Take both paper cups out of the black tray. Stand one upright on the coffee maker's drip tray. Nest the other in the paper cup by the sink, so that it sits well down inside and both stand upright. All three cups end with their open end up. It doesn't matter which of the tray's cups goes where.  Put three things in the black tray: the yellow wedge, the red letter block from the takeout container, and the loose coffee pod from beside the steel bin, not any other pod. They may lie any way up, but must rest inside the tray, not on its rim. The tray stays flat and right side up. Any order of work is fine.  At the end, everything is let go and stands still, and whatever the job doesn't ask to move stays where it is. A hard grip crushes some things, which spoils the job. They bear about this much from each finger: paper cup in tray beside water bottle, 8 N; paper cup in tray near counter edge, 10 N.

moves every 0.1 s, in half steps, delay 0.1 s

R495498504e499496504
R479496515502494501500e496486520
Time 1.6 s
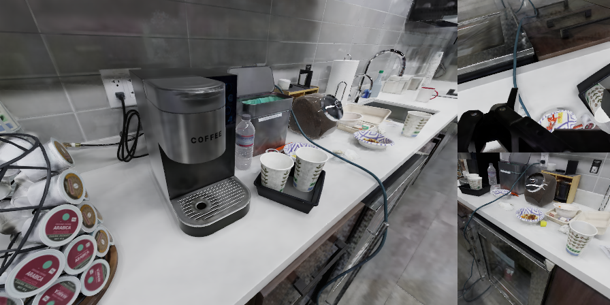C530 R633534334475596514409481464083e705466218

R455492532506488500500e489468545
R426488554509480502500e477448576
R393488574511474501500e460430608
R363492592513468500500e437418638
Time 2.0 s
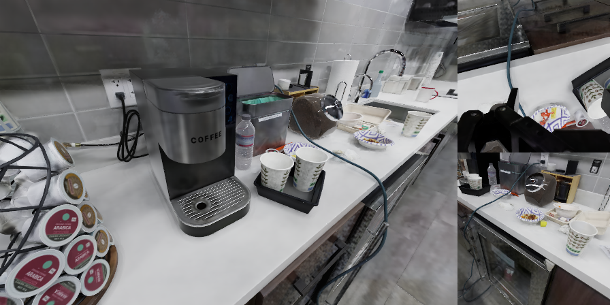C530 R627533337473595517411482459083e705464222

R332502601515462500500e413412662
R304516603516458499500e389418678
R282532600516456499500e366430685
R266548590517454501500e347448684
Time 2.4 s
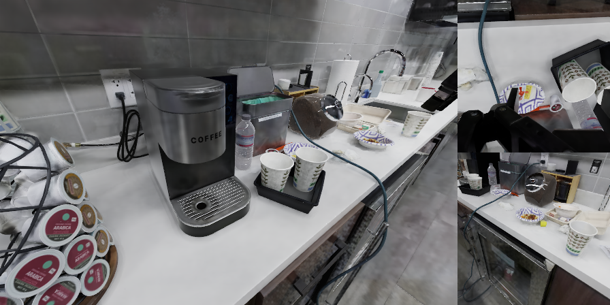C530 R601533349468592521422486440083e695454243

R258564576519454501500e334470676
R257578561519454501500e325492662
R262588543520458502500e324512643
R277592528520460502500e330528623
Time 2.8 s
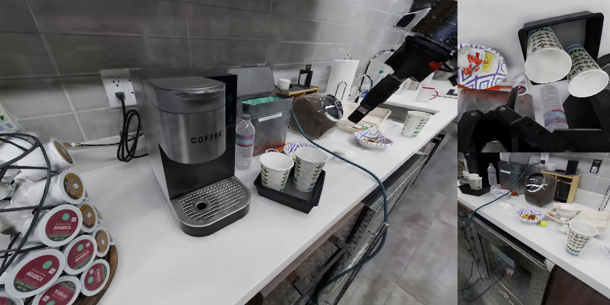C530 R572542355463590522435492424083e678449262

R300590515518464503500e346538599
R329580508514470504500e367544580
R364562506512476505500e392540558
R405538512509484503500e424532538
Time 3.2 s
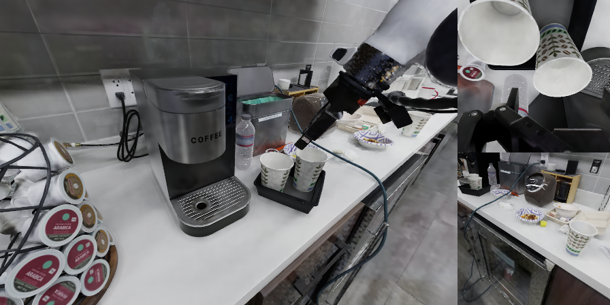C530 R545556353458588522450498414083e658453276

R443516517507490504500e454520522
R469498522505494503500
R484490522505496503500
R489488518
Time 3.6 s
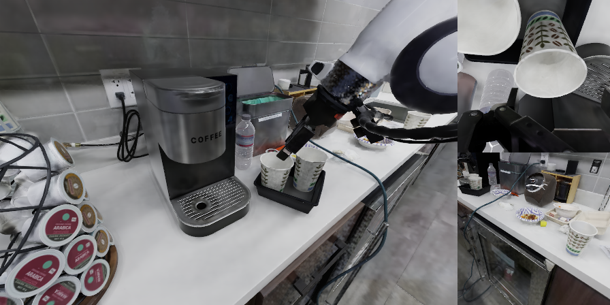C530 R537561353457587522454499411083e650456279

R490490514
R489492512
R490494509
R492498507
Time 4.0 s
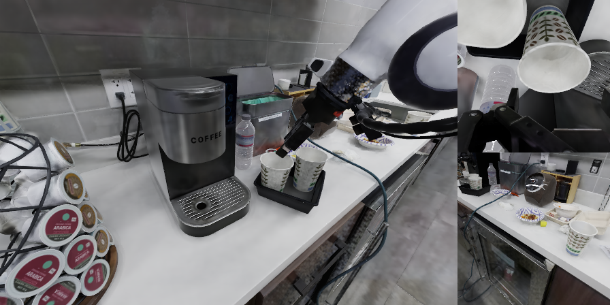C530 R536559354456587523455500411083e650456279

R495502504
R497502503
hold
hold
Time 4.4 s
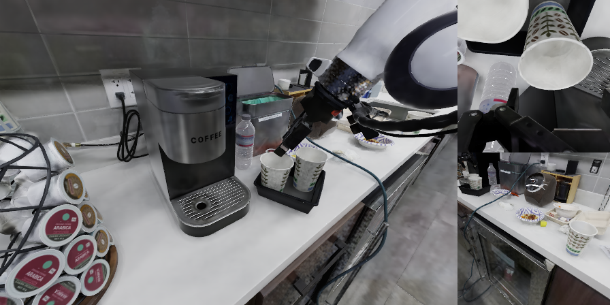C530 R535559355456587523455501411083e649456280

hold
hold
hold
R500506500500500500460
R498510501500500500460
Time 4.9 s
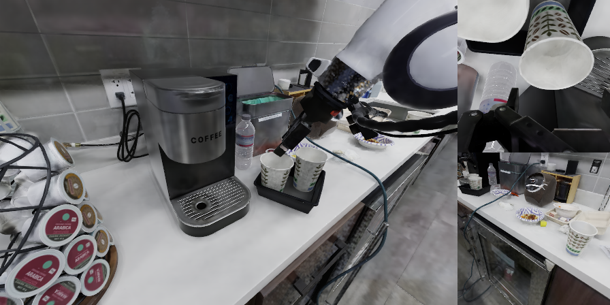C530 R535559355456587523455501411082e649457280

R496514501500500500460
R494518502500500500469
R494520502500500500479
R492518502500500500488
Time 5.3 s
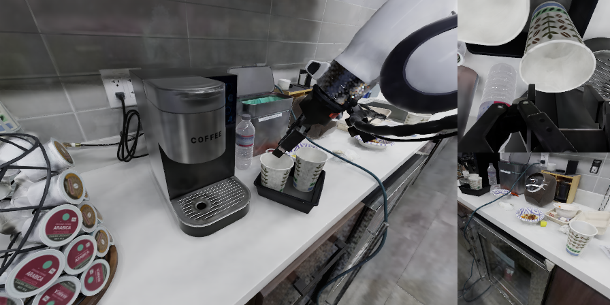C530 R535561355456587523455501411046e648457280

R492518502
R492518502
R492518502
R494518500
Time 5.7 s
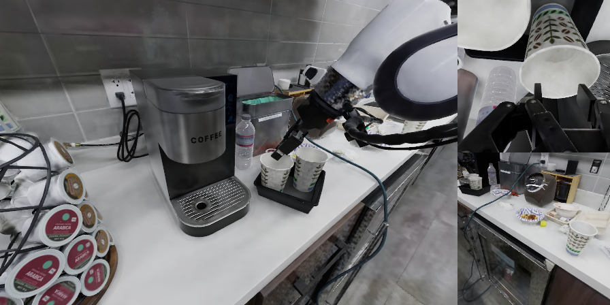C530 R535564356456587523455501411039e647458281

R494518500
R494518500
R493516498
R493516498
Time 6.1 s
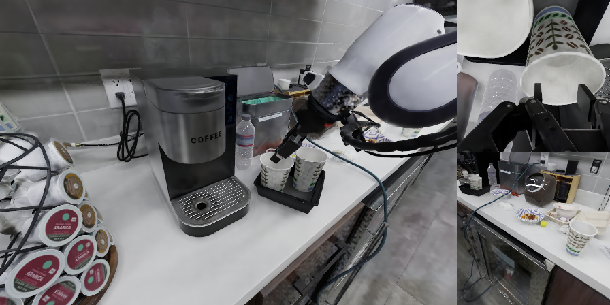C530 R534567357456587523455501411039e645459282

R494512495
R495508497
R495504497498500501512
R497502497498500501512
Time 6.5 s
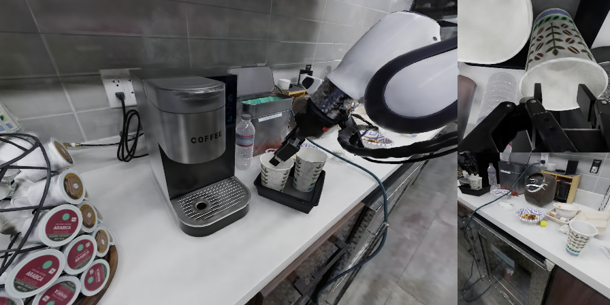C530 R534568357456587523455501411041e644459283

R497500497498500501510
R497500497
hold
hold
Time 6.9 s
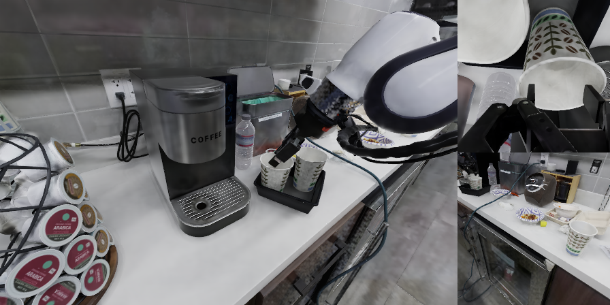C530 R534568356456587523455501411052e644460283

hold
hold
hold
hold
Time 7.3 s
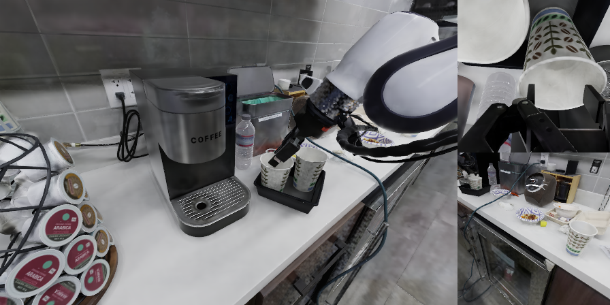C530 R534568356456587523454500411052e644460283

R501506498
R501512498
R501512498
R502514499
R502516499
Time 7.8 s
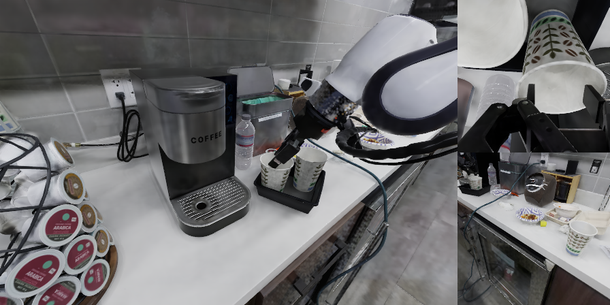C530 R534570356456587522454500411052e644460283

R501512502
R501510502
R501508502
R501510502
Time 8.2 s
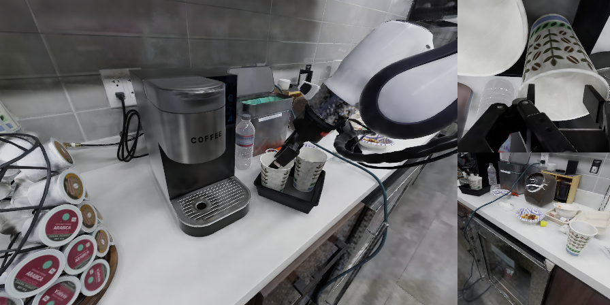C530 R534572356456587522455500411052e643460284

R500512500
R502516499
R504518499
R503520497
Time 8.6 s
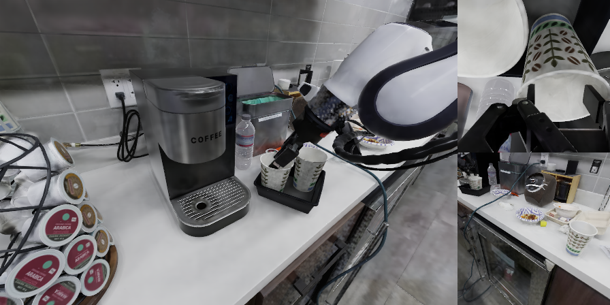C530 R534572356456587522454500411052e643461284

R505522496
R507524496
R509526495
R511530495
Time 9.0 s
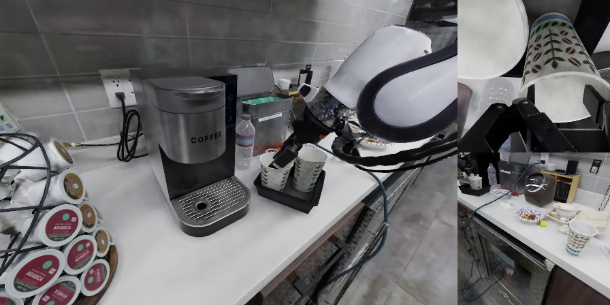C530 R533573356455587522454500411052e642461285

R510532493
R512536492
R500500500500500500500
hold
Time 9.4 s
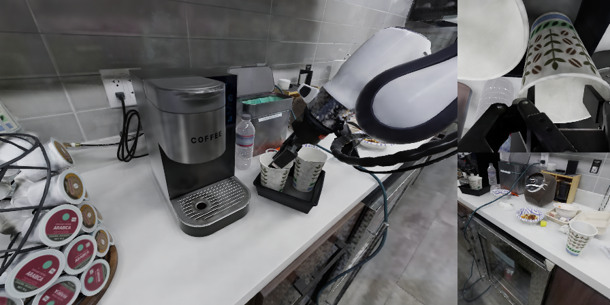C530 R533573356455586523454500411052e642461285

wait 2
R500462500
R500422500
R504400499
R509388495501500496500
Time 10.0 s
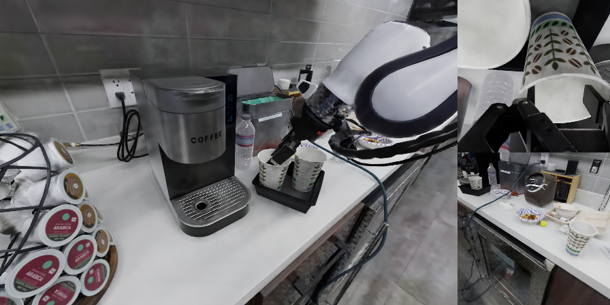C530 R531569357454586523455499411052e643461284

R516414491
R517444488
R517474488
R516492491498504494500
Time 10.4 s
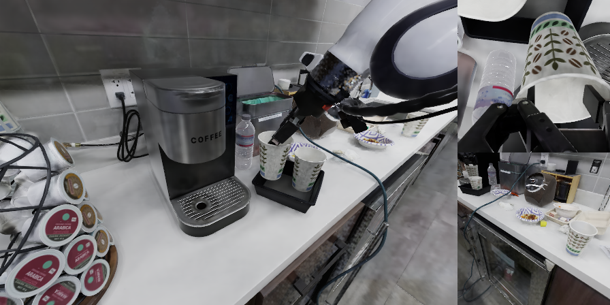C530 R531556358454586523456500410052e647458281

R516498491498504494500
R514498492
R515496493
R515496493
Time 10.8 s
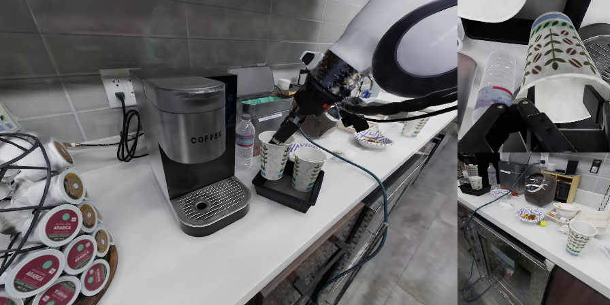C530 R531556357454586523455500410052e648457281

R513494494
R510494493
R508494493
R506498494
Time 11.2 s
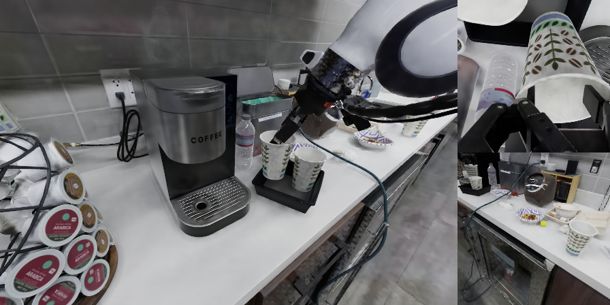C530 R532556357456587523454500411052e648457280

R507502496
R505504496
R504504499
hold
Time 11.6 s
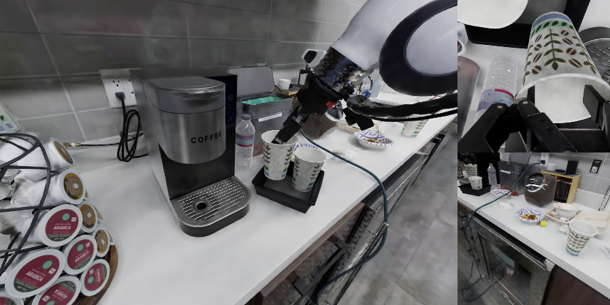C530 R533556356456587523454500411052e649457280

hold
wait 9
R482500489501488502500
R467500474501478502500
R445502458501466502500
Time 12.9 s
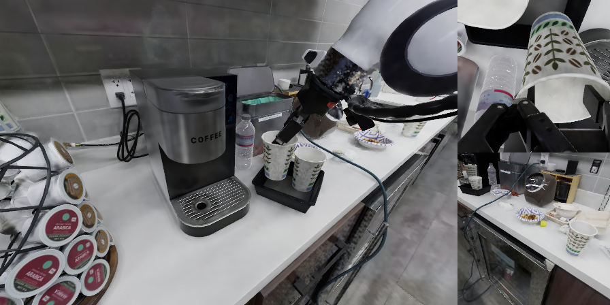C530 R533556356456587522456501410052e649457280

R427502447499458502500
R413504447499454502500
R402510452496454501500
R405514462496460499500
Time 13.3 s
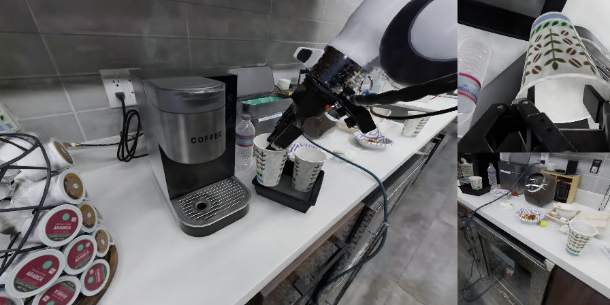C530 R525555347451586515474503403052e647457280

R406516478494470500500
R407518491494478500500
R427516499494486500500
R430516504494490500500
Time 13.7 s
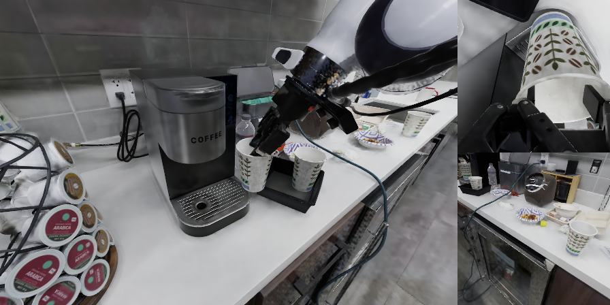C530 R515556342450586509488503401052e642460282

R435514505494494500500
R443512505494494500500
R449516503496496499500
R454522501496496499500
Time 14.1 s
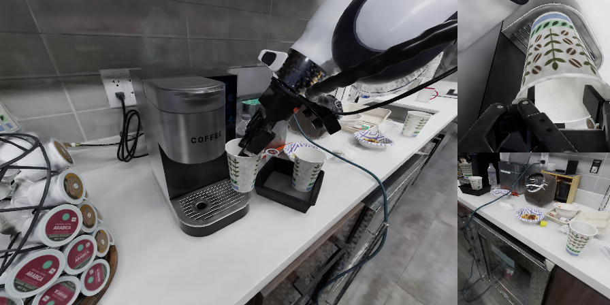C530 R509556343449586507490502401052e638463285

R461528501495496497500
R465530502495496497500
R471526502
R473526502
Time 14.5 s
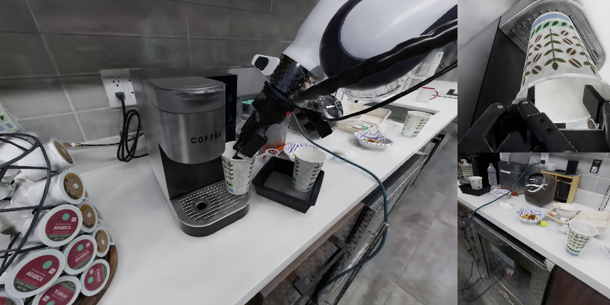C530 R506559343449586506490502401052e636465286

R475524501
R477522501
R477522501
R477520501
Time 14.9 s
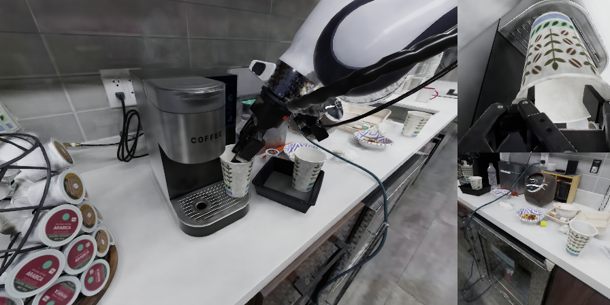C530 R506561344450586506490501400052e634467287

R477516501
R477514501
R479510500498496501485
R479510500498496501485
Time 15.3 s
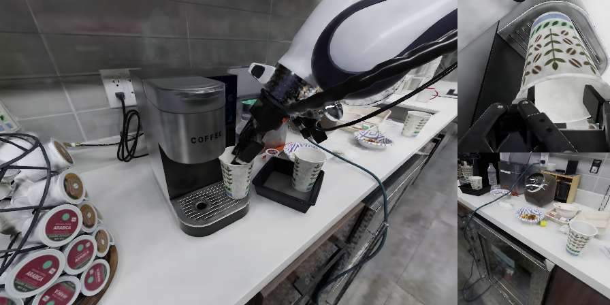C530 R505562344450586506490501400049e633467287

R481510499498498501488
R487508500
R494506502
R498500501
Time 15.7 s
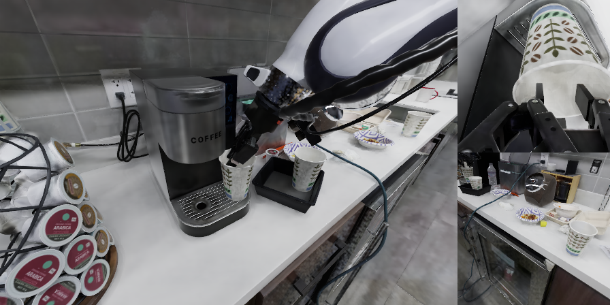C530 R503564344450586505491501400037e632469288

hold
R504496499
R506498498
R506498498
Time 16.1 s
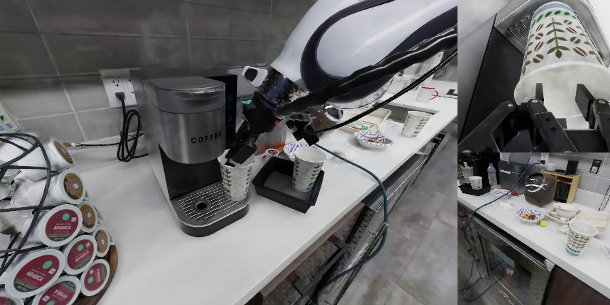C530 R502563344450586505491500400037e631469288

R506498498
R505498496
R505498496
R503498497
R503498497
R505498496
R505498496
R505498496
R505498496
R506498498
R506500498
R506500498
R504502499
hold
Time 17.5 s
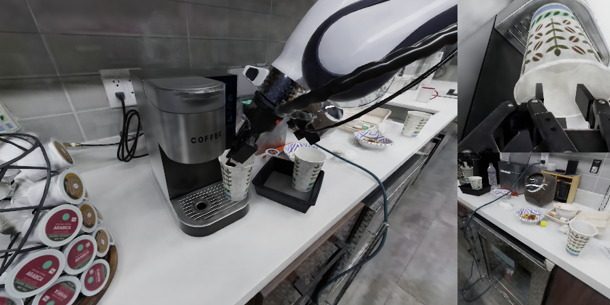C530 R503563344450586504491500400037e632469288

hold
hold
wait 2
R518466499
R537432497
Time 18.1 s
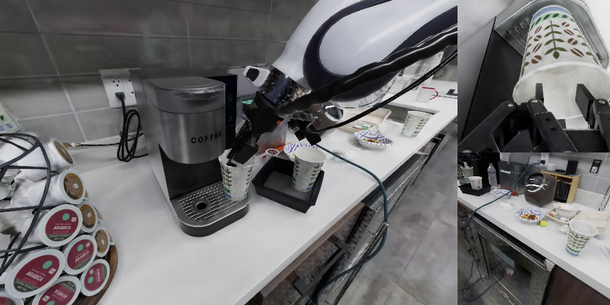C530 R503563344450586504491500400037e633468288

R566428505500504500500
R587438511500508500500
R594462515499512498500
R600490520499514498500
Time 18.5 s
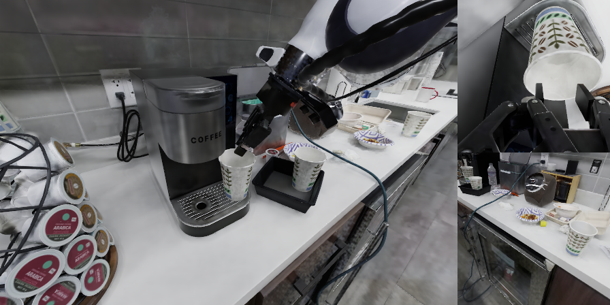C530 R510554345449586506489500401037e639463285

R600508526499516498500
R599516531501518498500
R597516537504520499500
R595514538504522501500
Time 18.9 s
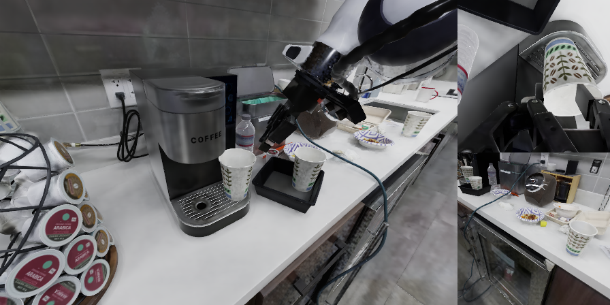C530 R525554349451587508482499402037e647458282

R591510539505522503500
R591510539505522503500
R591508539505522503500
R591508539505522503500
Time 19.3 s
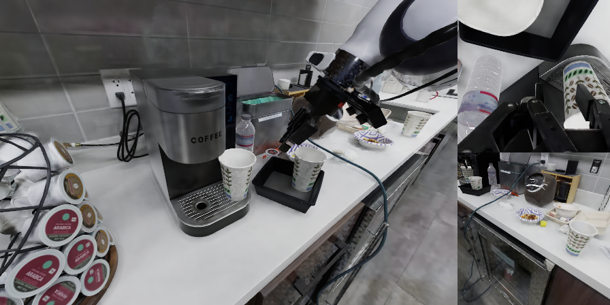C530 R538557354453587513472499404037e652455280

R587506538505520503500
R577504535505518503500
R566502532505516503500
R552500528505514503500
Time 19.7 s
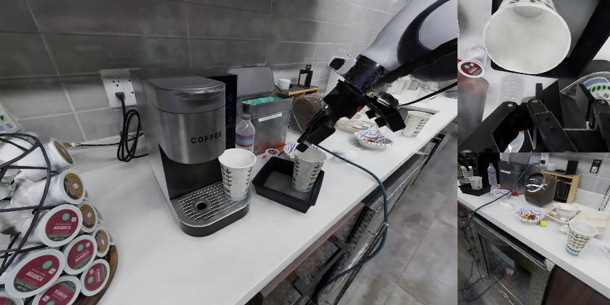C530 R553559359455587518462499407037e658453278

R540498523505512503500
R529498520505510503500
R523496520505508503500
R518496519505506503500
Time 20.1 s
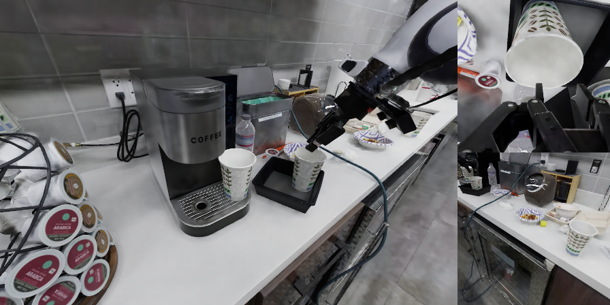C530 R558560361455587519459499409037e660452276

R517494522505506503500
R517494522505506503500
R517494522505506503500
R515494521505506503500
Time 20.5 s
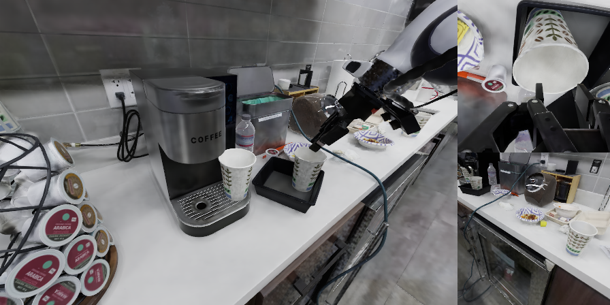C530 R561561362456587520457499410037e661452276

R508494519505506503500
R503494516505504503500
R498492515505504503500
R498492515
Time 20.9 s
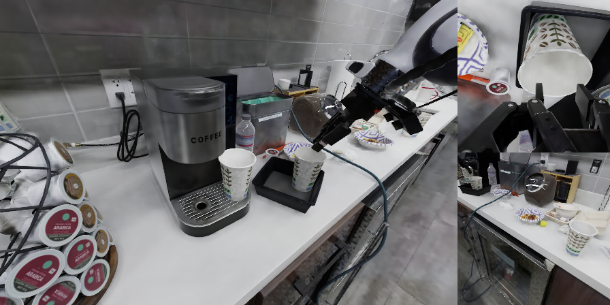C530 R563561362456587521456499410037e661452276

R498492515
R498494513
R498498507
R497500503
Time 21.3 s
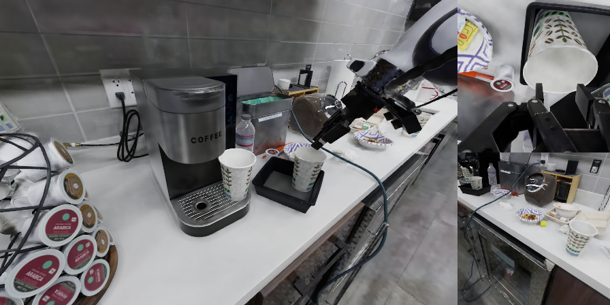C530 R563560364455586523455500411037e662452276

R496500499
R496502499
hold
hold
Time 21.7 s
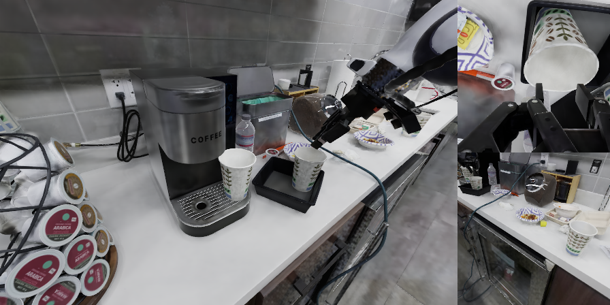C530 R562560364455586523455500411037e661452276

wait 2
R496508501
R492512502
R490514501
R487518504
R485520505
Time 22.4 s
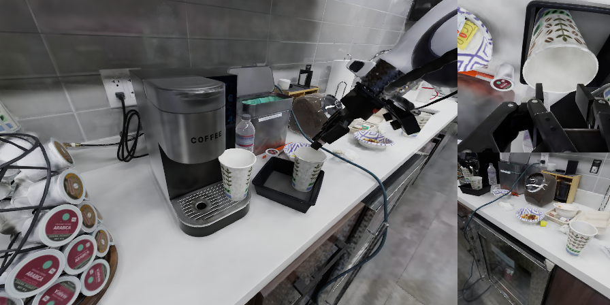C530 R562561364455586523455501411037e661452276

R485520505
R483520505
R483520507
R483518507
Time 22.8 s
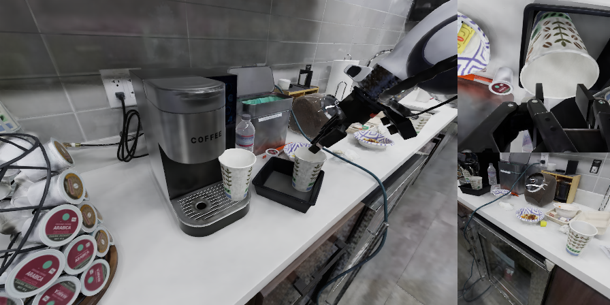C530 R562563364455586523454500411037e660453277

R484520509
R484520509
R484518509
R481518508
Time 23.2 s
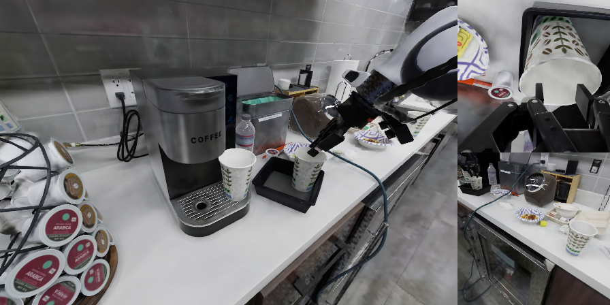C530 R561566364456587523453500412037e658453278

R481516508
R481512508
R483506507
R484502509500496500515
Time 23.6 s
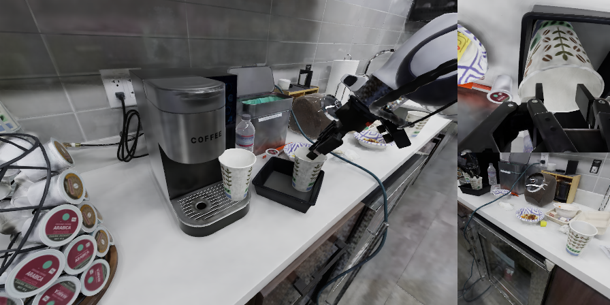C530 R561568364456587523453500412037e657454279

R484500509500496500515
R484500509500496500512
R483502507
R485502507
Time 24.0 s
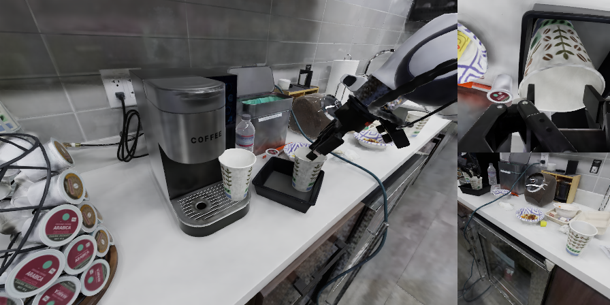C530 R561568364456586524453500412052e657454279

R491504505
R497502503
hold
hold
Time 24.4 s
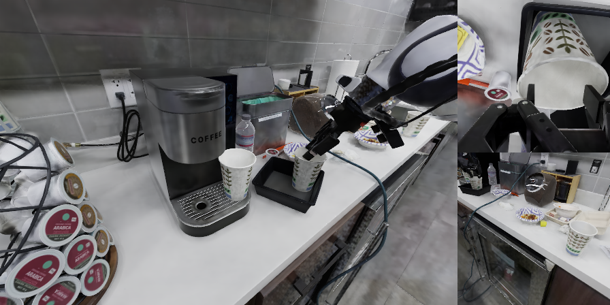C530 R559568365455586524454501411052e655455280

R503498497
R503498495
R503504495
R503510495
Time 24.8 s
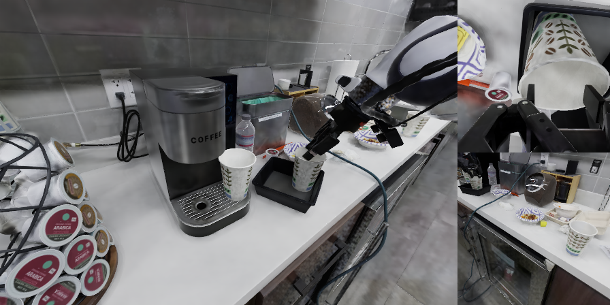C530 R559569365456587523455500411052e655455281

R503508497
R503514497
R503518497
R504516499
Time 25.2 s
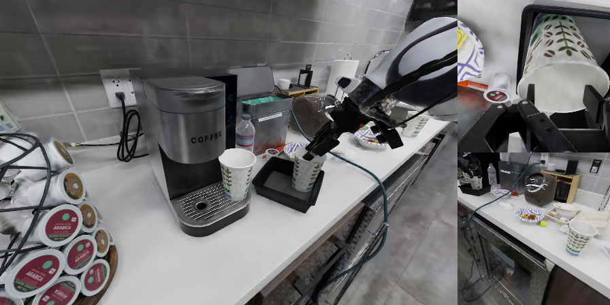C530 R559569365456587522455500411052e655455281

R502516499
R502514501
R502514501
R501514504
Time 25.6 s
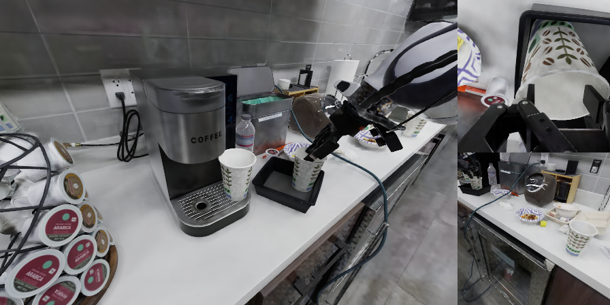C530 R559571364456587521455499410052e654455281

R503516503
R503518503
R503520503
R503524503
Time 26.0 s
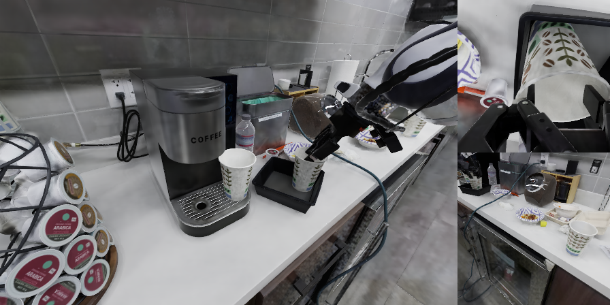C530 R559572364455587521456499410052e654455282

R504526501
R506528500
R506530500
R500500500500500500500
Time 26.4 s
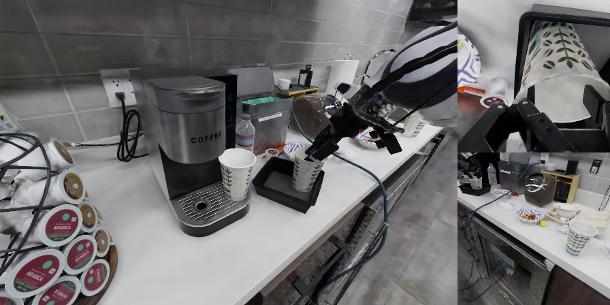C530 R559572364454586521456499410052e654455282

hold
hold
hold
hold
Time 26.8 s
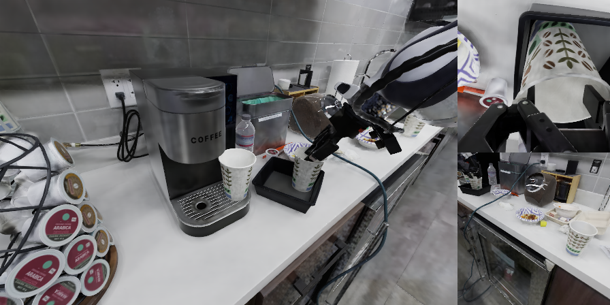C530 R559572364454586521456499410052e654455282

hold
R502462501
R502422501502502499500
R502398499
R506388494502506499500
R509414487
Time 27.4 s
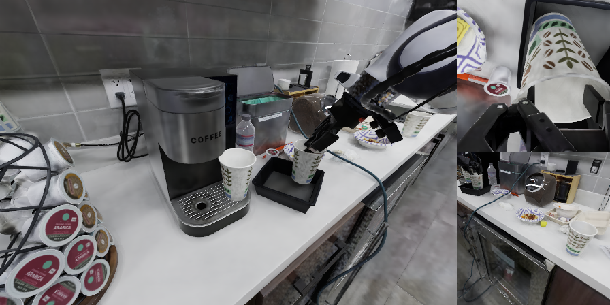C530 R558562366455586522456501410052e657454279

R510446484
R510476484
R509494487
R509500489
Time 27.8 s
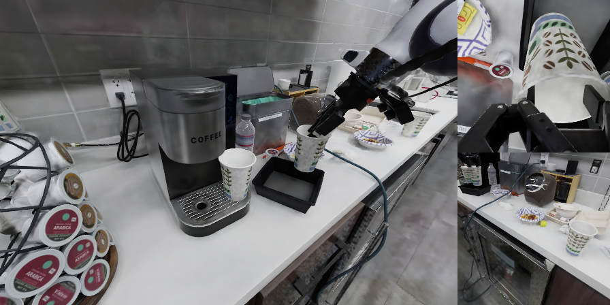C530 R558555366455586523455501410052e661452276

R509500489
R509500489
R507500489
R507498489
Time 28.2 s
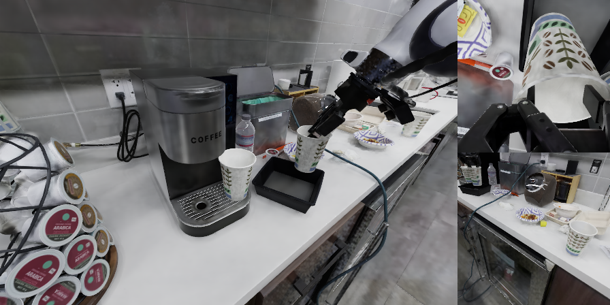C530 R558556365455587523455500411052e661452276

R506496492
R505496494
R504496499
hold
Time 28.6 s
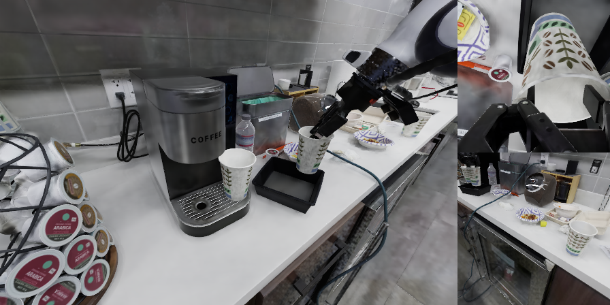C530 R559556364456587523454500411052e662452275

hold
hold
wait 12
R524498516500504500500
R551496530500510500500
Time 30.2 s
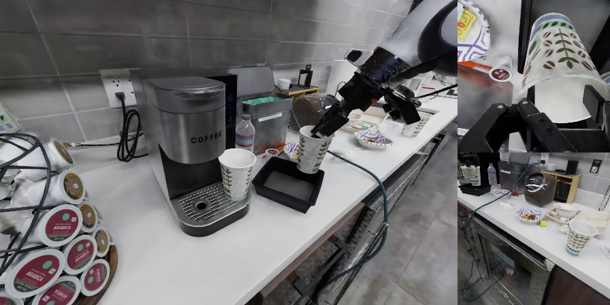C530 R560555364456587523454500411052e662452275

R564494539500512500500
R580490543502514499500
R587484538502516499500
R592480535502516501500
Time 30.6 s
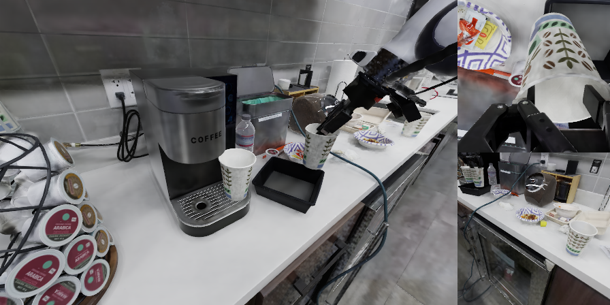C530 R567556371458587526449501414052e664451275

R596478534501518502500
R598478533501518502500
R595480532501518502500
R595480532501518502500
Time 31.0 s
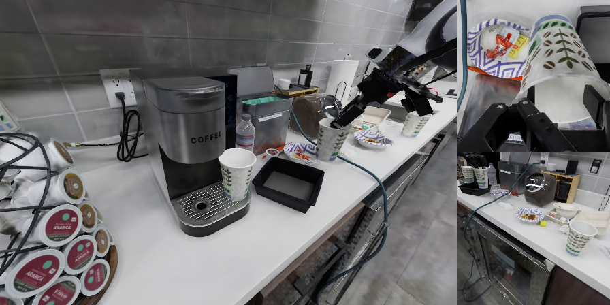C530 R580554378460587530441501419052e668451274

R593482530501518502500
R593482530500518500500
R593482530500518500500
R591482533498518501500
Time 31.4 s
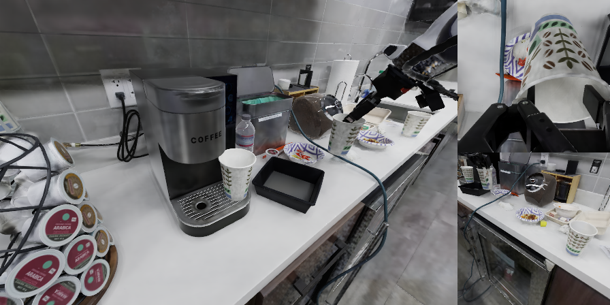C530 R595552386463586535433502426052e672450273

R591482531499518502500
R591482531499518502500
R590484529498518501500
R590484529498518501500
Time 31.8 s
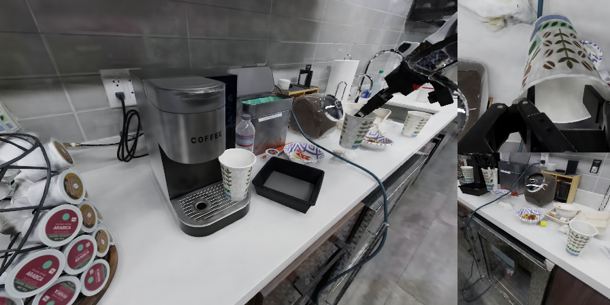C530 R607550393466586539427502431052e674450272

R588484530496518501500
R588482530497520503500
R586482530497520503500
R585480533497520503500
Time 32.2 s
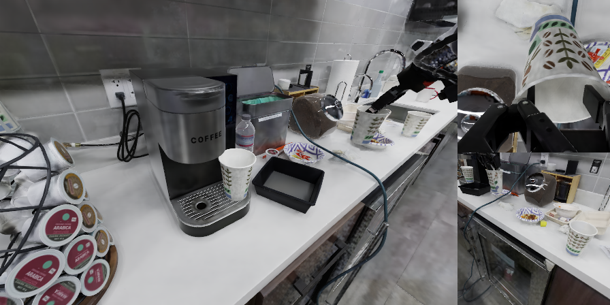C530 R621549399470585542421503439052e676450272

R584480535497518503500
R582478538497518503500
R584478542496518501500
R582478544496518501500
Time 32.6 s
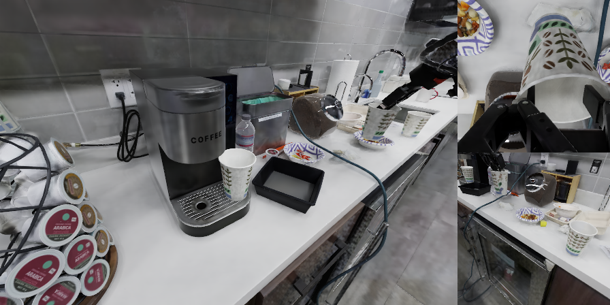C530 R634548405474585545415502447052e677450272

R581480547496520501500
R582484548496520501500
R583488552496520501500
R581492555496520501500
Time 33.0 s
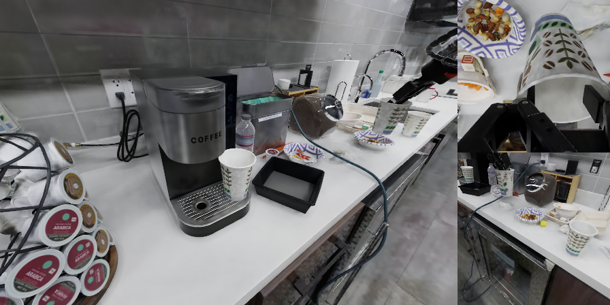C530 R649544412478585549410502456052e678450273

R582492557494520502500
R582492557494520502500
R580490557496520501500
R581490559497520503500
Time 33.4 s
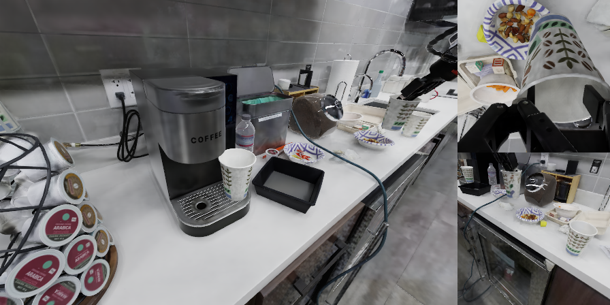C530 R660543418483585550407502464052e678450276

R581490559497520503500
R579490560497520503500
R579490560497520503500
R577490560495520506500
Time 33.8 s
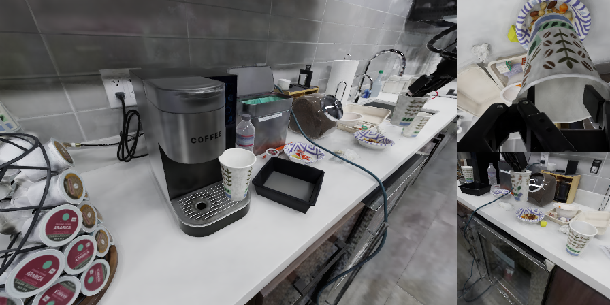C530 R675541425489585552404504473052e678452281

R577490560495520506500
R577490562497520505500
R580490564497520505500
R578490564497520505500
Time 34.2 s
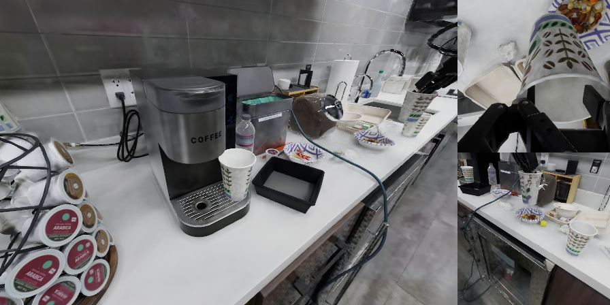C530 R687540431493585552402503481052e677453286

R578490564497520505500
R579490566497520505500
R576490565498518507500
R554494553498514507500
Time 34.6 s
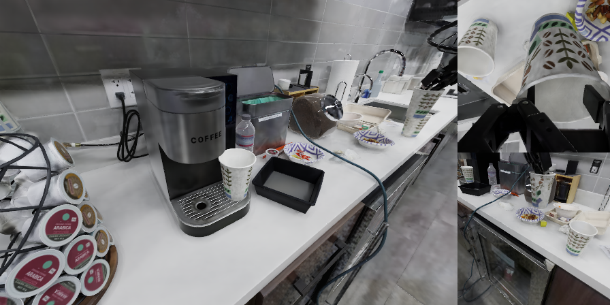C530 R701538439498585553400503492052e677456293

R546494549499512504500
R538494543499510504500
R536494541500510506500
R532494536498510507500
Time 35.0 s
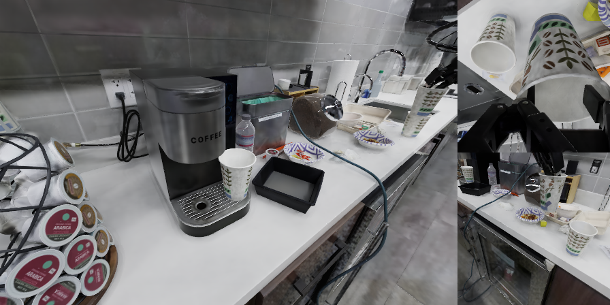C530 R709538443501585553400503497052e676458298

R529494533498508507500
R522494531500508506500
R517494528500506506500
R511496524500506506500
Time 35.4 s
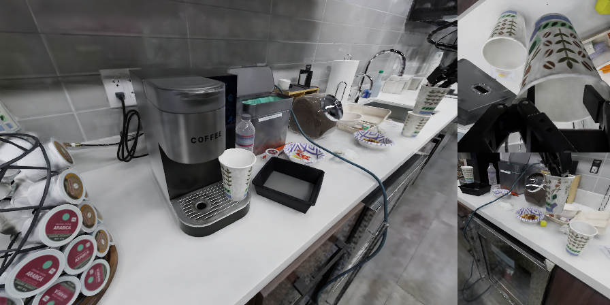C530 R713537446503585553400503500052e677460301

R511496522500506506500
R511496522498506507500
R511494522498504507500
R508496520500504506500
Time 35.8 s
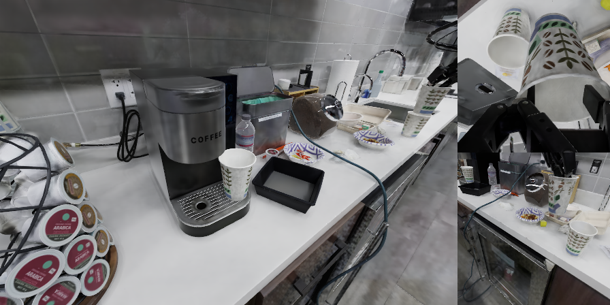C530 R715537447503585553400503502052e677461303

R503496518500504506500
R498498515
R496498514
R496496514
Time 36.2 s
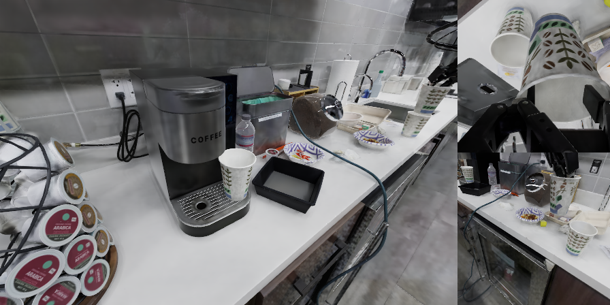C530 R716537448504585553400503503052e677461304

R497496511
R499496511
R500498508
R501500504
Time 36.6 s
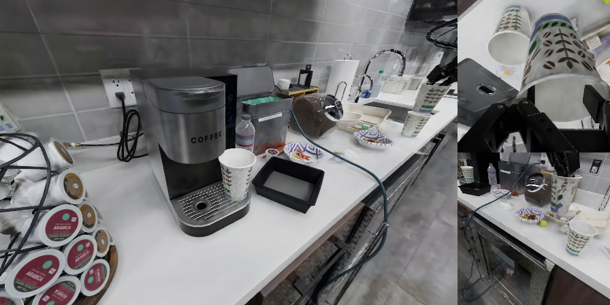C530 R716537449502585553400501504052e677462305

hold
hold
hold
hold
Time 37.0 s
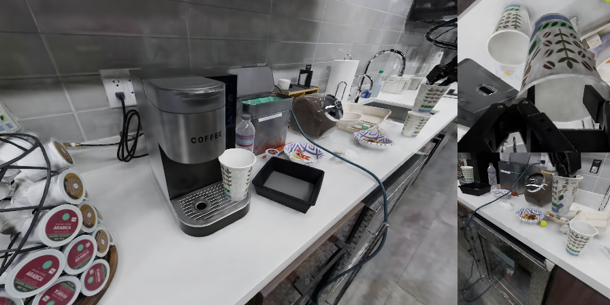C530 R716537450502585553400500504052e677463306

hold
R514500512
R528500525498498501500
R549502546
R565504562
R572506572498496499500
R569510575
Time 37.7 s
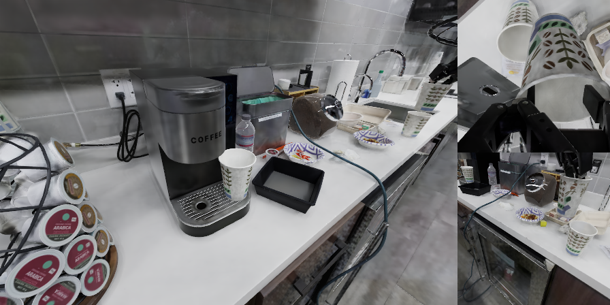C530 R723536454501586551400498505052e679466310

R563510577
R550520568
R536528558499494498500
R523540547
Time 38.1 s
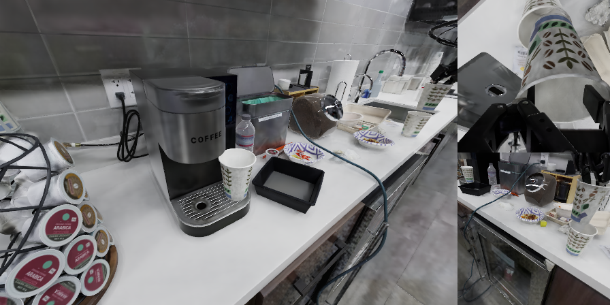C530 R733539462501587550400498505052e683476320

R512544538
R507550529
R502554520
R503560516503496497500
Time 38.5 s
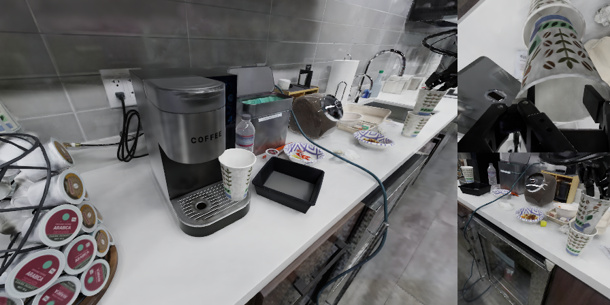C530 R734546465500588548400498505052e685481325

R505558515507498496500
R506544513507498496500
R505540509507498496500
R506534505507498496500
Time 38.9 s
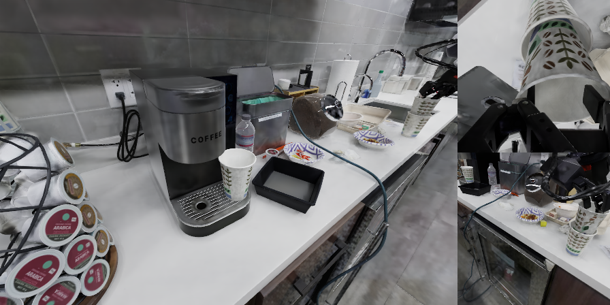C530 R734555467500588548400498505052e685485327

R505524503507496496500
R504522501505496496500
R504518501505498496500
R502512501505498496500
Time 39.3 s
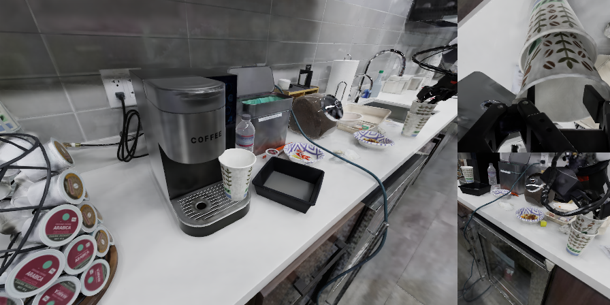C530 R734560467500588548400498504052e685486328

R502512501507498496500
R502514501508498498500
R502512501508498498500
R504514499505498496500
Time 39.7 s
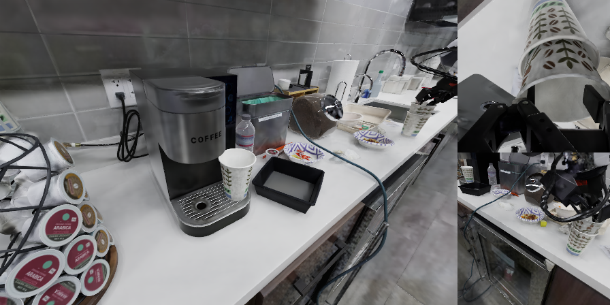C530 R734562467500588548400498505052e686487329

R504516499505498496500
R502512499505498496500
R502510499505498496500
R502510499505496496500
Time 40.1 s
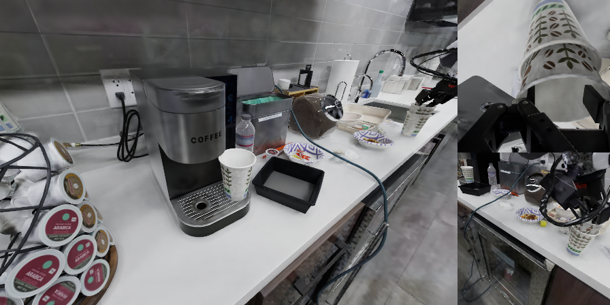C530 R734563467500588548400498505052e686487329

R502510499505496496500
R502510499505498496500
R501510496503498497485
R500510494501498498485
R498506492500498500488
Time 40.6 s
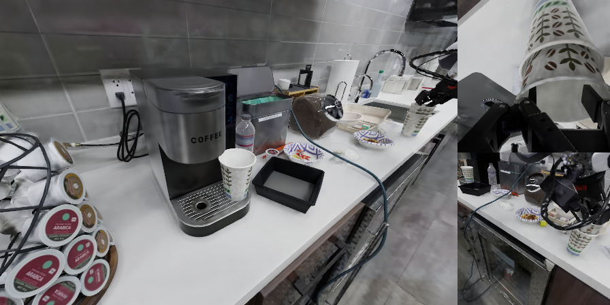C530 R734565467501587550400499503039e686487329

R499494498
R499488498
R501488498
R499490498
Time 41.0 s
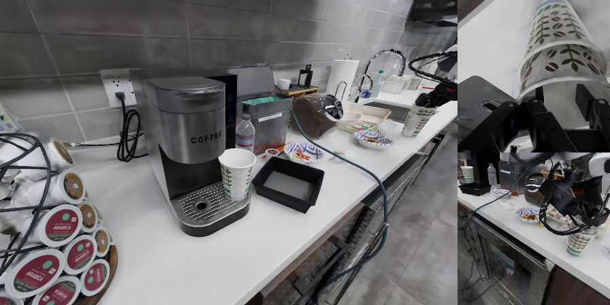C530 R734566467501587550400500503037e686487329

R498490499
R495492497
R495494497
R497498497
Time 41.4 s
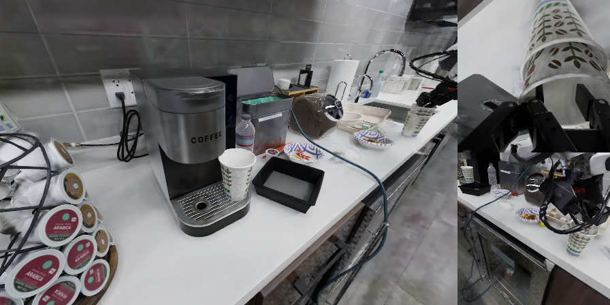C530 R734564467501586550400499503037e686487329

hold
hold
hold
hold
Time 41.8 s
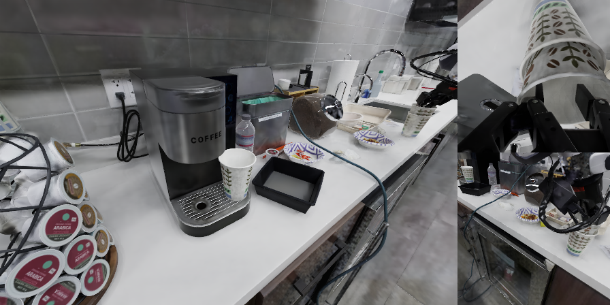C530 R734564467501586550400499503037e686486328

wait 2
R499466482
R499432461
R470408449490506501481
R443396442480512502481
R416428450473518502484
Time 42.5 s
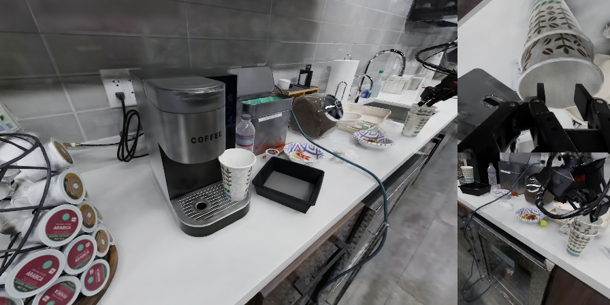C530 R733556464500587549400498503029e685482325

R405466462470522503494
R408502472469526501500
R420528478468526499500
R429536486470526499500
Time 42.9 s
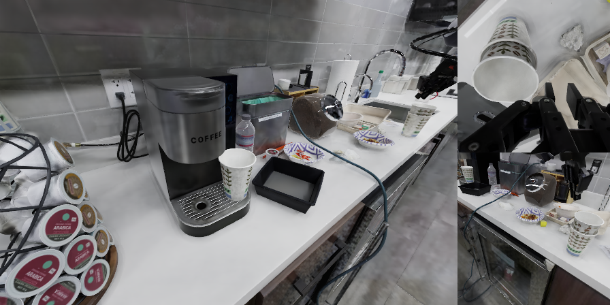C530 R716549458498593537401494510018e678476321

R436536494472526496500
R438538502471526494500
R440544508473526494500
R440548514472526492500
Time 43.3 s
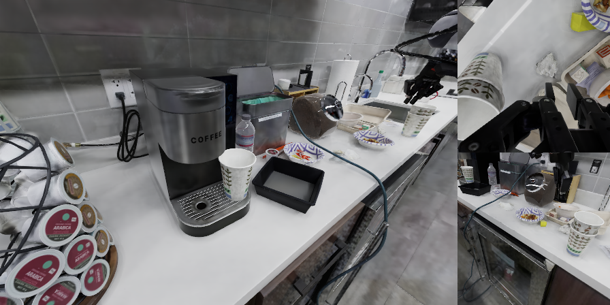C530 R702554453497597523402492520018e674477322

R444558517474524491500
R449564518476522489500
R453570518478522490500
R462572520482520489500
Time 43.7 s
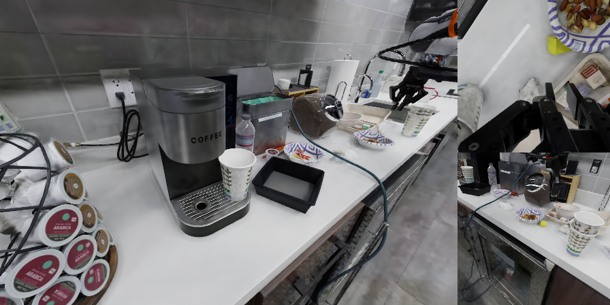C530 R690562451496599509405493529018e671483327

R473568521484516490500
R482558522488512489500
R492550521493510490500
R496544522497510490500
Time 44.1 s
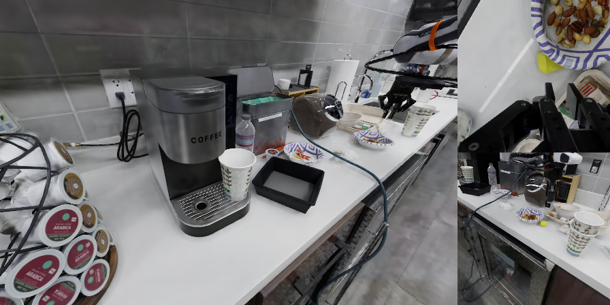C530 R684571451497600501406497534018e669490331

R500538521498508492500
R502532520500508492500
R503526522500508492500
R503524524502508493500
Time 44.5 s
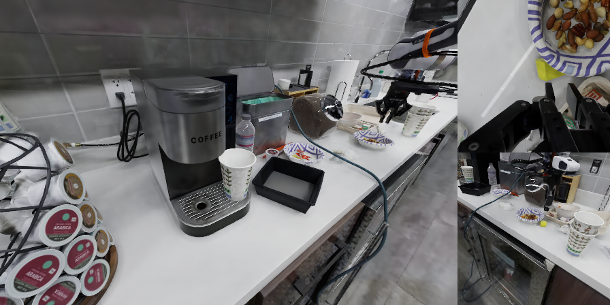C530 R683576450497600499406498535018e668493332

R504526526502506493500
R504528526502506493500
R504530526502506493500
R506524527504506493500
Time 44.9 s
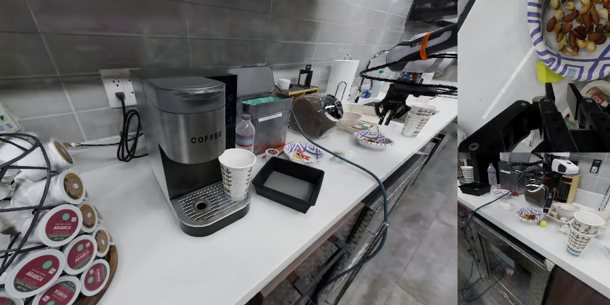C530 R683578450498600498407499536018e668494332

R507518529504506493500
R507514529506506494500
R505510532506506494500
R505510530506506494500
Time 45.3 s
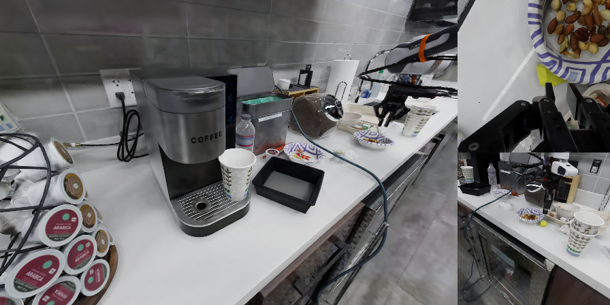C530 R683579450498600497407499535018e668495333

R507510529505506494500
R506510525505506494500
R504508522503504495500
R505504515
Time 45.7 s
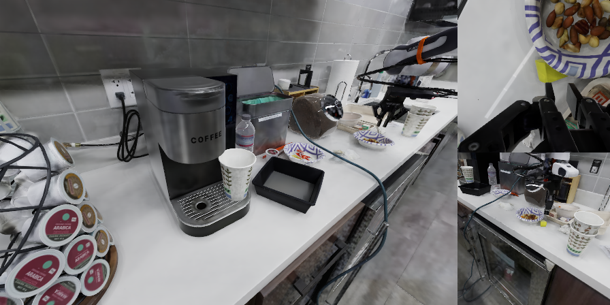C530 R683581452499600499407499538018e668496334

R502498508
R502494501
R503494497
R502494493
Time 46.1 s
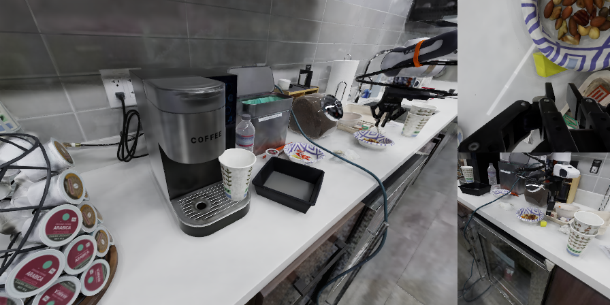C530 R684581454500600500408500538018e669499335

R502498491
R500498492
R500498492
R498498492
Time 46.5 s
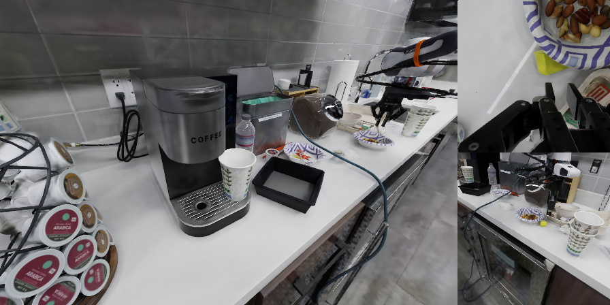C530 R684581454501600500408501538018e669499335

R498498492
R498498494
R498498494
R499498496
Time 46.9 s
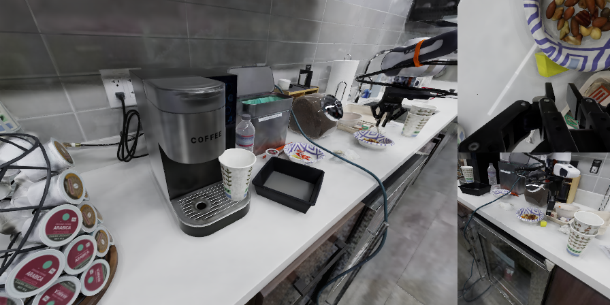C530 R684581454501600500408501538018e669498335

R499498496
R499496498
R499496498
R499496498
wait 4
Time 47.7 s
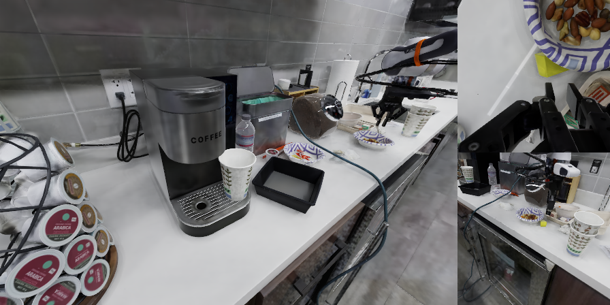C530 R684580454500600499408501538018e669498335

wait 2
R504516501500496500500
R510532505500490500500
R512542507500490500500
R514548510502488499500
R512550513502490499500
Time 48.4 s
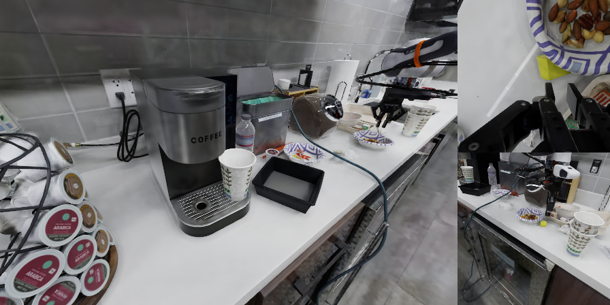C530 R685583453500600498407501536018e669499335

R508548514504492499500
R502542514506492498500
R498538513506494500500
R495534510506494500500
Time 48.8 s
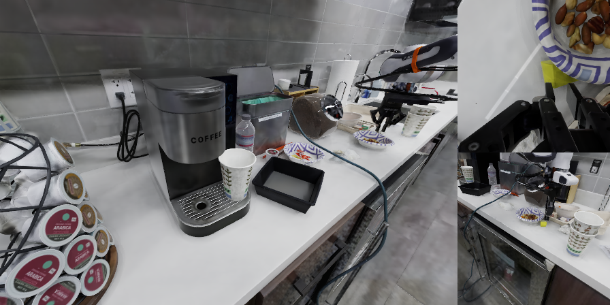C530 R685587452500600497406501535018e669500336

R494532508506494498500
R498532507506496498500
R502530508506498498500
R518524503506510498500
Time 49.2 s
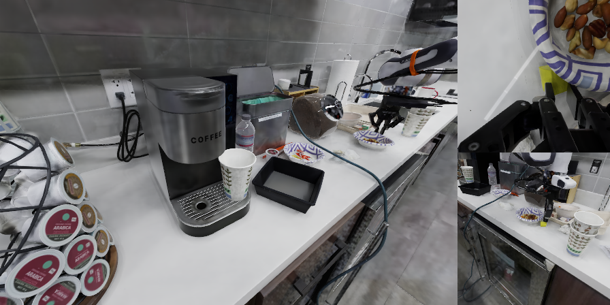C530 R684590451500600497406501535018e669500336

R530518497506520498500
R543516489506530498500
R549514483506536500500
R550514479504538501500
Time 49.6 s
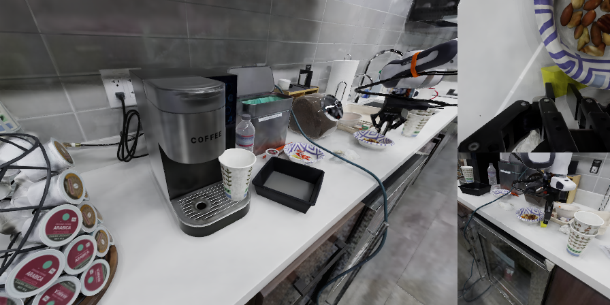C530 R688591451501600498410502543018e669499335

R549514477504540501500
R547514475504540501500
R545514476504540501500
R543514477504540501500
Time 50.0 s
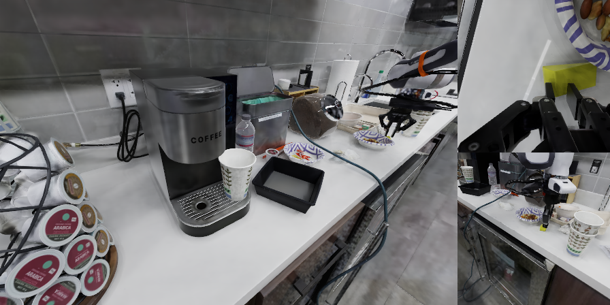C530 R695591447501600497420503559018e670496334

R543514477506540500500
R542508479506538500500
R538504480506536500500
R525490486505522503500
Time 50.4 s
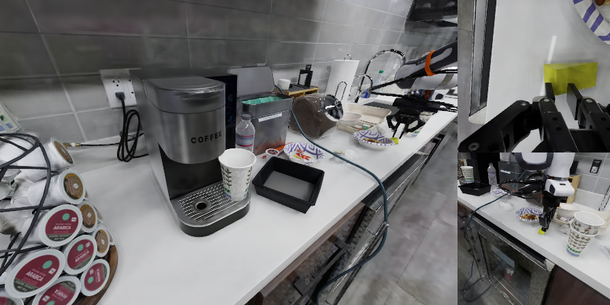C530 R703591443501600497434503575018e670493333

R513474494507512502500
R502474499509496502500
R496476501509486502500
R494482500509470502538
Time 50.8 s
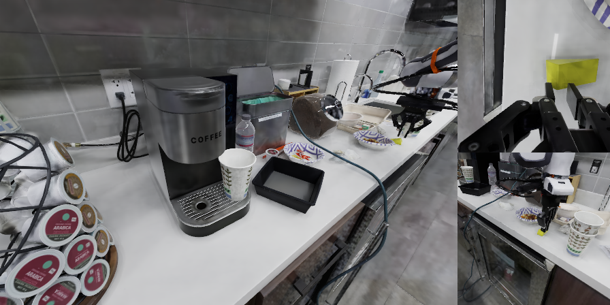C530 R704589442501600497436503577018e670491331

R498490501511458501538
R500494500513450500535
R500496500513444500526
R499496498512442498517
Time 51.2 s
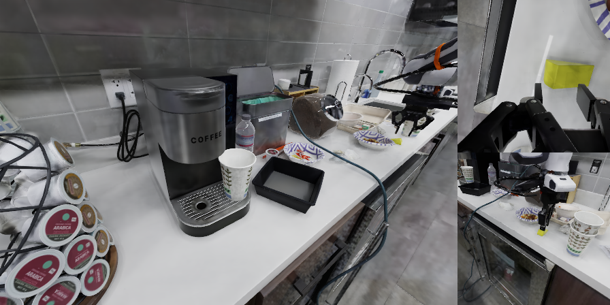C530 R703587442500600501421500561048e670488330

R499494498512442498508
R499494498513440500500
R501494498513440500500
R504494499513440500500
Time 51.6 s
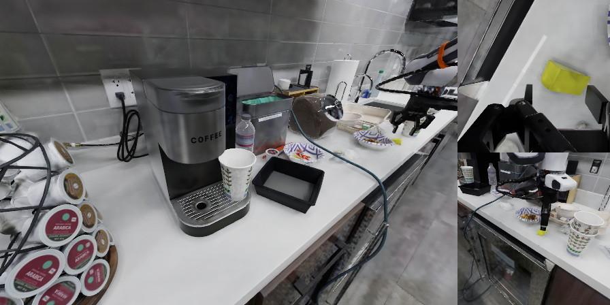C530 R702586442500600504408499539056e670486328

R504494499513442500500
R504494499513442500500
R504494499513440500500
R504494499515440500500
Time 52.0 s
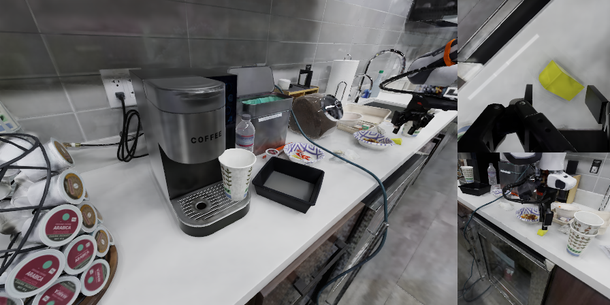C530 R701586441498600507401497511056e672483326

R504494499515440500500
R504494499514442498500
R504494499514442498500
R504494499514442498500
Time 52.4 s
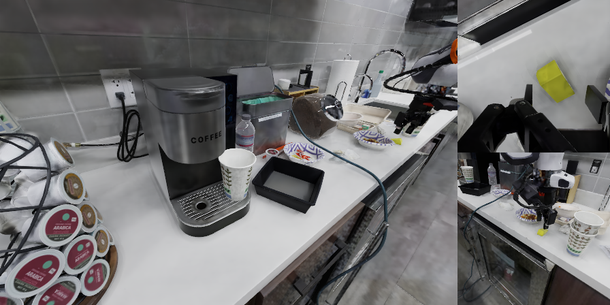C530 R700585440495599510402497479056e674480325

R506494498514442498500
R508494500512444498500
R508494500512444498500
R509496502512458498500
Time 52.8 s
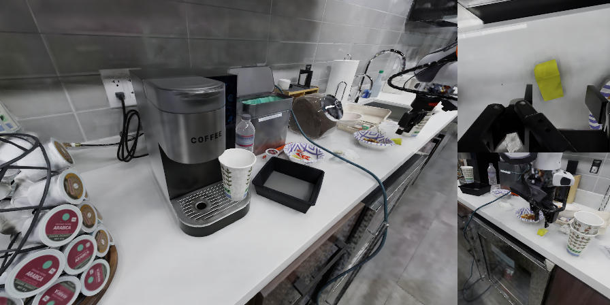C530 R699584440492599511411498455056e676479324

R509498502510472499500
R509500502508484500500
R509502503508492498500
R511502503506494498500
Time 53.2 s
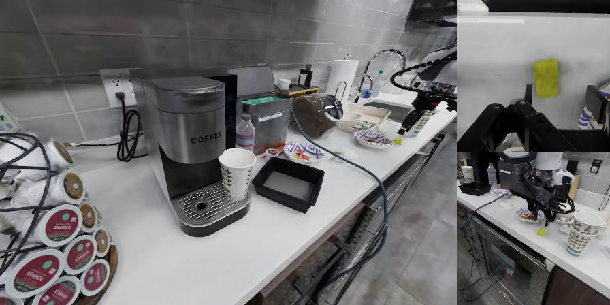C530 R699584440490599512418498443056e678478323

R512502505506496498500
R511502503
R509500502
hold
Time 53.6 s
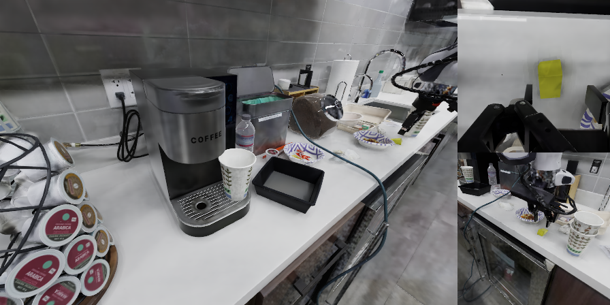C530 R700584440490599513419500442056e678478323

hold
hold
hold
hold
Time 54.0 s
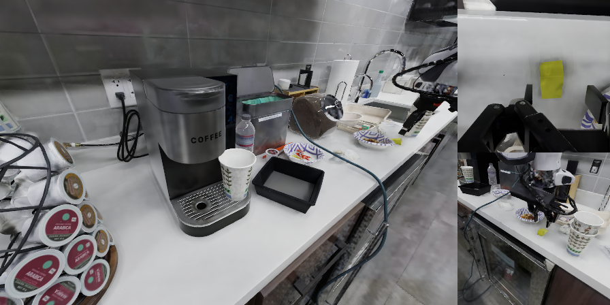C530 R700584440490599514419500441056e679478322

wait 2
R501504502506498505500
R503508503511494509500
R504512505517490514500
R504512505518488518500
R504514505518488518500
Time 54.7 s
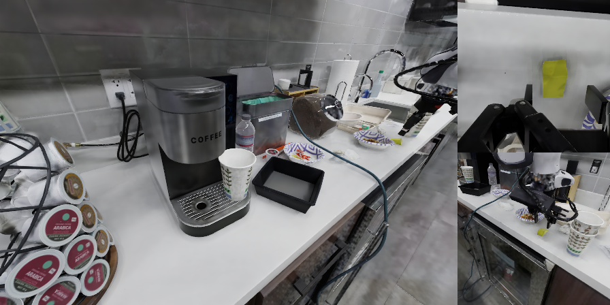C530 R701585441487597519421501439056e680477322

R500516508517490516500
R494520508512492511500
R490526509509496508500
R487530512506498505500
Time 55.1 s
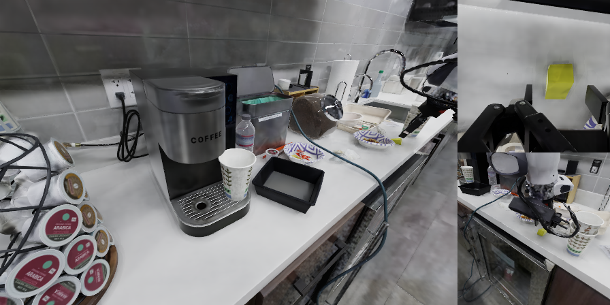C530 R702588441480595524424501435056e683477322

R488534516
R491538517
R493540519
R498534520
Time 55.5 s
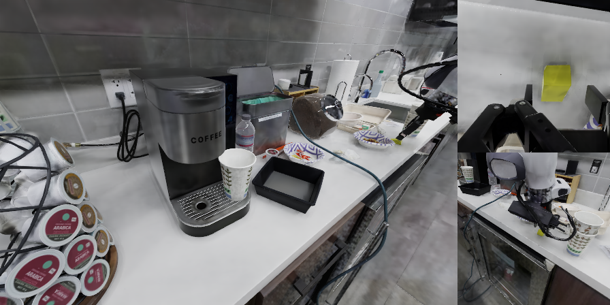C530 R700591441479594525425501434056e683478322

R499526519
R501518518501502504460
R501514518501502504460
R501512518503502503460
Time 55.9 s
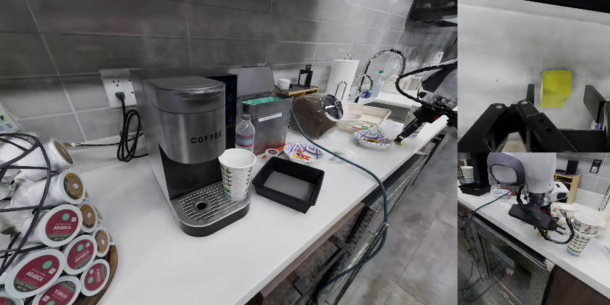C530 R699593441479594525425501434048e683479323

R501510518502500501460
R503508516501500502466
R502508512500500500470
R502508506498500501470
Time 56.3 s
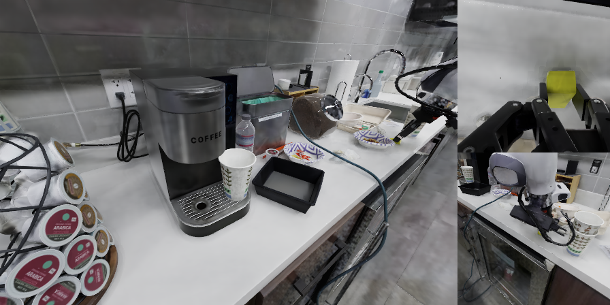C530 R699593443478594527424501434029e684480324

R500508500498500501470
R499508496
R500508492
R500508492
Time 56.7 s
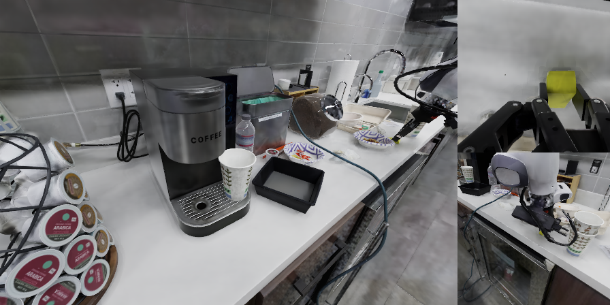C530 R700593445478594527424501435029e684481325

R500508492
R504470480
R509432468
R510406465
R508382464
R504396463
R501422462
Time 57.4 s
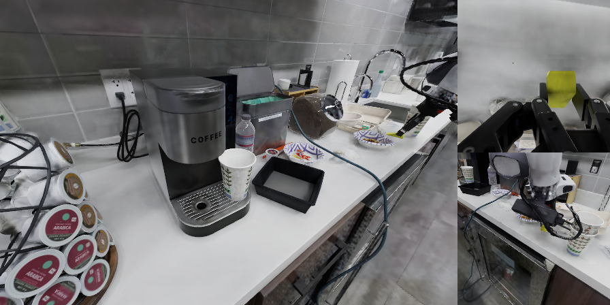C530 R701585445477593529425502434029e684478323

R499454463493500498490
R497476463491502498490
R497486463491502498490
R497486463493502498490
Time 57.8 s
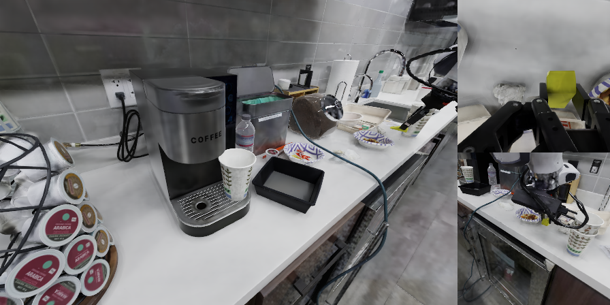C530 R701579445476593529425502434029e684475320

R498484465493502498490
R498484467493502498490
R497482470493502498490
R497482476
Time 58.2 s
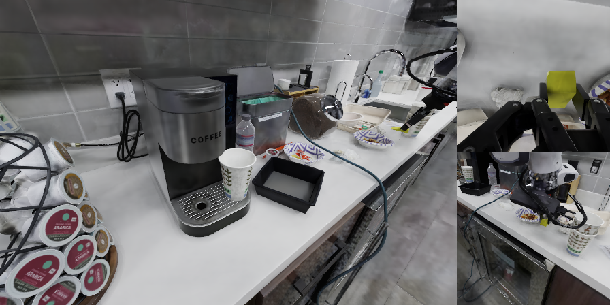C530 R702579443477593527425501434029e684475319

R497488484
R497494490
hold
R501506502
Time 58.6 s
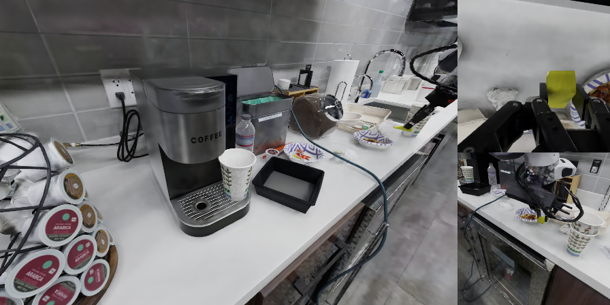C530 R701576440477594526425500434029e683472317

R502506506
R502504508
R502504508
R502504508
R502504508
R502504508
R502504508
R502502508
R502502508
R503502510
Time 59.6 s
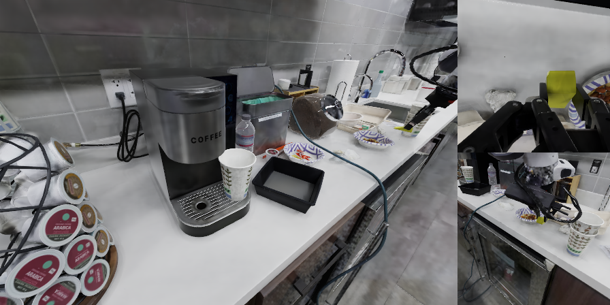C530 R701577439477594525425499434029e683472317

R503500510
R502500508
R502500506
hold
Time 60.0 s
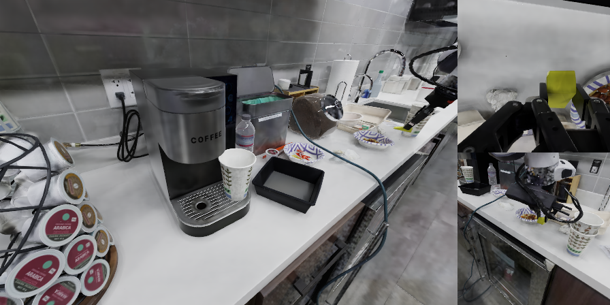C530 R701577440478594525425500434029e683472317

hold
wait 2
R480500489502498499490
R462498478502494499490
R436498463500490500490
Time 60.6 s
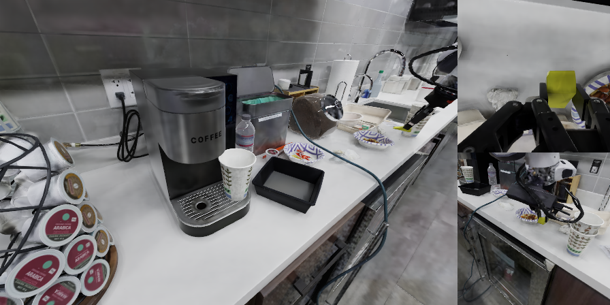C530 R701577440478594526425500434029e683472317

R417498448500486500490
R407494436501484502490
R405488427502482501490
R405486420502480501490
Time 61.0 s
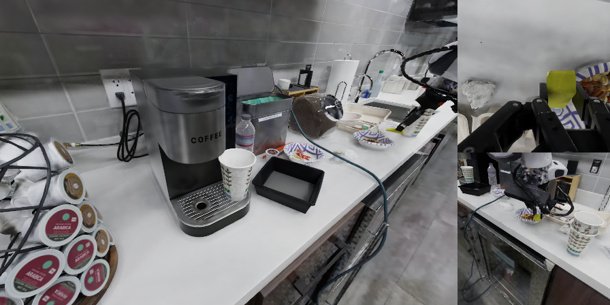C530 R690579438476594524429500430029e680471316

R408484417502480499490
R408484417502482499490
R410486417502482499490
R410488417502482499490
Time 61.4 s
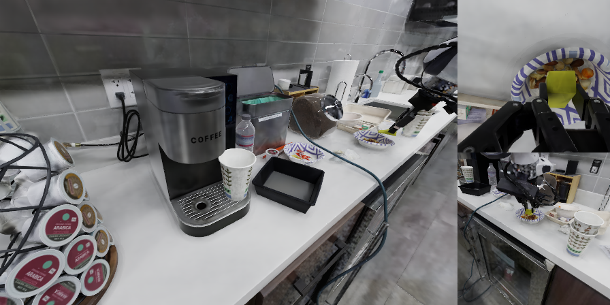C530 R676578431474594522435500424029e677466311

R412488416502482499490
R414488417502480499490
R414488417502480499490
R415488419502480499490
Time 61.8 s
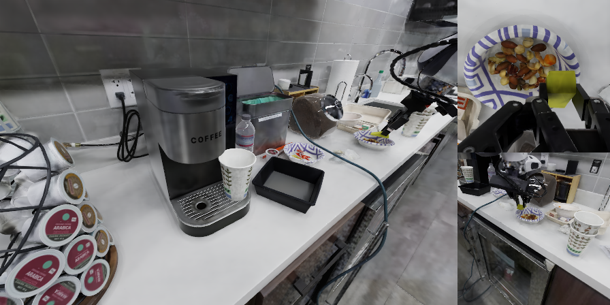C530 R663578424472594520441500419029e674463306

R415490419502482499490
R417490419502482499490
R417490419502482499490
R419490420502482499490
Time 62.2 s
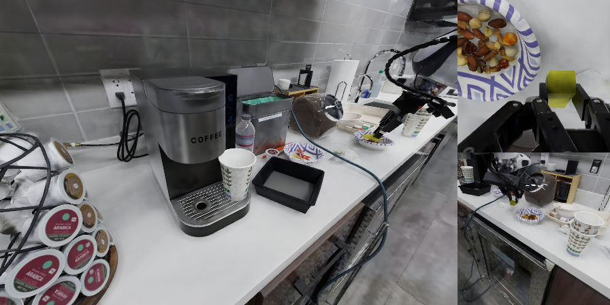C530 R649577417471594517448499415029e671460302

R419490420502482499490
R422490421502482499490
R422490421502482499490
R422490423502482499490
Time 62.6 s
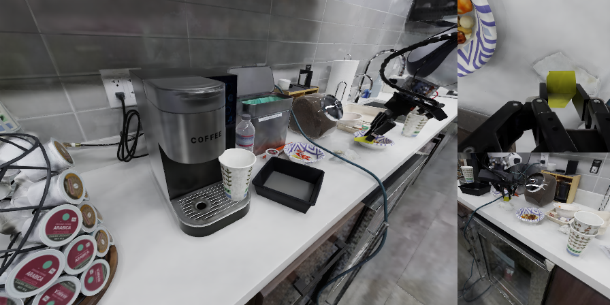C530 R634577408468594514456499410029e669458297

R422492423501484498490
R422492423501484498490
R424492423501484498490
R424492423502486499490
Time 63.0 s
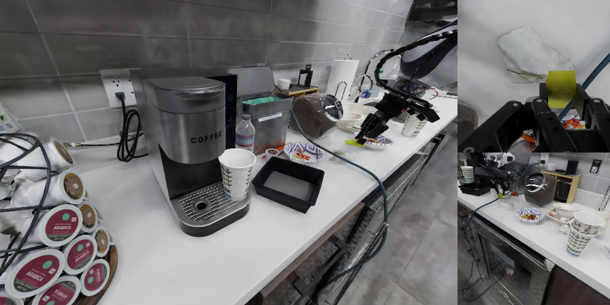C530 R622577402468594512464499407029e667457295

R425492425502486499490
R427492426502486499490
R427492426501486498490
R427492426501486498490
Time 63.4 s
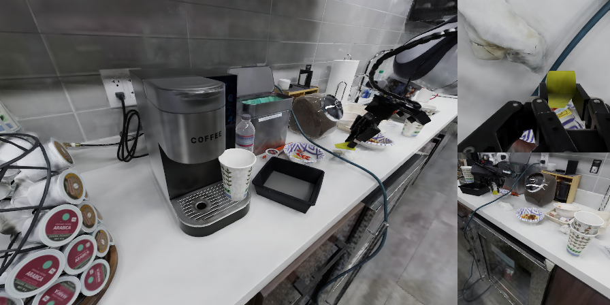C530 R609576395466594509472499404029e665457293

R428492428501486498490
R428492428501486498490
R429492430502486499490
R429492432502488499490
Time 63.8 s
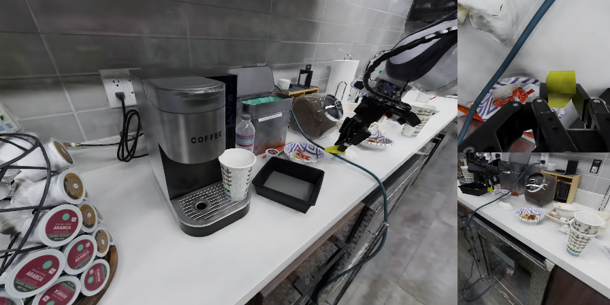C530 R596576387466594506480499402029e662456291

R429494432502486499490
R428494434501486498490
R428494436501486498490
R425496439501486498490
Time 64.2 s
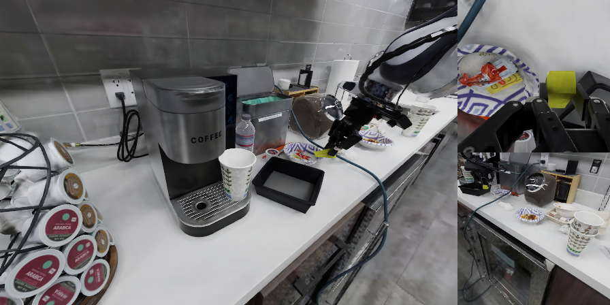C530 R583576379465594504488500401029e660456290

R422496442502486499490
R421496447502486499490
R418500450502486499490
R417502452500486500490
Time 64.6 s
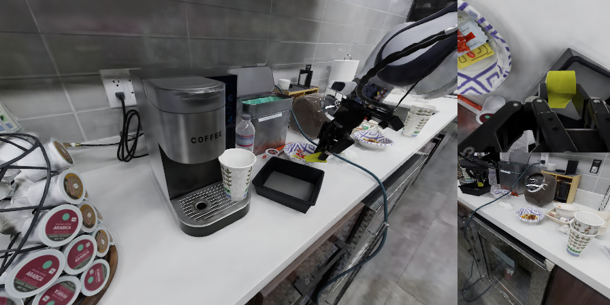C530 R571574370465594502495500400029e657457288

R415504453500486500490
R415508453499486498490
R413510453499486498490
R415510453499486498490
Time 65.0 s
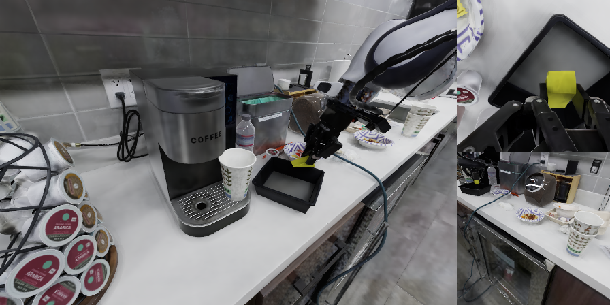C530 R559574363465594500503501400029e653458289

R427524459499488498490
R440540466499490498490
R459558481499494498490
R473566494
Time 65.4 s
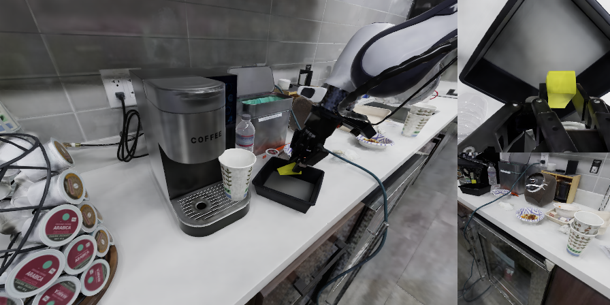C530 R548577357466594497510501400029e649461291

R483558499
R489550499
R491540498
R493526496
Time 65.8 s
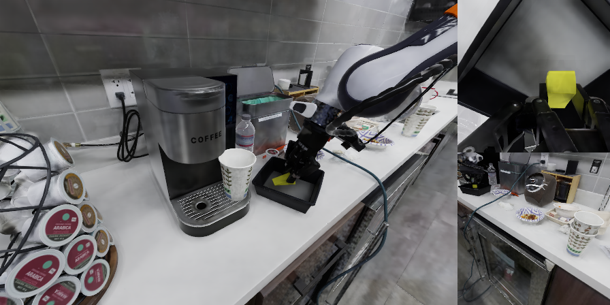C530 R546587358467594497509500400029e644465295

R494522494
R494518494
R493518492
R495518491
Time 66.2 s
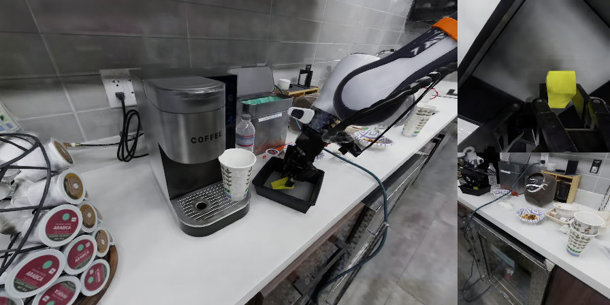C530 R546590358467594497509500400029e643466297

R495520491
R496520493
R496516493
R496512493
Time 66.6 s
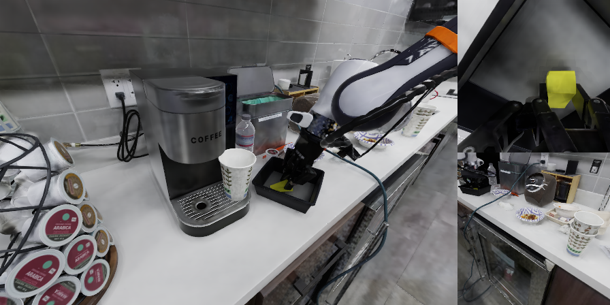C530 R546592358467594497508500400029e642467298

R496506493
R496502493
R495500491501496502514
R495500491501496502512
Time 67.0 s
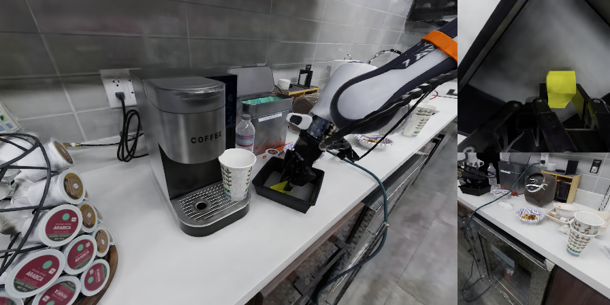C530 R546593358467594497509500400029e642468298

R498500492501496502512
R501502496501498502506
R503502497
R506502498
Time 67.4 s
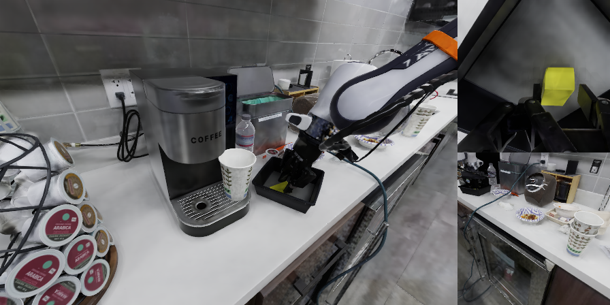C530 R545593357466594497511501401041e642468298

R506500498
R505500496
R503500495
R503500495
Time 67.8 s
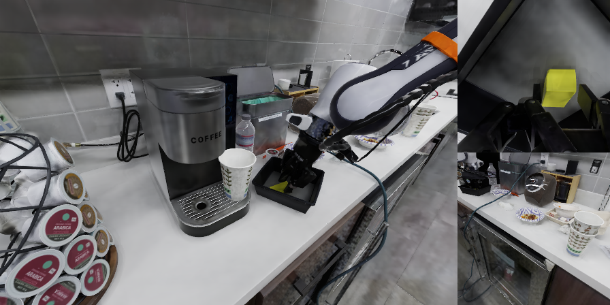C530 R545594357466594497510501401041e642468299

R503498495
R501498498
R502496499
R502496499
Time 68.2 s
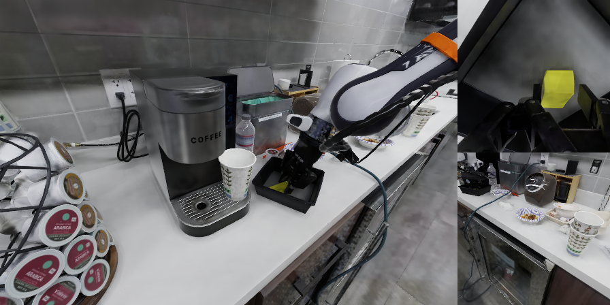C530 R545594357466594497510501401041e642468299

R502496499
R502496499
R502496499
R502496499
R502496499
R502496499
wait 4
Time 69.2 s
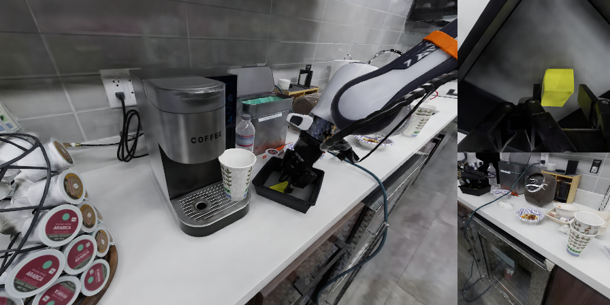C530 R545593357466594497510501401041e642467298

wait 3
R500462500
R500422500
R524398518500506500507
R550388533498512499507
R573418549497518497506
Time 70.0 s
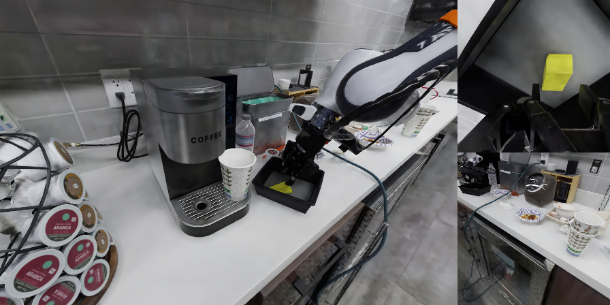C530 R545584359464593499510502401046e645464295

R587454553497522497500
R589484552496524495500
R584500550494524495500
R580502549495524497500
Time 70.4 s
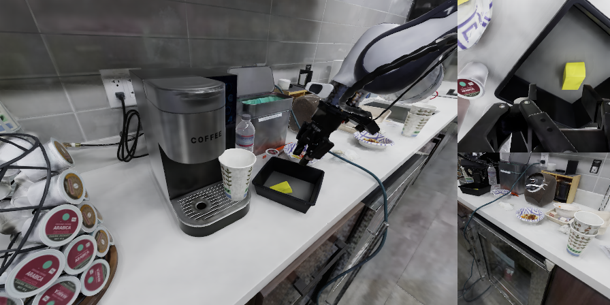C530 R557575368465594503501503400049e652460292

R576498550497524497500
R574494553498524499500
R575492555498526499500
R575492555498526499500
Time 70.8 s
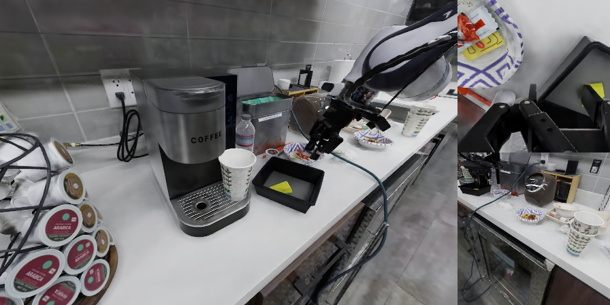C530 R569576377466594506490503401049e655459292

R576492556499526498500
R574492557500526500500
R571492556500526500500
R572494558500526500500
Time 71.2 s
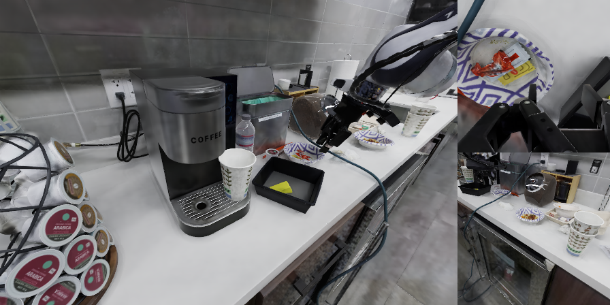C530 R581574386467594510479503402049e657458292

R572496560501526502500
R570496560501524502500
R571498562502524501500
R572498564502524501500
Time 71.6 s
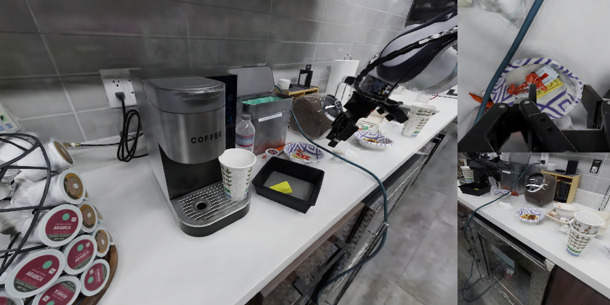C530 R594574395468594514466503406049e660458293

R570498565503524503500
R568498567503526503500
R569500569505524503500
R568500571505524503500
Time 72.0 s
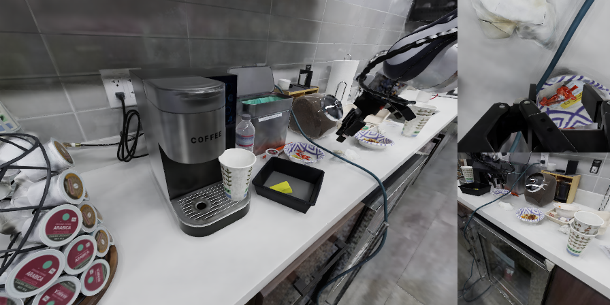C530 R605573403469593519457504410049e662458294

R566504574506524505500
R566506578504524505500
R566508580504522505500
R565512585506522505500
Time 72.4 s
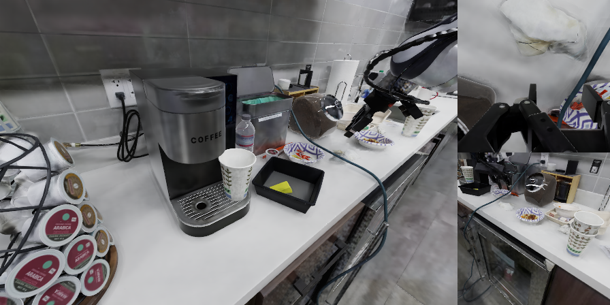C530 R618572411469592525445504417049e665458296

R565514589507522504500
R565516589508520506500
R565518591508520506500
R566518593506520506500
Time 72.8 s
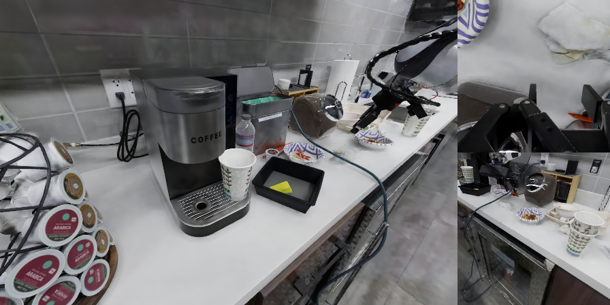C530 R628572419470590530436505423049e666459298

R566516593508520506500
R566516595508520506500
R566518595508520506500
R568520594508520506500
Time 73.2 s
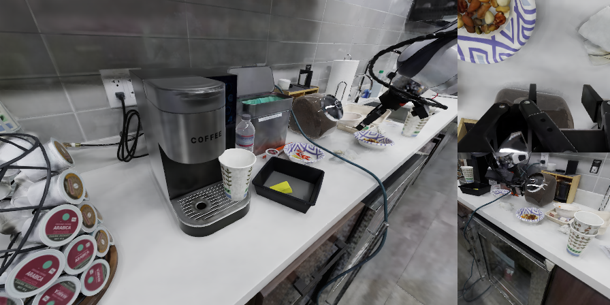C530 R639572428470588537428504431049e668461303

R568520594509520508500
R568520594509520508500
R568520594511520507500
R569520596511520507500
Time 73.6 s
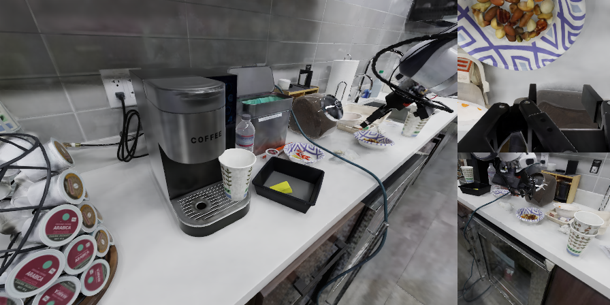C530 R651573437471586543421503439049e670464308

R567520597511520507500
R564520595509520508500
R565522597509520508500
R560524595509520508500
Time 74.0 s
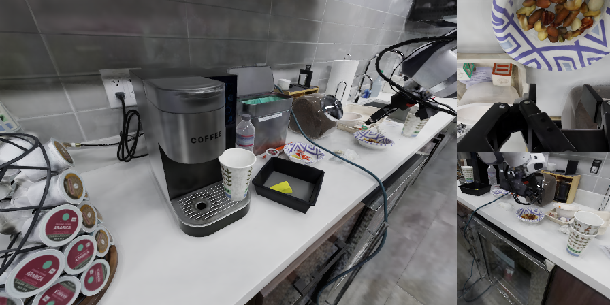C530 R664574448473582550414502450049e673469314

R552524589508518506500
R538522576507512504500
R521528571507510504500
R509530564506508505500
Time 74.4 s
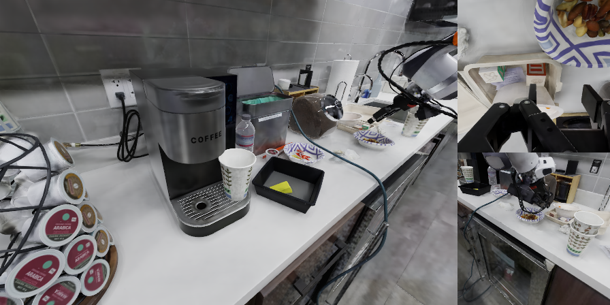C530 R672575454475581553410501456049e675473318

R504532561505506503500
R502532556504504501500
R499530552
R497530547
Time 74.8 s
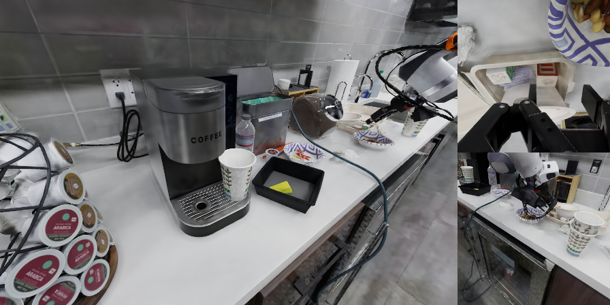C530 R673578459475580555409501458049e675477322

R495530545
R494530544
R494528542
R495522537
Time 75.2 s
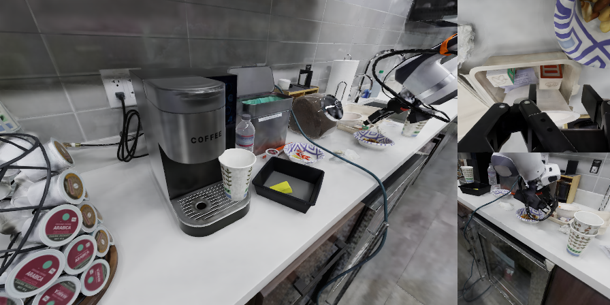C530 R673580461476580555409501458049e675479323

R495518533
R497514530
R496514528
R498514528
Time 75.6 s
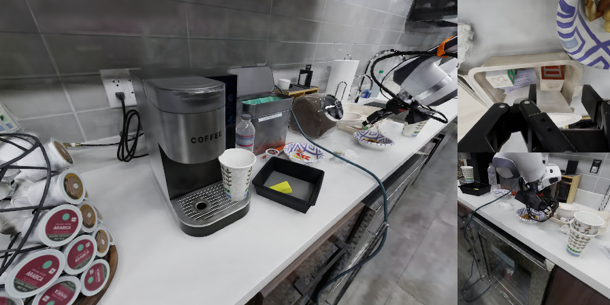C530 R672581462475580555409501458049e675481325

R499514523
R499510519
R500504513
R500498506
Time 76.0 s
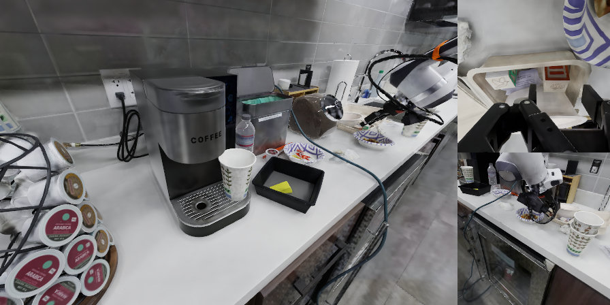C530 R672583465476579556409501459049e675483327

R500496500
R499496496
R500498494
R500498494
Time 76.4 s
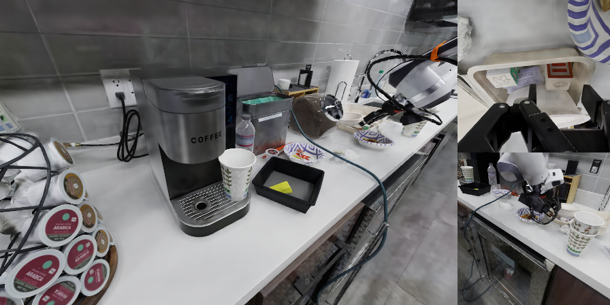C530 R672583466476579557409501459049e675484327

R500498494
R500498494
R500498494
R500498494
R500498494
R500498494
R500498494
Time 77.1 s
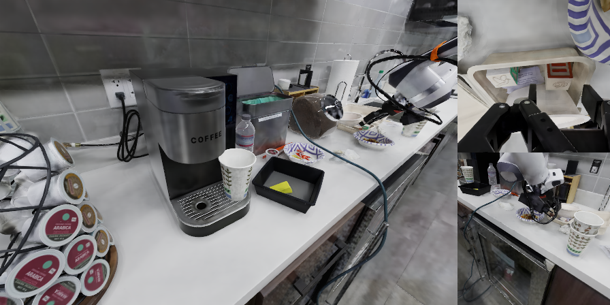C530 R672583466476579557409501459049e675484327

R500498494
R500498494
R500498494
R500500494
R500500494
R501500496
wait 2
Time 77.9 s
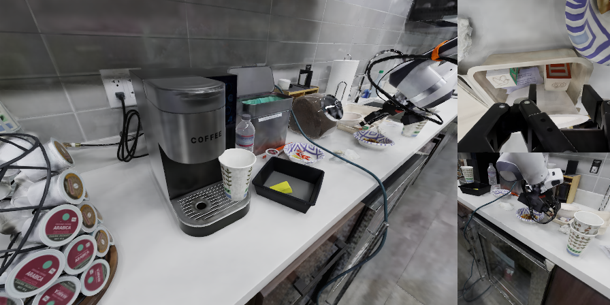C530 R672582465476579556409501459049e675483327

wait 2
R495510512499496502500
R492518523499494504500
R492522528499492504500
R491526534499494504500
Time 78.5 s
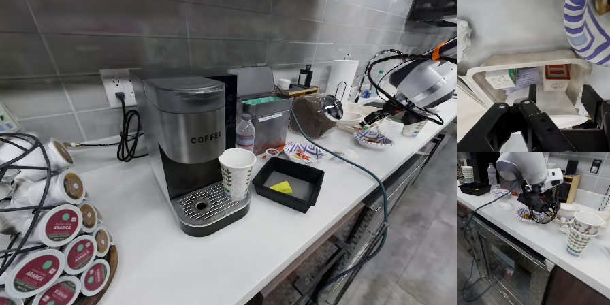C530 R672583465475579556409501459049e675483327

R491528538501494504500
R489528539
R489528539
R489528539
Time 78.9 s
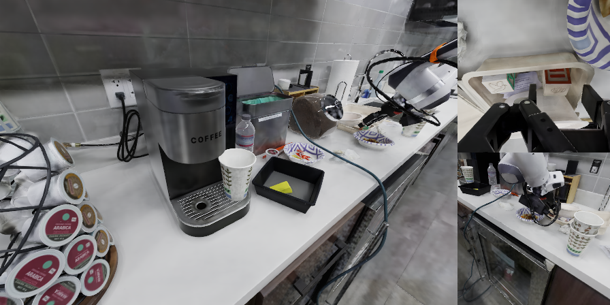C530 R671585466474579555409499458049e676485328

R489526539
R491526538
R492522536501496502460
R493518531501496502460
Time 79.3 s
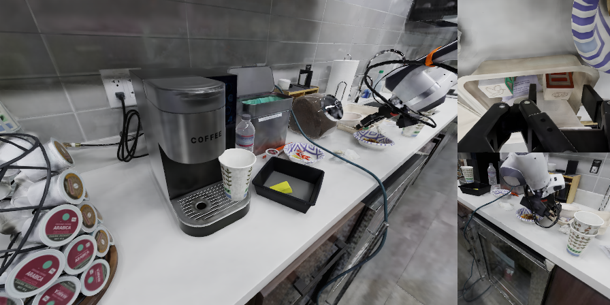C530 R671587468474579555410500457046e676488330

R494516527501498502460
R495512526501498502464
R495512525501498502471
R495512525501498502471
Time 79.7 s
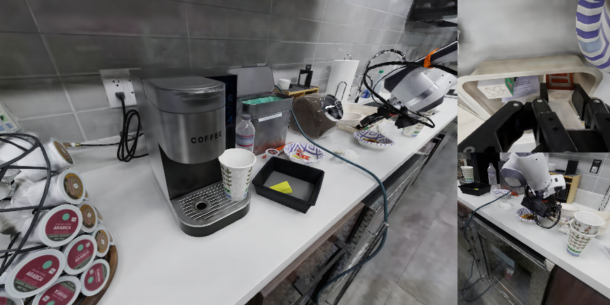C530 R670588469473579555410500457029e676489330

R496512522501498502471
R497510518
R499510511
R501510504
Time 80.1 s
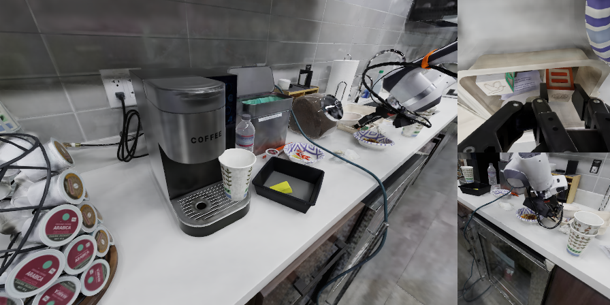C530 R670588472472579555410499456029e676491332

R502510499
R510476476
R518440455
R520412450
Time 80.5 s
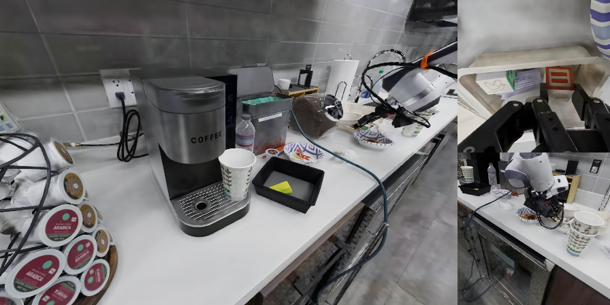C530 R670588472472578555410499456029e676491331

R519388444
R511394447
R505414448
R501446454
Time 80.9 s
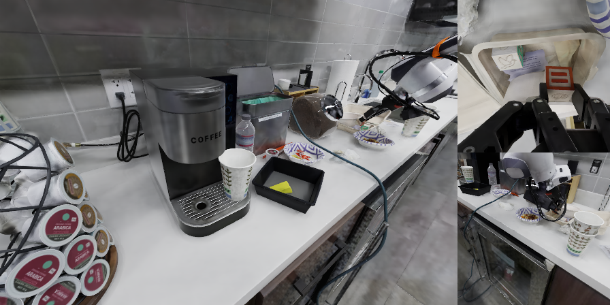C530 R672577470472578556410499456029e676485328

R500468458
R500480465
R499480469
R500478471
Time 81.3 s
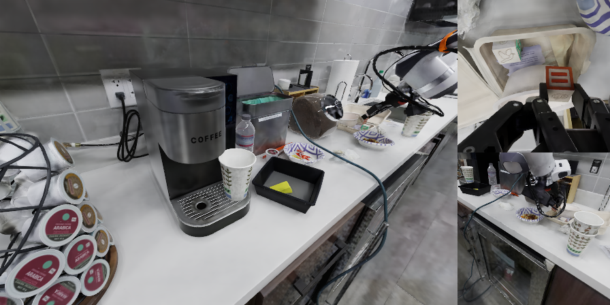C530 R673575468472579555410499456029e677482326

R498474473
R498476473
R499482477
R499492482
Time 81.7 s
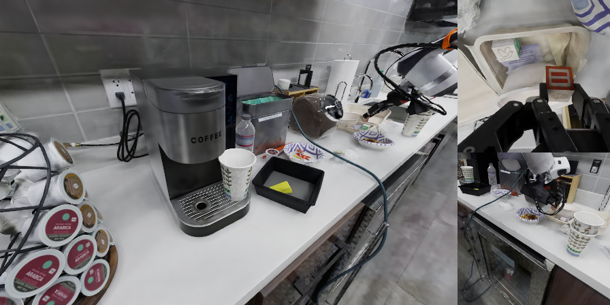C530 R672572466472579555410499456029e676480324

R501502489
R501506496
R501508504
R500504506
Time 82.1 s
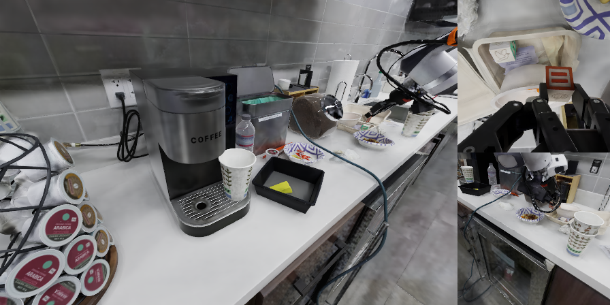C530 R672571464472579554410498456029e676478322

R500502508
R501500510
R501500510
R501500510
R501500510
R501500510
R501500510
R501502510
R500502508
R500504506
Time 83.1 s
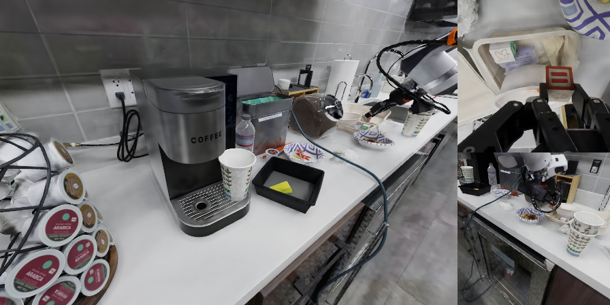C530 R672571464472579554410499456029e676478322

R499504504
R501502504
hold
hold
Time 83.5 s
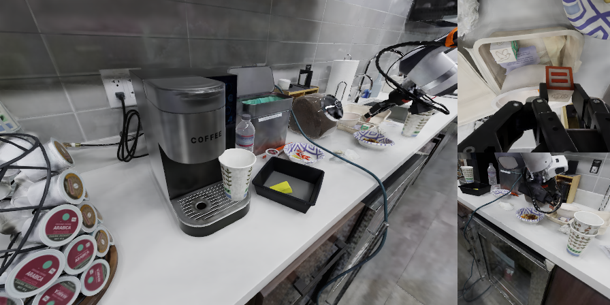C530 R672572465472579555410499456029e676478323

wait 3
R483498484498500501490
R464498471496500499490
R442496453493500496490
R428494434490498495490
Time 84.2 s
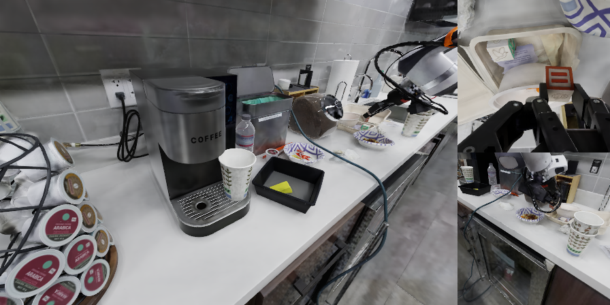C530 R670572465472579554410499456029e675478323

R421490419488498493490
R425484410488498493490
R429482404487500491490
R432484401487500491490
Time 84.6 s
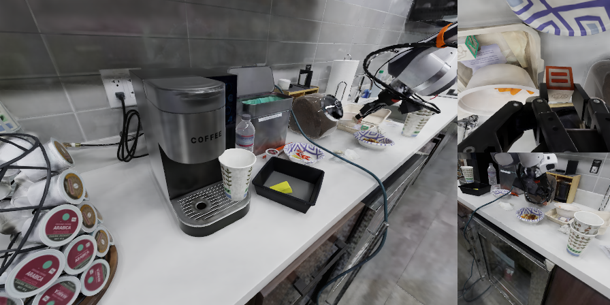C530 R656571458473582550411499455029e669475319

R434486399488500493490
R434488399488498493490
R436490400488498493490
R439490402488498493490
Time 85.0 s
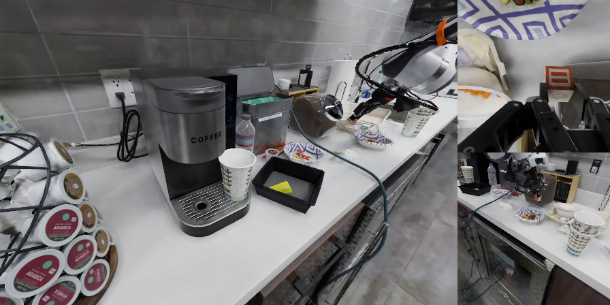C530 R645570450475585546411499454029e665470314

R437490402489500493490
R437490402489500493490
R437490402490500495490
R437490402490498495490
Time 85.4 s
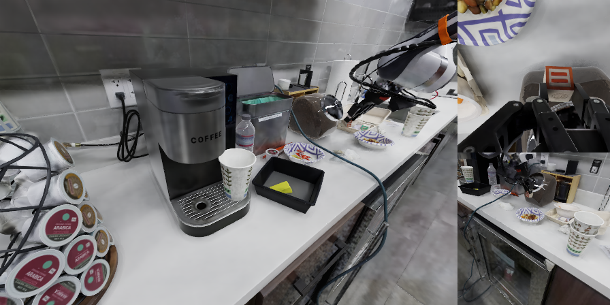C530 R632569440478588542411500454029e660466308

R439492403490498495490
R440492405490498495490
R440494405490498495490
R442494405491500497490
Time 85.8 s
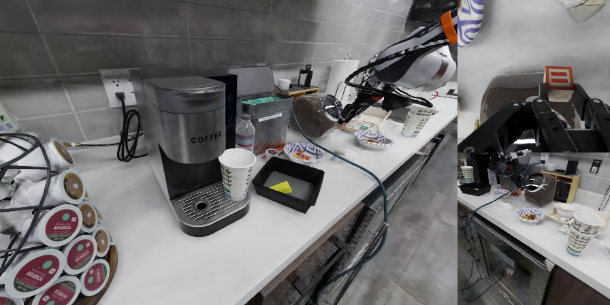C530 R620569431479590539412500453029e657464302

R442496405491500497490
R442496405491498497490
R442496407491498497490
R442496407491498497490
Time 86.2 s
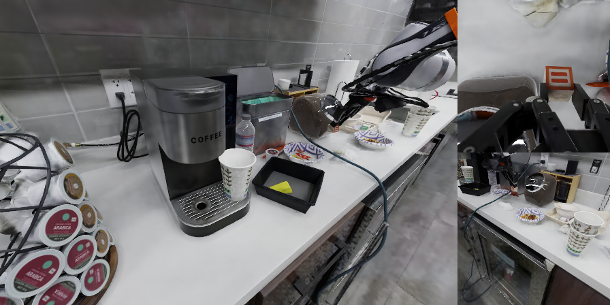C530 R609568423480591537412500452029e655462298

R444496406491498497490
R446498406490498495490
R446500406491498497490
R446500406491498497490
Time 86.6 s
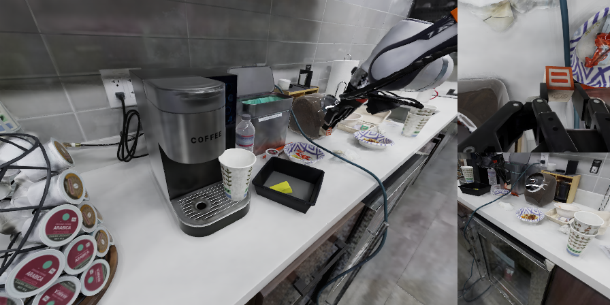C530 R597568414481592535412500452029e653461295

R449500407491498497490
R449502407493498496490
R451502408493498496490
R451504408493498496490
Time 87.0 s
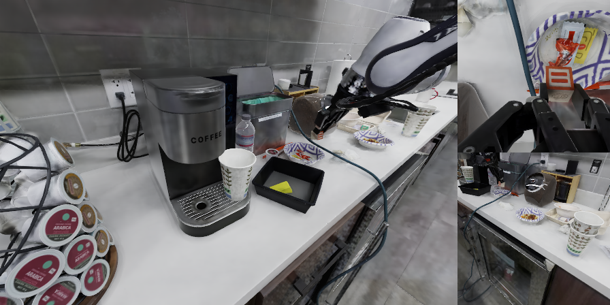C530 R584568404481592534413500451029e651460292

R452504410493498496490
R452504412494498495490
R453504414495500497490
R453504414
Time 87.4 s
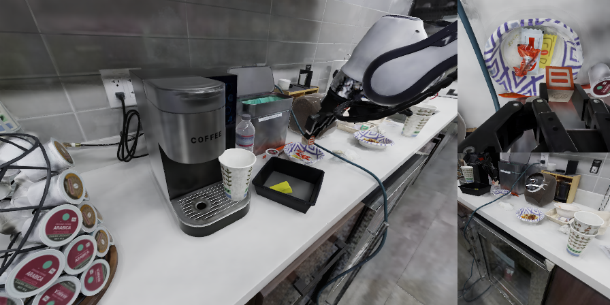C530 R572569395480592533413499450029e649460289

R452506416495498497490
R452506418
R451508421
R450510423
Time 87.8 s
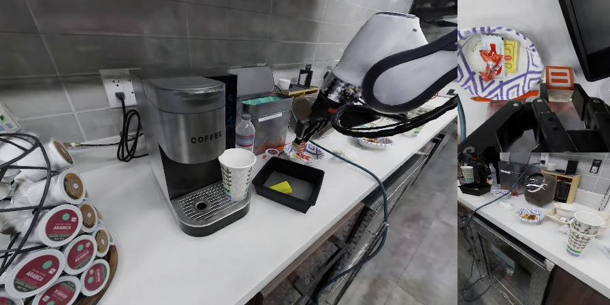C530 R561569385479592533414498449029e646460286

R448512426498500494490
R452522433
R455532442498500494490
R470552463
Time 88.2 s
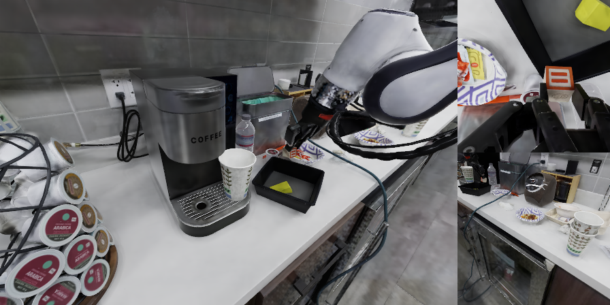C530 R551570374478592532414498449029e644460284

R482566481
R493556496
R499556504
R500550506
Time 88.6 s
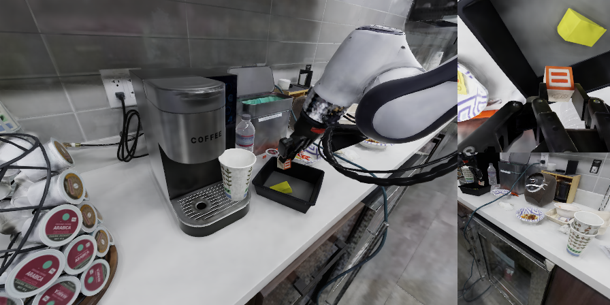C530 R547577370480593532414499449029e639463284

R501544504
R503540503
R504534501
R504526501
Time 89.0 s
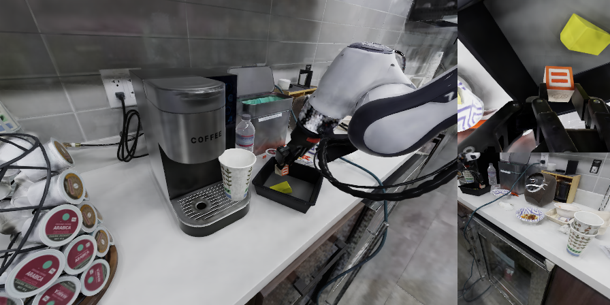C530 R546583370480593532414499449029e636465285

R506522500
R506522500
R506524500
R506520500
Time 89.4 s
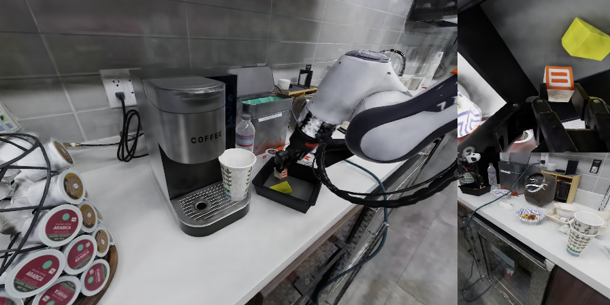C530 R546586371480592532414500449029e634466286

R506520500
R506520500
R506516500
R506512500
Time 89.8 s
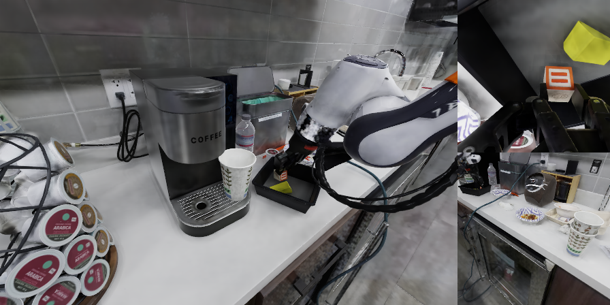C530 R546588371480592533414500449029e633467286

R506508498498500501514
R506508498498500501512
R505508496498500501512
R505506494498500501506
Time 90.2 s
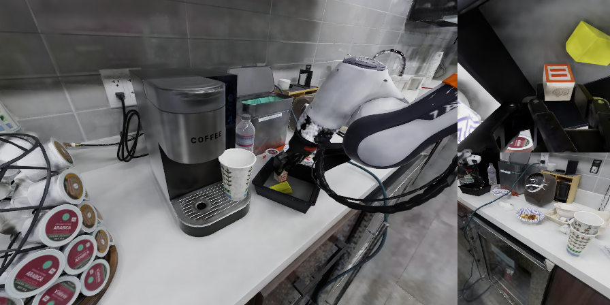C530 R547589371480592533414500449041e633468287

R503504495
R503500495
R503500495
R503498495
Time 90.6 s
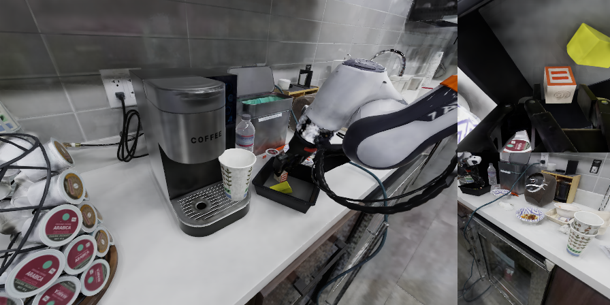C530 R547589371480593532414500449041e633468287

R503498495
R503498497
R505498496
R503498497
R503498497
R503496497
R501496498
R501496498
R501496498
R502496499
R502496499
hold
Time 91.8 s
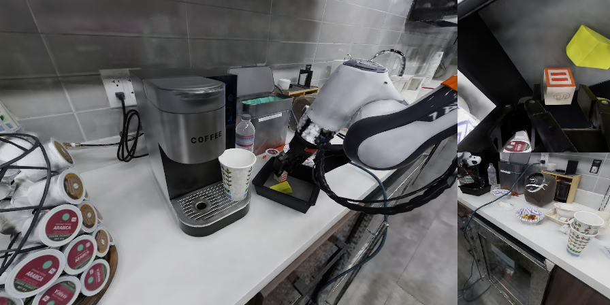C530 R547590371480593532414499449041e633468287

hold
hold
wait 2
R500462500
R500422500
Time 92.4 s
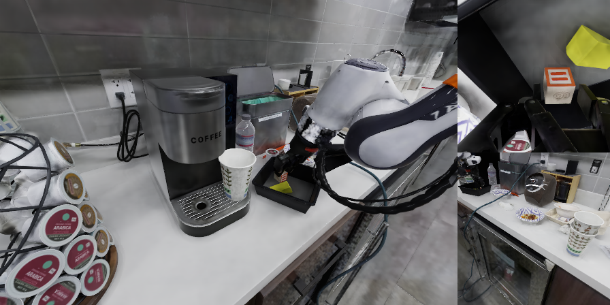C530 R547589371480593532414499449041e634467287

R502402512499498498529
R506396525499498496529
R508424554498498494526
R508456581496498493517
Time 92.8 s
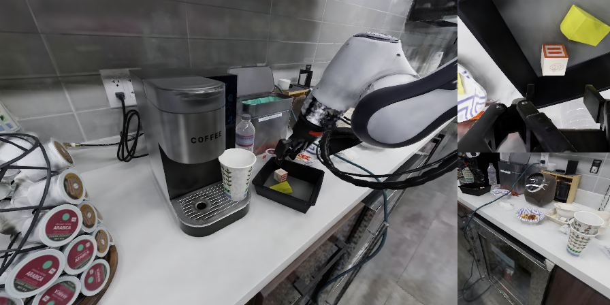C530 R547576372478592532415498448057e639463285

R505486599495498491508
R497506601496498493500
R487518594498496492500
R479526582498496494500
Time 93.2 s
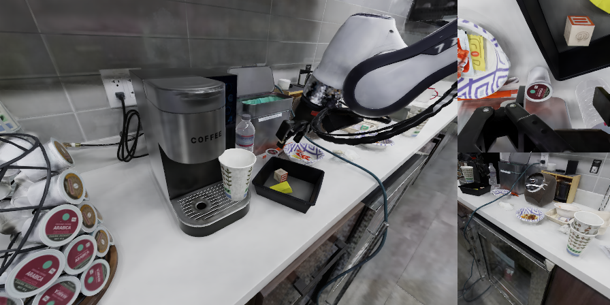C530 R550570383480593531415499447070e640463288

R475534564496498495500
R473536550
R475536541
R475534535
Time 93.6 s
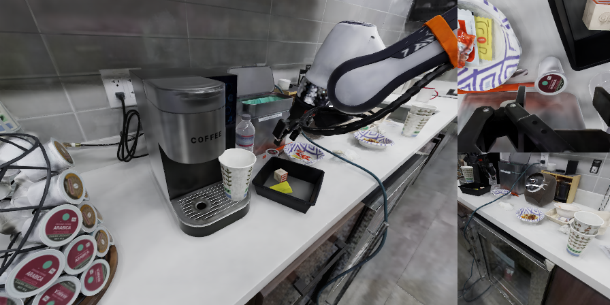C530 R550573391480593530416500446070e637467293

R478530530
R481528527
R482528524
R482530524
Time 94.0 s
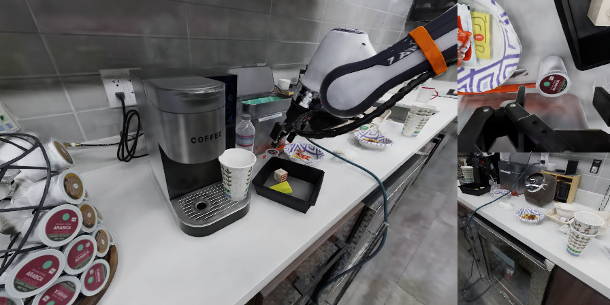C530 R549576393481594529416500446070e635470295

R482526522
R484522522
R483516520
R484514517
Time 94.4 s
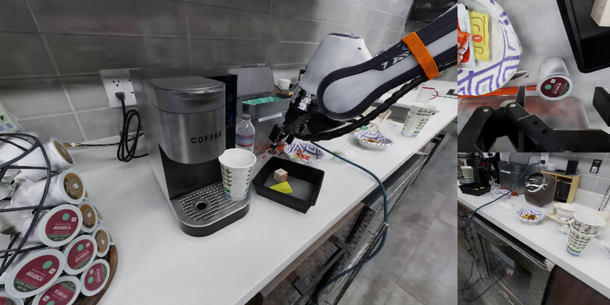C530 R548578394481594529416500446070e634471296

R484512517
R486512517
R488512516
R489508512
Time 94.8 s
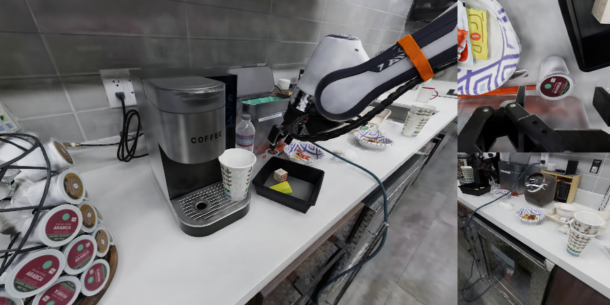C530 R547579395481594529416500446070e634472296

R492502507
R496498501
R499496498
R503496497
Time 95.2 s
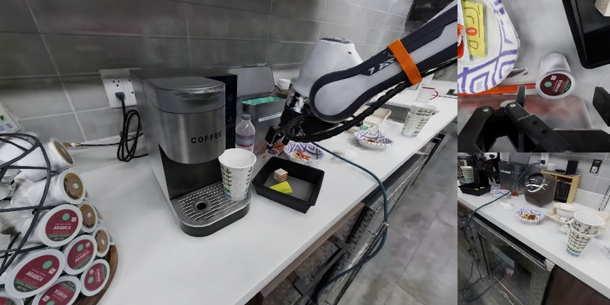C530 R546580396482594529416500445070e632474298

R503496497
R503498497
R503498497
R503498497
R503498497
R503498497
R503498497
R503498497
R503498497
R503498497
R503498497
R503498497
R503498497
R503498497
R503500497
R503500497
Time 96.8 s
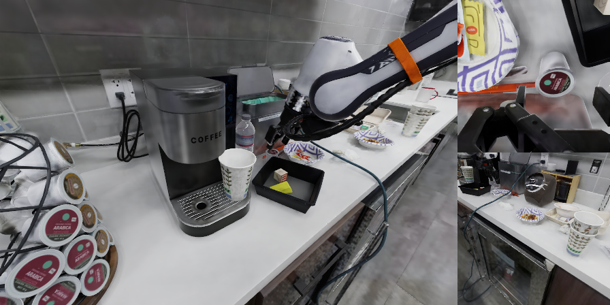C530 R546580396481594529416500446070e632474298

R503502497
hold
hold
hold
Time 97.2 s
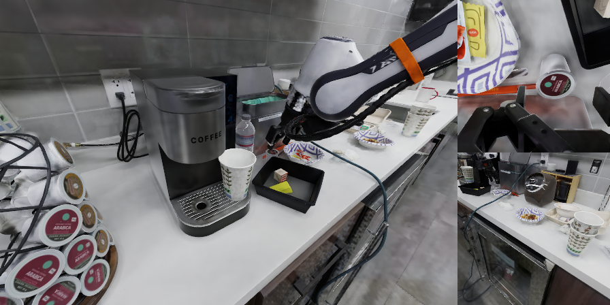C530 R547580396482594528416500446070e632474298

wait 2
R492512509
R488524514
R484532517
R483542520
R480546525
R475546528
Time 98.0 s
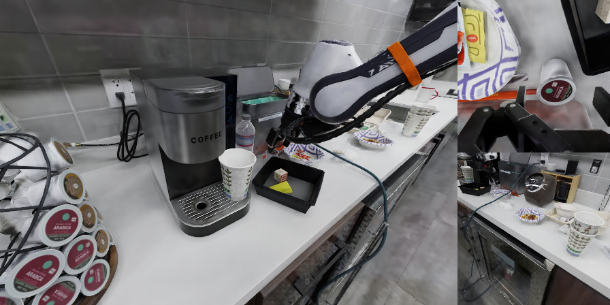C530 R547582395483595528416500446070e632474298

R473542533
R469542535
R473534533
R474528531505498503500
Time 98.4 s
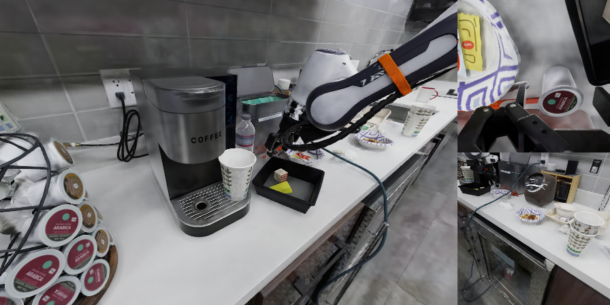C530 R547588396483595527416500446070e630477299

R473520529505498503460
R475514527505498503460
R476510524505498503460
R478510523505498503460
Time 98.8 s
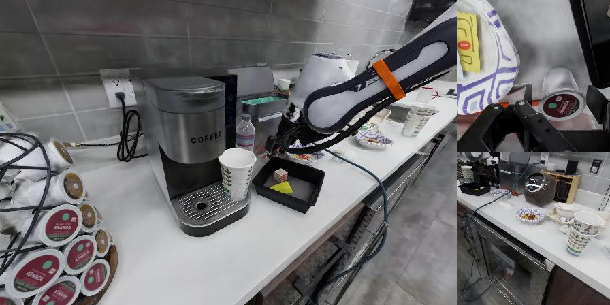C530 R546589397483595527416501446053e629478300

R478512523505498503460
R481512520503498503460
R486512515502498501460
R492512509
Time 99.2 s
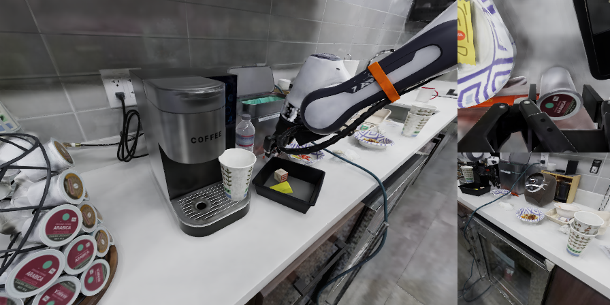C530 R544589399482594529416500446049e628480301

R499512502
R501512498
R505510496
R508472491
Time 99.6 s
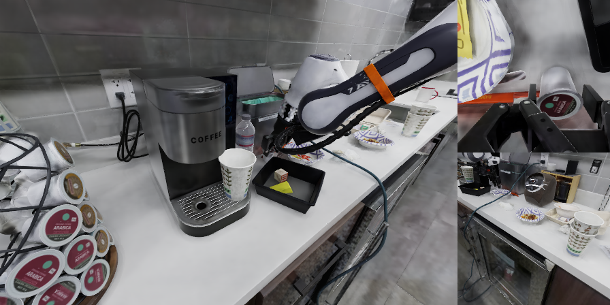C530 R543589400481594530416500446049e628481302

R513432488
R513406488
R514386485
R519402482
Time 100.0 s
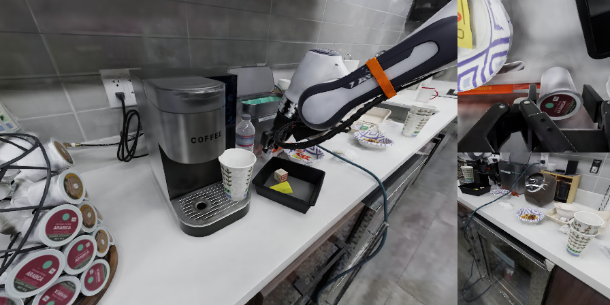C530 R542584401480593530416500446049e629480301

R523426480496498495490
R526456482496498495490
R526476482498498492490
R524484484498498492490
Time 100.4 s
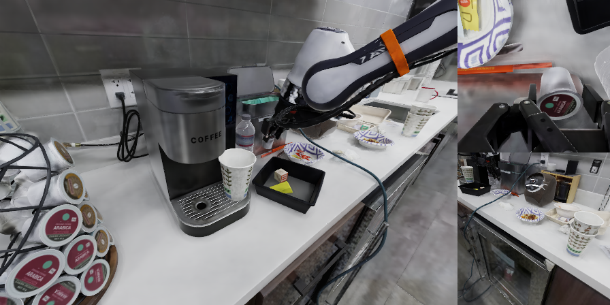C530 R541574401479593530416499446049e631476299

R524486484498498492490
R524484484498498494490
R524484484498498494490
R523484485498498494490
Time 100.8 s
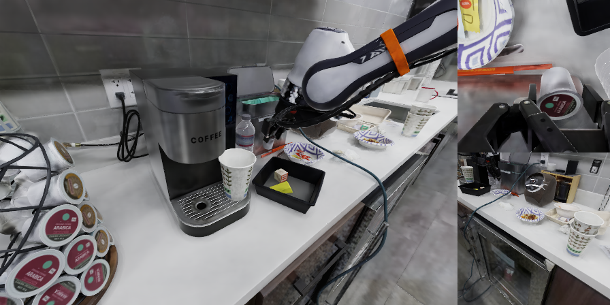C530 R542574401480593529416499446049e631475299

R518486484
R512490486
R507496489
R505502494
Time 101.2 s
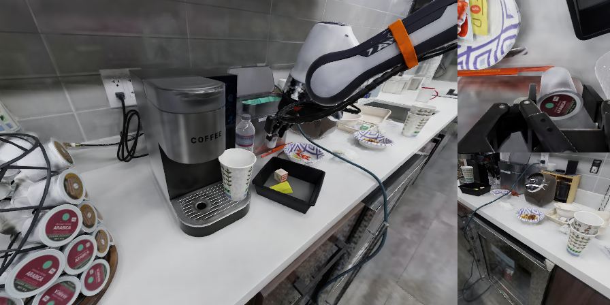C530 R544572399482594529416500445049e632474298

R502504499
R499504504
R497502505
R495500506
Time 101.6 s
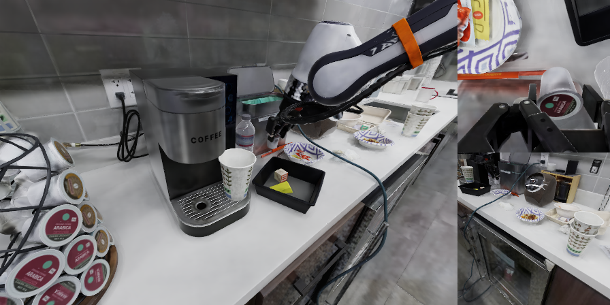C530 R545572398482594528416501445049e633473297

R495500506
R495500506
R495500506
R495500506
R495500506
R495500506
R495500506
R495500506
R495500506
R495502506
R497502503
R497502503
R505502482500496500490
R512500463500490500490
R524500434500484500490
R534496406500478500490
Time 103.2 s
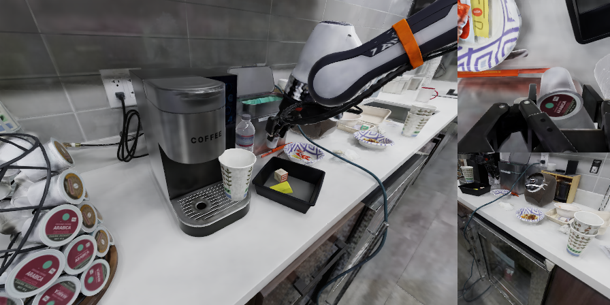C530 R544572398481594529417501444049e633472297

R545490386498476501490
R553484373498474499490
R559482369498474499490
R561482371498474499490
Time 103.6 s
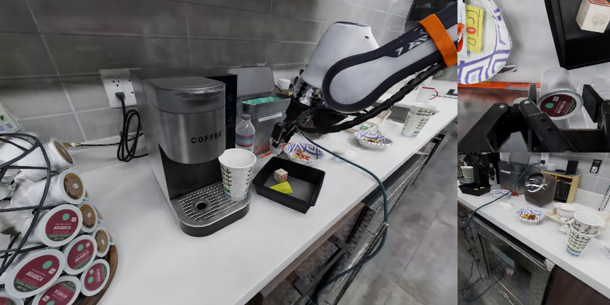C530 R547573387478594527423501436049e638467293

R563486370498474501490
R564488372498472501490
R564490372498474501490
R558504382498476501490
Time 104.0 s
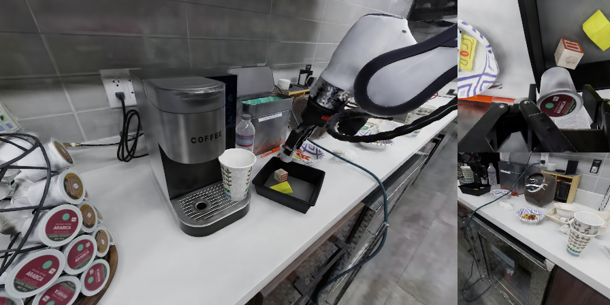C530 R552572373476594525431501427049e645460286

R555518391498478501490
R540540419498484501490
R529554445498490501490
R519546465499494502490
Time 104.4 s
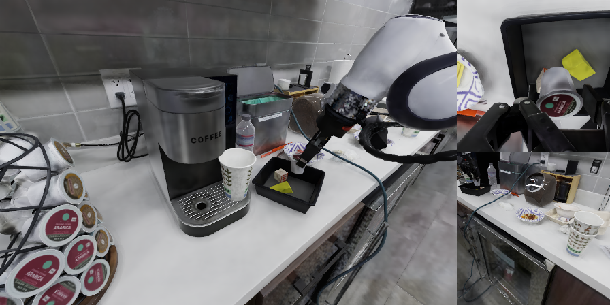C530 R557575361474594522438502421049e650457282

R513546475
R509544481
R507538483
R506536486
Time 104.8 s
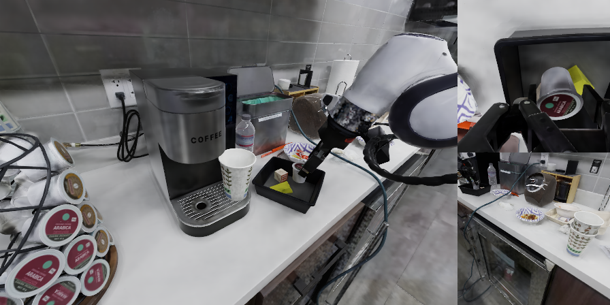C530 R558581360474594522439502421049e649457283

R506532486
R507526488
R509524487
R509524487
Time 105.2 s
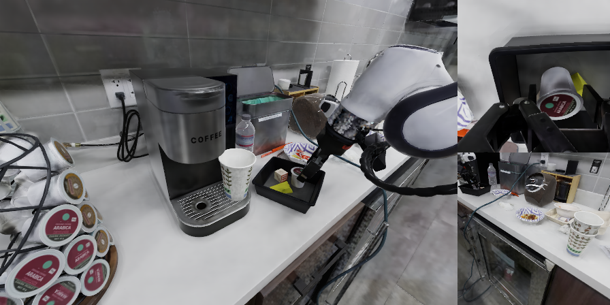C530 R558585359473594522439502420049e647459284

R509524487
R509520487
R509518487
R509514489
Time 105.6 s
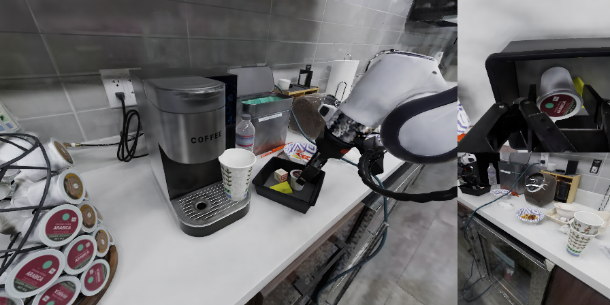C530 R558587359473594522439502420049e646460285

R509512489
R509508489
R509508489496498501514
R509506487496498501512
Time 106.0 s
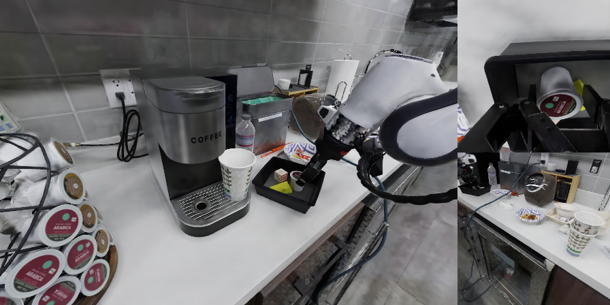C530 R558588359473594522439502420049e645460285

R509506487498498501512
R509506489498500501506
R508504491
R506500494
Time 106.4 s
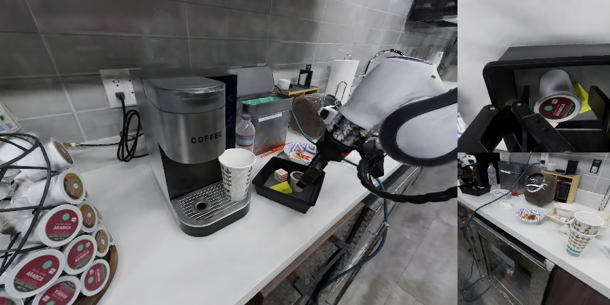C530 R558589358473594521440501420061e645460286

R503496497
R501494498
R501494498
R501494498
R501494498
R501496498
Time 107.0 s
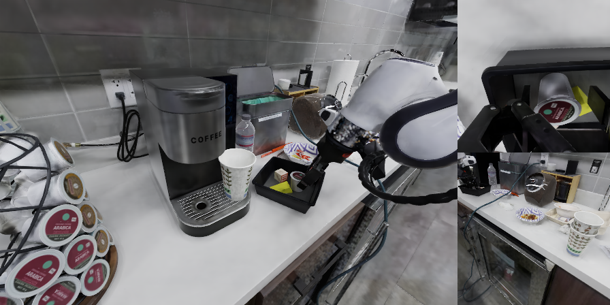C530 R559589358473594521440500420061e645460286

R501496498
hold
hold
hold
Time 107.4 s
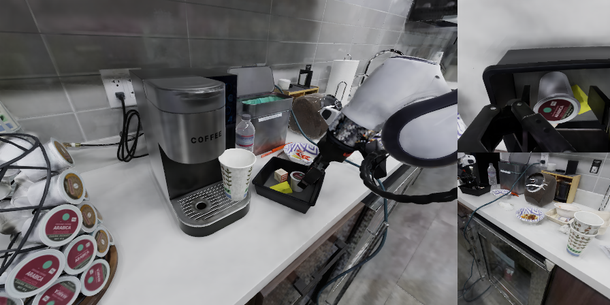C530 R559588358473594521440500420061e646459285

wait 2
R500462500
R500422500
R508384493499500498523
R517360487499500496523
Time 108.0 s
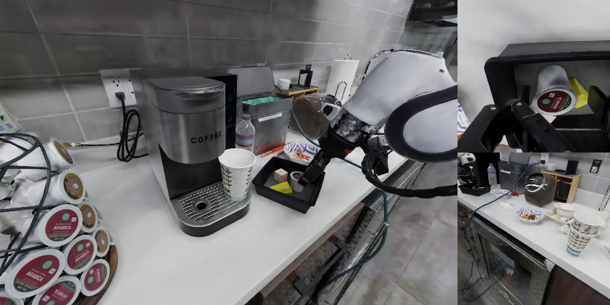C530 R558584358472594521440500420062e649458283

R541362464499500496520
R563374445499502496511
R584392426
R597406414
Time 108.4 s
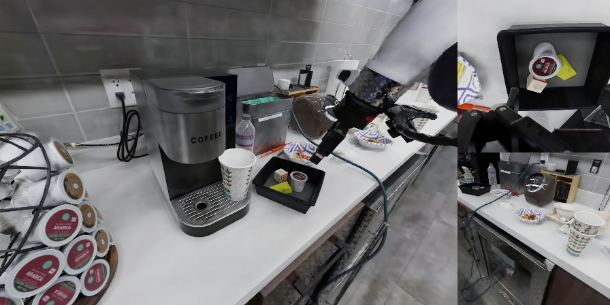C530 R562564354471593521441500419083e662452274

R588426423
R575442436
R550466460
R531486478
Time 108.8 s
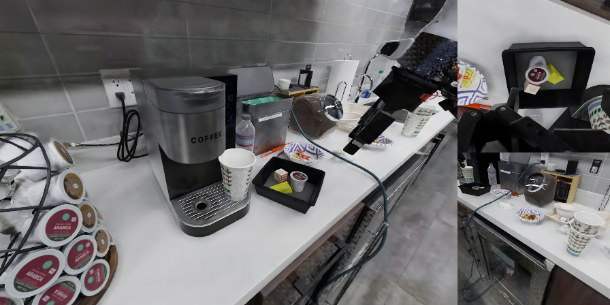C530 R573552344471594521441500419083e678449264

R514498492
R506504498
R502504501
R501502504
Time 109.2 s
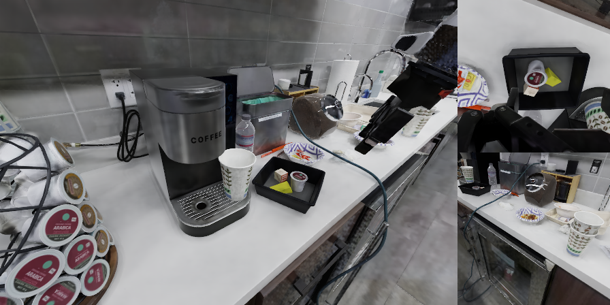C530 R575551341471594521441500420083e682449261

hold
hold
R497498505
R495498506
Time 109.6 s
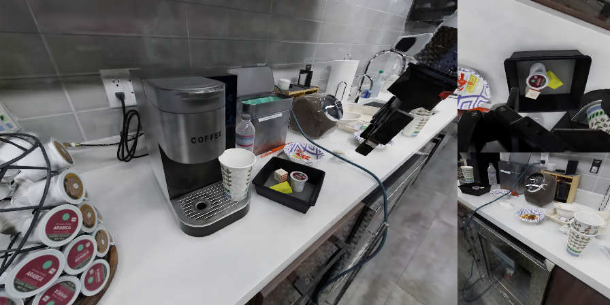C530 R576551341473594521440500420083e682449261

R495498506
R495498506
R497500505
R497502503
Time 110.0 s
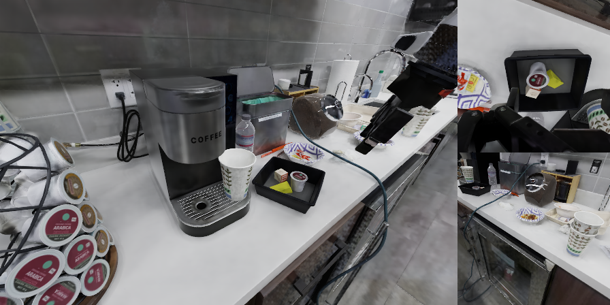C530 R576551341473594521440501420083e682449261

R499504502
R499504502
hold
hold
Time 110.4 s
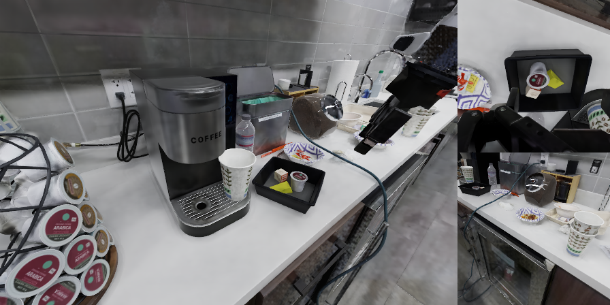C530 R575551342473594521440501420083e681449261

hold
hold
hold
hold
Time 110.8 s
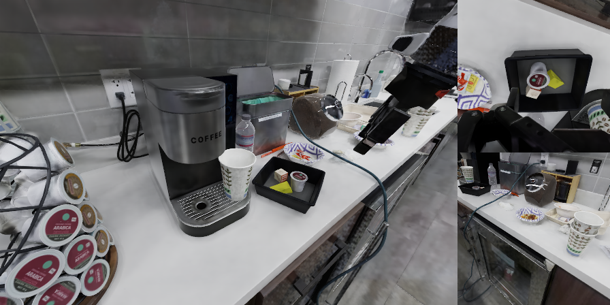C530 R575551342473594521440501420083e681449262

hold
hold
hold
hold
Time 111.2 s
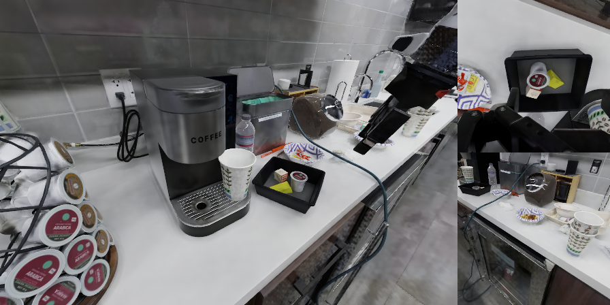C530 R575551342473594521440501420083e681449262

hold
hold
hold
hold
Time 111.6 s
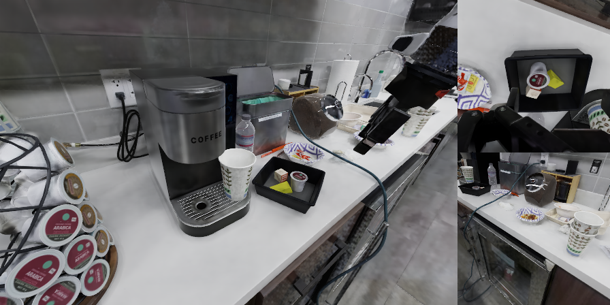C530 R575551342473594521440501420083e681449262

done
